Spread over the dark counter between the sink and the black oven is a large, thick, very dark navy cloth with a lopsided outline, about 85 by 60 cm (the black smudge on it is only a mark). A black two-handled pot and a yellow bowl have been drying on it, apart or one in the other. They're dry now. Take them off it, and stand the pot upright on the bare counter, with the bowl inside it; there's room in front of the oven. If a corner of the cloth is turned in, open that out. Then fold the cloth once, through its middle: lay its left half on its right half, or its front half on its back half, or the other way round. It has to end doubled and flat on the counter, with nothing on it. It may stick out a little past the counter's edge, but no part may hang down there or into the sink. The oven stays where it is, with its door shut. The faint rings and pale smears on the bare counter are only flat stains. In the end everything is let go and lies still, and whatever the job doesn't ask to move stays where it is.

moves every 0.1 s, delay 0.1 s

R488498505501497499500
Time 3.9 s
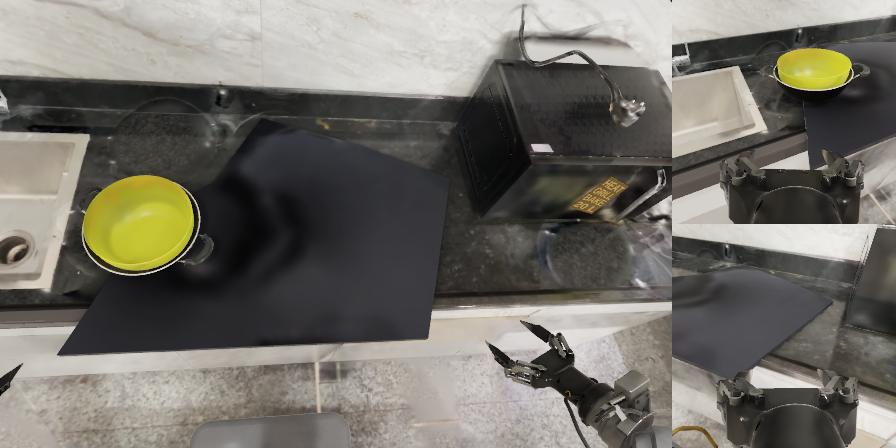C562 R602690294463559572589499546088e610662153 L385693280525558577594502467089e397656137

R476497511502494498500
R457495519504489496500e517483511
R446493523506487495500e523478517
R437494523505485494500
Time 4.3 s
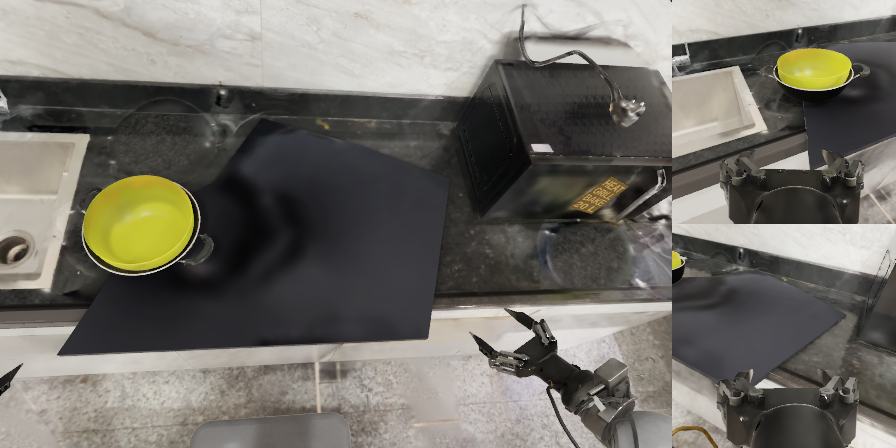C562 R591688300459557571584493554088e614659157 L385693280525558577594502467089e397656137

R434494524505485494500
R433493524506485494500
R433494522505485495500e532481546
R432494520505485495500e532477553
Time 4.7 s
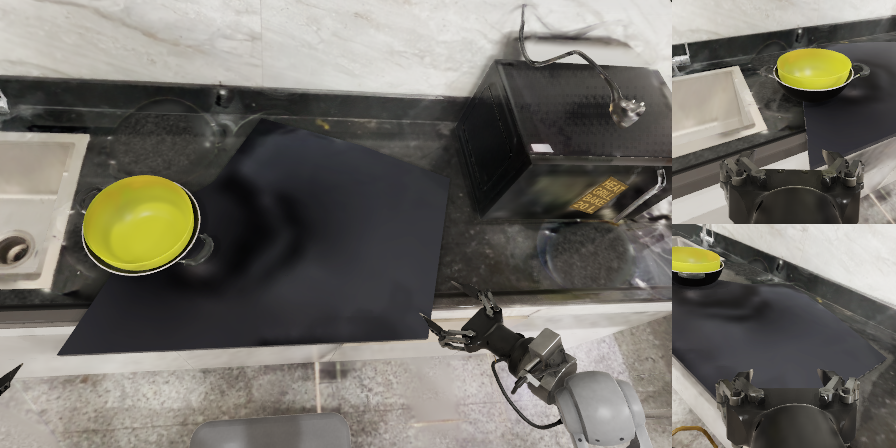C562 R566685309450555567571481568088e625655172 L385693280525558577594502467089e397656137

R432496518505486495500
R432496516505487495500
R431496514504487495500
R431498512504487495495
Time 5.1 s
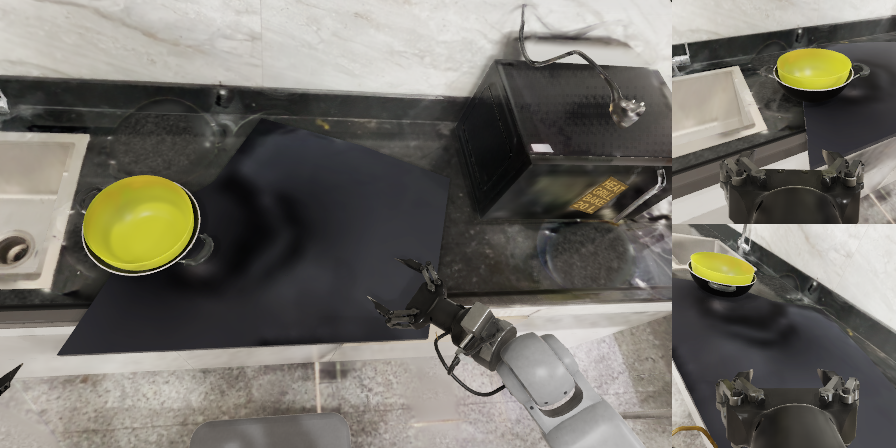C562 R539683317442554561555471578088e635646197 L385693280525558577594502467089e397656137

R432499512504488496495
R432499510504489496500
R433499510504489496500
R433501508503490496500
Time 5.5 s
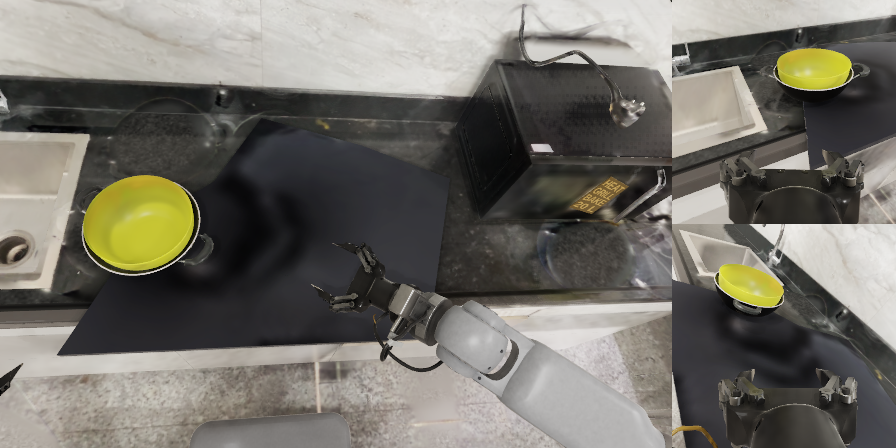C562 R511682321435553555540463584084e635636230 L385693280525558577594502467089e397656137

R433501508503491496500
R433501506503491496500
R433501506503492496500
R433502505503493497500
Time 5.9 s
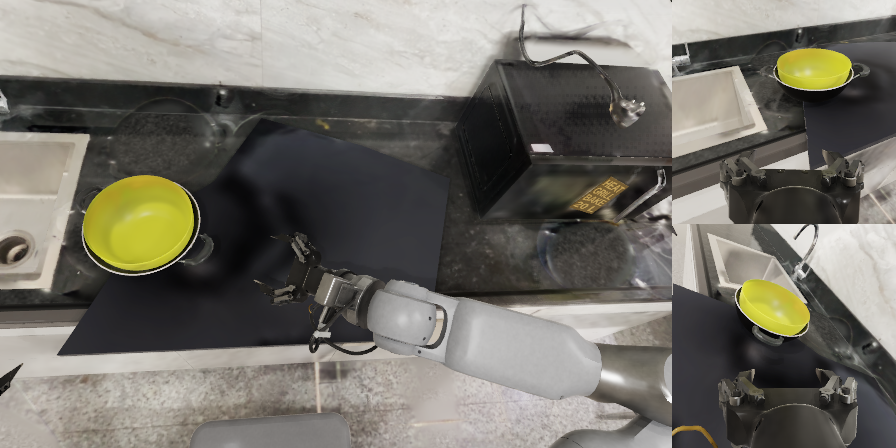C562 R483682322432555548527457586084e620627261 L385693280525558577594502467089e397656137

R432502504503493497500e442476557
R433503504503493497500e438473549
R434501505504493497500
R435503505503493497500
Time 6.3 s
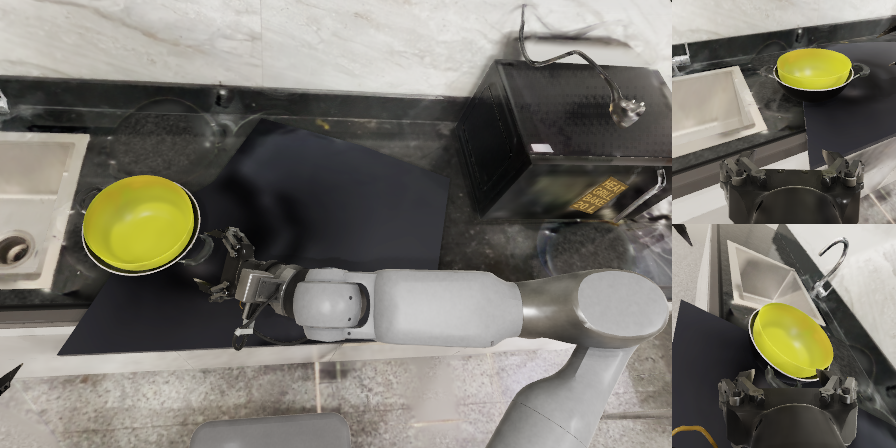C562 R455683322429555543516452587084e596619283 L385693280525558577594502467089e397656137

R433501505503494497500e433483528
R437501505503494498500e434481520
R441500506503494498500
R458502507502497498495
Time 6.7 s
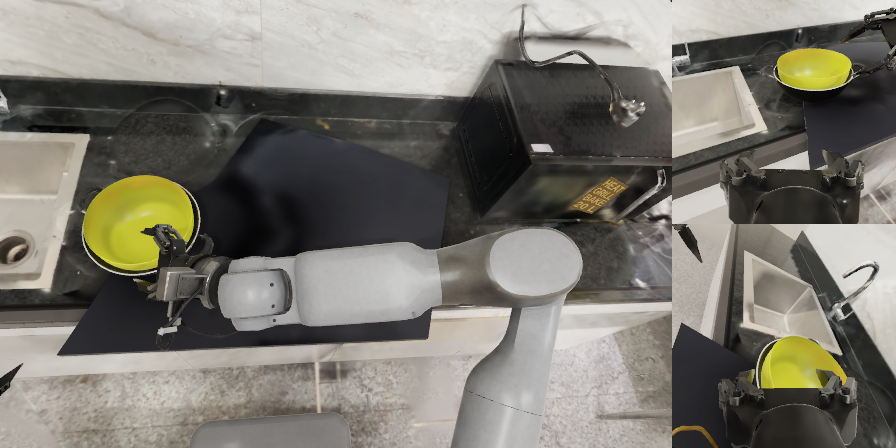C562 R428684321427556538505449586084e571614293 L385693280525558577594502467089e397656137

R469500505502498499495
R486500504e484494501
R495499502e493494499
R501500502
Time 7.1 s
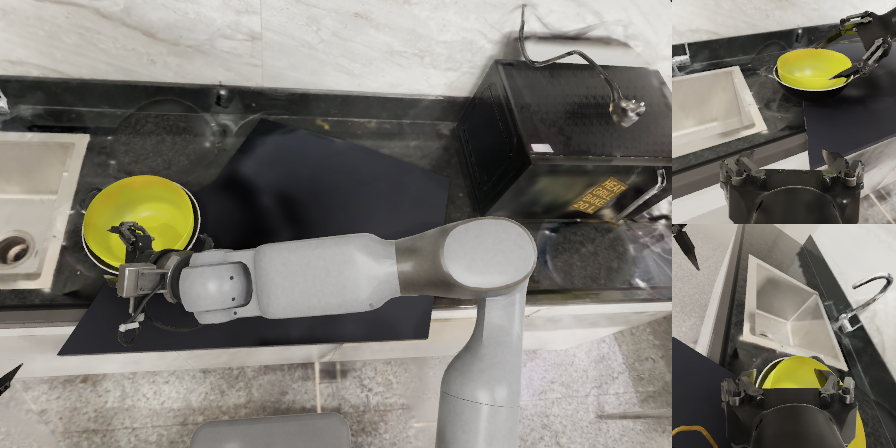C562 R418684322426556537502447585080e559612295 L385693280525558577594502467089e397656137

hold
hold
R499510500
R499520500
R499533500
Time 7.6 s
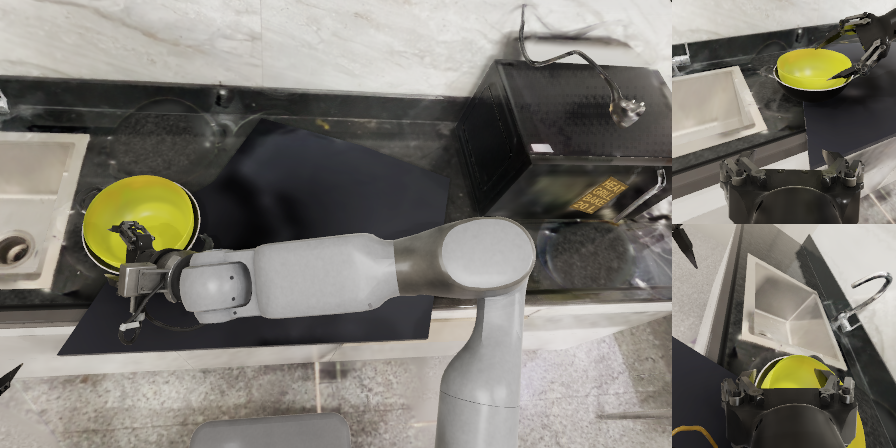C562 R417687323426556537502447585080e558613296 L385693280525558577594502467089e397656137

R498537501
R498537501
R498532501
R498525501
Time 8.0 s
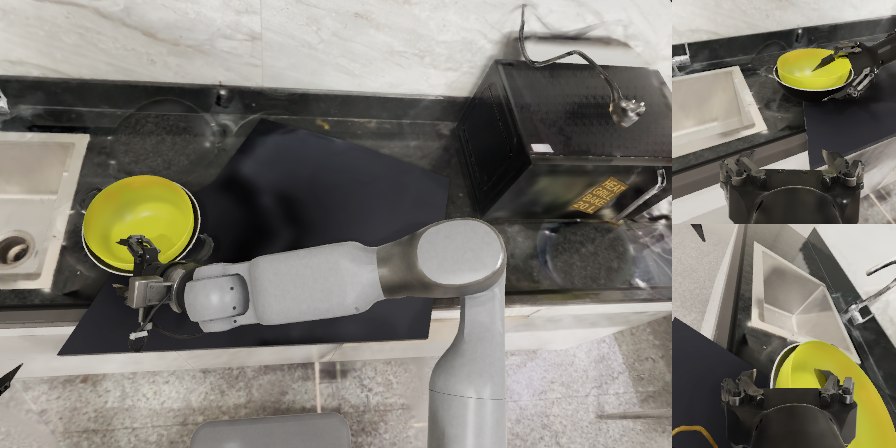C562 R417700323426556537502447585080e555620298 L385693280525558577594502467089e397656137

R498520501
R499510501500500499460e500513502
R500503501500500499460e502509501
R500499500499500500460
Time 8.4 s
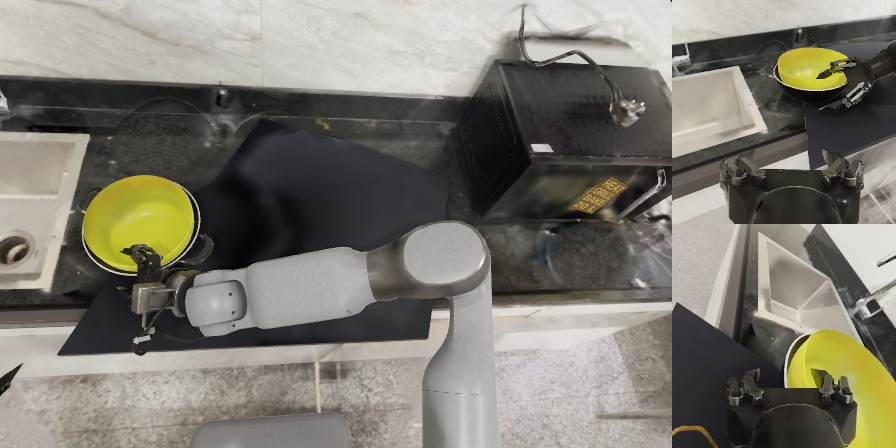C562 R416707323427557537501447585060e553625299 L385693280525558577594502467089e397656137

R500499501500500500460
R500500501500500500461
R500500500500500500473
R500500500500500500482
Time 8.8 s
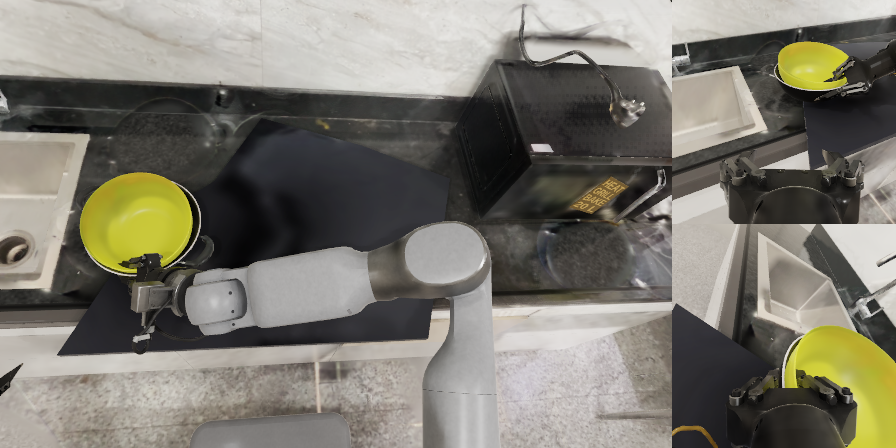C562 R416707323427557537501447585019e554625299 L385693280525558577594502467089e397656137

R500499500500500500482
R500499500500500500483
R500489500
R500480500
R499467501
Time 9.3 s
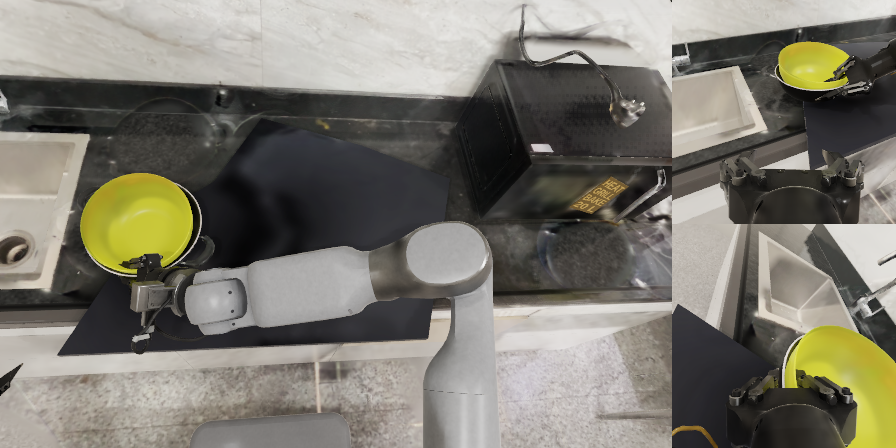C562 R417706322427558536501448585019e554624299 L385693280525558577594502467089e397656137

R497458503
R497461502
R497468503
R497480503
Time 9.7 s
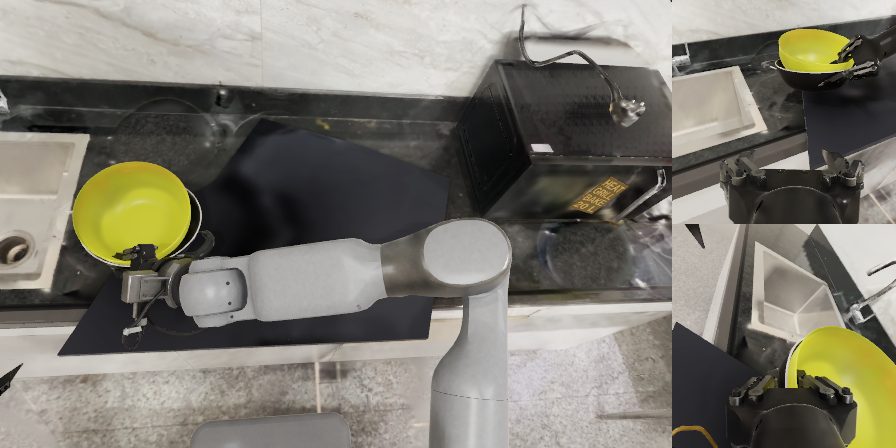C562 R417695322428559536501448586019e556618297 L385693280525558577594502467089e397656137

R497488503
R498492503
R498492503
R498493502
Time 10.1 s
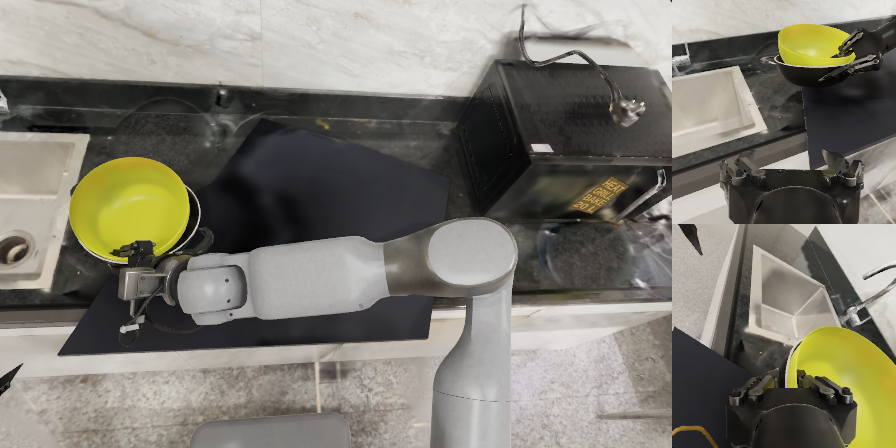C562 R417692322427558536501448585019e557617297 L385693280525558577594502467089e397656137

R498495502
R499497501
hold
hold
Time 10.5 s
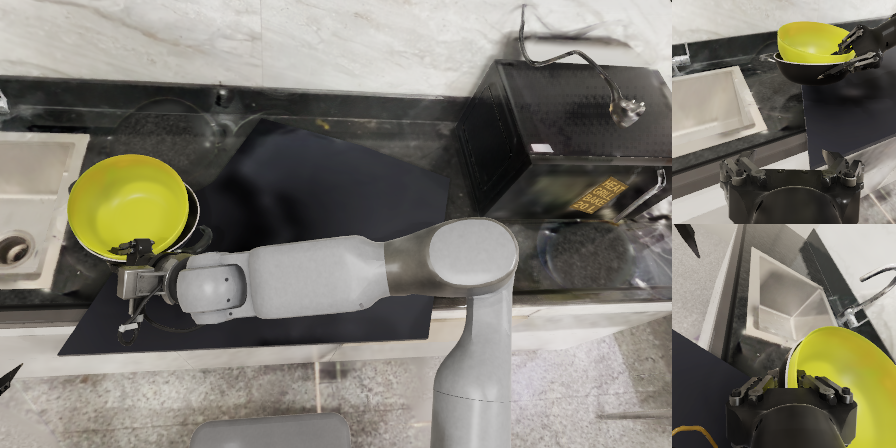C562 R416691323427558537501448585019e558617297 L385693280525558577594502467089e397655137

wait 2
R513500499
R526500498500501500490
R546502497500503500490 Le498482498
R557504493500503499490 Le497477498
R565505491500503499490e553486478 L500502499
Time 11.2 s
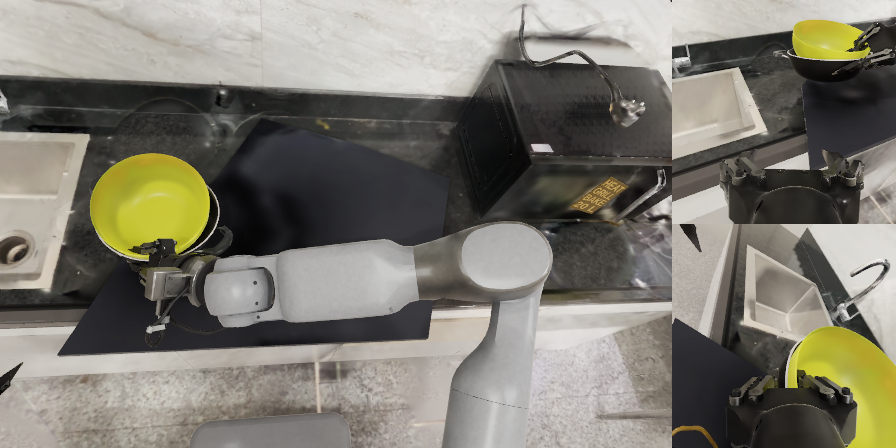C562 R429689323427557539504447585019e569615294 L385693280525558577595502467089e396653137

R566504490500503499490e554485472
R568504490499503499490 Le498481499
R568504490499503499490 Le498476499
R568504490499503499490
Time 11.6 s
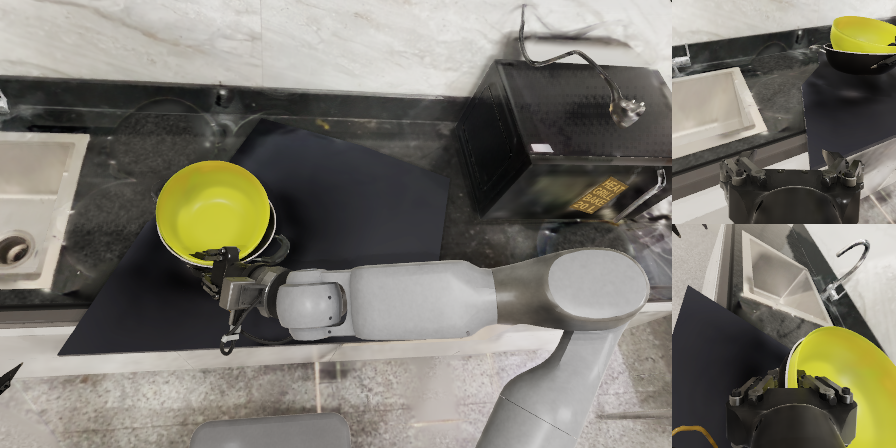C562 R456689322430557543509447584019e592612283 L385693280525558577595502467089e396649136

R567504490499503500490
R567504490499503500490
R567504491499503500490 Le498481500
R567503491499503500490 Le498480500
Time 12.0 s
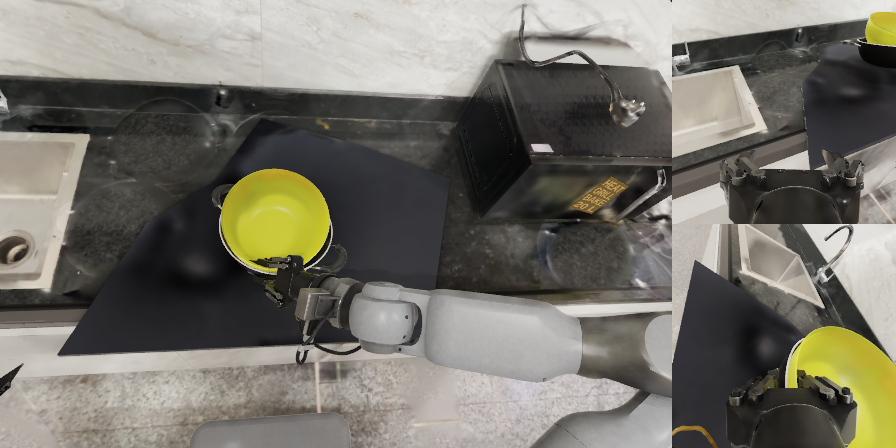C562 R484690321432557546512447584019e616615262 L385693280525558577595502467089e396646136

R567502492499504500490 L499502498
R566502492499504500490 L500499500
R565501492499504500490
R565501493499504501490
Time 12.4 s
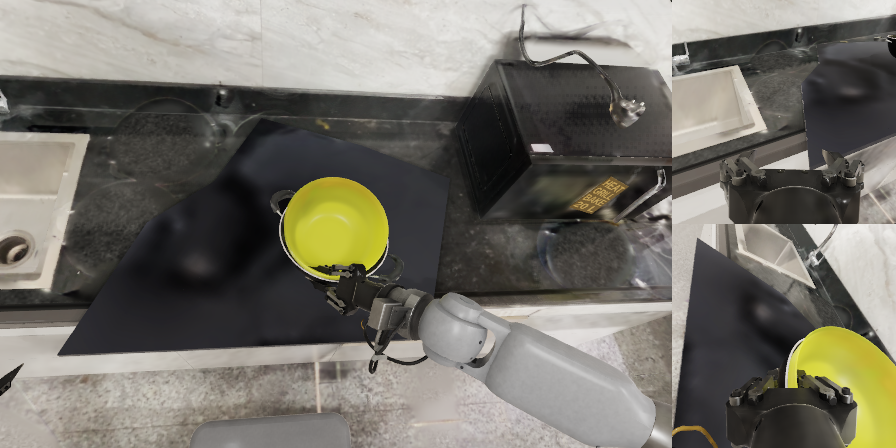C562 R512690319434557549515447583019e633629232 L385693280525559577594502467089e395642136

R565500494500504501490 Le499490501
R566500495500504501490 Le499491501
R566498496500504501490
R567499496500505501490 L512502501501504502500
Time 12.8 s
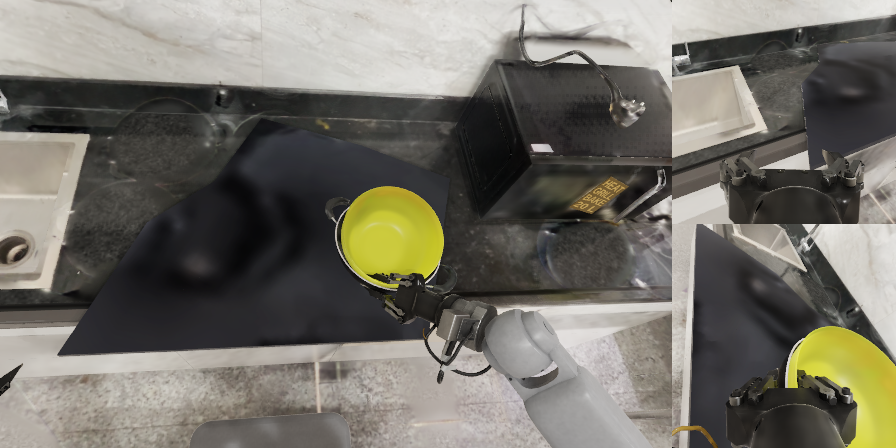C562 R539690317436557552519447583019e635655203 L385693280525559577595502467089e395640136

R567500496499505501490 L523503502502509503500
R566501496499504501490 L542506502503516505490
R566501497500504501490 L553509502504519507490
R565502498499505501490 L563510502504522507486
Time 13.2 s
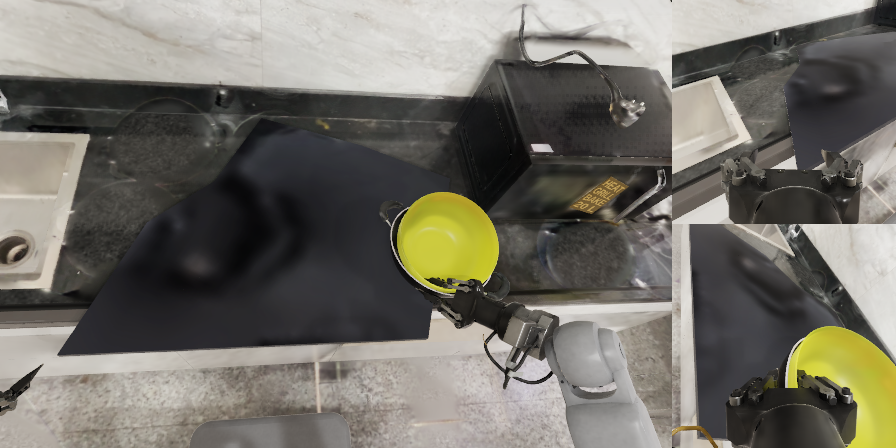C562 R566690316439557555523447581019e630665188 L395694281533558575588511454084e393640138

R564502498499504501490 L567510501504524507491
R562501499499504501490 L568510501504525508487e477504522
R562502501499505501490 L568511501504525508491e474505528
R560502502500504501490 L568508502505524508487
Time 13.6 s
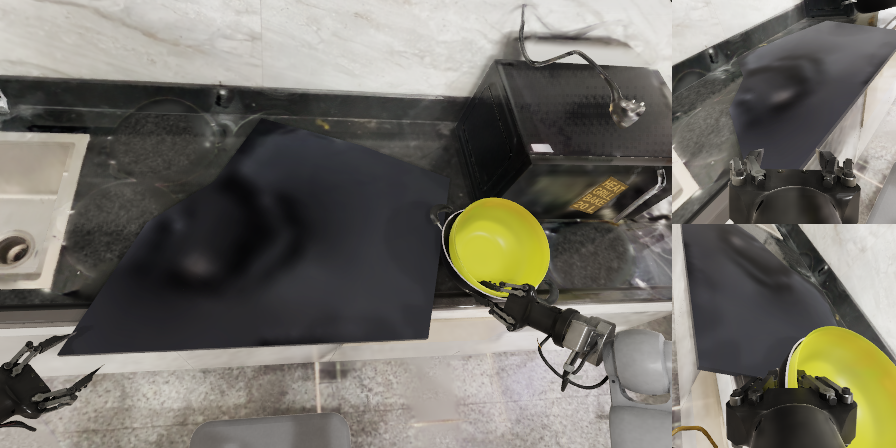C562 R592691317443558558528447580019e628666185 L421698283549559565566524429070e385640146

R559502502500504501490 L567508502505524508491
R553509502499504501490 L568508501505525508487
R547516502499503501490 L567509501504525508491
R524529500 L562509500504523507489
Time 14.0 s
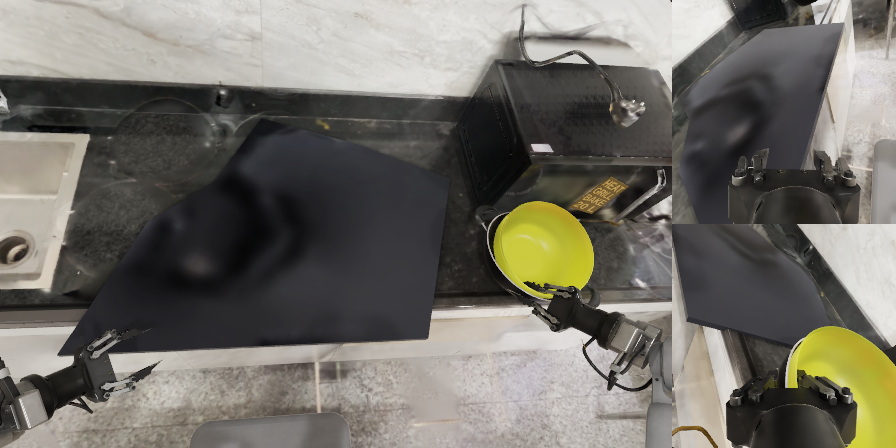C562 R615694318446558562532446578019e629664186 L446701286560562550535536413056e372641163

R507538500 L557508500504521506492
R496534498 L543506498502515504493
R496525498 L531504498501511503500
R496515498499500501540 L515503499500506502500
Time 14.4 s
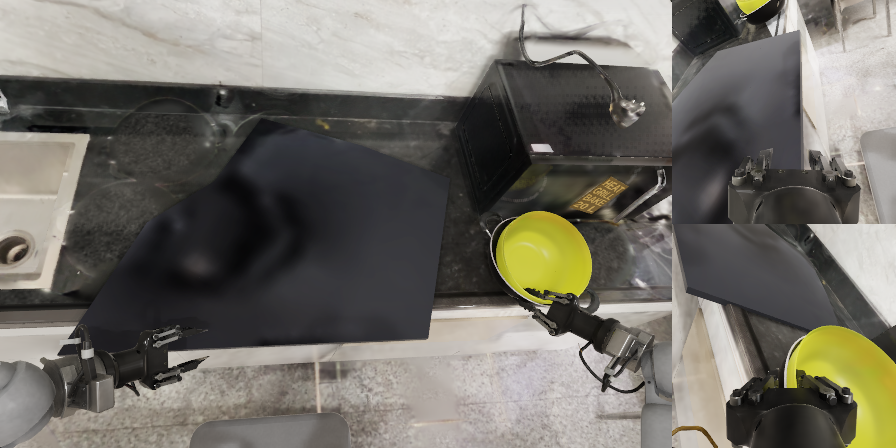C562 R620705319447557563533446577018e630663187 L466704287566566537509542410046e362640187

R497508497498500502540 L505501500
R496505497498499501539 L500501500
R496506497498499501520
R496506497498499501506
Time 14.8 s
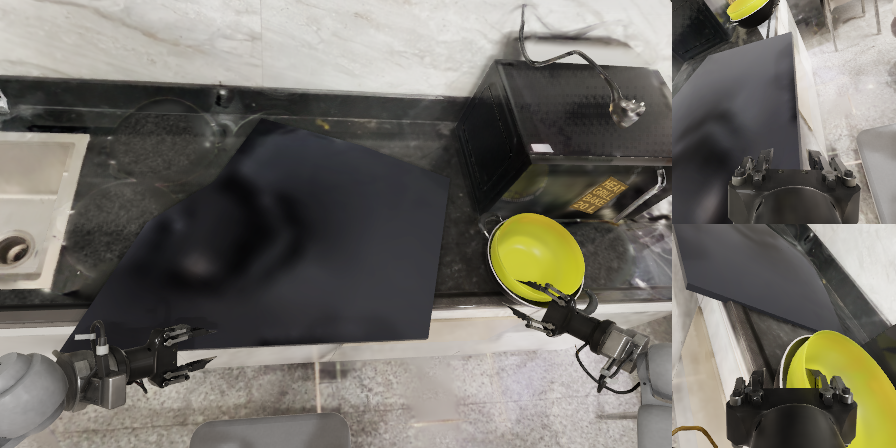C562 R620706319447556563533446577058e630663187 L468704287566567535505542410046e361640192

R496506497
R497504497
R498503498
R499502499
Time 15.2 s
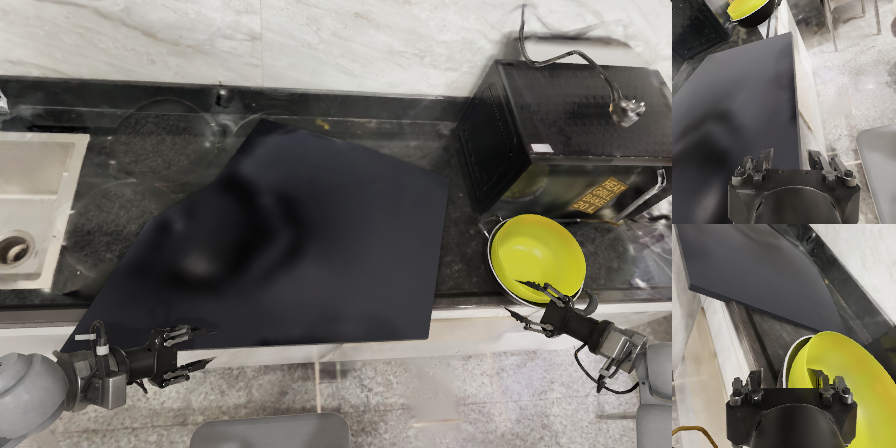C562 R620707319446557562533447578061e630663187 L468705287566567535505542409046e361639192

hold
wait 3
R501489499 L502509503
R502477498 L504519506
R503461498 L505526504500500499500
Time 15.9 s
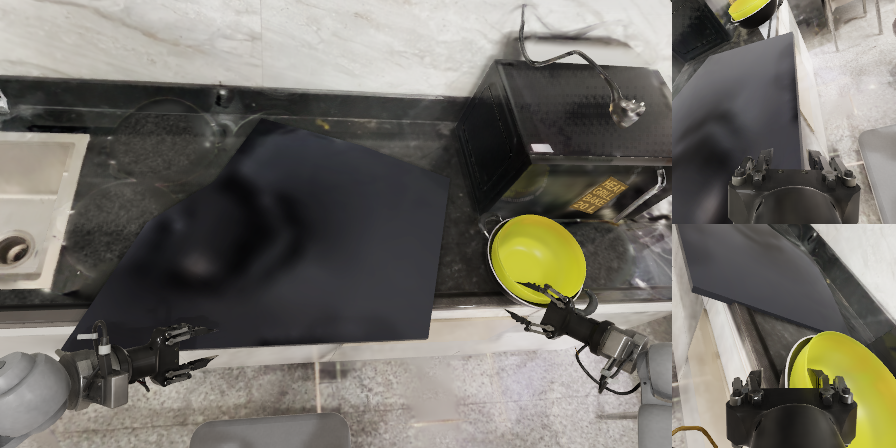C562 R620706318445557561533448579061e630663187 L469706288566566535505543410046e361639194

R503454496 L505527503
R498451482501500499511 L503523501
R494454469501500499511 L503518500
R490462460502500500519 L501510499499500501460
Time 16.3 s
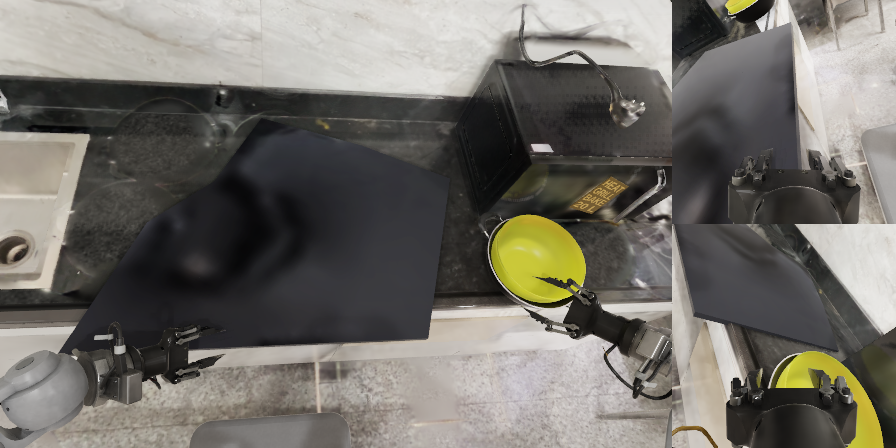C562 R620689312446558561533448579066e629662184 L471715290567565536506544410046e360639200

R487469459502500500514e484493463 L500505498499500501460
R489479467501500499514e487484467 L499502499499500500465
R493486476500500498508 L499502499500500500482
R496493488 L499502499500500500490
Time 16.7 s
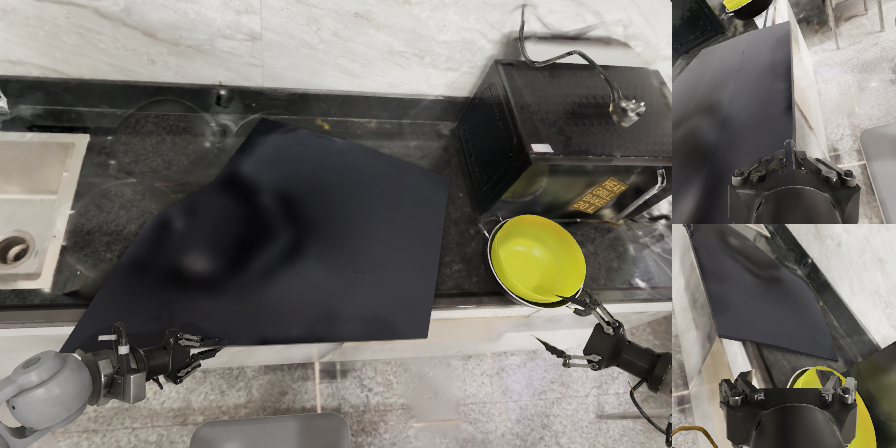C562 R616678298446557562534448578085e624661172 L471716290567566535505543410011e360639202

R499497496e498495494 L500501499500500500490
Re500494497 L500501499500500500491
hold
R500498500
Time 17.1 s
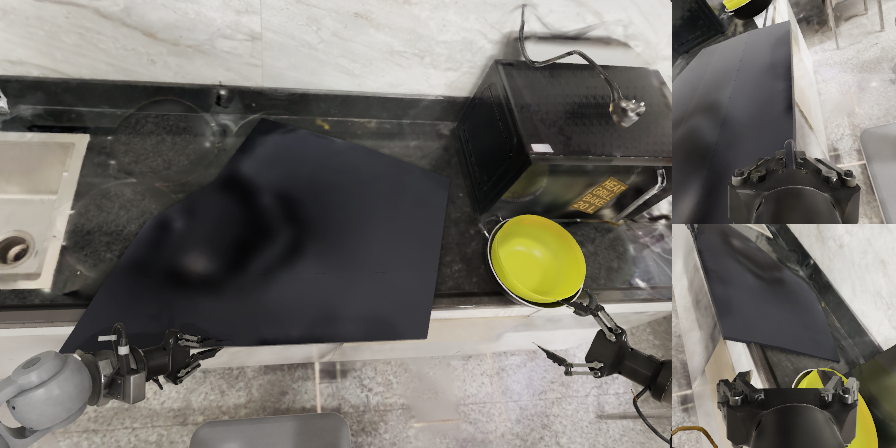C562 R616677296446557561534448578087e623660169 L471717290567566535505543410010e360639202

R500497500
R500498500
hold
hold
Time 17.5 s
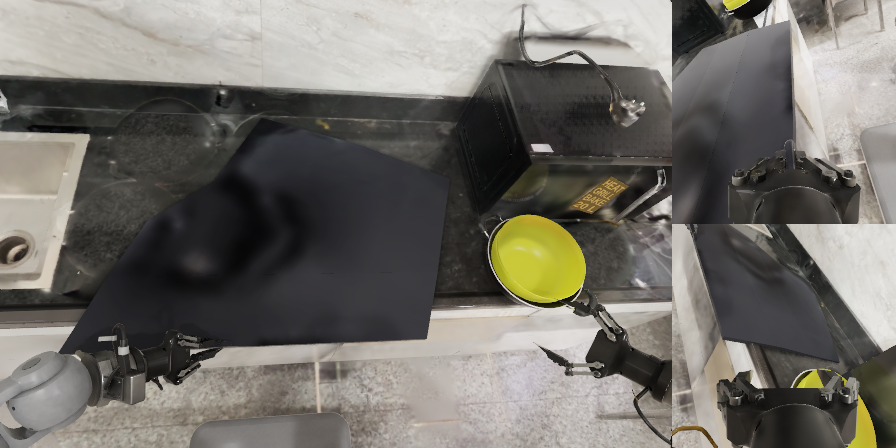C562 R616677296446557562533447578087e623660169 L471717290567566535505543410010e360639201

hold
L501489494497500500491
L501478488494500500491
L502465486494501499491
L502459485494501499491
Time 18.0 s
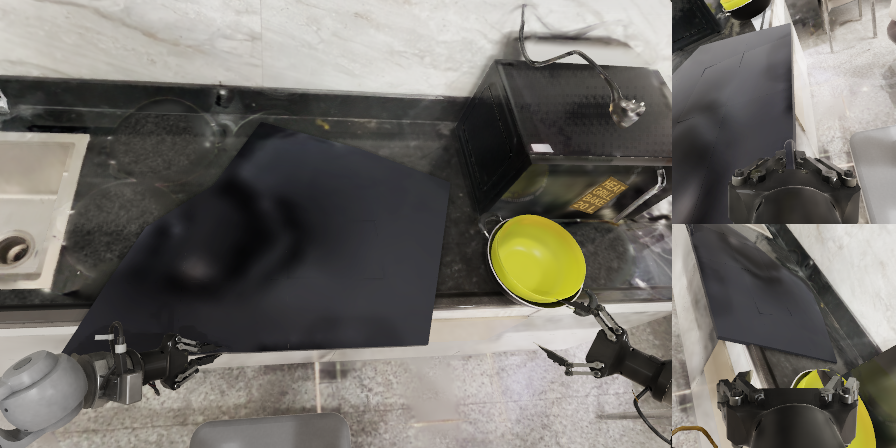C562 R616677296446557562533447578087e623660169 L471712286567568530506536407010e361639199

L502454486494500499491
L502451488494500499491
L502446492495500500491
L501443496495500500491
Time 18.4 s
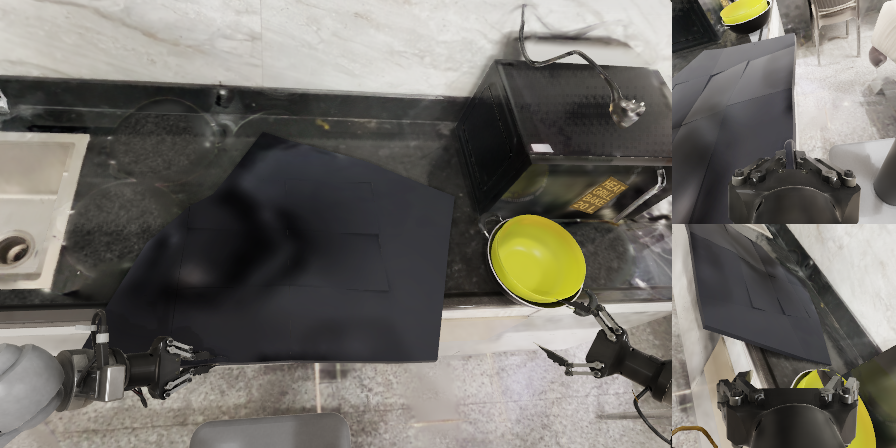C562 R616677296446557562533447578087e623660169 L472695278568570521506524403010e361640195

L501439507498500500491
L500437517499500500491
L499439532503499501491
L499441543506499502491
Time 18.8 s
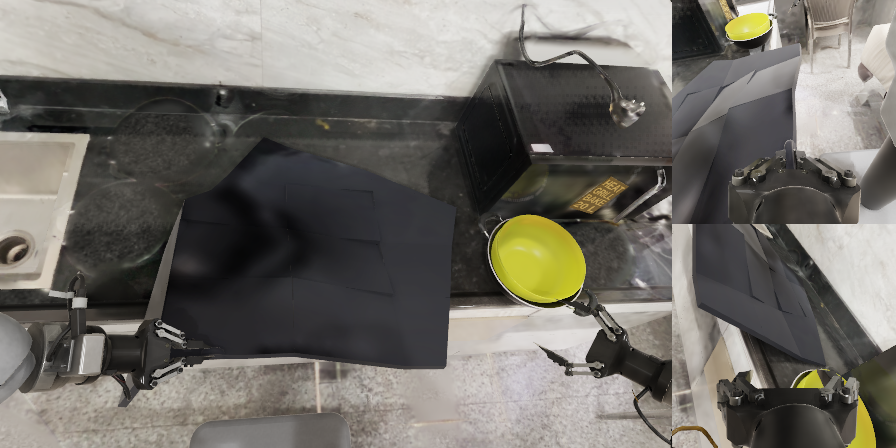C562 R616677296446557562533447578087e623660169 L473673280568572517506517402010e361638204

L499446550507499502491
L498449555507499502490
L497457560507498502490
L498462563507498502490e514468537
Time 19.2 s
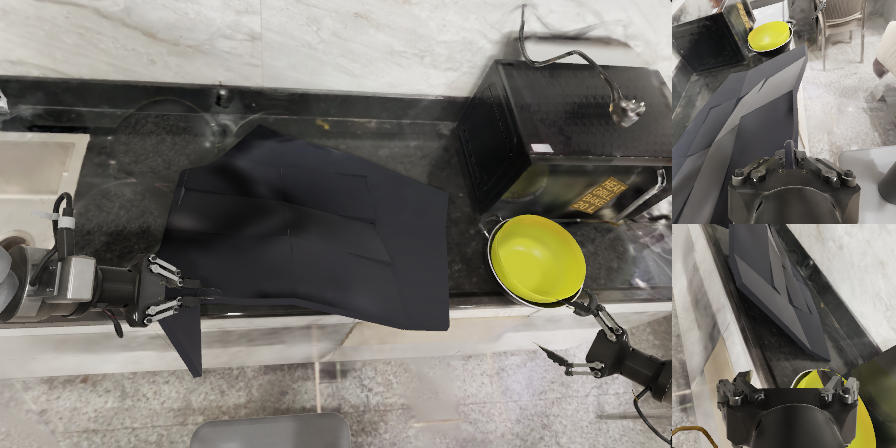C562 R616677296446557562533447578087e623660169 L472655299565573522505525403011e362629222

L498470564506498502491e517467534
L496476567506498503491
L495484569505498503491
L495490572505497503491
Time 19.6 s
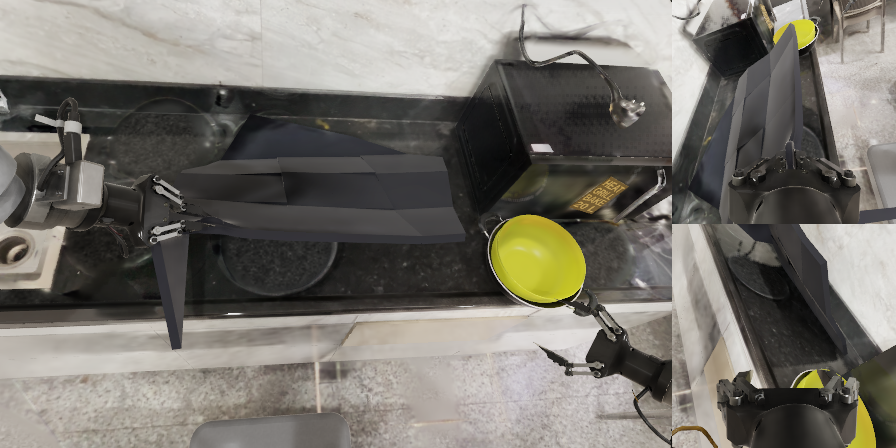C562 R616677296446557562533447578087e623660169 L472643322563573528503533406010e369619236

L490505579504494505491
L485520584503493506491e527483535
L483537586501493506491e529489536
L494523566500497503491
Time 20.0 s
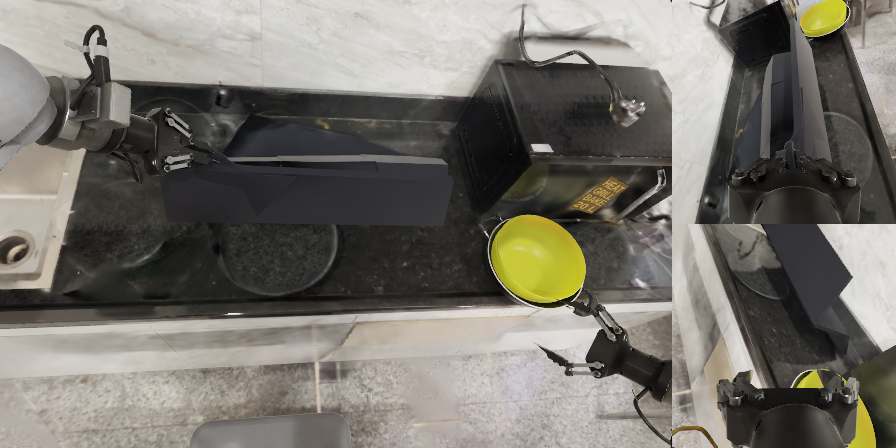C562 R616677296446557562533447578087e623660169 L469644350557575534504539408010e378612251

L496520563501497502491
L494528561500497502491
L495535554500497502491
L496538549500498503491
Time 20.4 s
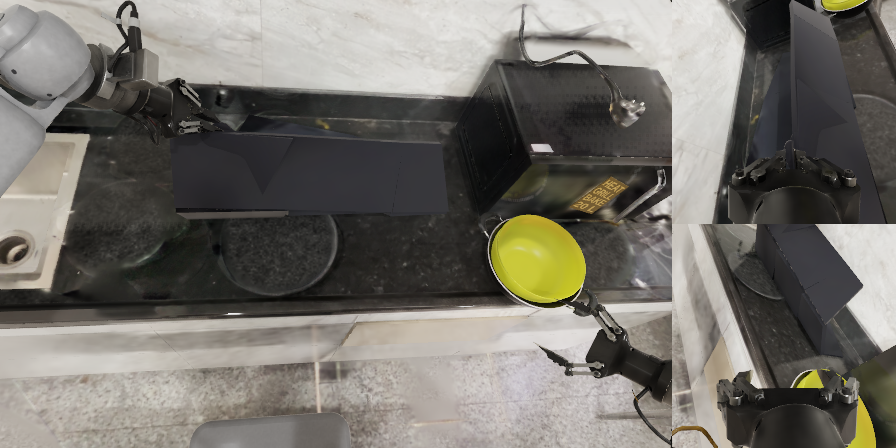C562 R616677296446557562533447578087e623660169 L467654374554576536505540408010e390612265

L497541544499498503491
L498544541498498502491
L497546535498498502491
L495547530499498502491
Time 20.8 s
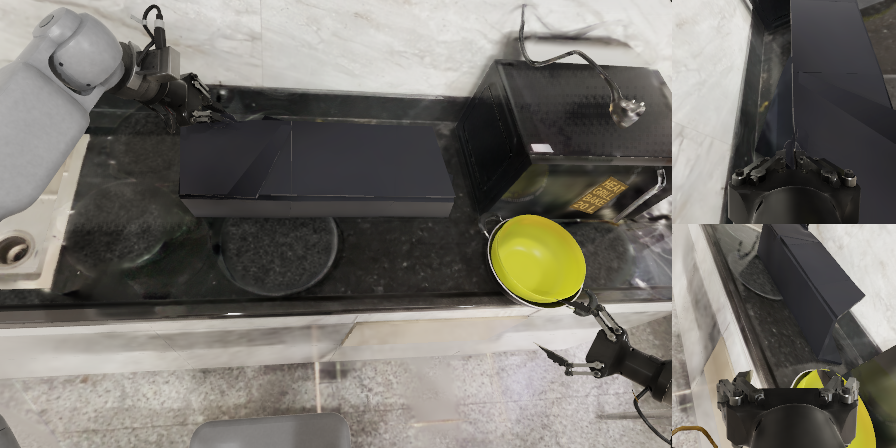C562 R616677296446557562533447578087e623660169 L466668390551577537505540408010e401618276

L496546525499498502491
L496547520498499503492
L496545516498499503491
L496542514498499503492
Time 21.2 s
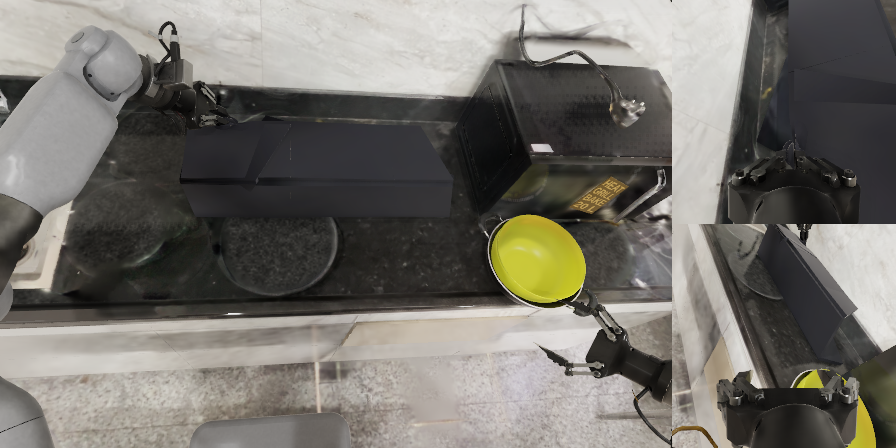C562 R616677296446557562533447578087e623660169 L466682400550578537506540408009e409625283

L496544510498499503492
L496548506497499503492
L496554503496500504492
L497558500496500505492
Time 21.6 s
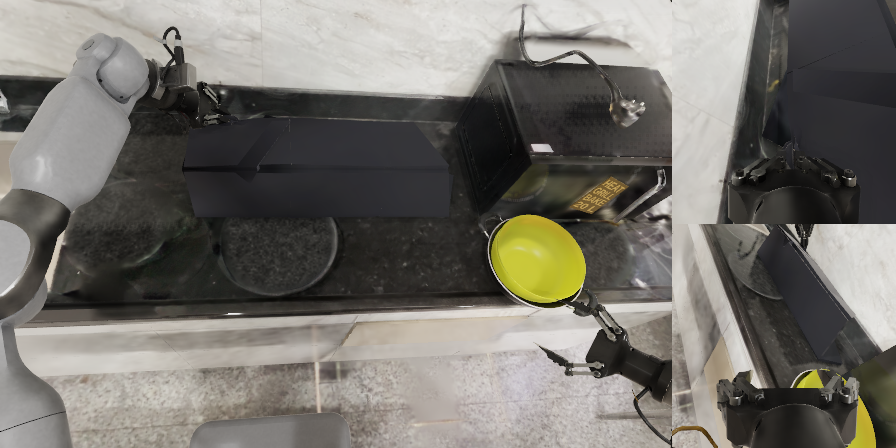C562 R616677296446557562533447578087e623660169 L465688407550577540508541409009e416630287

L497563497495500505492
L497563493495501504492
L501517503499500500527
L498498506501499499527
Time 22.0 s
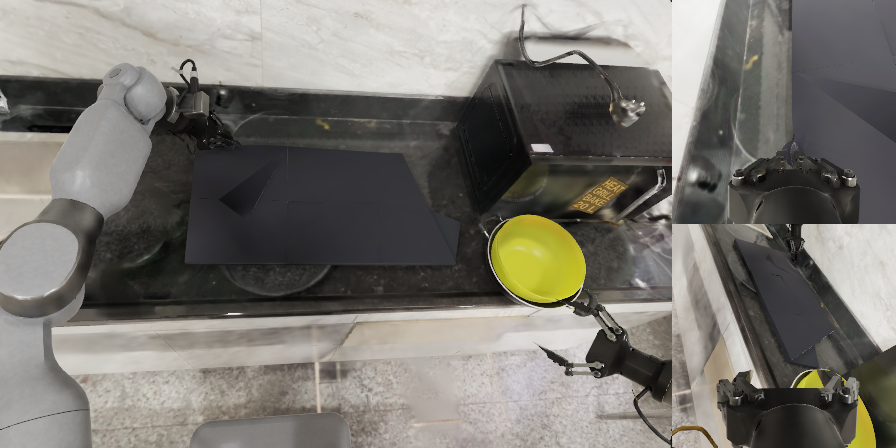C562 R616677296446557562533447578087e623660169 L465708406546582535505537407010e422638290

L499497502500499499523
L502499500500500499508
L502499500
L502499500
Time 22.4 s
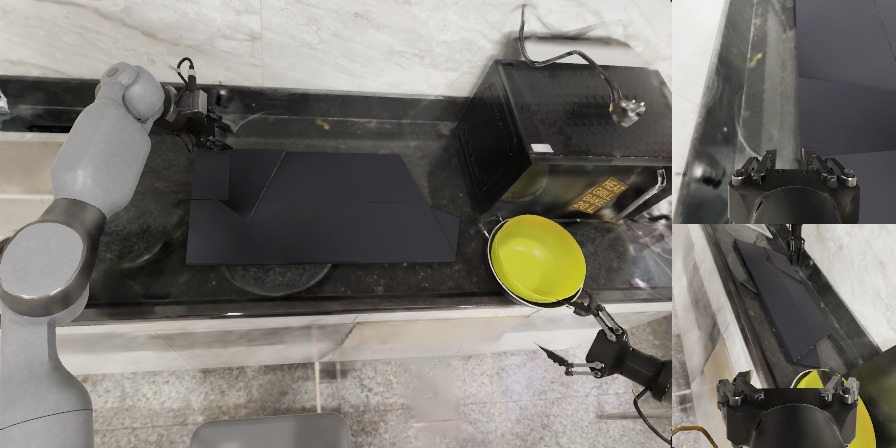C562 R616677296446557562533447578087e623660169 L464708407546581535506537407034e423639290

hold
hold
hold
hold
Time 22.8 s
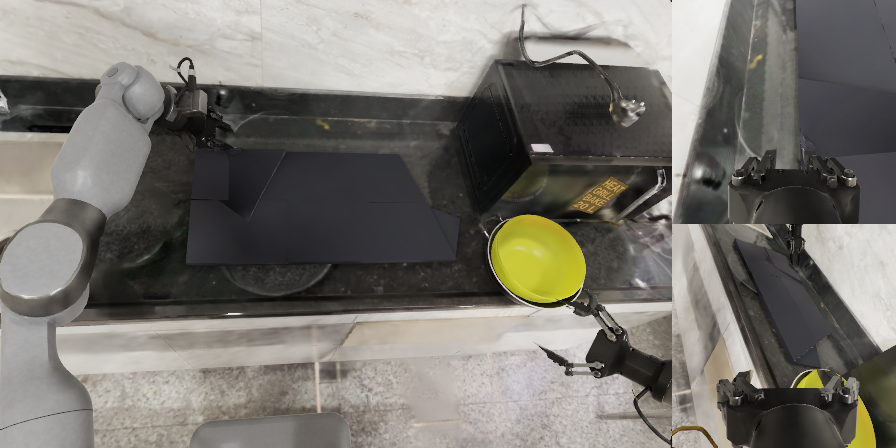C562 R616677296446557562533447578087e623660169 L464707407546581535506537407035e423639290

hold
hold
hold
hold
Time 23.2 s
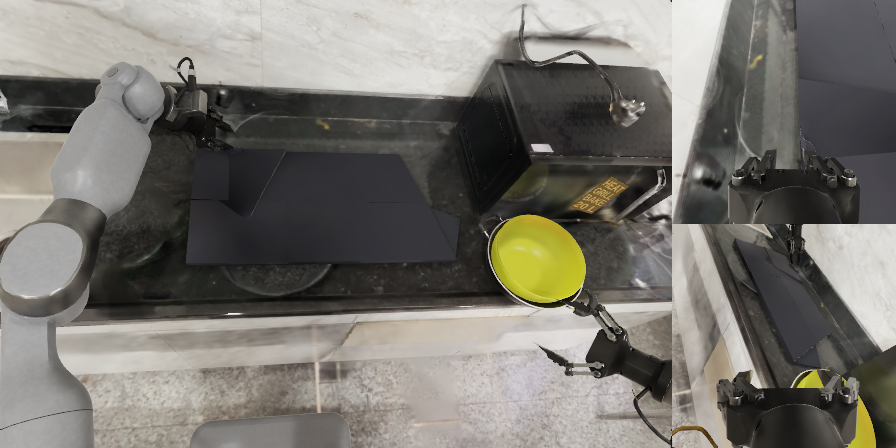C562 R616677296446557562533447578087e623660169 L464707407546581536506537407035e423638290

L502491496499495499500
L505483491498491497500
L511476485498487494505
L516477482498484493505
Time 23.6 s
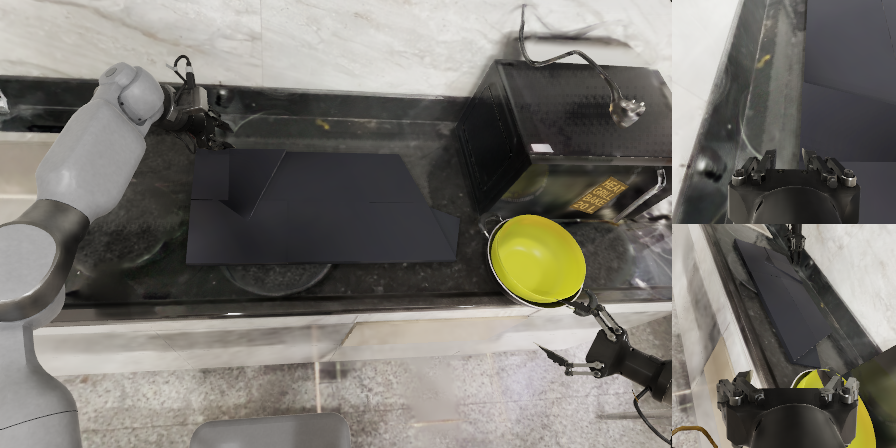C562 R616677296446557562533447578087e623660169 L464704406545580539518535408035e416636287

L521485478497482492505
L524491478496480491500
L524498477496479490500
L523501478496479490500
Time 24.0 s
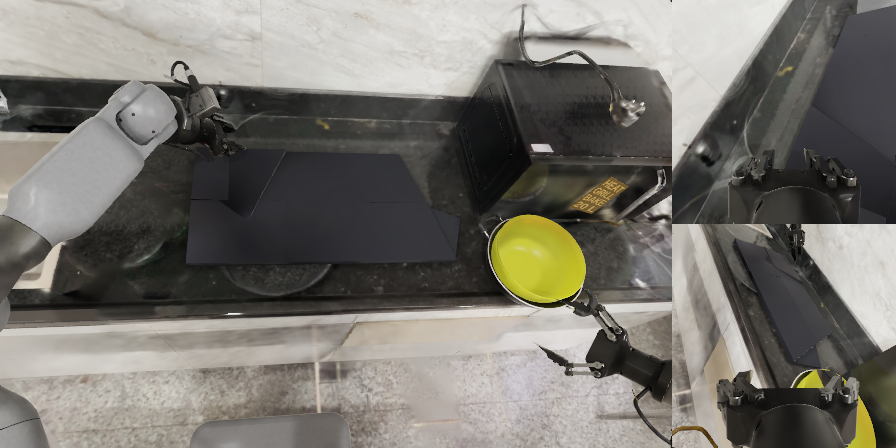C562 R616677296446557562533447578087e623660169 L470698400541577550549527417040e402633281

L523502478496479490500e491486493
L522501479496479491500e498472496
L515502480496477493500
L516504479495477493500
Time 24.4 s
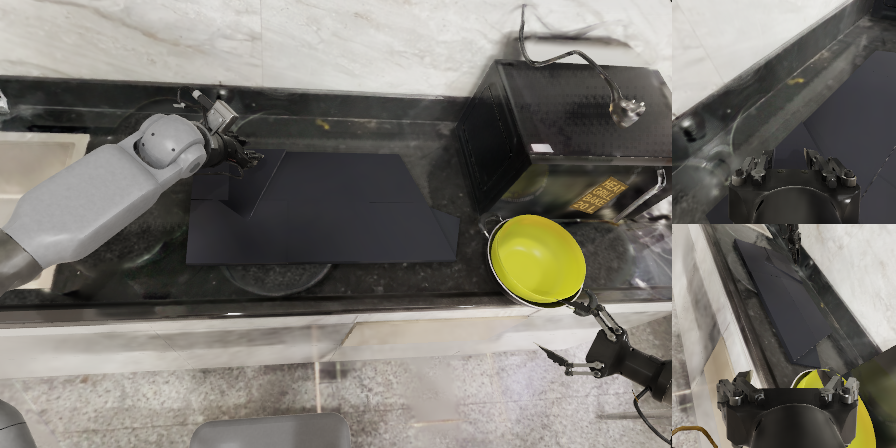C562 R616677296446557562533447578087e623660169 L479698394535573559577514437040e399632278

L518503480496481493500e504498502
L519501483497484493500e508492504
L511500488498489496500
L507501492499493498500
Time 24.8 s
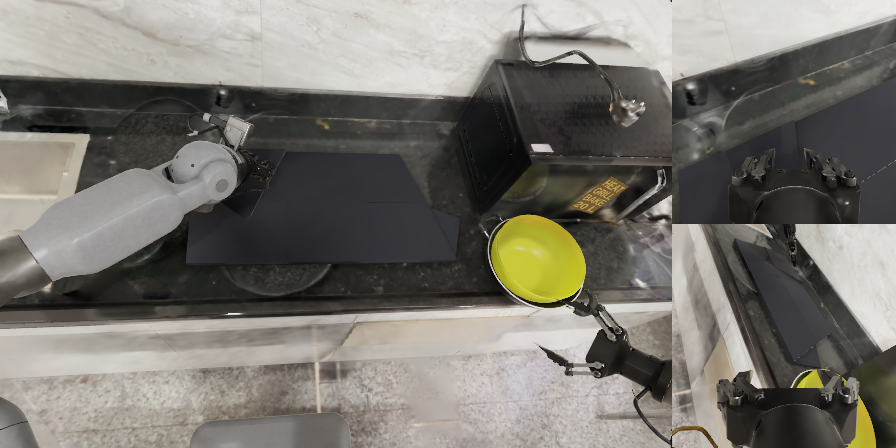C562 R616677296446557562533447578087e623660169 L485699387525573563592502461040e400630279

L503500497500496499500e504491501
L504500498e504491501
hold
hold
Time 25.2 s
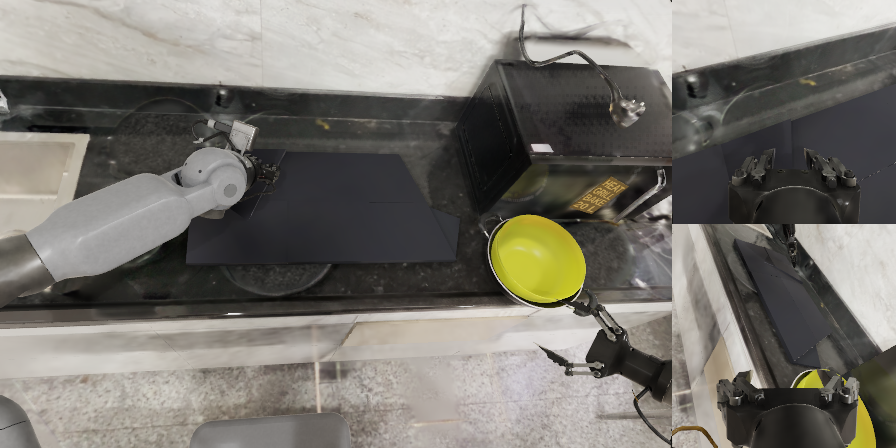C562 R616677296446557562533447578087e623660169 L486698386524573564594500466040e401629280

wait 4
L501510502
L502519504
L500527504
L500526504e510497505
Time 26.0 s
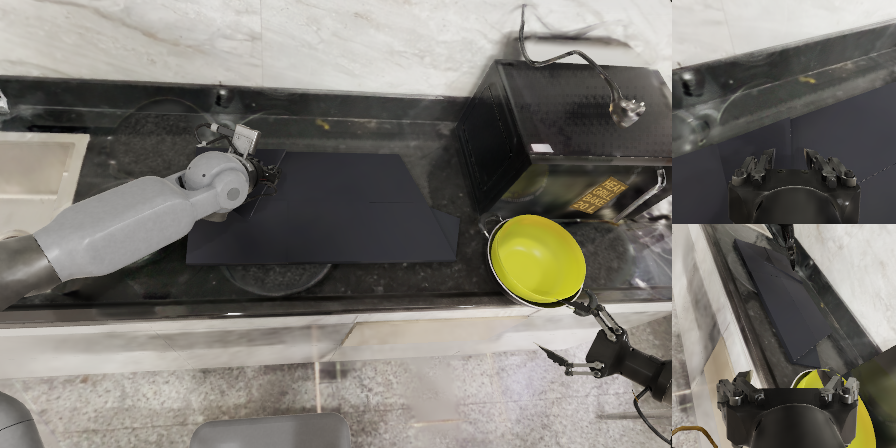C562 R616677296446557562533447578087e623660169 L487703387524573564594500465040e402629280

L500521504e510492504
L498516504
L497508504500500501460
L498504502499500501460
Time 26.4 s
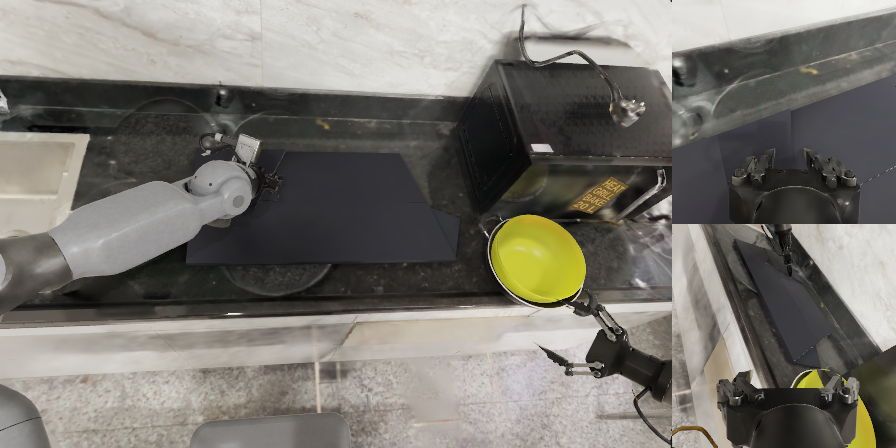C562 R616677296446557562533447578087e623660169 L488710388524573564594500465035e405629282

L499501500499500500471
L500501500500500500490
L500501500500500500491
L499501500500500500491
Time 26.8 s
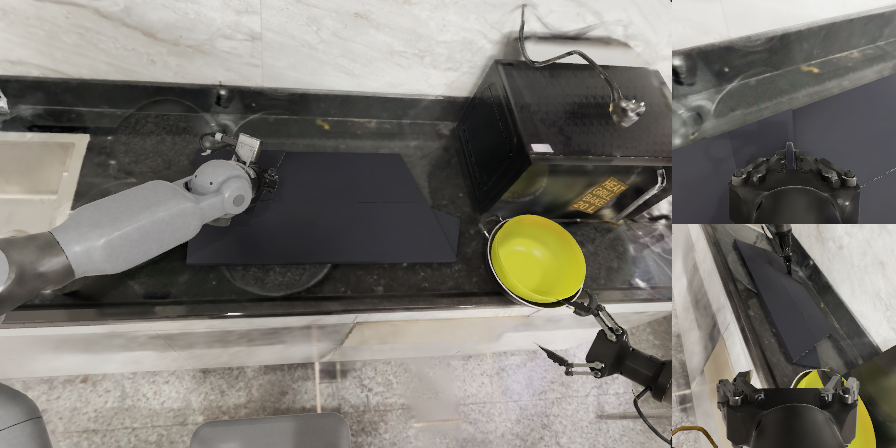C562 R616677296446557562533447578087e623660169 L487710389523574564594500465010e405629282

L499501500500500500491
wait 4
L499490500502500499491
L498480500505499498491
L495468501507498497491
L495463501508498497491
L490459501509497496491
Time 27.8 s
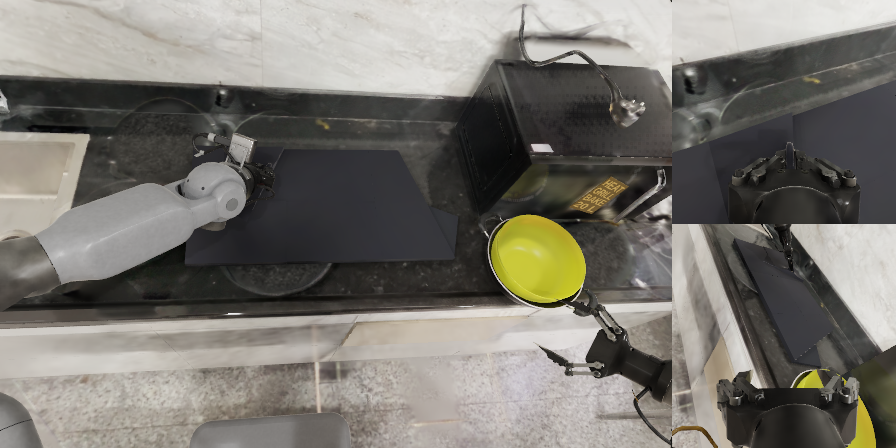C562 R616677296446557562533447578087e623660169 L485703388524569569594500467010e401627279

L488457501510497496491
L482456501510495497491e481487484
L480456500510494497491e482488484
L475460499510493497491
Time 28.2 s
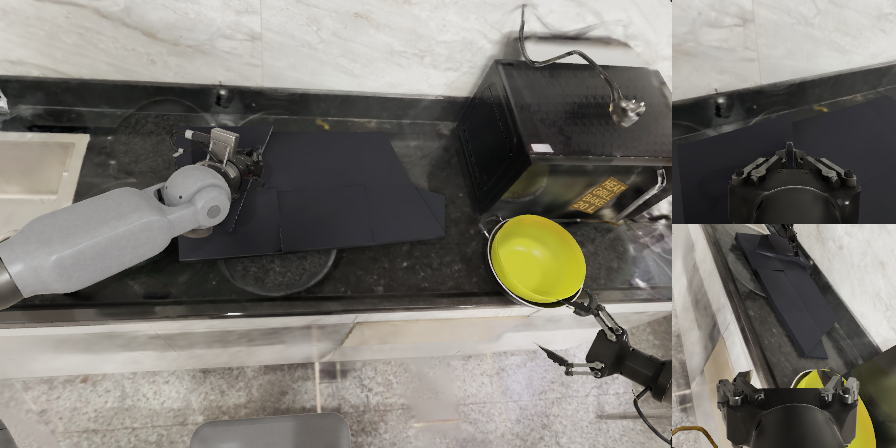C562 R616677296446557562533447578087e623660169 L479688389522558578596500473010e394624274

L472464499509493498491
L478470499507494498491
L485475500505495498491
L494485500503498499491
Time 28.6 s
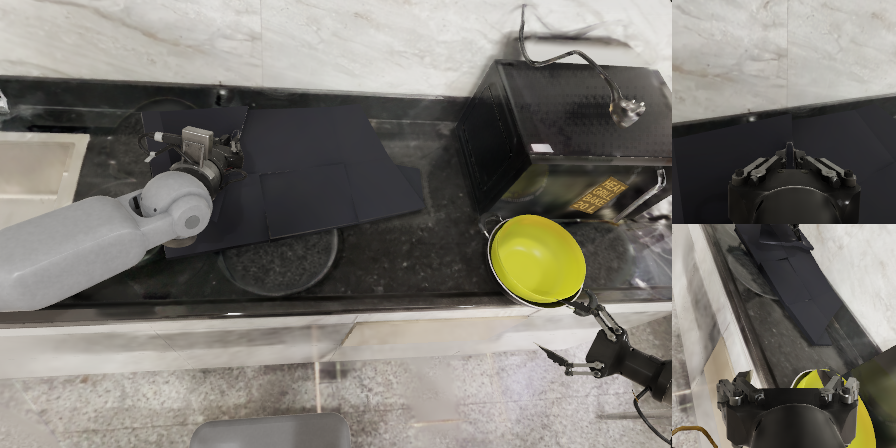C562 R616677296446557562533447578087e623660169 L469677388515549586598500482010e388622268

L499491501
L501494501
L501494501
L501495501
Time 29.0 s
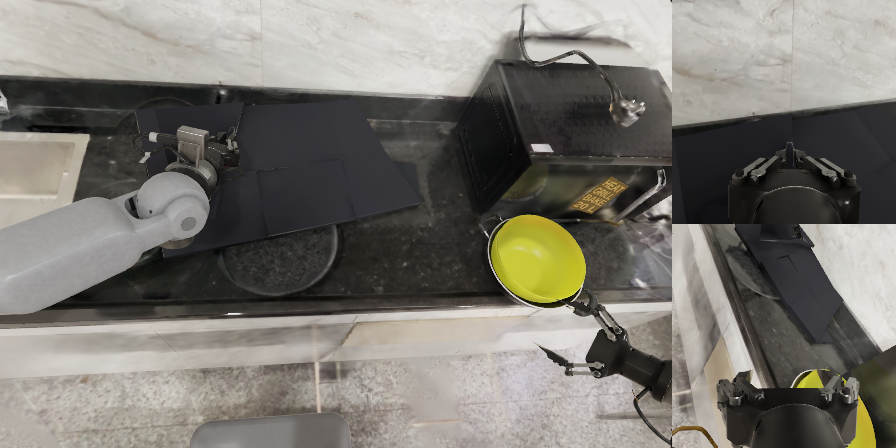C562 R616677296446557562533447578087e623660169 L468675388514548587599500483010e387622267

L501495501
L500496501
L500497501
L500498501
hold
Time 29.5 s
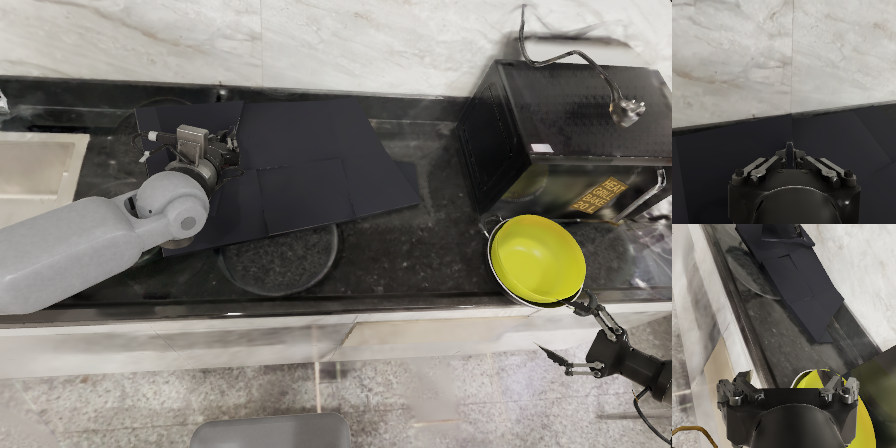C562 R616677296446557562533447578087e623660169 L468674388514547587599500483010e387622267

hold
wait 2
L497510499497501501491
L493520498495503502491
L488530497493504502491
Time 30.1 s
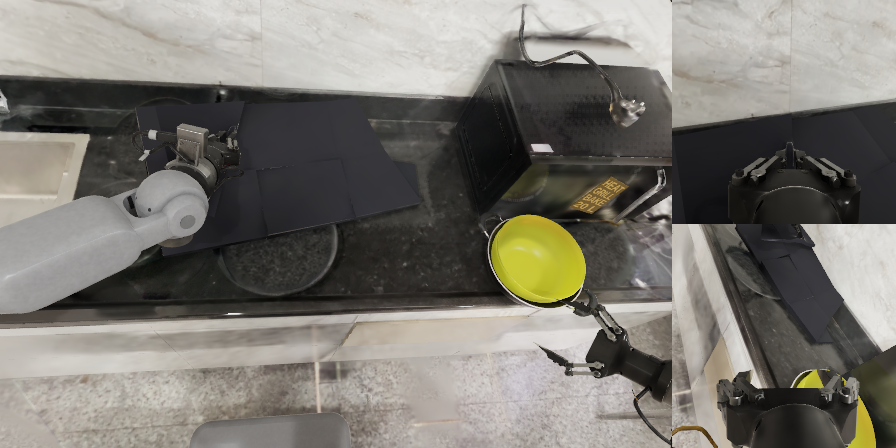C562 R616677296446557562533447578087e623660169 L468675388516549586598500482010e387622267

L485536497491504503491
L485536497491503503491
L486534497492503503491
L487534496492504503491
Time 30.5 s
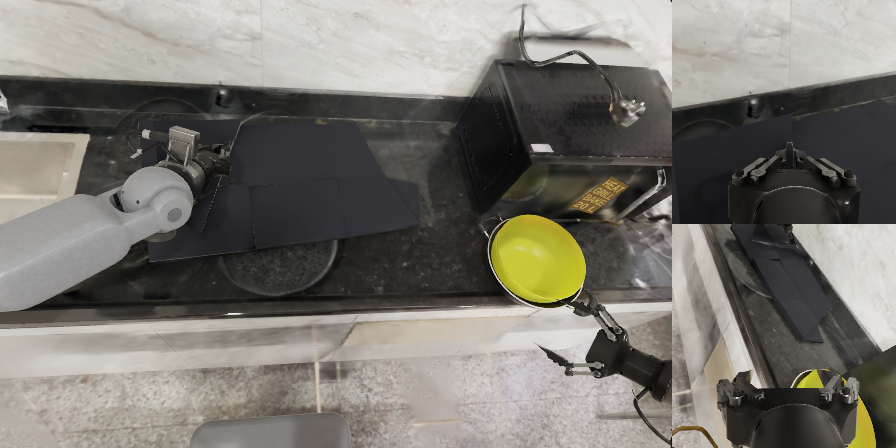C562 R616677296446557562533447578087e623660169 L464687387519558579597501476010e386623266

L487535496492504502491
L488532497493503502491
L489532497493502503491
L492529497493503503491
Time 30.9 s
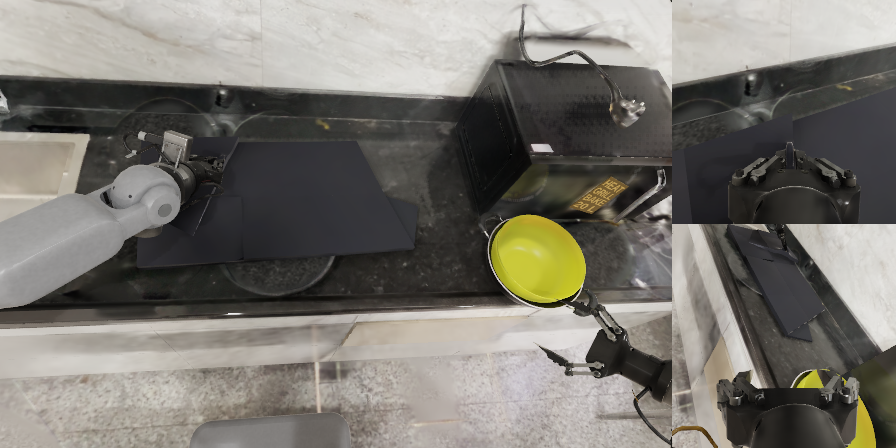C562 R616677296446557562533447578087e623660169 L460698385522566572595501470010e385625266

L494528497493503502491
L493526497494502502491
L494525497495502502491e508493506
L496517497496501502491e507492504
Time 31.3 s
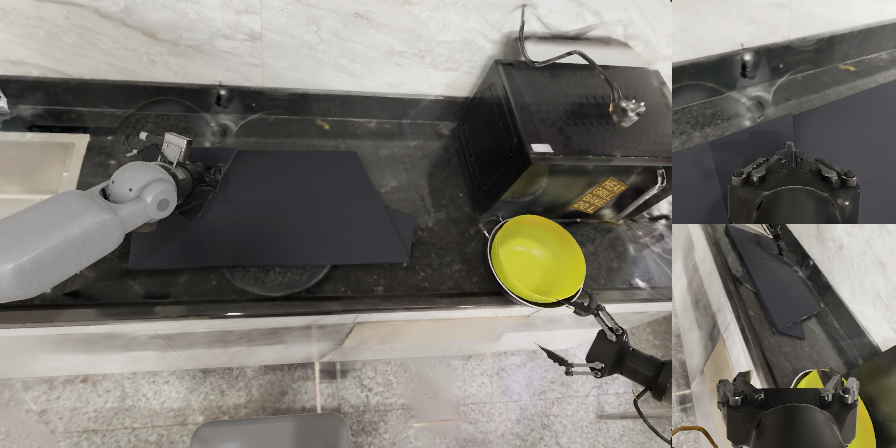C562 R616677296446557562533447578087e623660169 L458706385524571566594500466010e387626267

L496509498
L498504499
L499504498
L499504498
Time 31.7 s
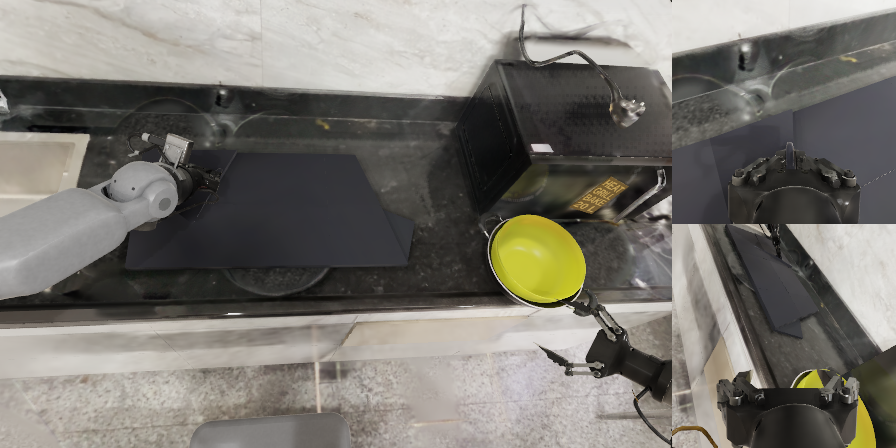C562 R616677296446557562533447578087e623660169 L458709385523573564594500466010e388624268

L499504498
L499504498
L499503498
L499502499
L499502499
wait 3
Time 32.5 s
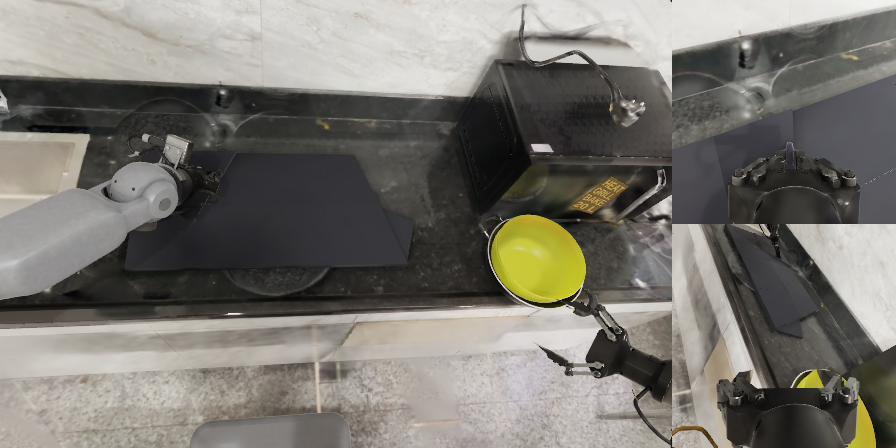C562 R616677296446557562533447578087e623660169 L458709384523573564594500466010e388624268

hold
L500500500500500500528
L500500500500500500528
L500500500500500499524
L500500500500500499508
hold
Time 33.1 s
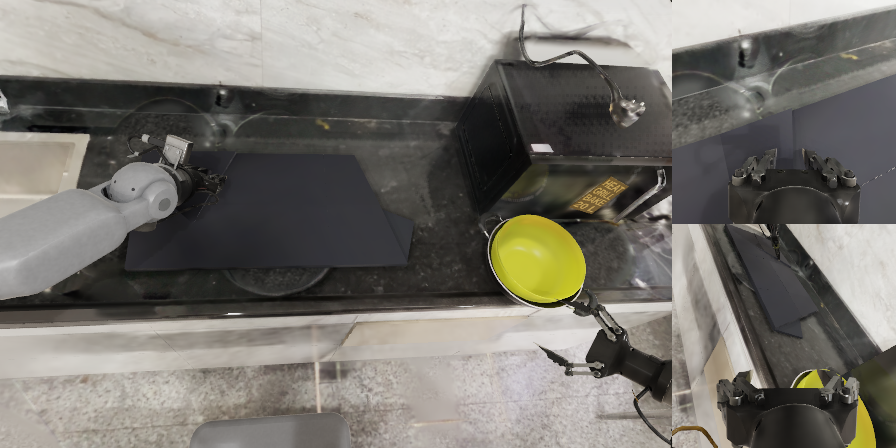C562 R616677296446557562533447578087e623660169 L457710384523573564594500466035e388624268

hold
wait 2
L502490501501504502500
L504482502501507503500
L505476506501513505500
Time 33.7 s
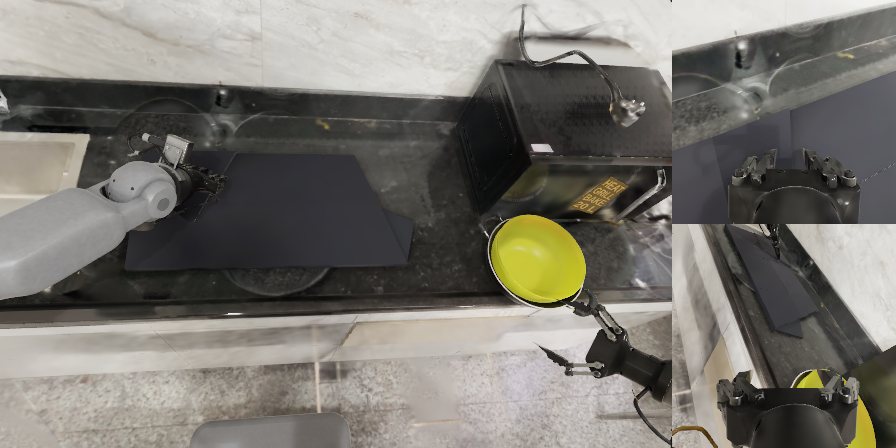C562 R616677296446557562533447578087e623660169 L458708384525574563593501462036e389623268

L507477509501517507500e516472504
L507486512501520508500e524471510
L508493514501523510500
L505500515501523510500
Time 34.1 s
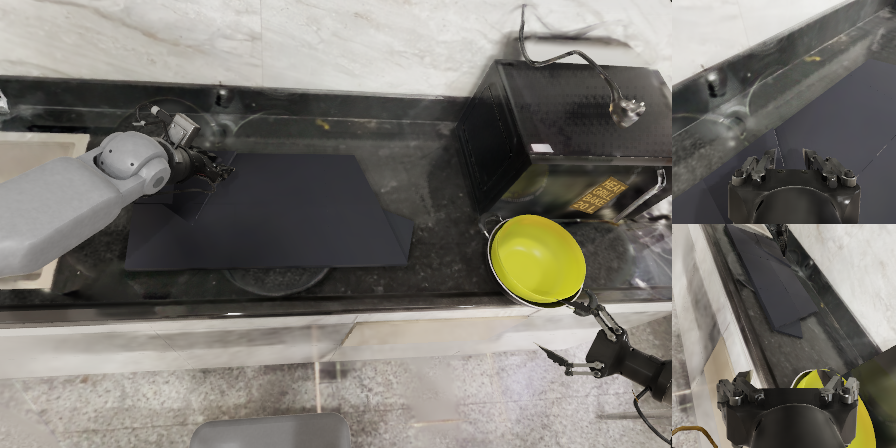C562 R616677296446557562533447578087e623660169 L463702386535576555578509438036e395615271

L507500517502522510500
L507501516501522510500e537494520
L509502515501523510500e541499521
L507502517502523510500
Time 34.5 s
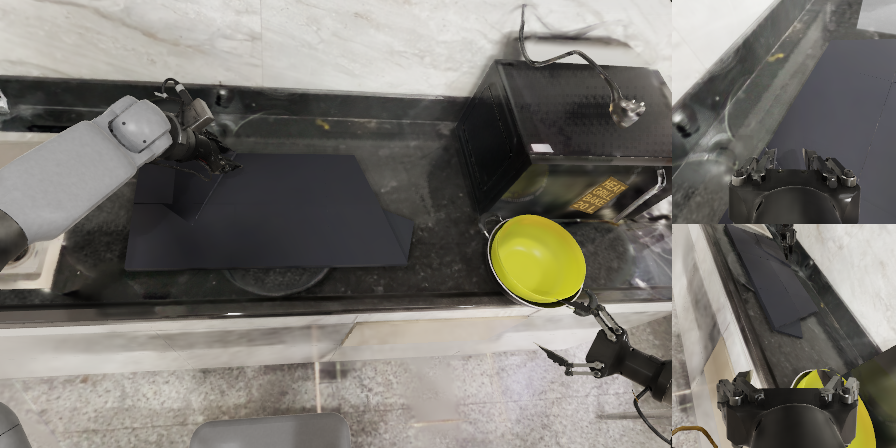C562 R616677296446557562533447578087e623660169 L469702391542581541550518415036e408613279

L507502516501523510500
L506502515501520509500
L506500515502517508500
L503500512501512506500
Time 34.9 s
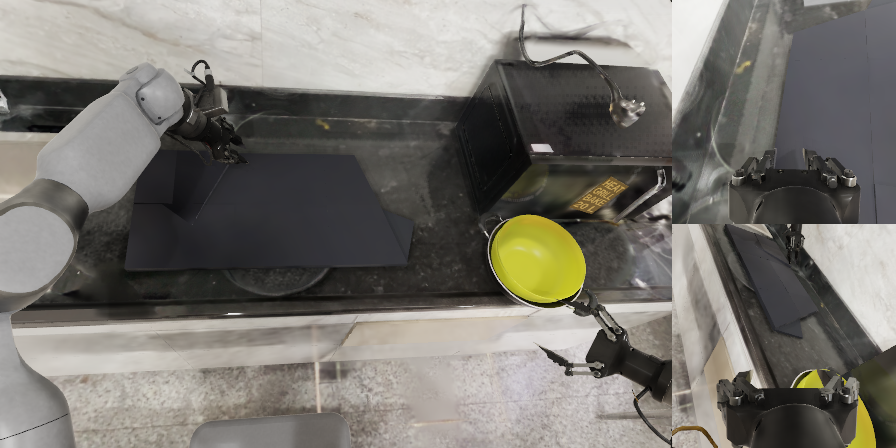C562 R616677296446557562533447578087e623660169 L473703395543586528517522404036e423617287

L502500509501508504500
L499500507501503502500e508513504
L498500504
L502498501
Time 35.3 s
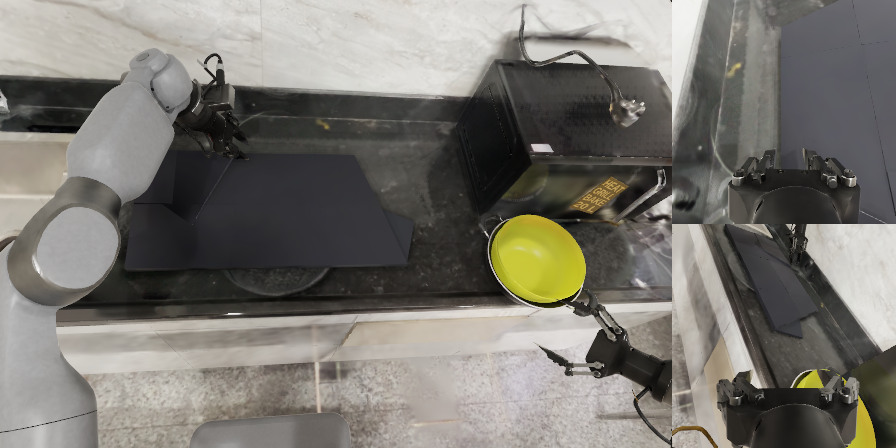C562 R616677296446557562533447578087e623660169 L473704397540588524506524403036e431623290

hold
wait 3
L501507504502500500500
L503514508503500500500
L504521506
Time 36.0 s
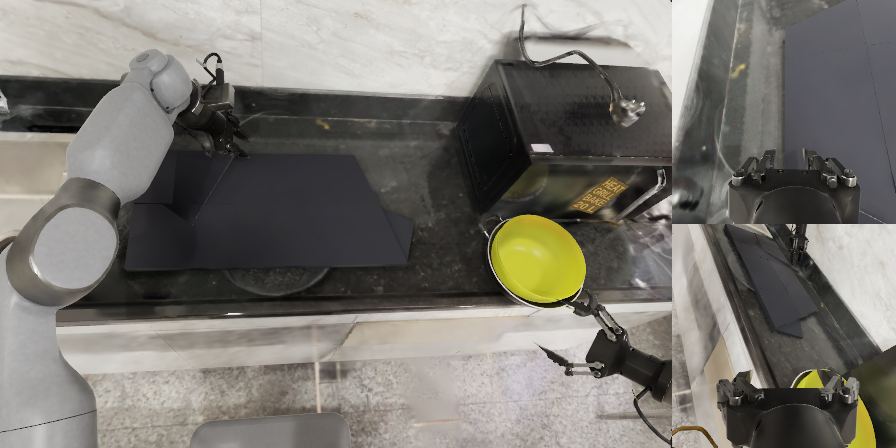C562 R616677296446557562533447578087e623660169 L473704399541588526507526404036e431624291

L505522506502500500500
L504517505
L503514501
L502509500500501500464
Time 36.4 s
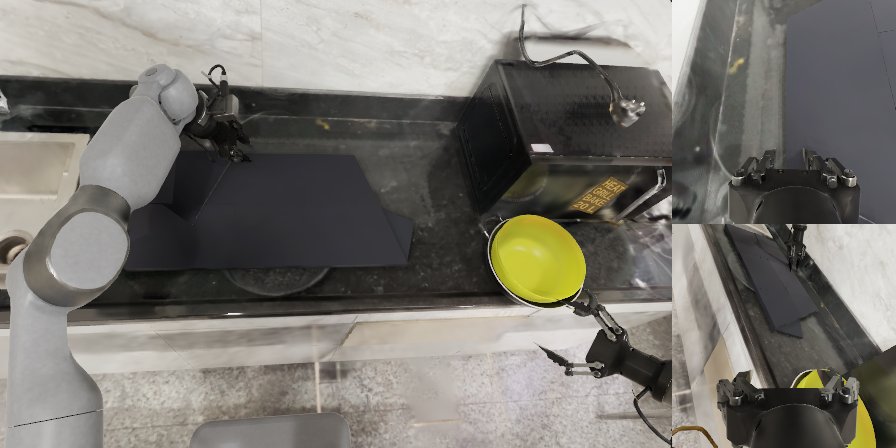C562 R616677296446557562533447578087e623660169 L475711401541587528507528404036e432629292

L501504500500501500464
L500503499500500500474
L501501500500500500491
L501501500500500500491
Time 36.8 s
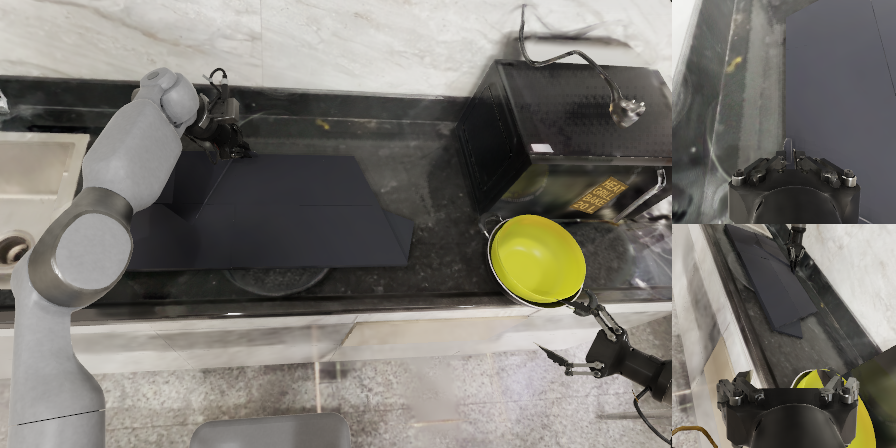C562 R616677296446557562533447578087e623660169 L475713401541587528507528404010e432630292

L501500500500500500491
hold
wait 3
L500489502503500501492
L500477505506500501492
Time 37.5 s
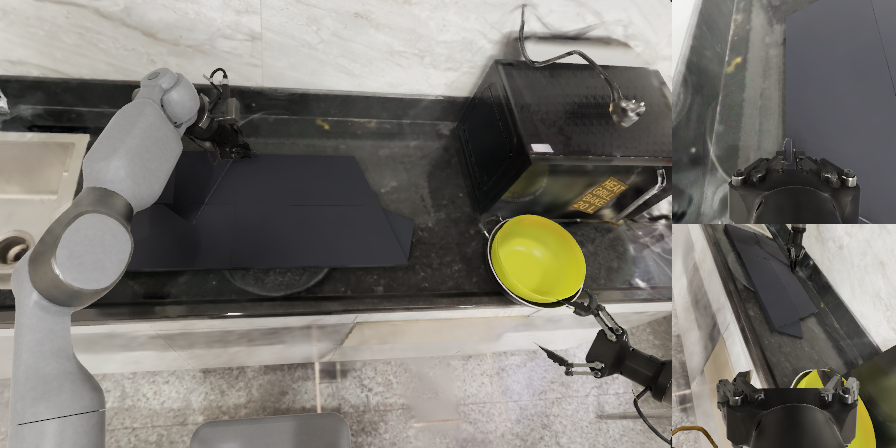C562 R616677296446557562533447578087e623660169 L475713401541587529507529404010e432629292

L499463508508501500492
L498458509509500500492
L499454509510500501492
L501453508510500501492
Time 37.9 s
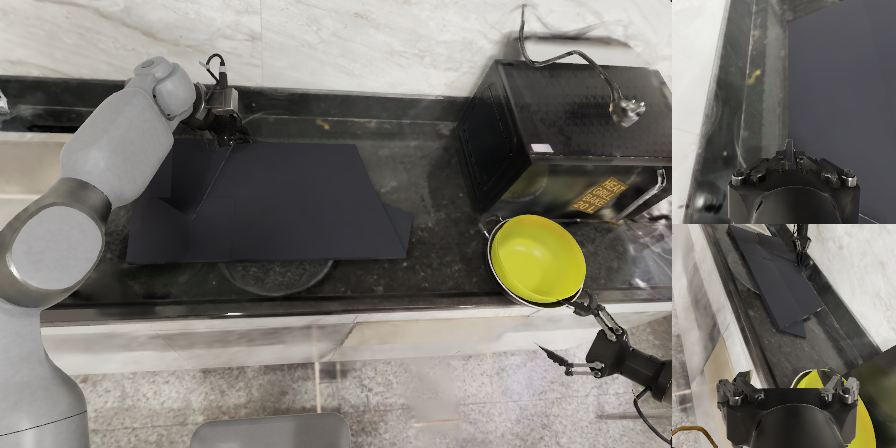C562 R616677296446557562533447578087e623660169 L475699405540583538506539408010e427620289

L501452508510501500492e484480490
L499452508510500500492e484483490
L502448506508500499492
L503447502506501500492
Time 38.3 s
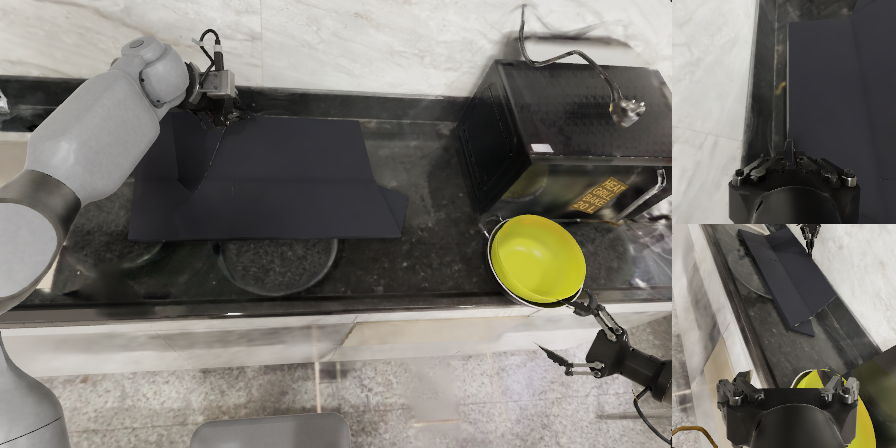C562 R616677296446557562533447578087e623660169 L474682408538578549505551414010e421610284

L502448495
L500449488501500499492
L501454473498500499492
L502458462496500499492
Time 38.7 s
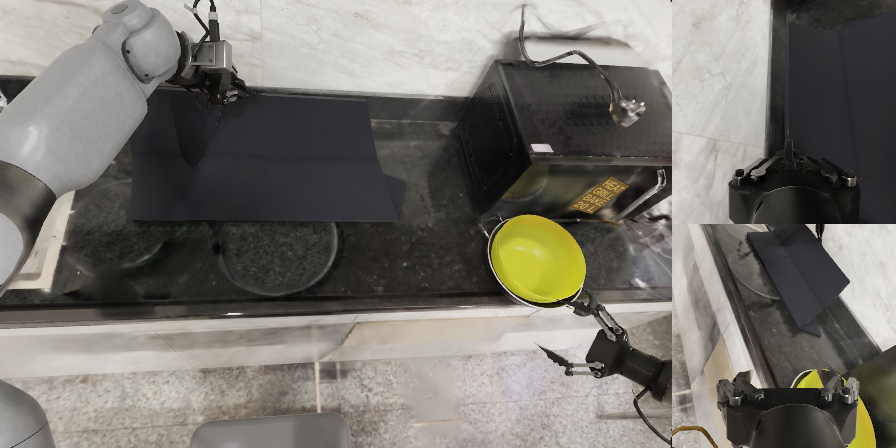C562 R616677296446557562533447578087e623660169 L474663404538577551505553415010e419601279

L503465452494500500492e476476475
L504468448494501500492e474479473
L506473442494501499492
L506477438494501499492
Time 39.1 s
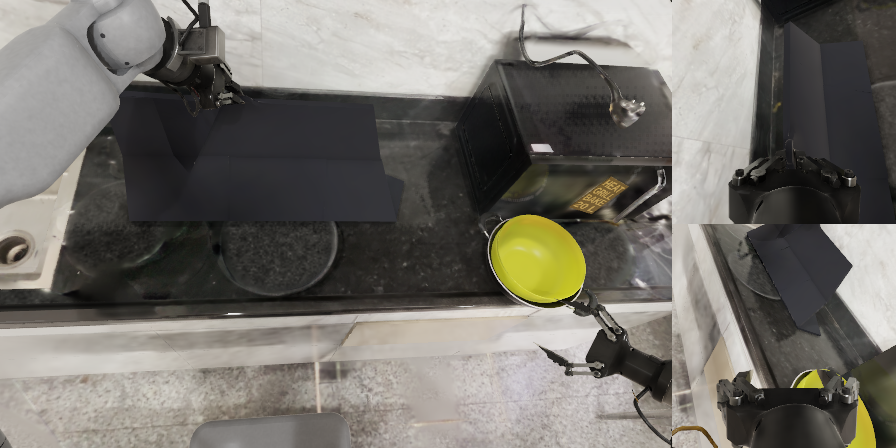C562 R616677296446557562533447578087e623660169 L475651386538581544506545411010e411592269

L506485435494501499492
L505491434494501499492
L505499435494502500492
L504504437495502500492
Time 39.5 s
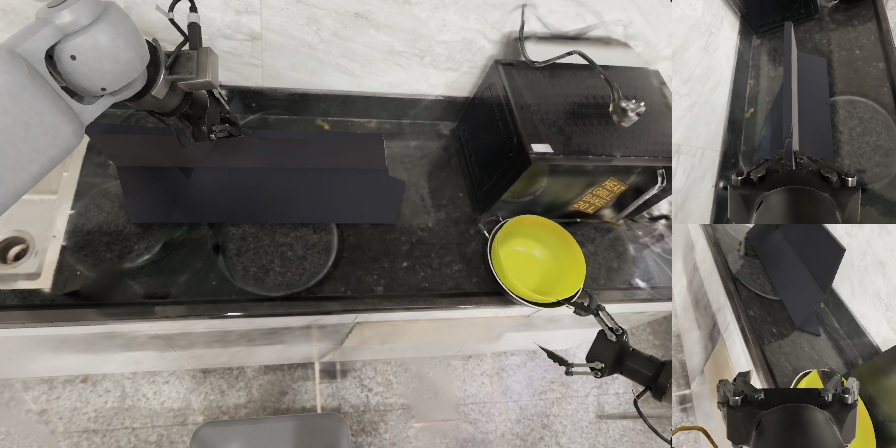C562 R616677296446557562533447578087e623660169 L477646361539584537507537407010e401586256

L504510440495501500492
L504512442495501500492
L504517446495501500492e487492473
L503520451495501500492e491491473
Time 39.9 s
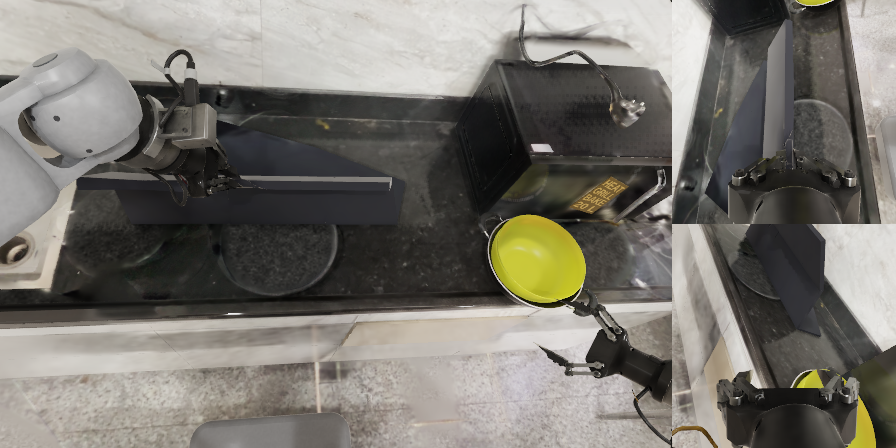C562 R616677296446557562533447578087e623660169 L479650338540587530507530405009e392585245

L500526457495501501492
L499528461495500500492
L499530465495500500492e494497484
L500530467496500500492e499492484
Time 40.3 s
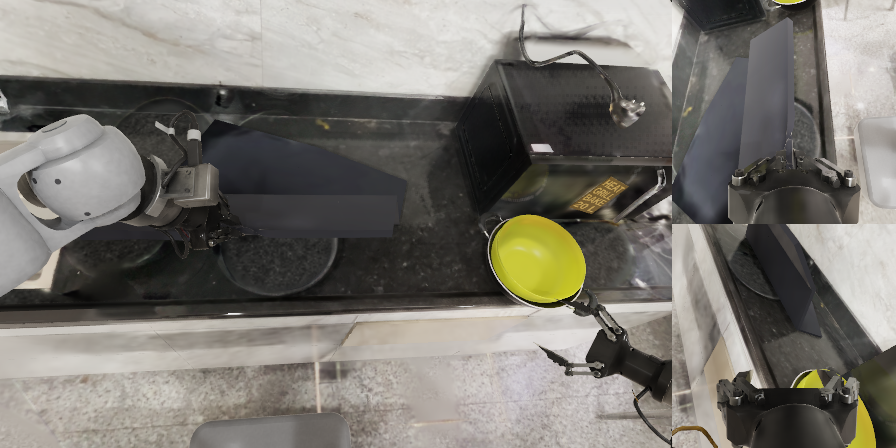C562 R616677296446557562533447578087e623660169 L480660321541588524506524403009e389584237

L499525473497500501492
L499521478497500500492
L499511489e503494494
L499504496e505492495
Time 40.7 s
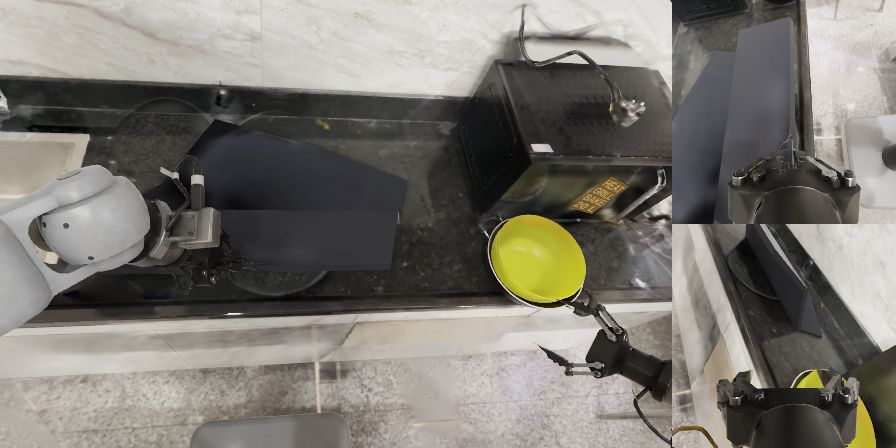C562 R616677296446557562533447578087e623660169 L481669312541589520506519402009e388582233

hold
hold
hold
hold
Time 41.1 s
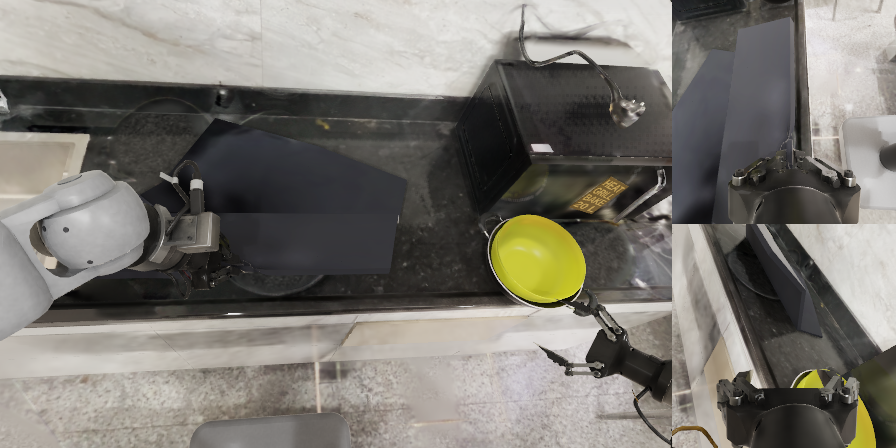C562 R616677296446557562533447578087e623660169 L481670311541589520506519402009e389581232

hold
hold
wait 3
L500507492499500500492
L500514484498500500492
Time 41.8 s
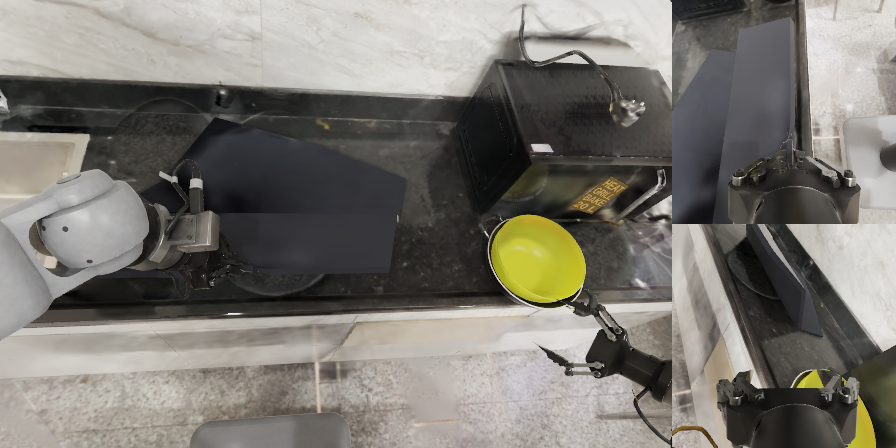C562 R616677296446557562533447578087e623660169 L481670311541589520507519402009e389581232

L500523473496501499492e501495492
L500527470495501499492e503493491
L498531471496500500492
L499532475497500500492
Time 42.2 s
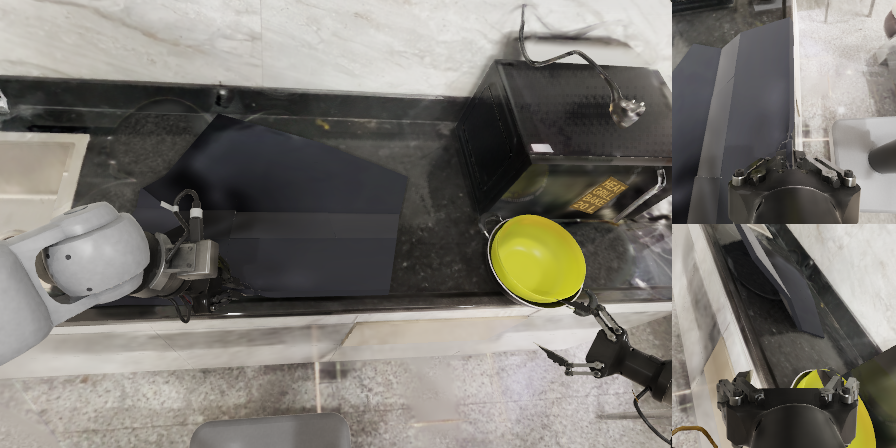C562 R616677296446557562533447578087e623660169 L482678302543589516506515401009e389580230

L500533479e501500503
L500534480e505498506
L499534481
L500534484
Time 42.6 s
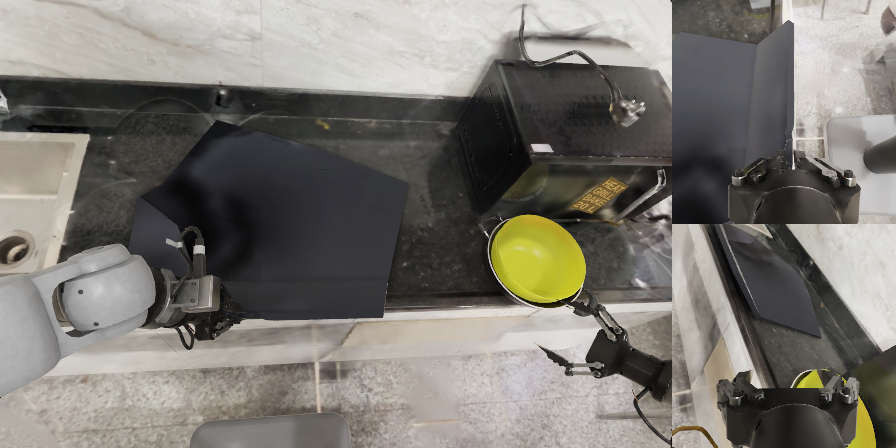C562 R616677296446557562533447578087e623660169 L482690295543589515507514401009e389580231

L500532488
L500530489500501500492
L500527492
L500525492500500500492e504504515
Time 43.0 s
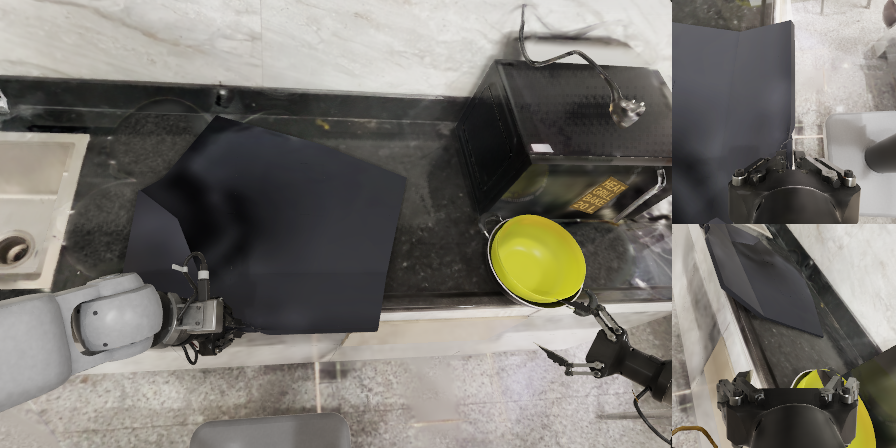C562 R616677296446557562533447578087e623660169 L482702292543589516506515401009e389583237

L501523495501500501492e505504515
L500522495
L500513495
L500505496
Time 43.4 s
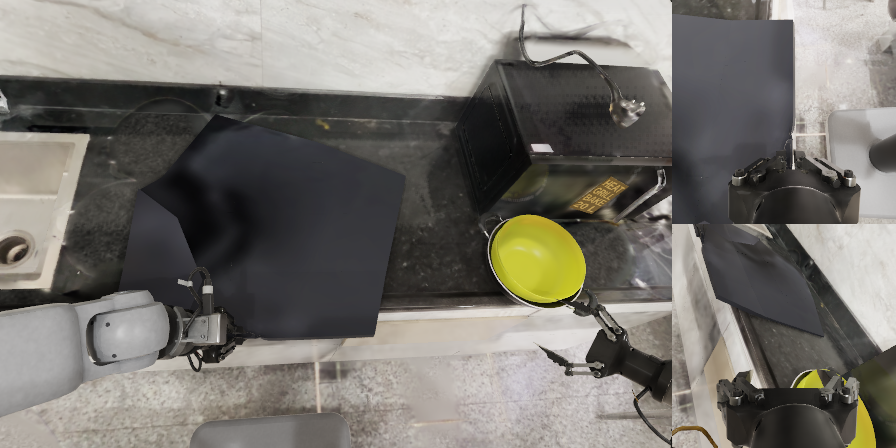C562 R616677296446557562533447578087e623660169 L482710292542589518507516402009e390585242

L500502496
L501502496
L501502496
L501501496
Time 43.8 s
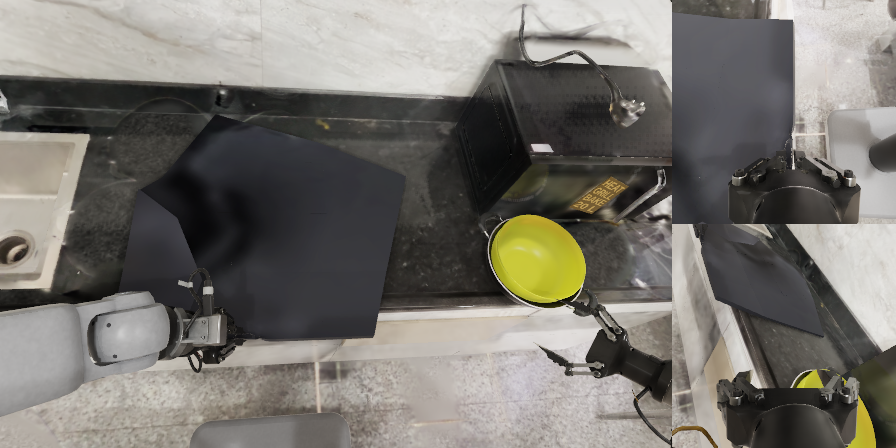C562 R616677296446557562533447578087e623660169 L482711292542589518507516402009e390585242

L500501497
L500500498
hold
hold
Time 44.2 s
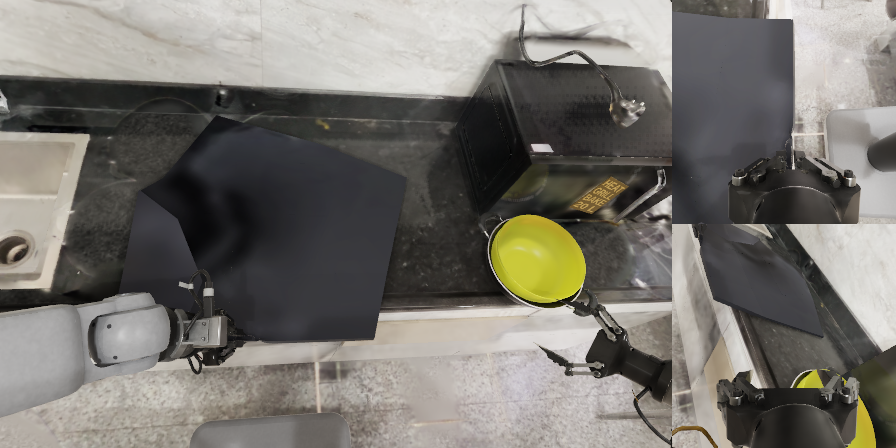C562 R616677296446557562533447578087e623660169 L482711291542589517506516401009e390585242

hold
hold
L500500501500500500529
L500500501500500500529
L500500501501500500524
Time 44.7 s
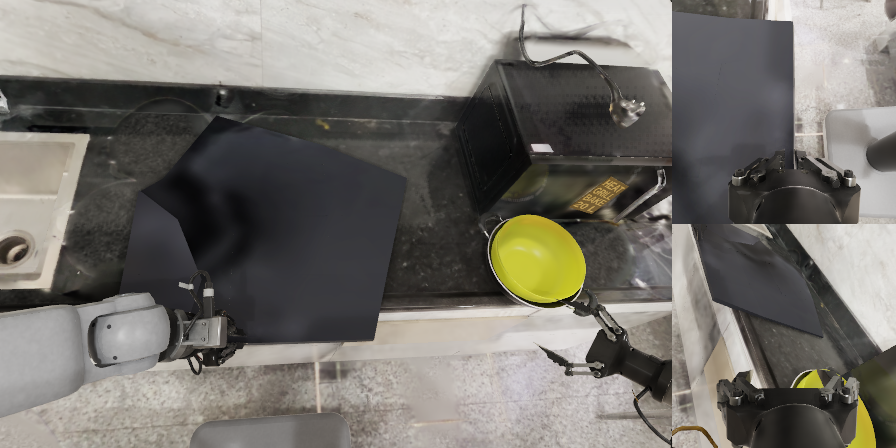C562 R616677296446557562533447578087e623660169 L482711290542589517506515401021e390585242

L500500501501500500508
hold
hold
hold
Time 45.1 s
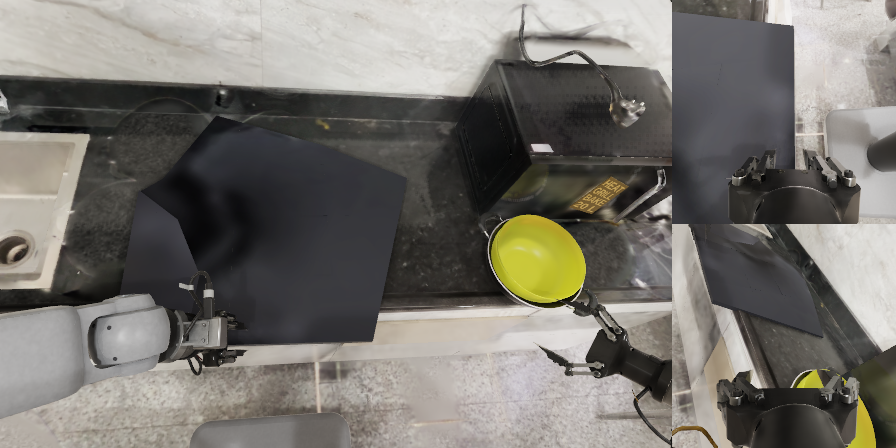C562 R616677296446557562533447578087e623660169 L482711290542589517506516401036e390585242

hold
L498488504500498499500
L496477508500497498500
L488473527502492495500
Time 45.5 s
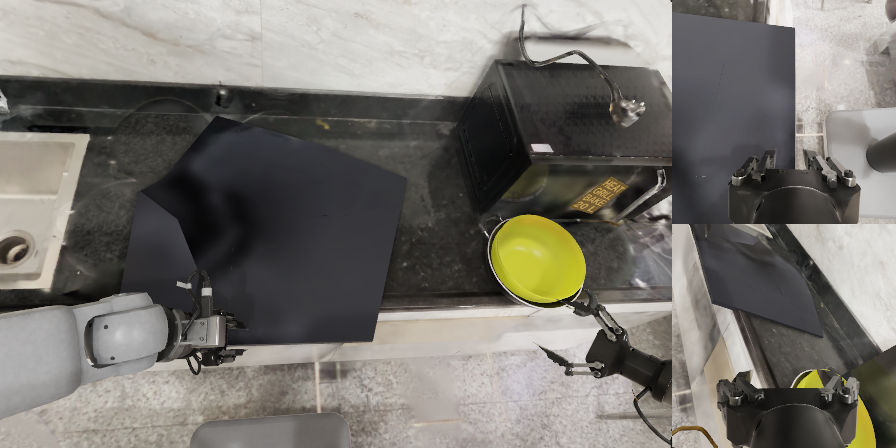C562 R616677296446557562533447578087e623660169 L481708291543589517507515401036e389586240

L480476542503488493500
L472488554503484491500
L469497559503483491500
L466504560502482491500
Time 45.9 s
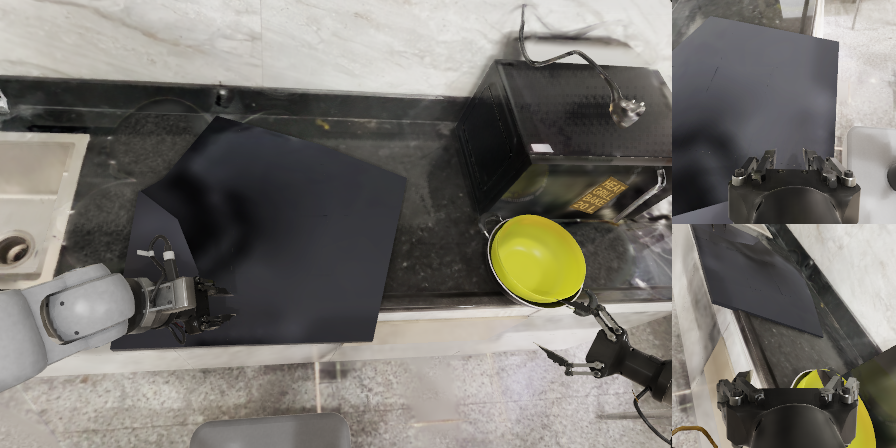C562 R616677296446557562533447578087e623660169 L473701307548583529525518405036e382590233

L467504560502483491500e482529506
L467505561502483490500e484530508
L468504562502483490500
L468504561502482491500
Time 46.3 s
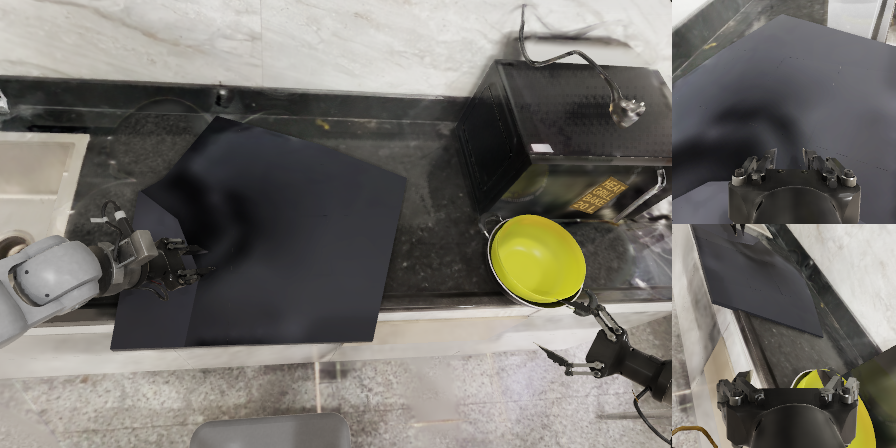C562 R616677296446557562533447578087e623660169 L459702331550575543549516415036e376600235

L467503561503483491500
L468503561503483491500e496523516
L466504562503483491500e498524518
L468503561503483490500
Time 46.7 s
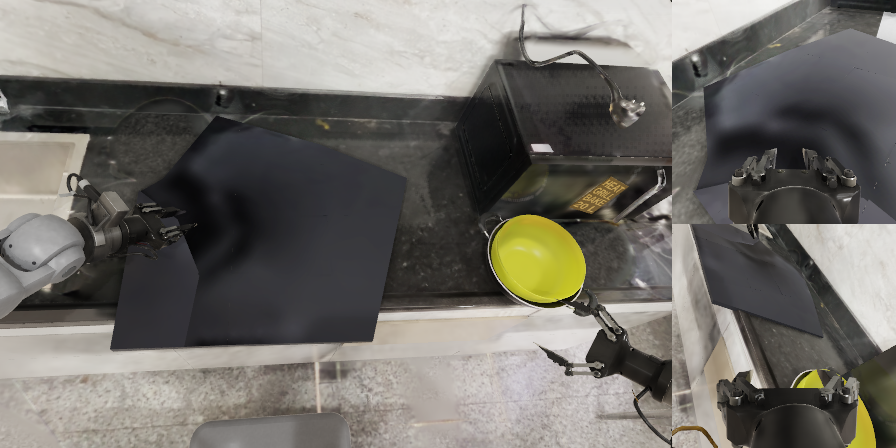C562 R616677296446557562533447578087e623660169 L446703354547567558570511430036e375607241

L467504561503483491500
L470503556502485492500
L472503553502486492500
L479502540502489494500
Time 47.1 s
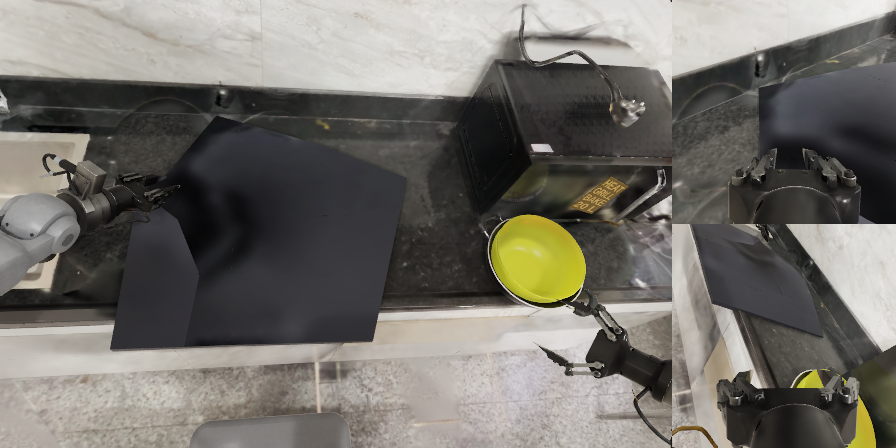C562 R616677296446557562533447578087e623660169 L433705377541559570585503448036e376614250

L485502528502492496500
L494500514501496498500e501509505
L499500506
L502499502
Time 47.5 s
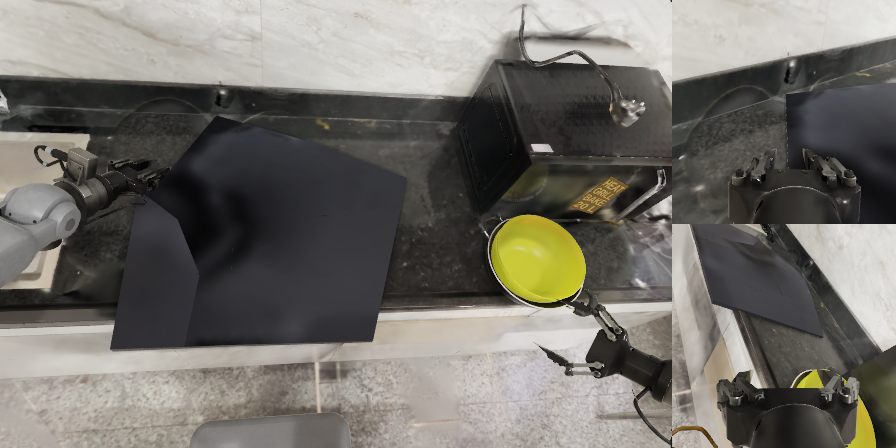C562 R616677296446557562533447578087e623660169 L427705386536556575590500456036e378618254

hold
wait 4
L502508502
L504517504
L505521504499501500500
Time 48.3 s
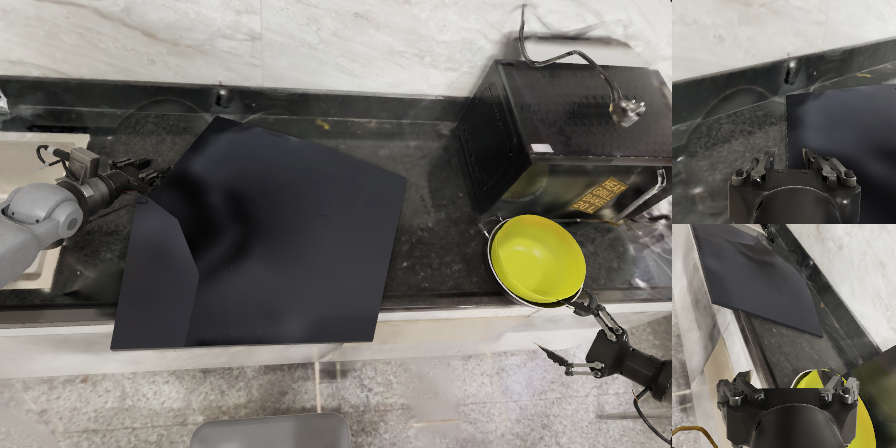C562 R616677296446557562533447578087e623660169 L428707387536555575590500456036e378619255

L504520504
L502515504
L502514502
L501507502500500500464
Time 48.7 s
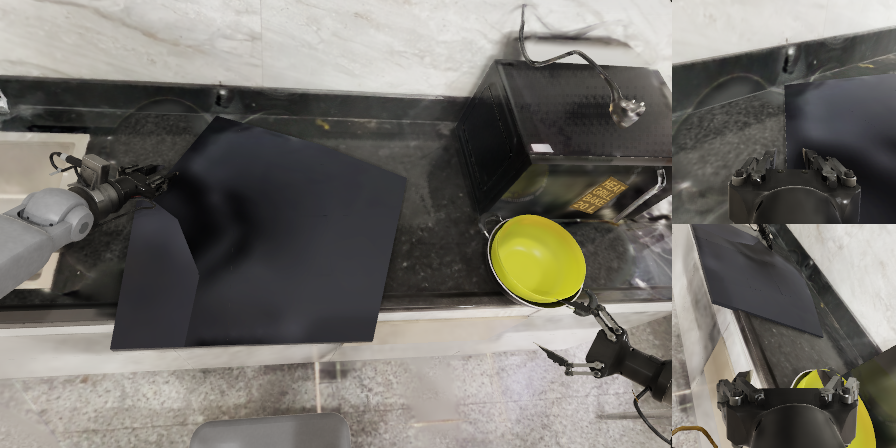C562 R616677296446557562533447578087e623660169 L429714388537556574590500456036e380622259

L501503500500500500464
L499503499500500500474
L499502499500500500493
hold
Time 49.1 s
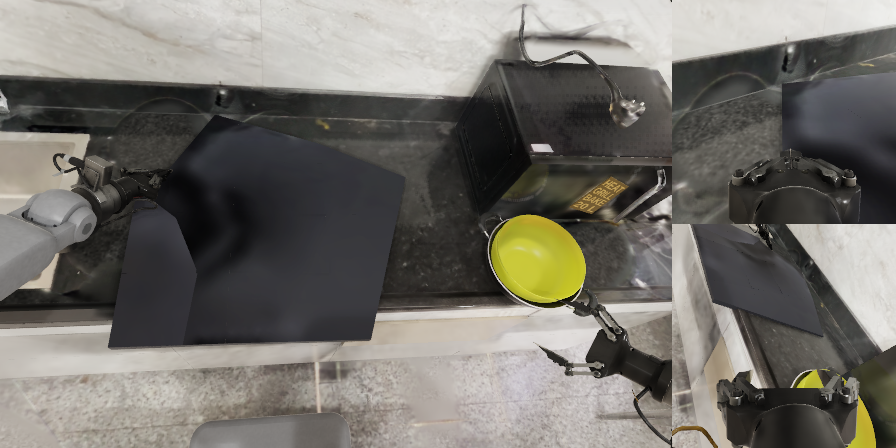C562 R616677296446557562533447578087e623660169 L430715389537556574590500455000e381623260

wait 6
L499495500498500498515
L499490500496500497515
L496489501492500492530
L497489503489500488521
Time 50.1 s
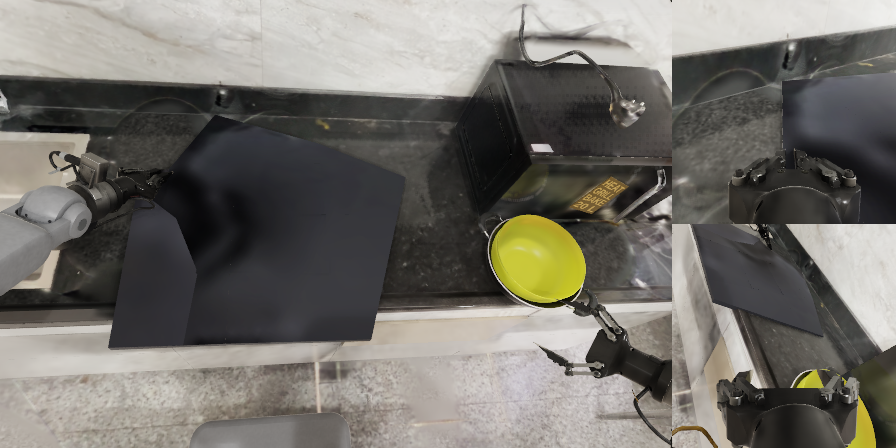C562 R616677296446557562533447578087e623660169 L430715387540558571589494455014e381622260

L493490506491499490521
L496493506494499493512
L499496504498500497507
L500497503
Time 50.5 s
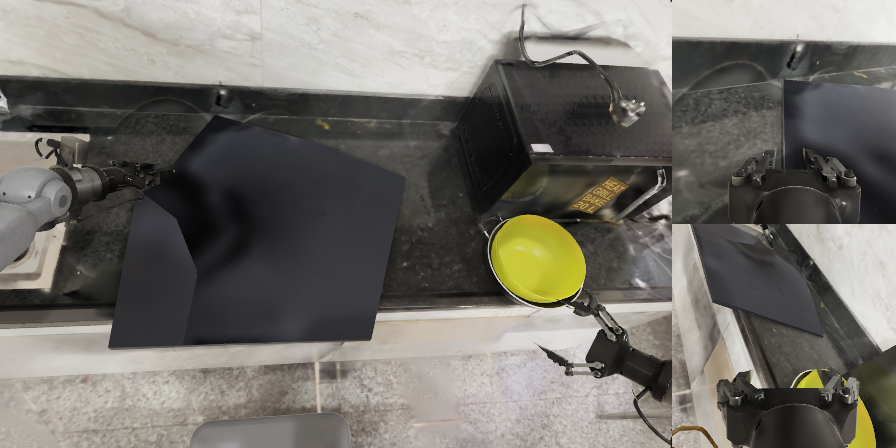C562 R616677296446557562533447578087e623660169 L427712388547561564588478457038e381623261

L503502502
L503506503
L504510503
L503509503
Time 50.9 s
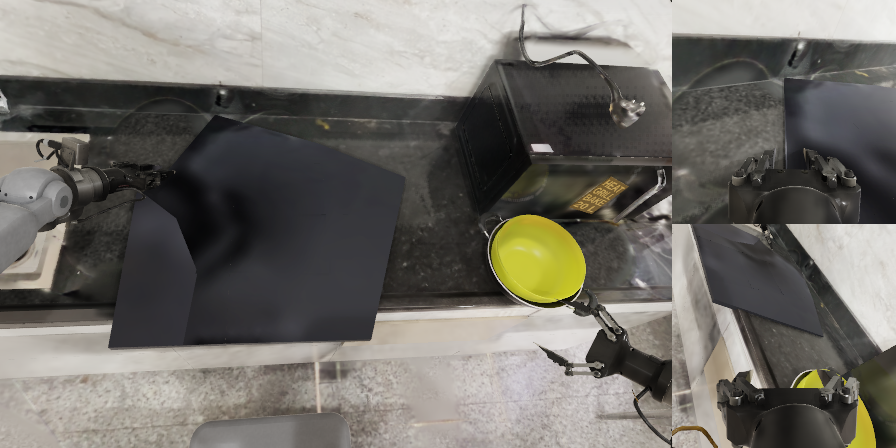C562 R616677296446557562533447578087e623660169 L428714389547560564587478457038e382624261

L503508501499500500462
L502507499499500500462
L503505498499500500472
L503503498499500500491
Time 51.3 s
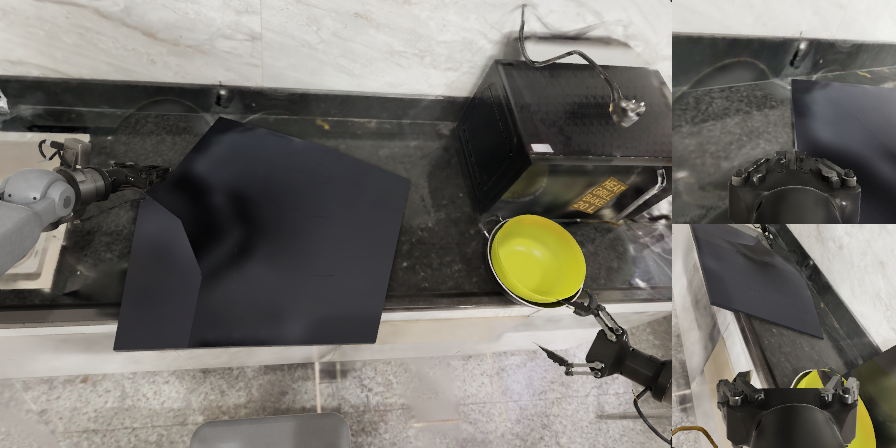C562 R616677296446557562533447578087e623660169 L428715390547560565588478457005e382625262

L502502498
L502502499
L502501499
L502501499
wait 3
L498490497
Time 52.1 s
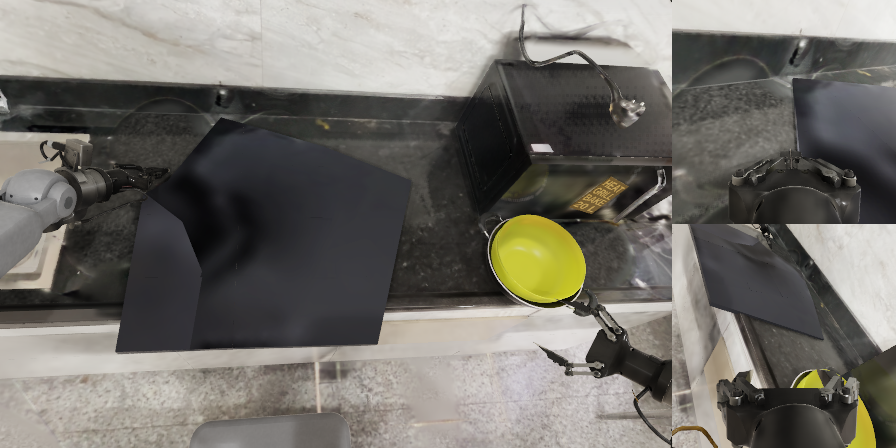C562 R616677296446557562533447578087e623660169 L428716389547560565588478457000e382625262

L496480495
L489475482499495501514
L485475470498490502508
L489483455496488502514
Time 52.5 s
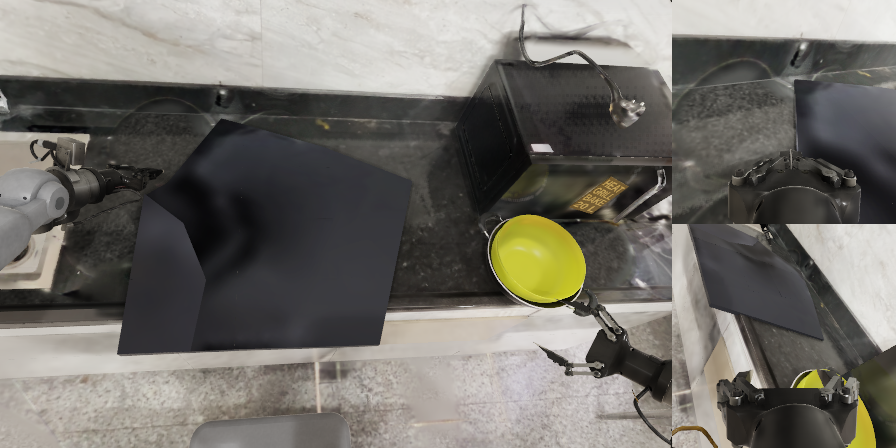C562 R616677296446557562533447578087e623660169 L425711384542563565590478462005e378621256

L493489450495487502508
L494493446495486502516
L493493447495486502512e477507453
L494494449495487502516e480511457
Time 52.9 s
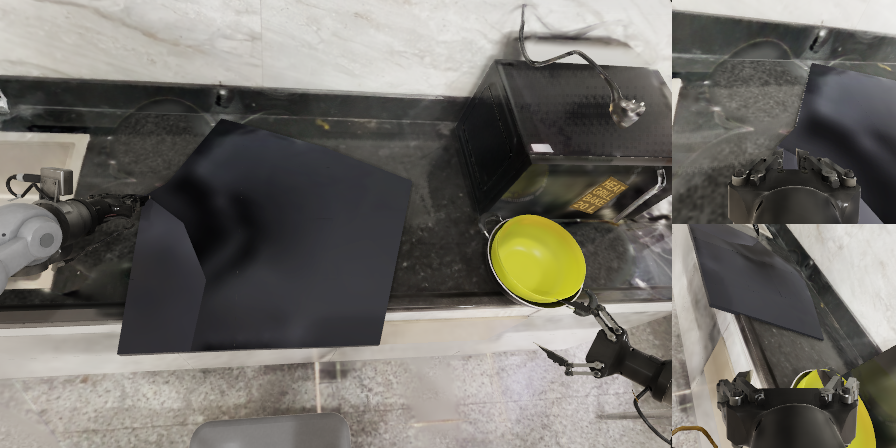C562 R616677296446557562533447578087e623660169 L420709363526571566597480484020e369618238

L495491453496487501511
L497491465498490501511
L498493475498493501506
L498496489499496500500
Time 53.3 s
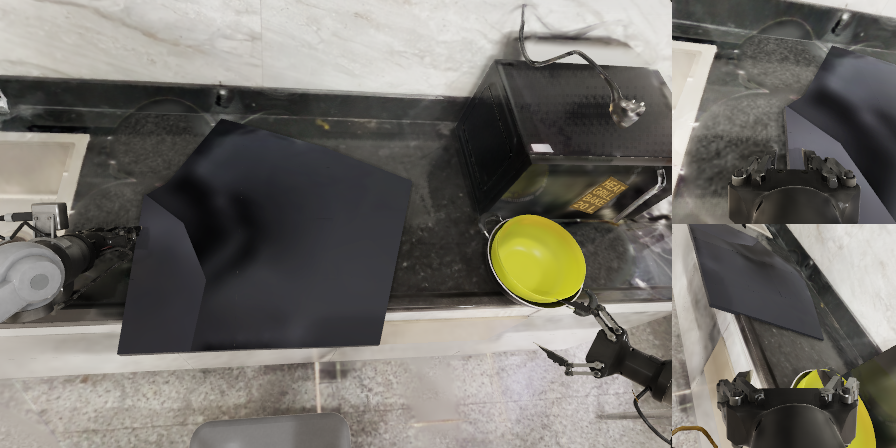C562 R616677296446557562533447578087e623660169 L418708345513576564599483501034e364622224

L499495499
L497497503
L497497503
L497497503
L497497503
L498497503
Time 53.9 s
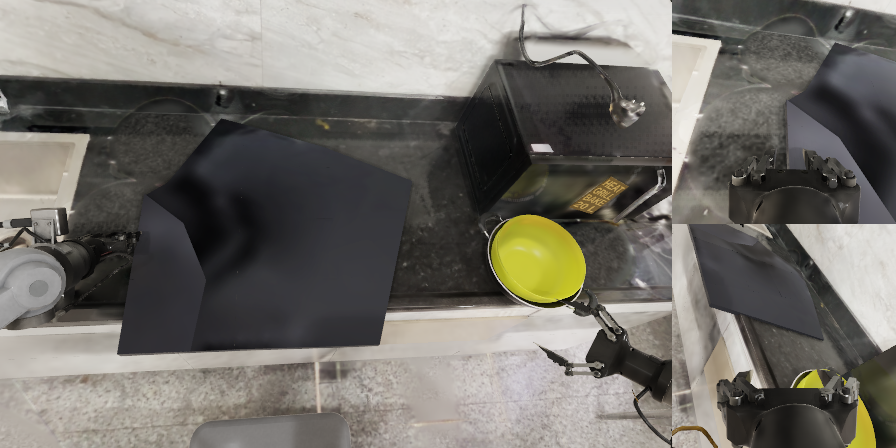C562 R616677296446557562533447578087e623660169 L419707343512576564598483503036e364622223

L498498502
hold
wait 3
L502508503
L505516505
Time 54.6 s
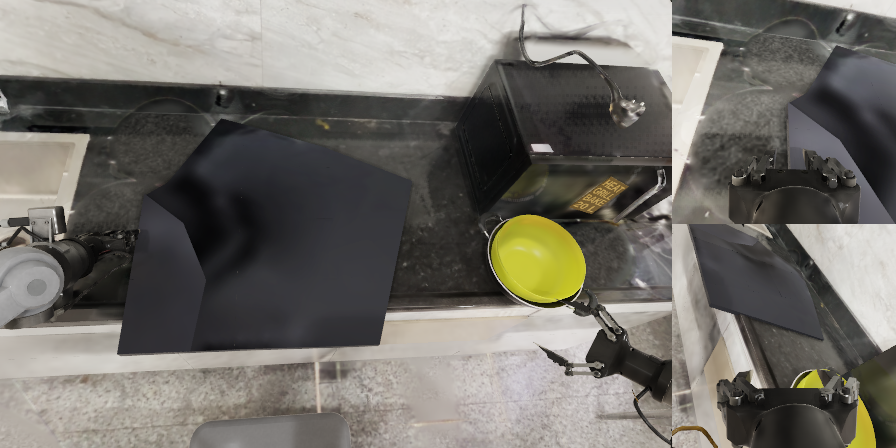C562 R616677296446557562533447578087e623660169 L418707344511576564598482503036e364622223

L505522504500500501500
L504522503
L502519502
L501516501
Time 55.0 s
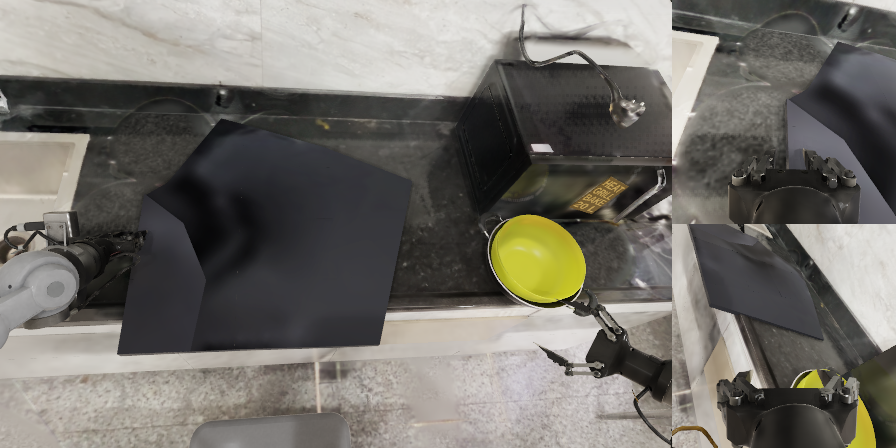C562 R616677296446557562533447578087e623660169 L420714346511575565598483503036e365621228

L500509501500500500464
L500505499500500500464
L499505497499500501474
L501505496498500500491
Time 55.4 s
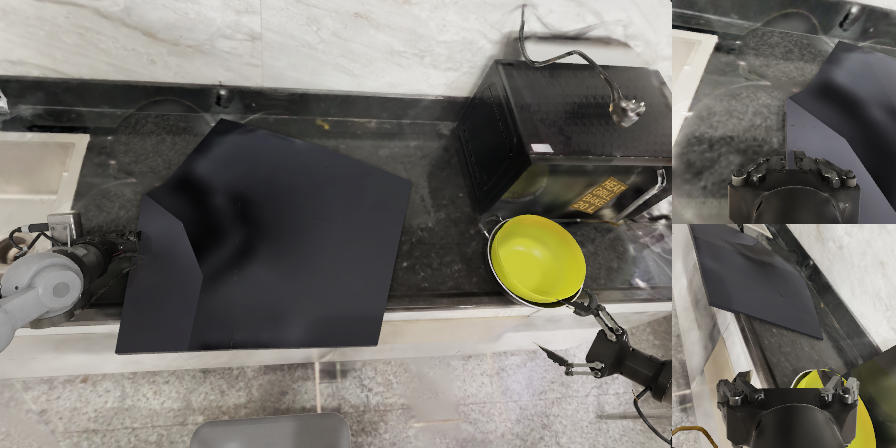C562 R616677296446557562533447578087e623660169 L420715348511574566598482503005e366621230

L501505496
L501504497
L501504497
L501503497
L501503497
L501503498
L500503498
L500502498
L500502498
L500502498
L500502498
L500502498
L500502498
L500502498
L500502498
L500502498
L500491497
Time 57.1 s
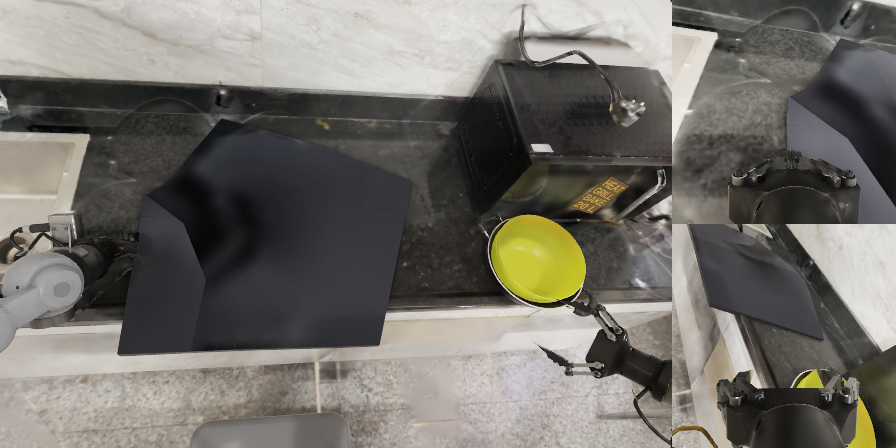C562 R616677296446557562533447578087e623660169 L420716347511575565598483504000e365621229

L499479496
L498464493505504503514
L496452492511507506508
L497459483516511510514
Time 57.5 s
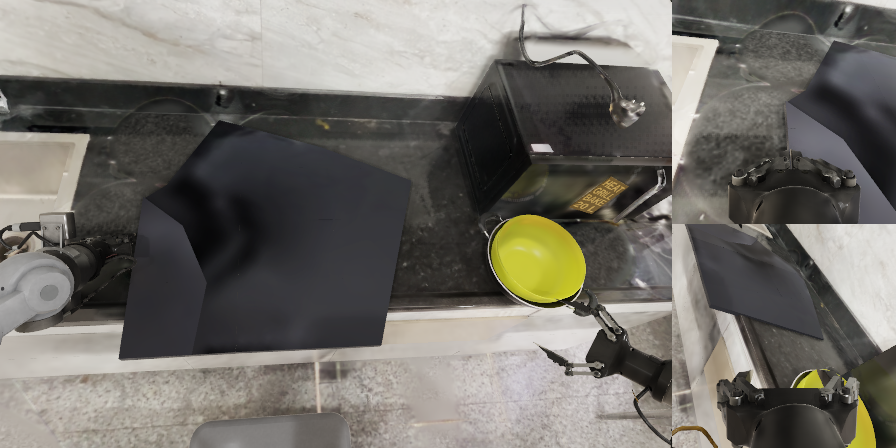C562 R616677296446557562533447578087e623660169 L419709343511574566599486499005e364624222

L497469478519514514508
L500478472519515514516
L500477473520515513512
L500479472520515513517
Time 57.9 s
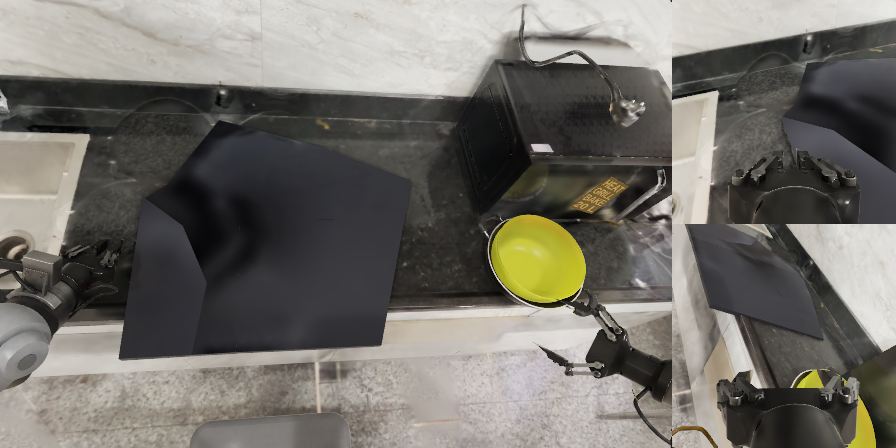C562 R616677296446557562533447578087e623660169 L417698334511559580597512478020e361640198

L498480472520515513511
L496485471519515514513e526528431
L494488470519514514508e528510436
L494494468519515515509
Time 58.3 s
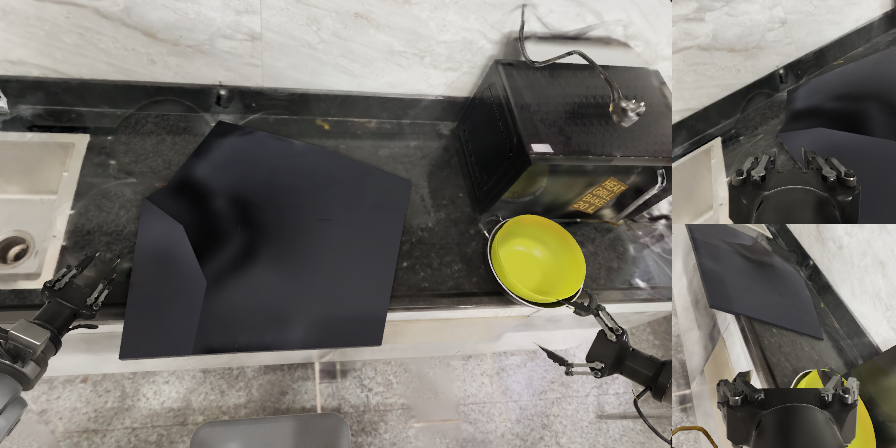C562 R616677296446557562533447578087e623660169 L417692323521539590584540464036e371659170

L493498468519515515506
L491503468518514516505
L491505467518513516500
L492508466518514515500
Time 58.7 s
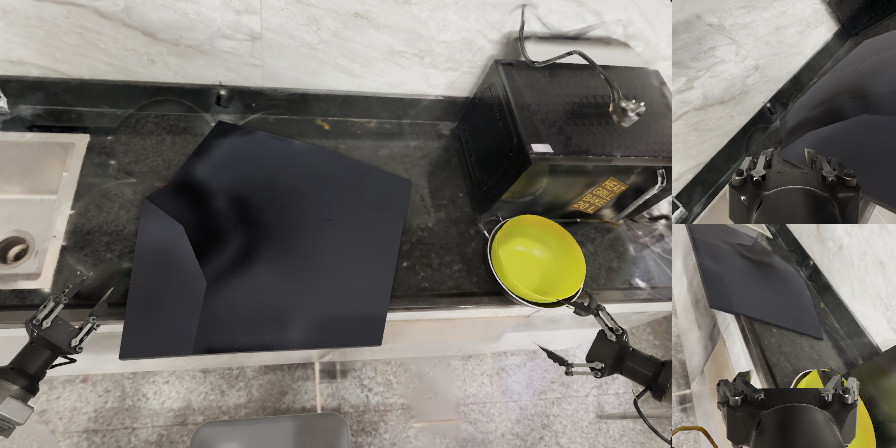C562 R616677296446557562533447578087e623660169 L418690309535520591562568461043e382660152

L492511466518514515500
L491511467518514515500
L492510468518514515500
L491514472517513515500
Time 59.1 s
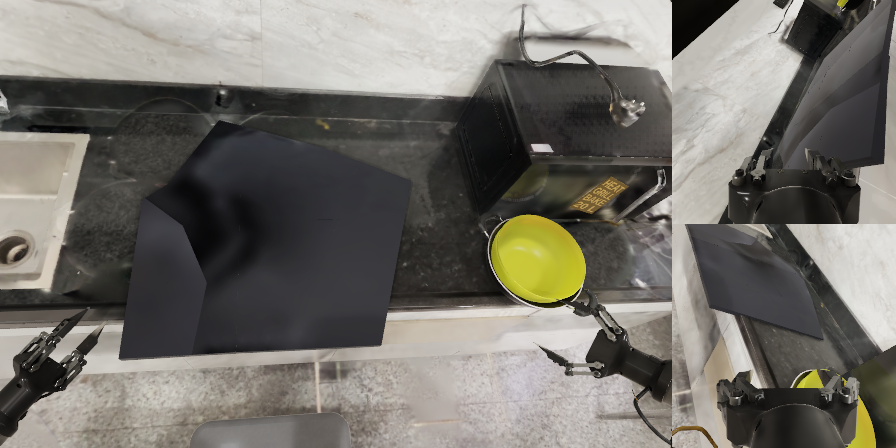C562 R616677296446557562533447578087e623660169 L418694295553507585535589470043e389661145

L493518475517512513500
L504532472516516515500e451446547
L505543470515518515500e464479544
L504546477512515512506e472496542
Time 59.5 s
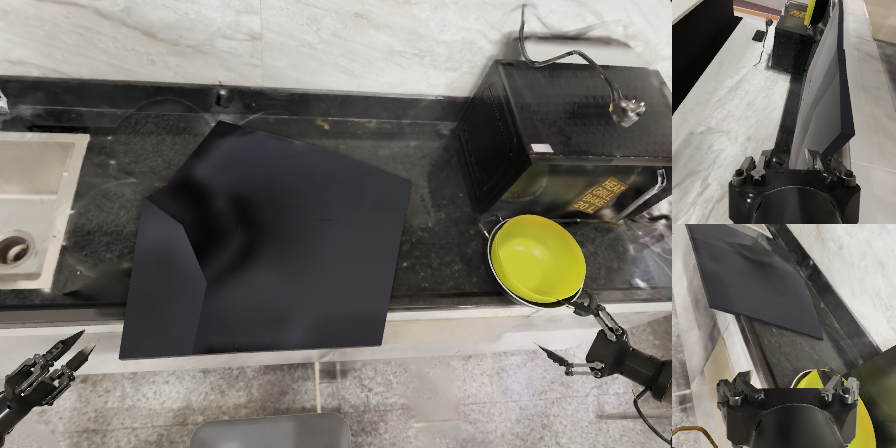C562 R616677296446557562533447578087e623660169 L417700287564500577515598488043e379651153

L499542489508509508506
L500532496506506506506
L499526498505505505500e482495537
L499513500503503503500e486491528
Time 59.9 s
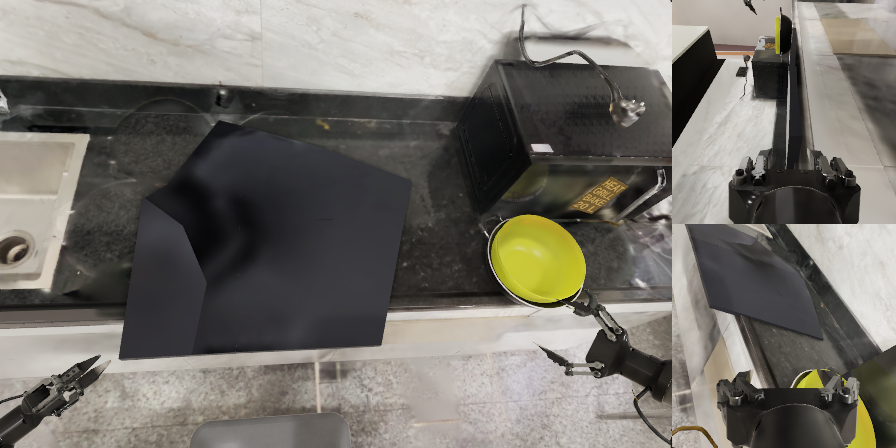C562 R616677296446557562533447578087e623660169 L418714282573499568502600499049e371651166

L500507499
L499501500
L498500501
hold
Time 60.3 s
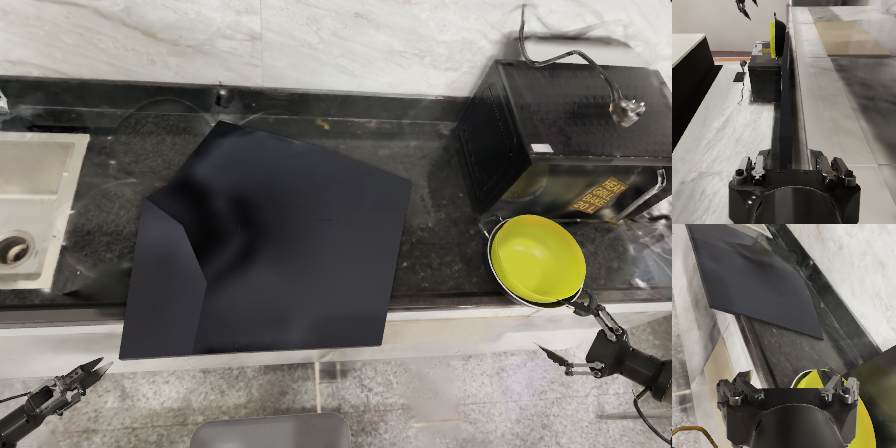C562 R616677296446557562533447578087e623660169 L418717281574500567500600500050e368649172

hold
hold
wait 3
L506499507500503500500
L511498514500505500500
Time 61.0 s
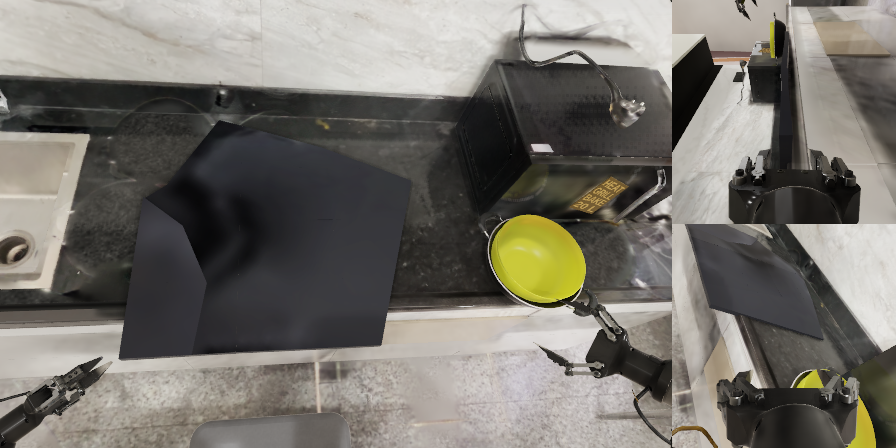C562 R616677296446557562533447578087e623660169 L418717282575500566500600500050e367649173

L515497518500506500500
L515500518500507500500e486482553
L515500518500507500496e486469573
L515502516499507501500
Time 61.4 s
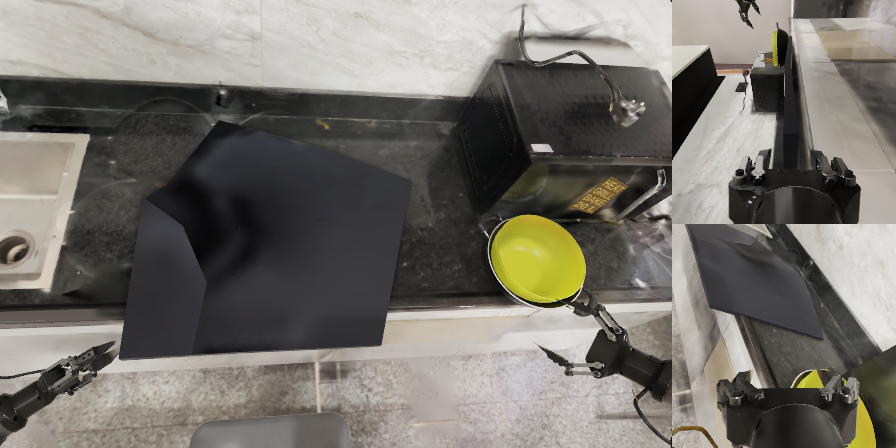C562 R616677296446557562533447578087e623660169 L423715290580498560501600502050e363645189

L517506511498508501495e502475574
L513504512499506501500e505485554
L507504507499504501489
L502502501499501500489
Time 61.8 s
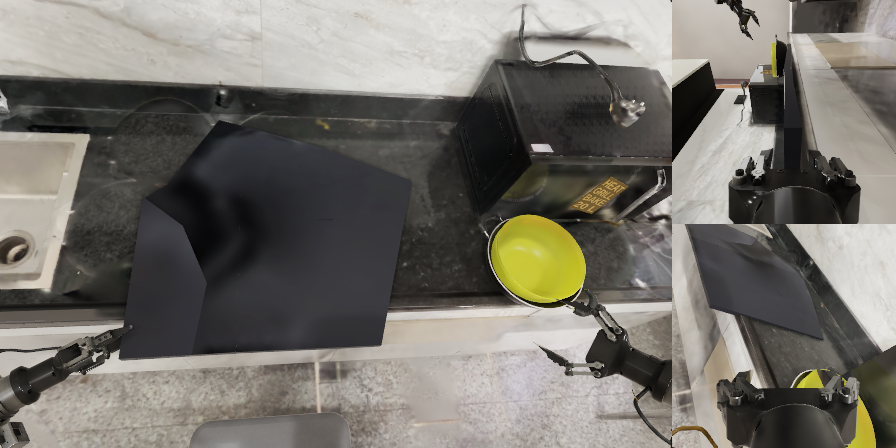C562 R616677296446557562533447578087e623660169 L428715296585499553500600501044e361635215

L499502499499500500489
L499501500500500500489
L500501499500500500489
L500501500500500500489
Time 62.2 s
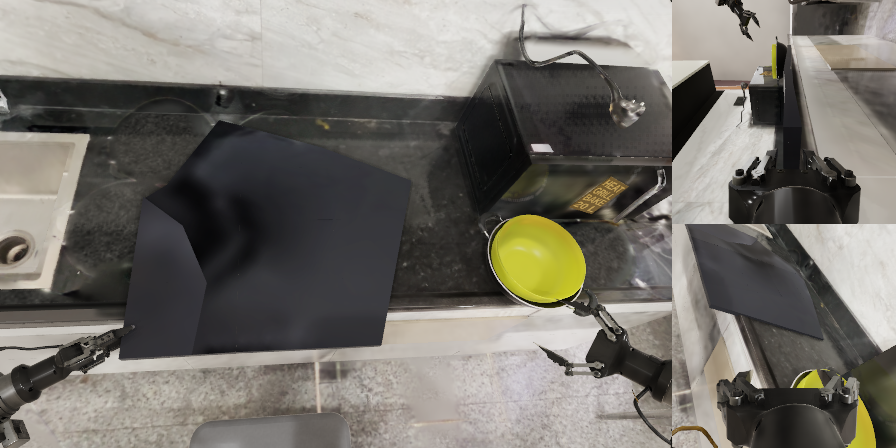C562 R616677296446557562533447578087e623660169 L428715296585500552500600501030e361634217

L500501500500500500489
L500500500500500500489
L500500501500499500489
L500500501500500500491
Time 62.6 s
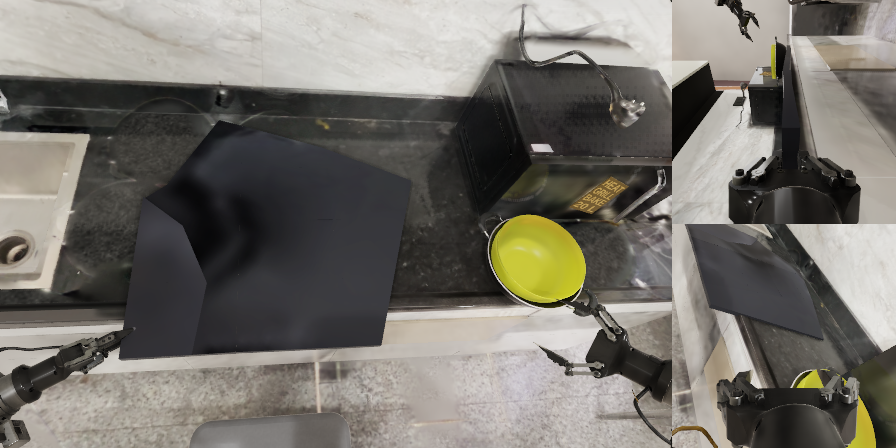C562 R616677296446557562533447578087e623660169 L428715296585500552500600500016e361634218

L500500499500500500492
L500500500500500500494
L500500500500500500495
L500500500500500500495
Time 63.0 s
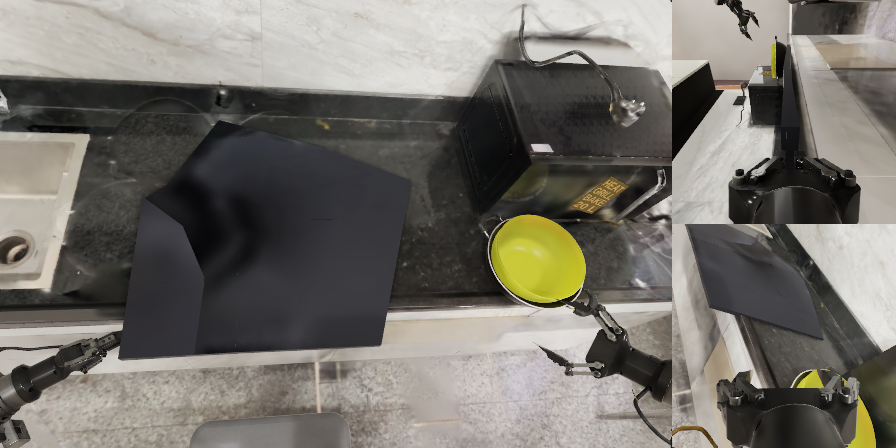C562 R616677296446557562533447578087e623660169 L428715296585500552500600501009e361635217

L500500500500500500495
L500500500500500500504
hold
hold
hold
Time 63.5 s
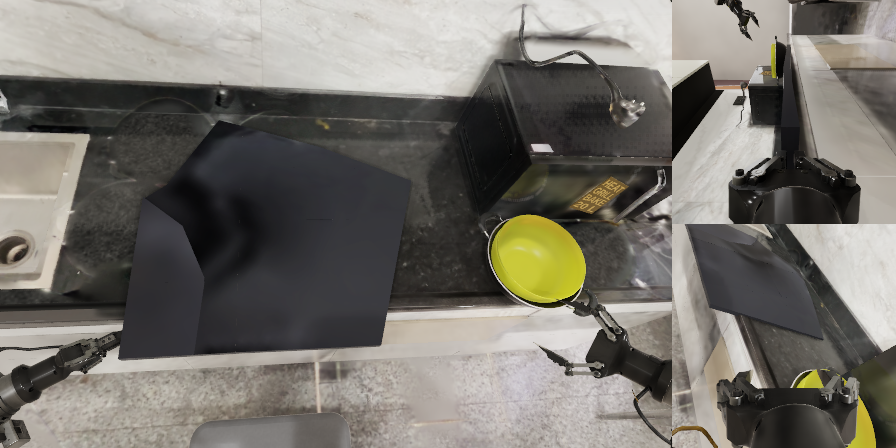C562 R616677296446557562533447578087e623660169 L428715296585500552500600501009e361636214

L501493500499500504500
L502487501499500508500
L504473503501499513500
L504461508504498517500
L505452508504499521500
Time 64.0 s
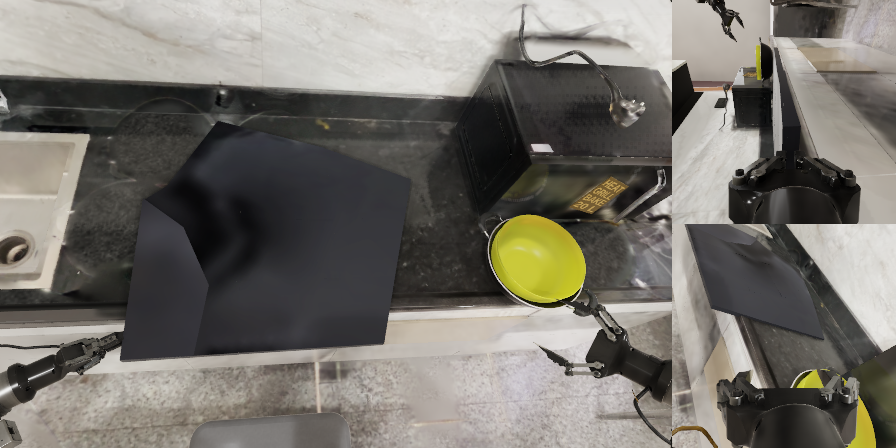C562 R616677296446557562533447578087e623660169 L430712296584515551485599495009e363647185

L509452506503500521500e507477473
L516459502501501521500e503469487
L519463501501502521500
L522465501501502521500
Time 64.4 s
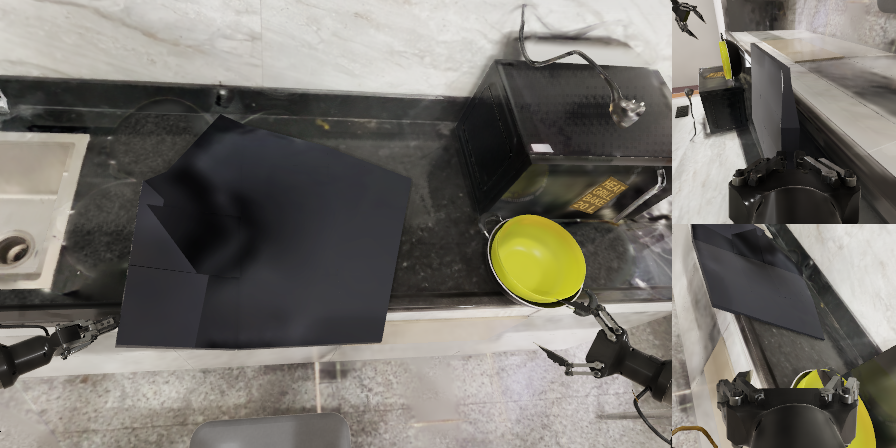C562 R616677296446557562533447578087e623660169 L432696298575539552456590495009e367643172

L523466502501502521500
L526467502501502521500
L528468502501502521500
L530471501502502522500
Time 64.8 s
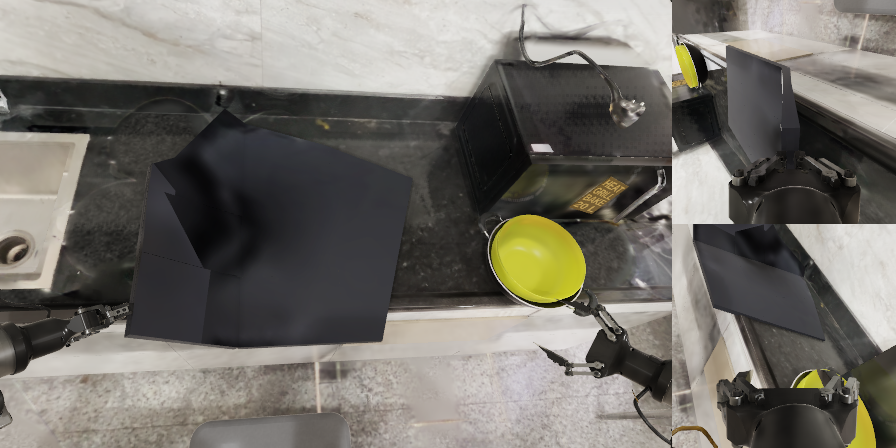C562 R616677296446557562533447578087e623660169 L440685300561561551432573493009e366640177

L531473501502502522500
L534475501501502521500
L535477501501502521500
L536480500501503521500
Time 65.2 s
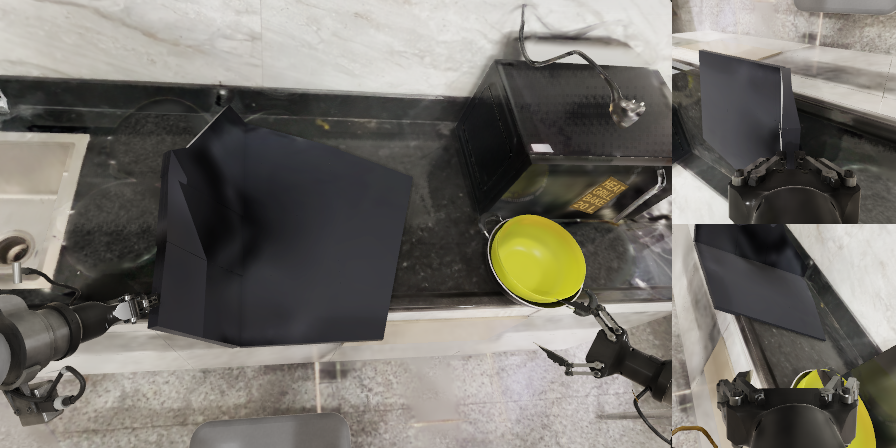C562 R616677296446557562533447578087e623660169 L451676301539578549413549491009e362638201

L537482500501503521500
L538485501501502521500
L539488501501502521500
L538492502500502521500
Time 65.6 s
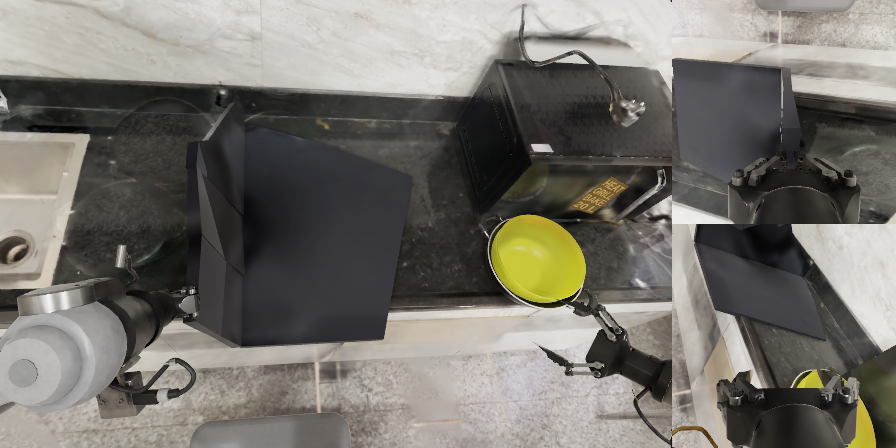C562 R616677296446557562533447578087e623660169 L466670301515587548403521493009e370625241

L532495503500500523500
L530498503500500522500e582413524
L529500503500500521500
L521500504501499515500
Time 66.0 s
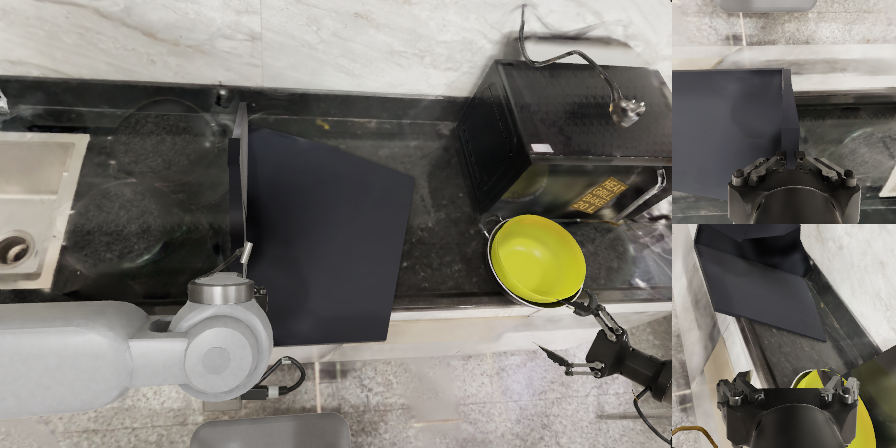C562 R616677296446557562533447578087e623660169 L480669302490588546401492494009e397592258

L514500503501499510500e548466496
L505499502500499505500e524479492
L501499502
L499499503
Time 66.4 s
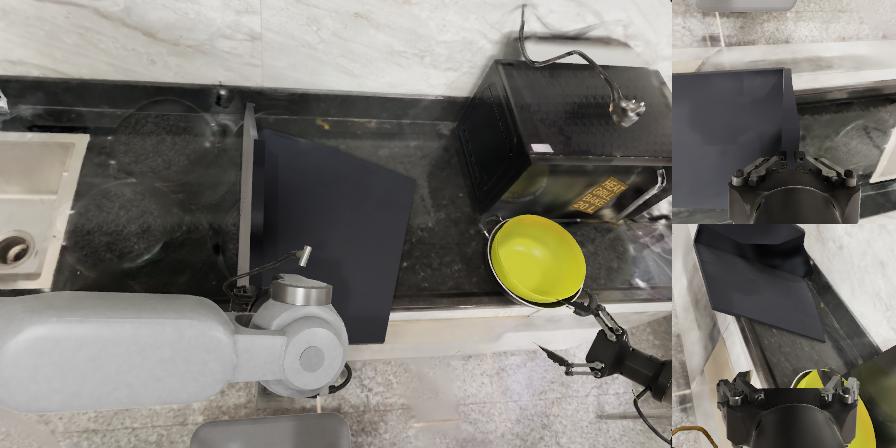C562 R616677296446557562533447578087e623660169 L486669302479587545402480494009e415579259

L499499502
L499499502
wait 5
L510503500501500499514
L520506500501500498510
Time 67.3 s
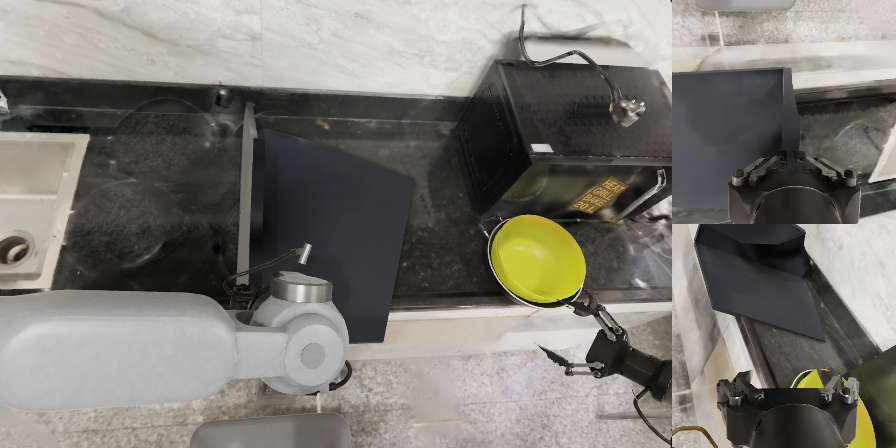C562 R616677296446557562533447578087e623660169 L486669303479586546402480493010e416578259

L528512500500501497515e529485496
L531515500500501497509e533482492
L526516501501500497516
L526520500500500496512
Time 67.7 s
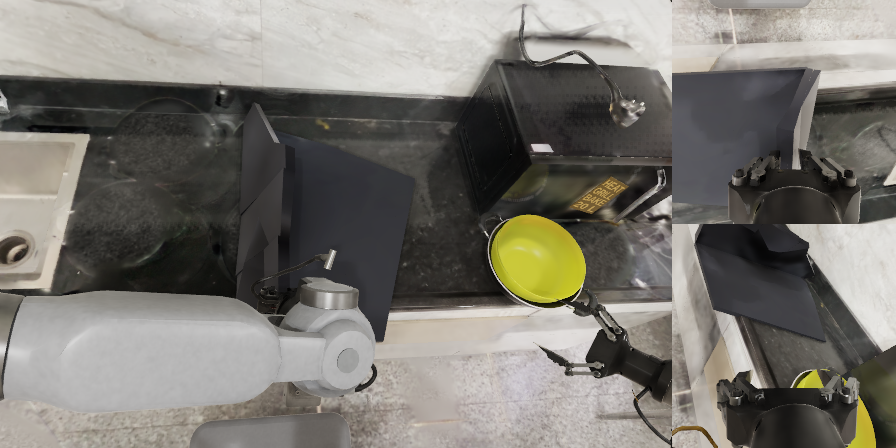C562 R616677296446557562533447578087e623660169 L497673304483587547401484494026e426574259

L524525499499500495519e524499506
L523527499499500495514e524501507
L518527500500499496521
L517529499499500496515
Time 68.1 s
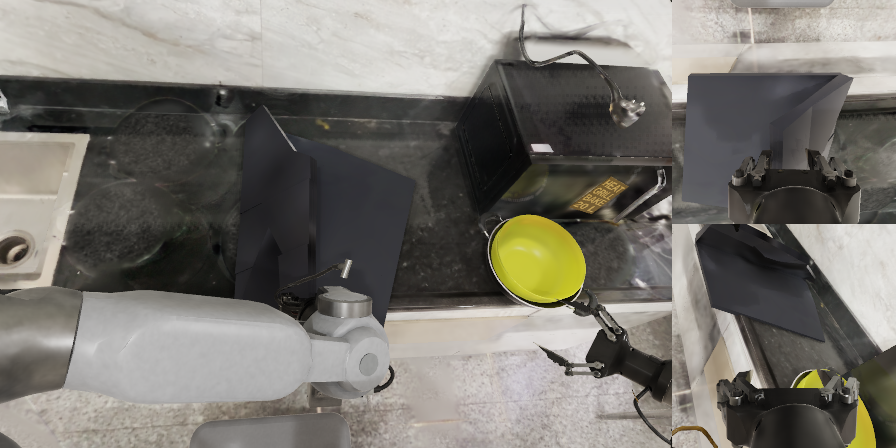C562 R616677296446557562533447578087e623660169 L507682305489587548401491493046e434575262

L514531498499500497520
L513530498499500497514
L510530497499501497518e506524524
L508529497499500497512e502528525
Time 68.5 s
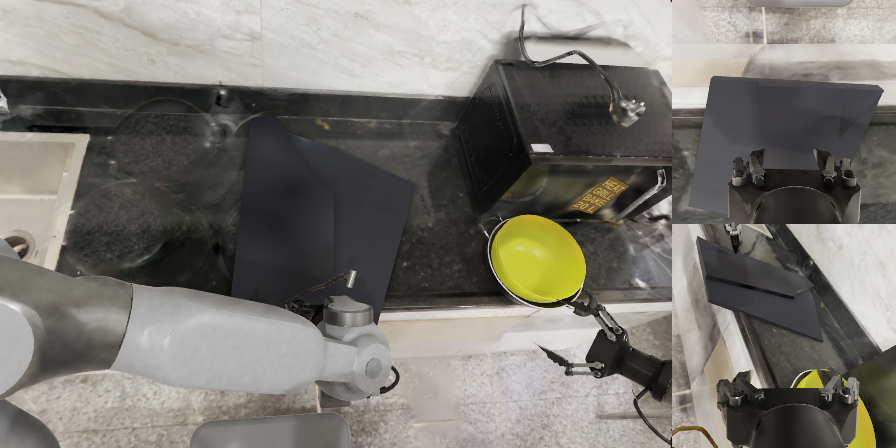C562 R616677296446557562533447578087e623660169 L512693306494587548400497493069e440579269

L507529493498500497514
L508526495499501498509
L505524496499501499508
L504523496e501526519
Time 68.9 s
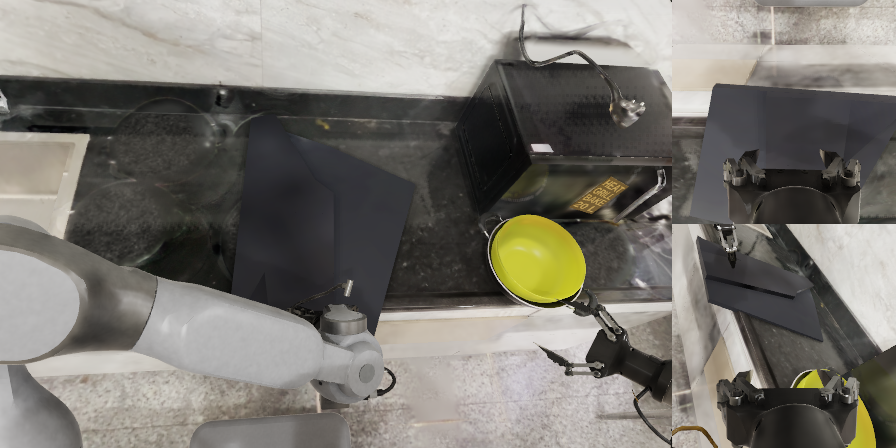C562 R616677296446557562533447578087e623660169 L515702306497587548400501494084e441588276

L506518496499500499500e500528519
L511515493498500498500
L508493493499500497500
L502477490499500496500
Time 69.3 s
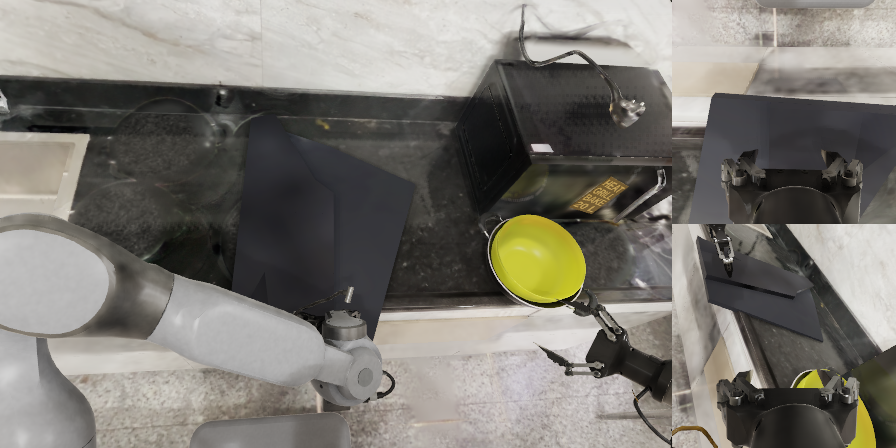C562 R616677296446557562533447578087e623660169 L517708305498588548400502493086e441594280

L495464489500500495500e468491491
L490460487500501494500e462489487
L492467488500501495500
L493474491500501496500
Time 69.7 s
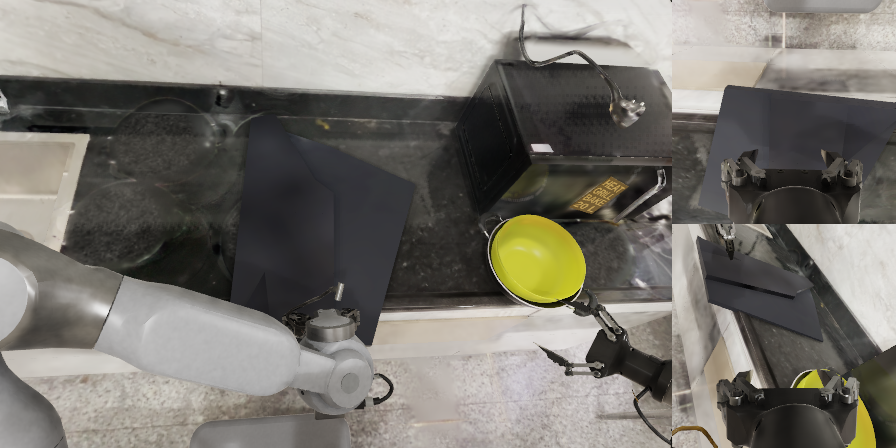C562 R616677296446557562533447578087e623660169 L515695302504588548401508493086e431591277

L497488494
L499496497
L501501496
L501501496
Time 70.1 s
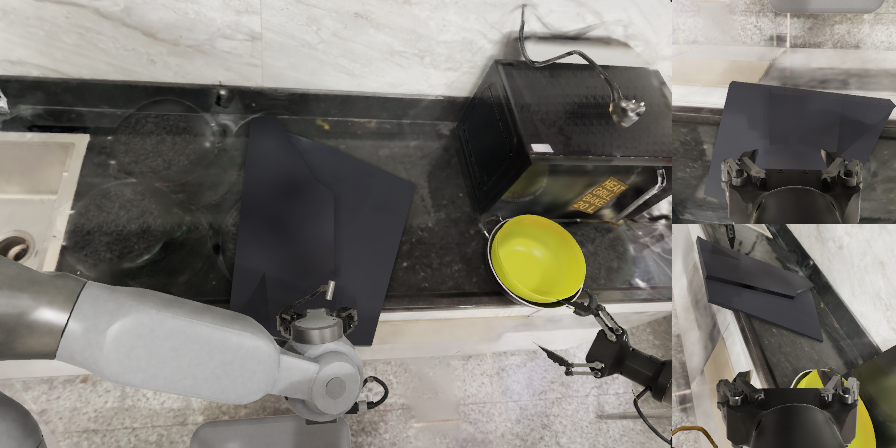C562 R616677296446557562533447578087e623660169 L514690300506587548401511493086e426589274

L501501497
L501501497
L501500498
L501500498
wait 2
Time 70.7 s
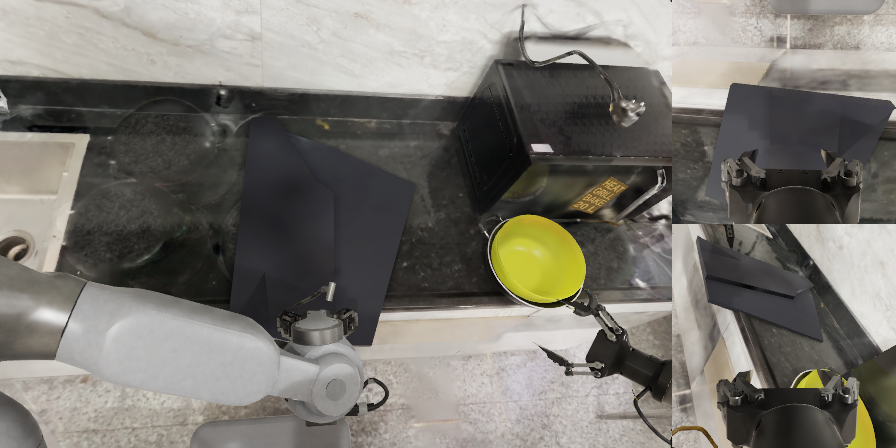C562 R616677296446557562533447578087e623659169 L514690300507587548401511494086e424589273

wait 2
R488500503500497497500 L488498501
R476501506500495493500 L477496502500500498500
R457501510501491488491e505480501 L459493505500500496500
R445501512501488484491e508475504 L446492505500500496500
R435503512500486482487 L438490504500499495500e420512453
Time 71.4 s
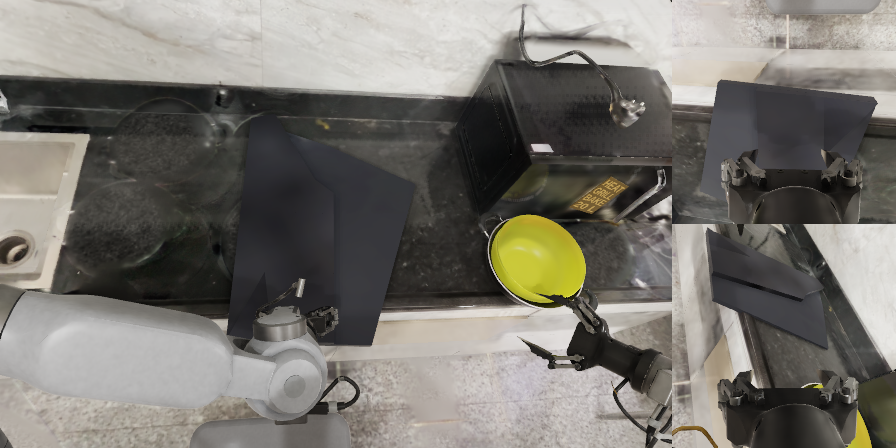C562 R605677299449563559521443579083e625656171 L503687300510587548401514495086e410592267

R432502513500486481491 L436490503501499495500e418520442
R431501513500485481488 L434491504501498494500
R431501513501485481492 L435492502501498493500
R433503513501485481488e522478556 L435493501502498493500
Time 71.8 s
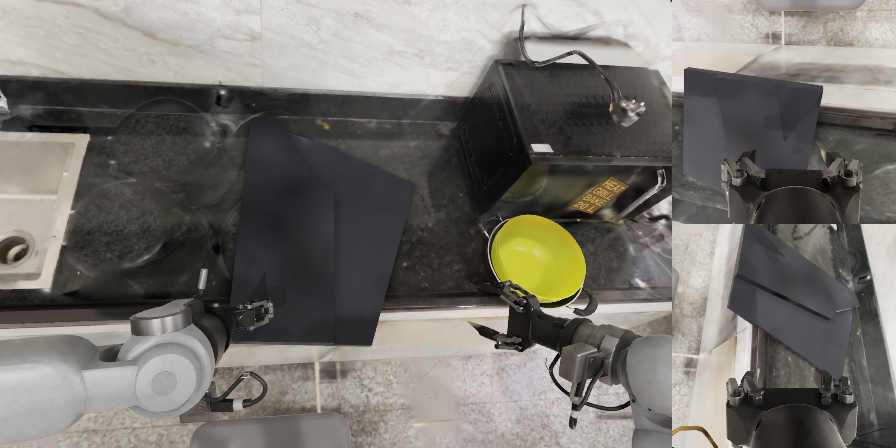C562 R579678304457575550490441580069e631649183 L478683301516586549403522495086e380603243

R432505512501485482492e520477569 L435494499502498493500
R433507511501485482489 L435496498503497492500
R434509510501485481493 L435496499504496491500
R433511510501485481490 L436497497504496490500
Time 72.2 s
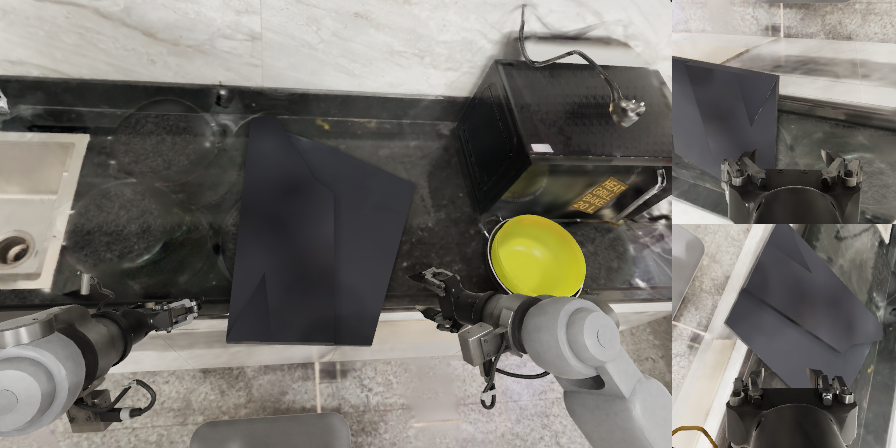C562 R553680308469584545460446574057e636641213 L452681300524582553405531495086e362631208

R434513509500486482494 L435497498504496490500
R435516508500486482492 L446497500504495490500
R462510505500491490495 L459496501504496493500
R463511505500492490500e466470553 L453496499504498494500e525390422
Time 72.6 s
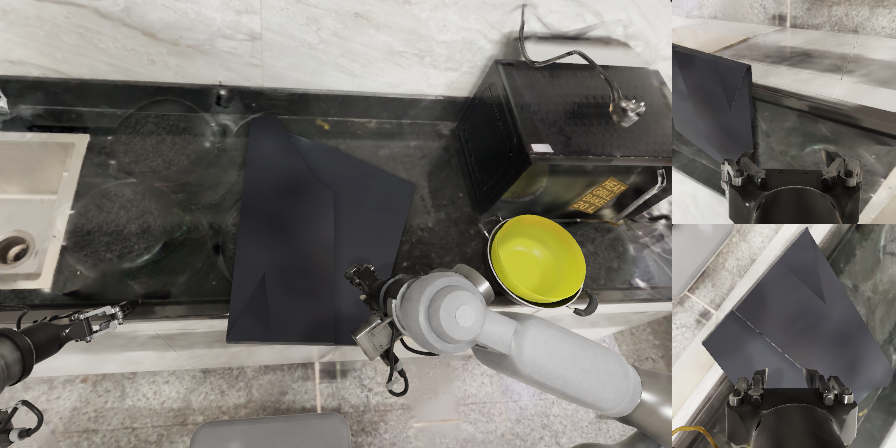C562 R528686311482589541435458563048e625631255 L430680298531575559410543493086e366656180

R452516509501490485495e444456568 L441500495503499494500e533367424
R439520509501486481495 L425502492503500494500e538374432
R442521510500488482493 L426502490502501497500e535392449
R441521511501489483495e406460550 L433503487500502499500e529415467
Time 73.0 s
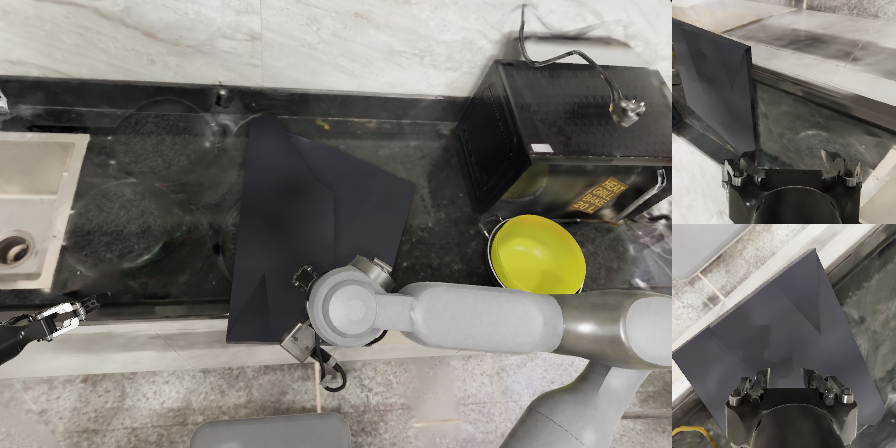C562 R507692313495591541418473551043e602618278 L418678299537566565415553494086e372640163

R449521511501492487495e418465531 L454504487498502501500e519445485
R460520511501495491500 L475505492496500502500e508475496
R472519508500499496500 L493503498
R479517505e468490505 L498501500
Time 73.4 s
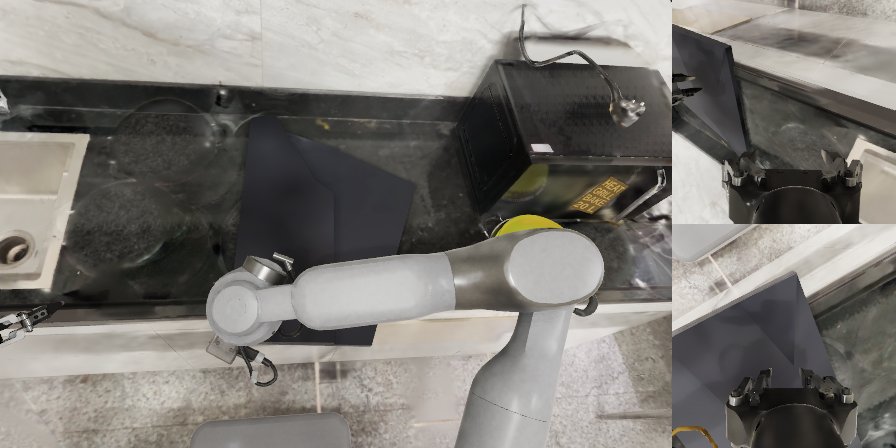C562 R488701315505591542410486541038e572608291 L405678296537566565415553495086e379622156

R490509503e483487499
R499501503
hold
hold
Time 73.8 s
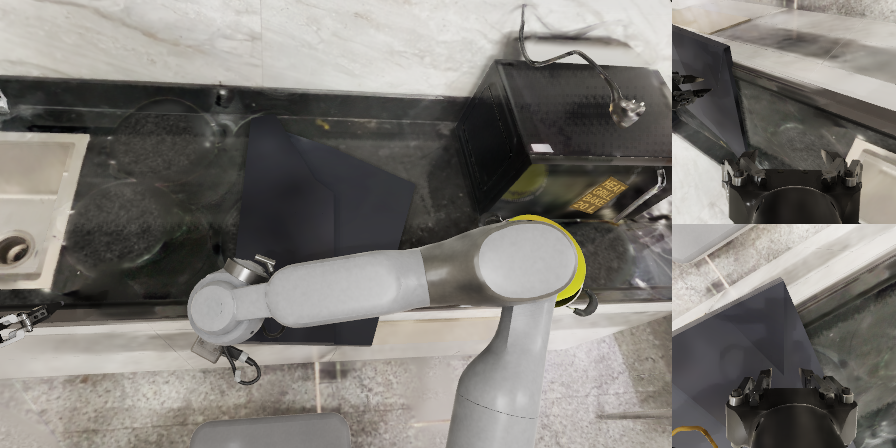C562 R484704316506591542410486541038e565606292 L404679296537566565415553495086e379622156

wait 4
R499508499 L500500500500500500500
R498517498
R499521497
R500520498e492499501
R500516500e492496500
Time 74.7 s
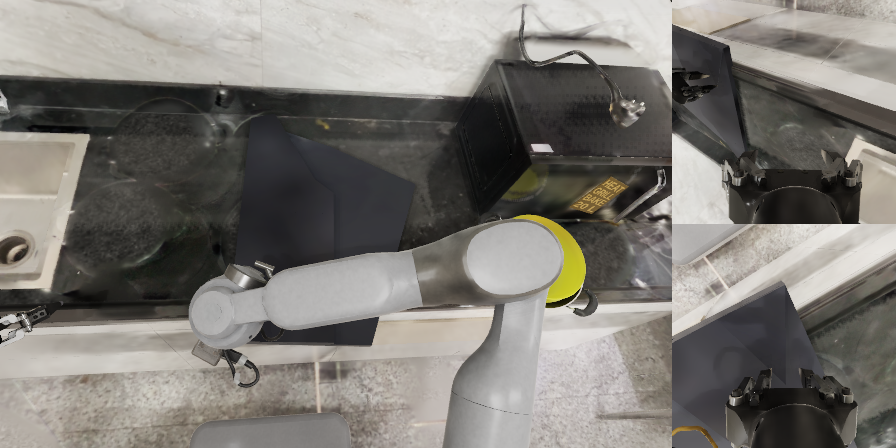C562 R483710316505591542410486542038e563608293 L404679296537566565415552495086e379622156

R502512502
R502508501500500500463
R502506500500499500463
R501505499500499500473
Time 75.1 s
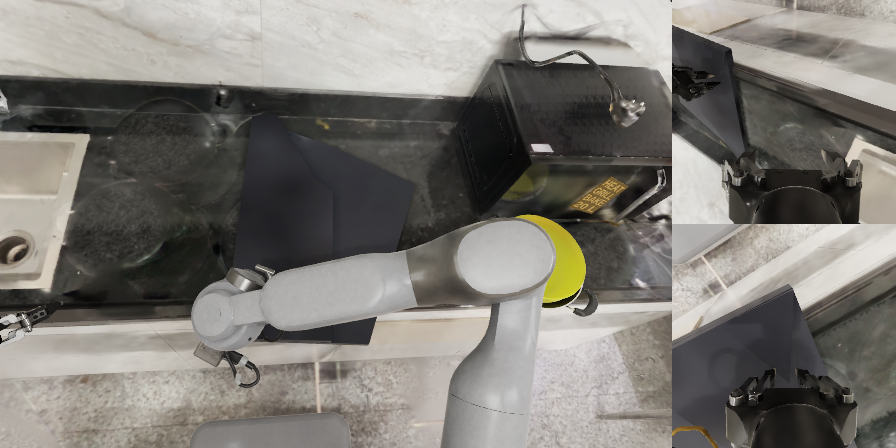C562 R483713317505590543410485541018e561608293 L404679296537566565415552495086e379622156

R504505497499500499492
R503504497499500499491
R502503497499500499491
R502503497
R502502498
R501502498
R501502498
R501502498
hold
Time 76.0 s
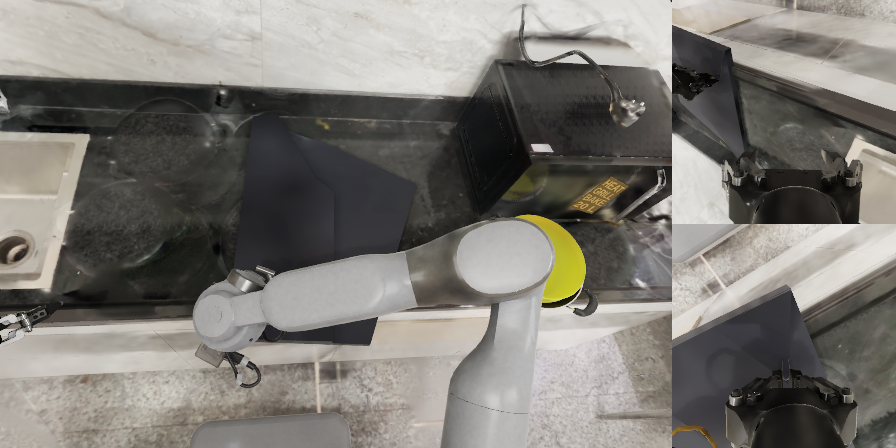C562 R483714317505590543410485541010e562608293 L404679296537566565415552495086e379622156

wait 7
R502490499498500500491
R503479499496500501491
R503467501496500502491
R502459505497499503491e519474483
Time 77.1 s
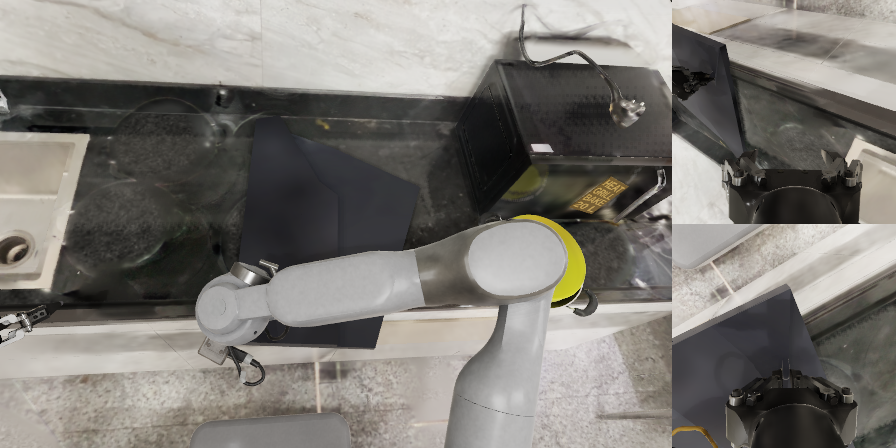C562 R485710315506592538410489542010e565606292 L404679296537566565415552495086e379622156

R506456504497498504491e524471478
R510453506497497504491
R509461505498497503491
R506468505499498503491e516481481
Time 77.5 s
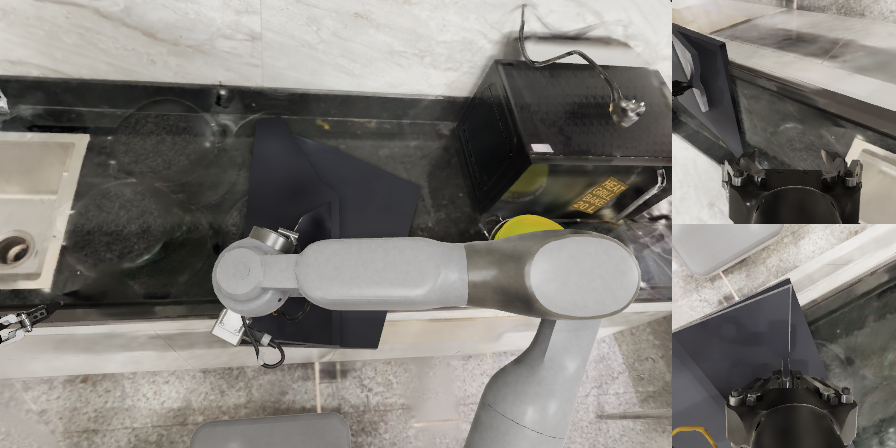C562 R490695315502595531409489540010e574598285 L404679296537566565415552495086e379622156

R501481504500498503491e507484487
R499489506
R497495504
R497495503
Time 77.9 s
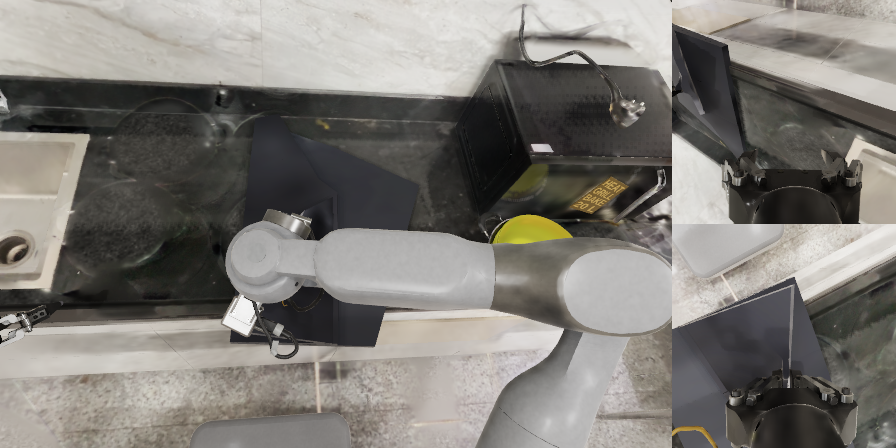C562 R491690315500596529408488538010e578594281 L404679296537566565415552495086e379622156

R497495503
R497495503
R497496503
R498497502
R498497501
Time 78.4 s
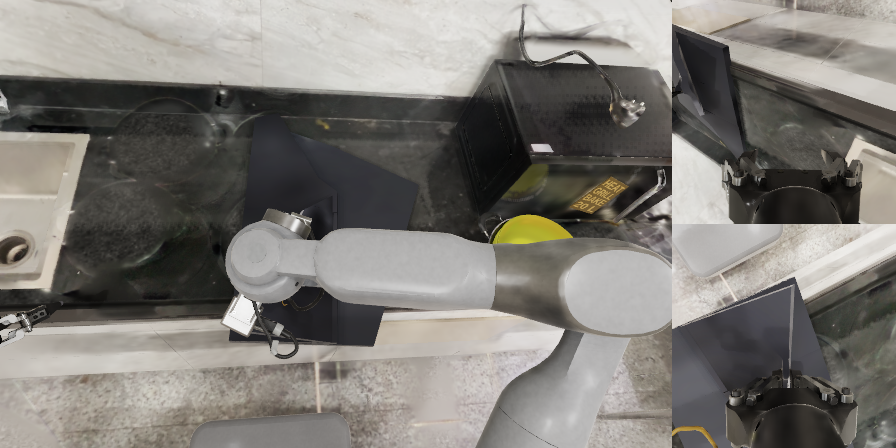C562 R491690315499595530408488538010e578593281 L404679296537566565415552495086e379622156

R499498501
hold
hold
hold
R508492501499498500491
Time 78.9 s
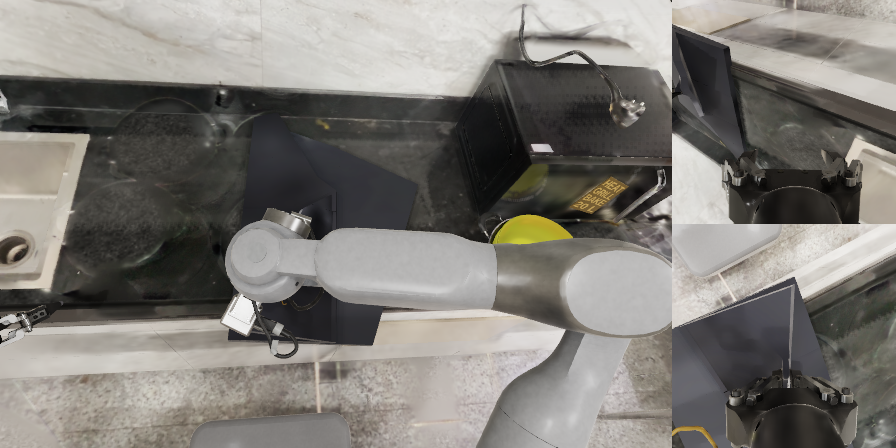C562 R491689316499595530408487538010e579593281 L404679296537566565415552495086e379622156

R517484501498495500491
R527475501498493501491
R532471500498491501491e535488468
R537473501499490501491e536488463
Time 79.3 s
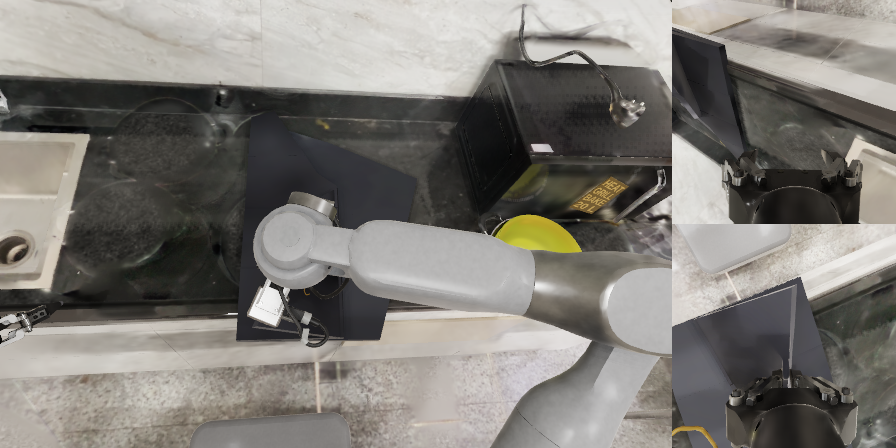C562 R498682316496596527405488530010e588593276 L404679296537566565415552495086e379622156

R541477502500489500491
R544485501501489500491
R544488501502488499491
R546495500502487499491e537512463
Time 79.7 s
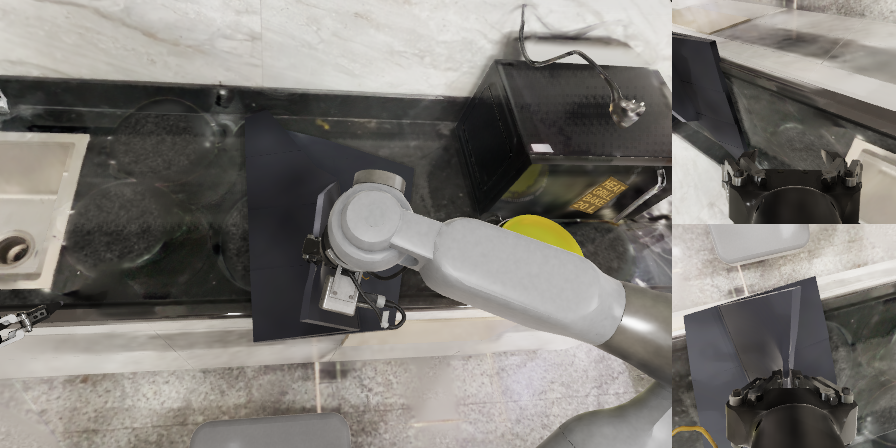C562 R515673318491596527402487513010e605594262 L404679296537566565415552495086e379622156

R546499501503487500491e537516461
R547505501505488501491
R545511501506487501491
R542518499506487501491
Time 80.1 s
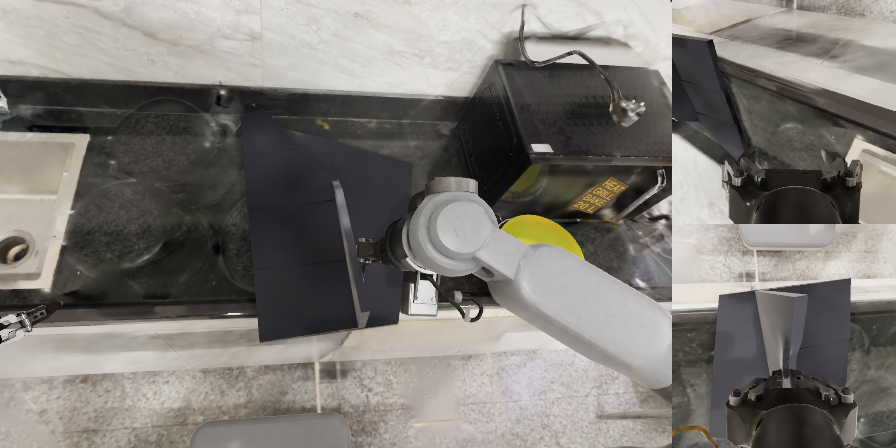C562 R533672320485594532401486492010e620603248 L404679296537566565415552495086e379622156

R541525497506488501491
R544532494506491502491
R519528491501493502491e487442451
R528536489502491502491e488449447
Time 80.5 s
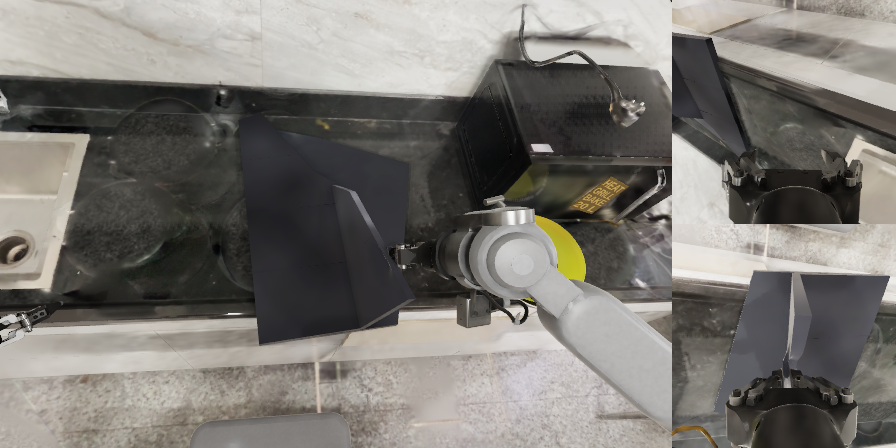C562 R545675325477588542404486477010e631614233 L404679296537566565415552495086e379622156

R540547488504490503491e504492445
R545557486506490504491e515529447
R538563484506491504491e517541456
R527567483505491504492e508524467
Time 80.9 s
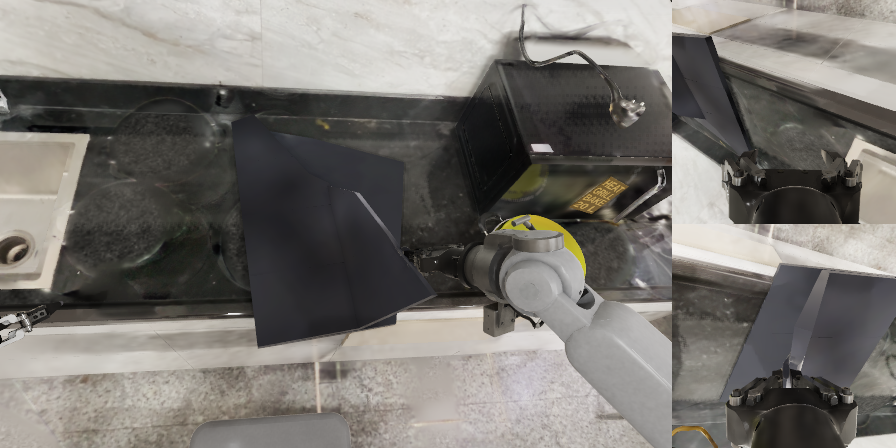C562 R555680327468581549407484467009e631608218 L404679296537566565415552495086e379622156

R523574485504493501492e501504481
R520581485503495500492
R515584484501497499492
R500546486501497504491
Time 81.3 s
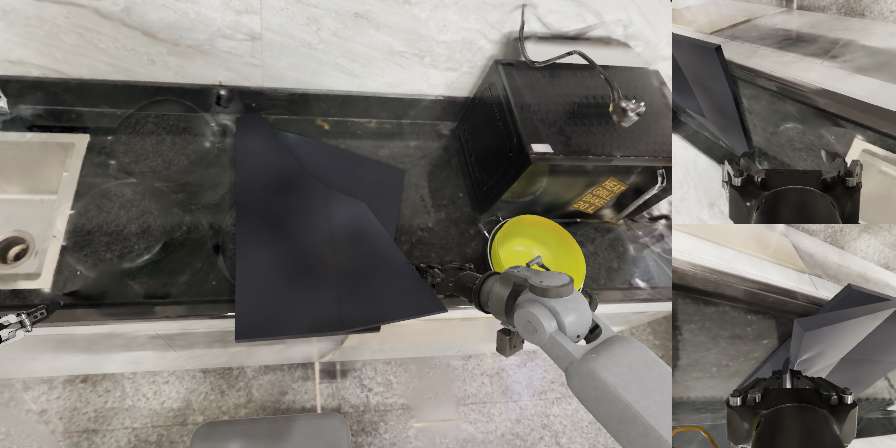C562 R564699325462575554411485458010e632610210 L404679296537566565415552495086e379622156

R505514498
R503507498e498494502
R501502499e498494502
R501501498
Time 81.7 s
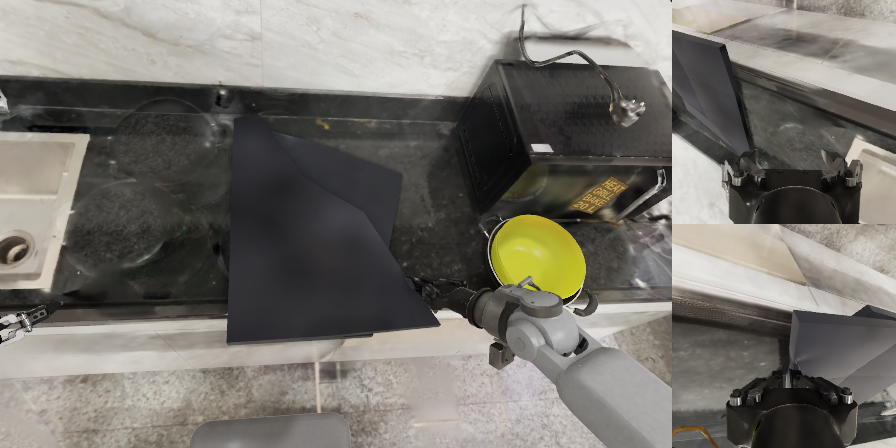C562 R564706323459573554412484455009e632611210 L404679296537566565415552495086e379622156

R501501499
hold
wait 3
R500506499
R501511499
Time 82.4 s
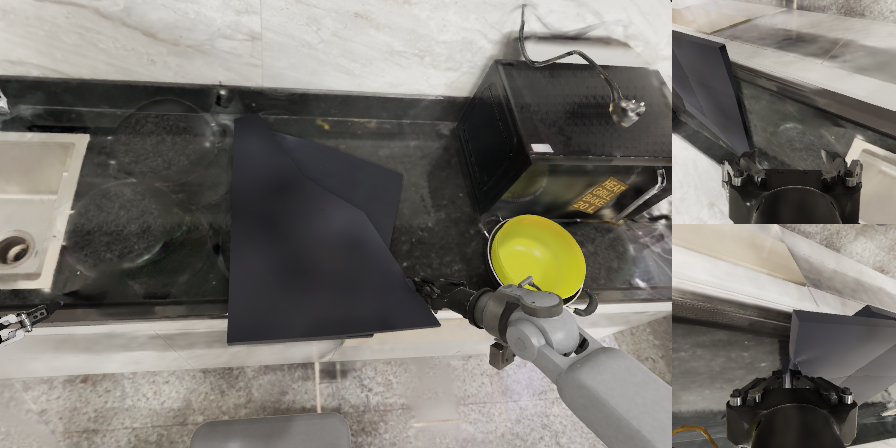C562 R565706323459574554412483456009e632610211 L404679296537566565415552495086e379622156

R501514499
R501513500
R501508500500500500528
R501503500500500500528
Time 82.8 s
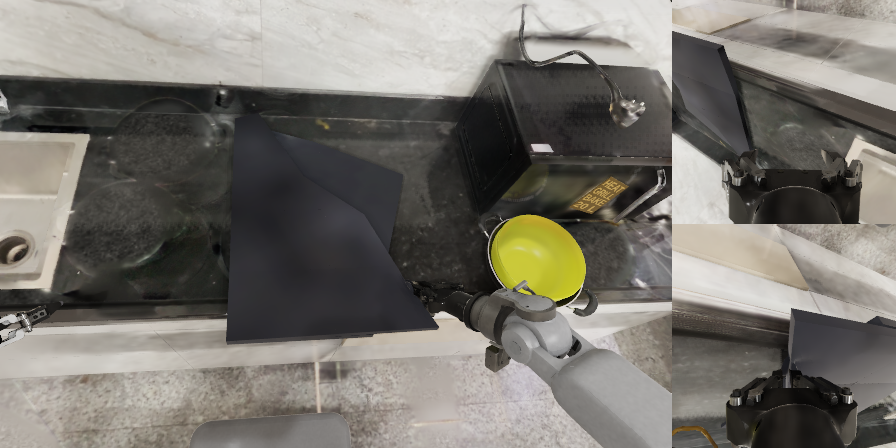C562 R565711323459574554412483456011e633612212 L404679296537566565415552495086e379622156

R500500501500500500524
R499499501500500500508
hold
hold
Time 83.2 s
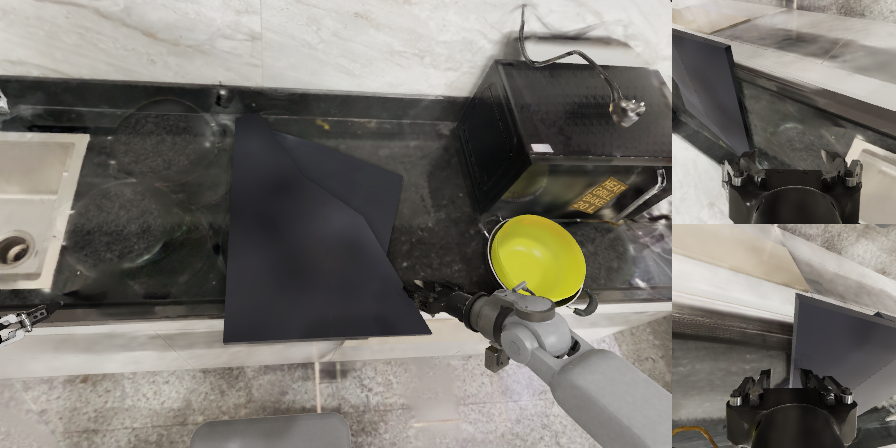C562 R565712323459574554412483456036e633613212 L404679296537566565415552495086e379622156

hold
hold
hold
hold
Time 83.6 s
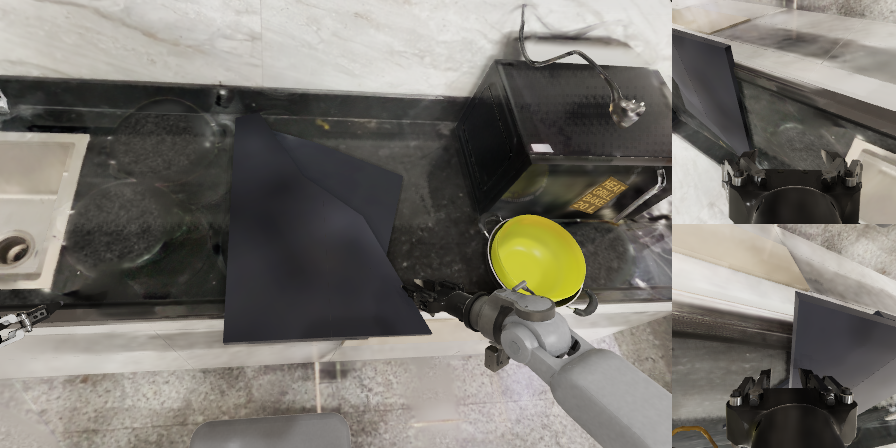C562 R565711323459574554412483456036e633612212 L404679296537566565415552495086e379622156

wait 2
R503490495
R505480491
R510468484501499500500
R512462478502498500500
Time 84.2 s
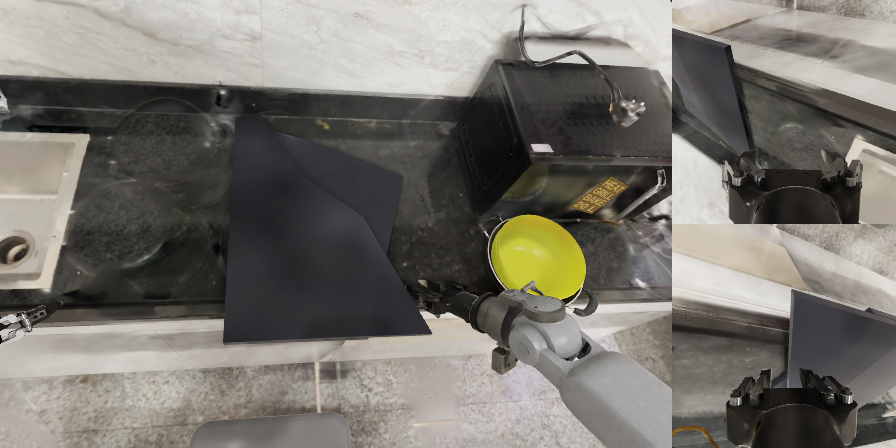C562 R566706320458574553412482456036e629605208 L404679296537566565415552495086e379622156

R519460470503496499517
R521461463504494499517e458453456
R526463459506493499528e455461454
R528464456506492499519
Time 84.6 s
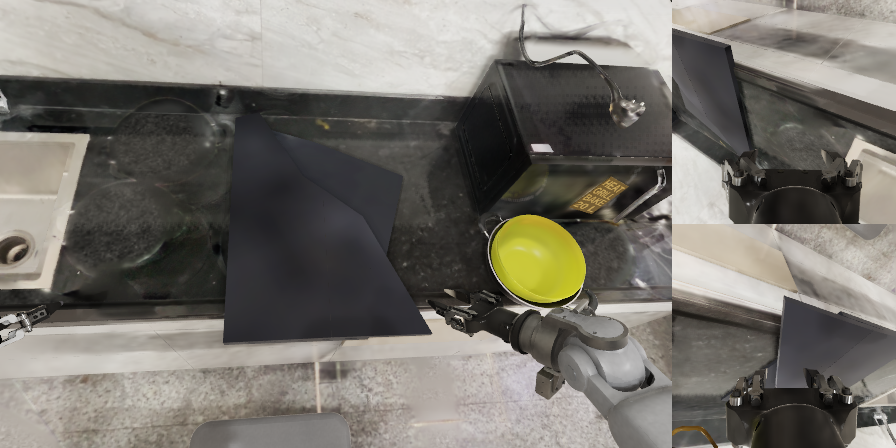C562 R573689308454571554416485448053e617588192 L404679296537566565415552495086e379622156

R527468459506493500525
R526469465506494500517
R519477474504496500516
R516483483503498499509e483494487
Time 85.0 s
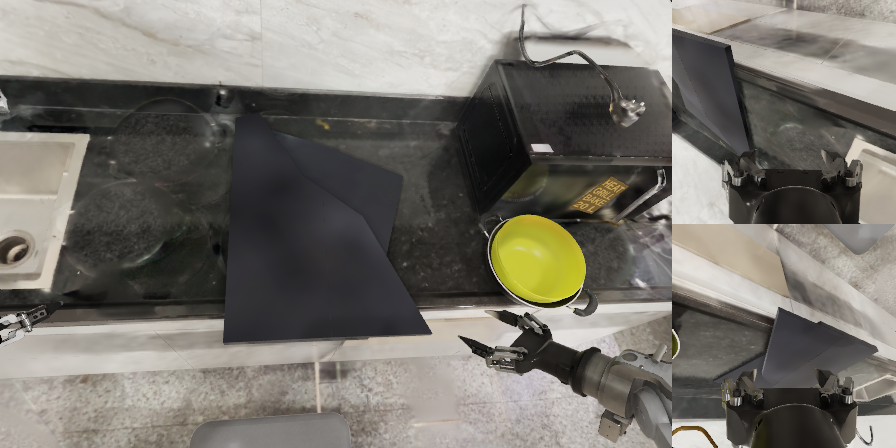C562 R582676292447566553423488438081e604582177 L404679296537566565415552495086e379622156

R508493491502499499505e490495496
R505499497
R501501499
hold
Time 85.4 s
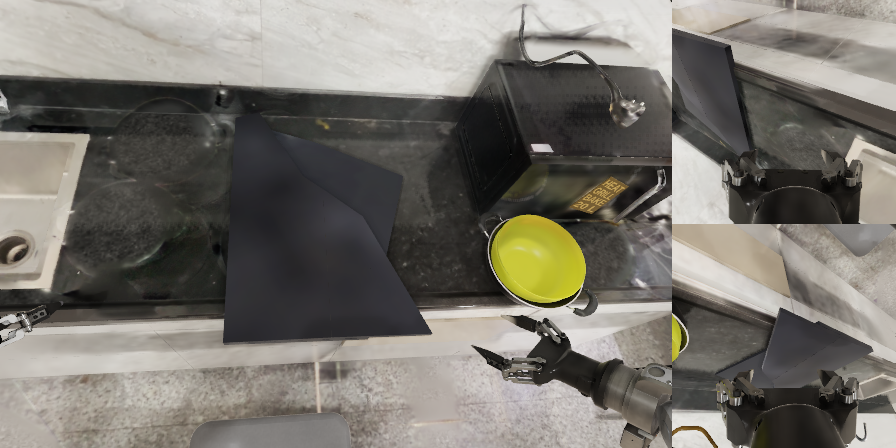C562 R585673289447565554423490436087e600580174 L404679296537566565415552495086e379622156

hold
hold
hold
hold
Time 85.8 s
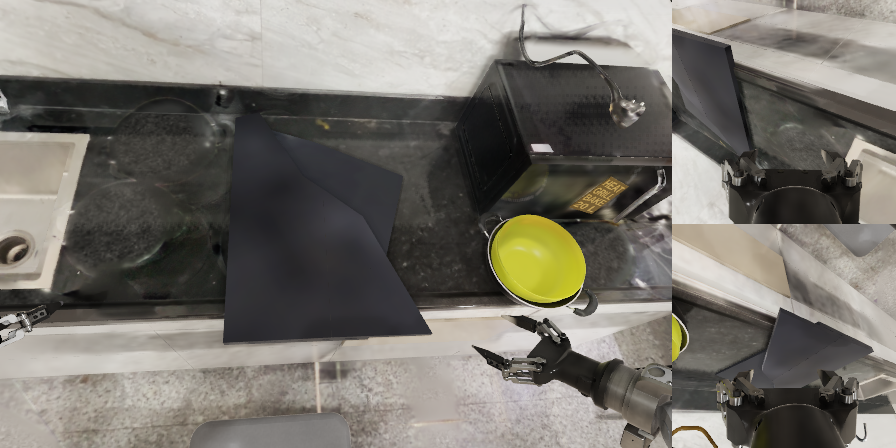C562 R585673289447565554423490436087e600580174 L404679296537566565415552495086e379622156

hold
hold
hold
hold
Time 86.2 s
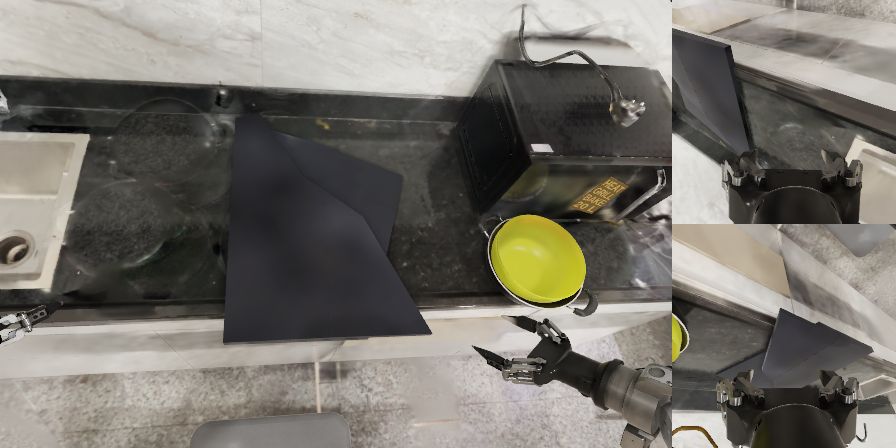C562 R585673289447565554423490436087e600580174 L404679296537566565415552495086e379622156

hold
hold
hold
hold
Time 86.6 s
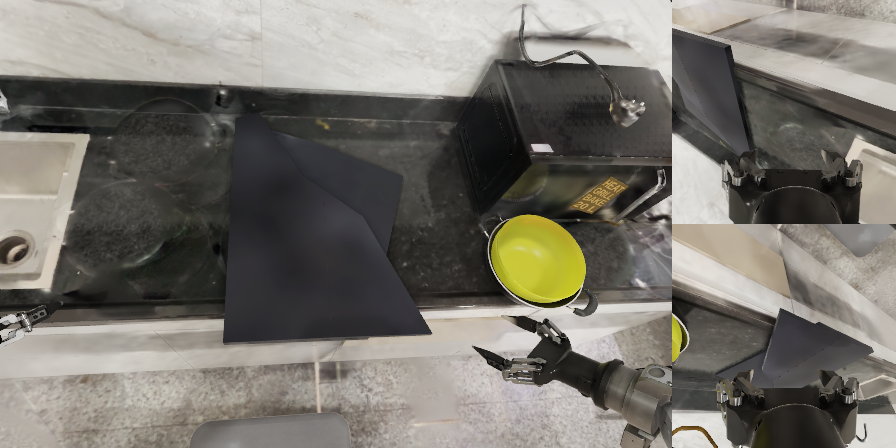C562 R585673289447565554423490437087e600580174 L404679296537566565415552495086e379622156

done
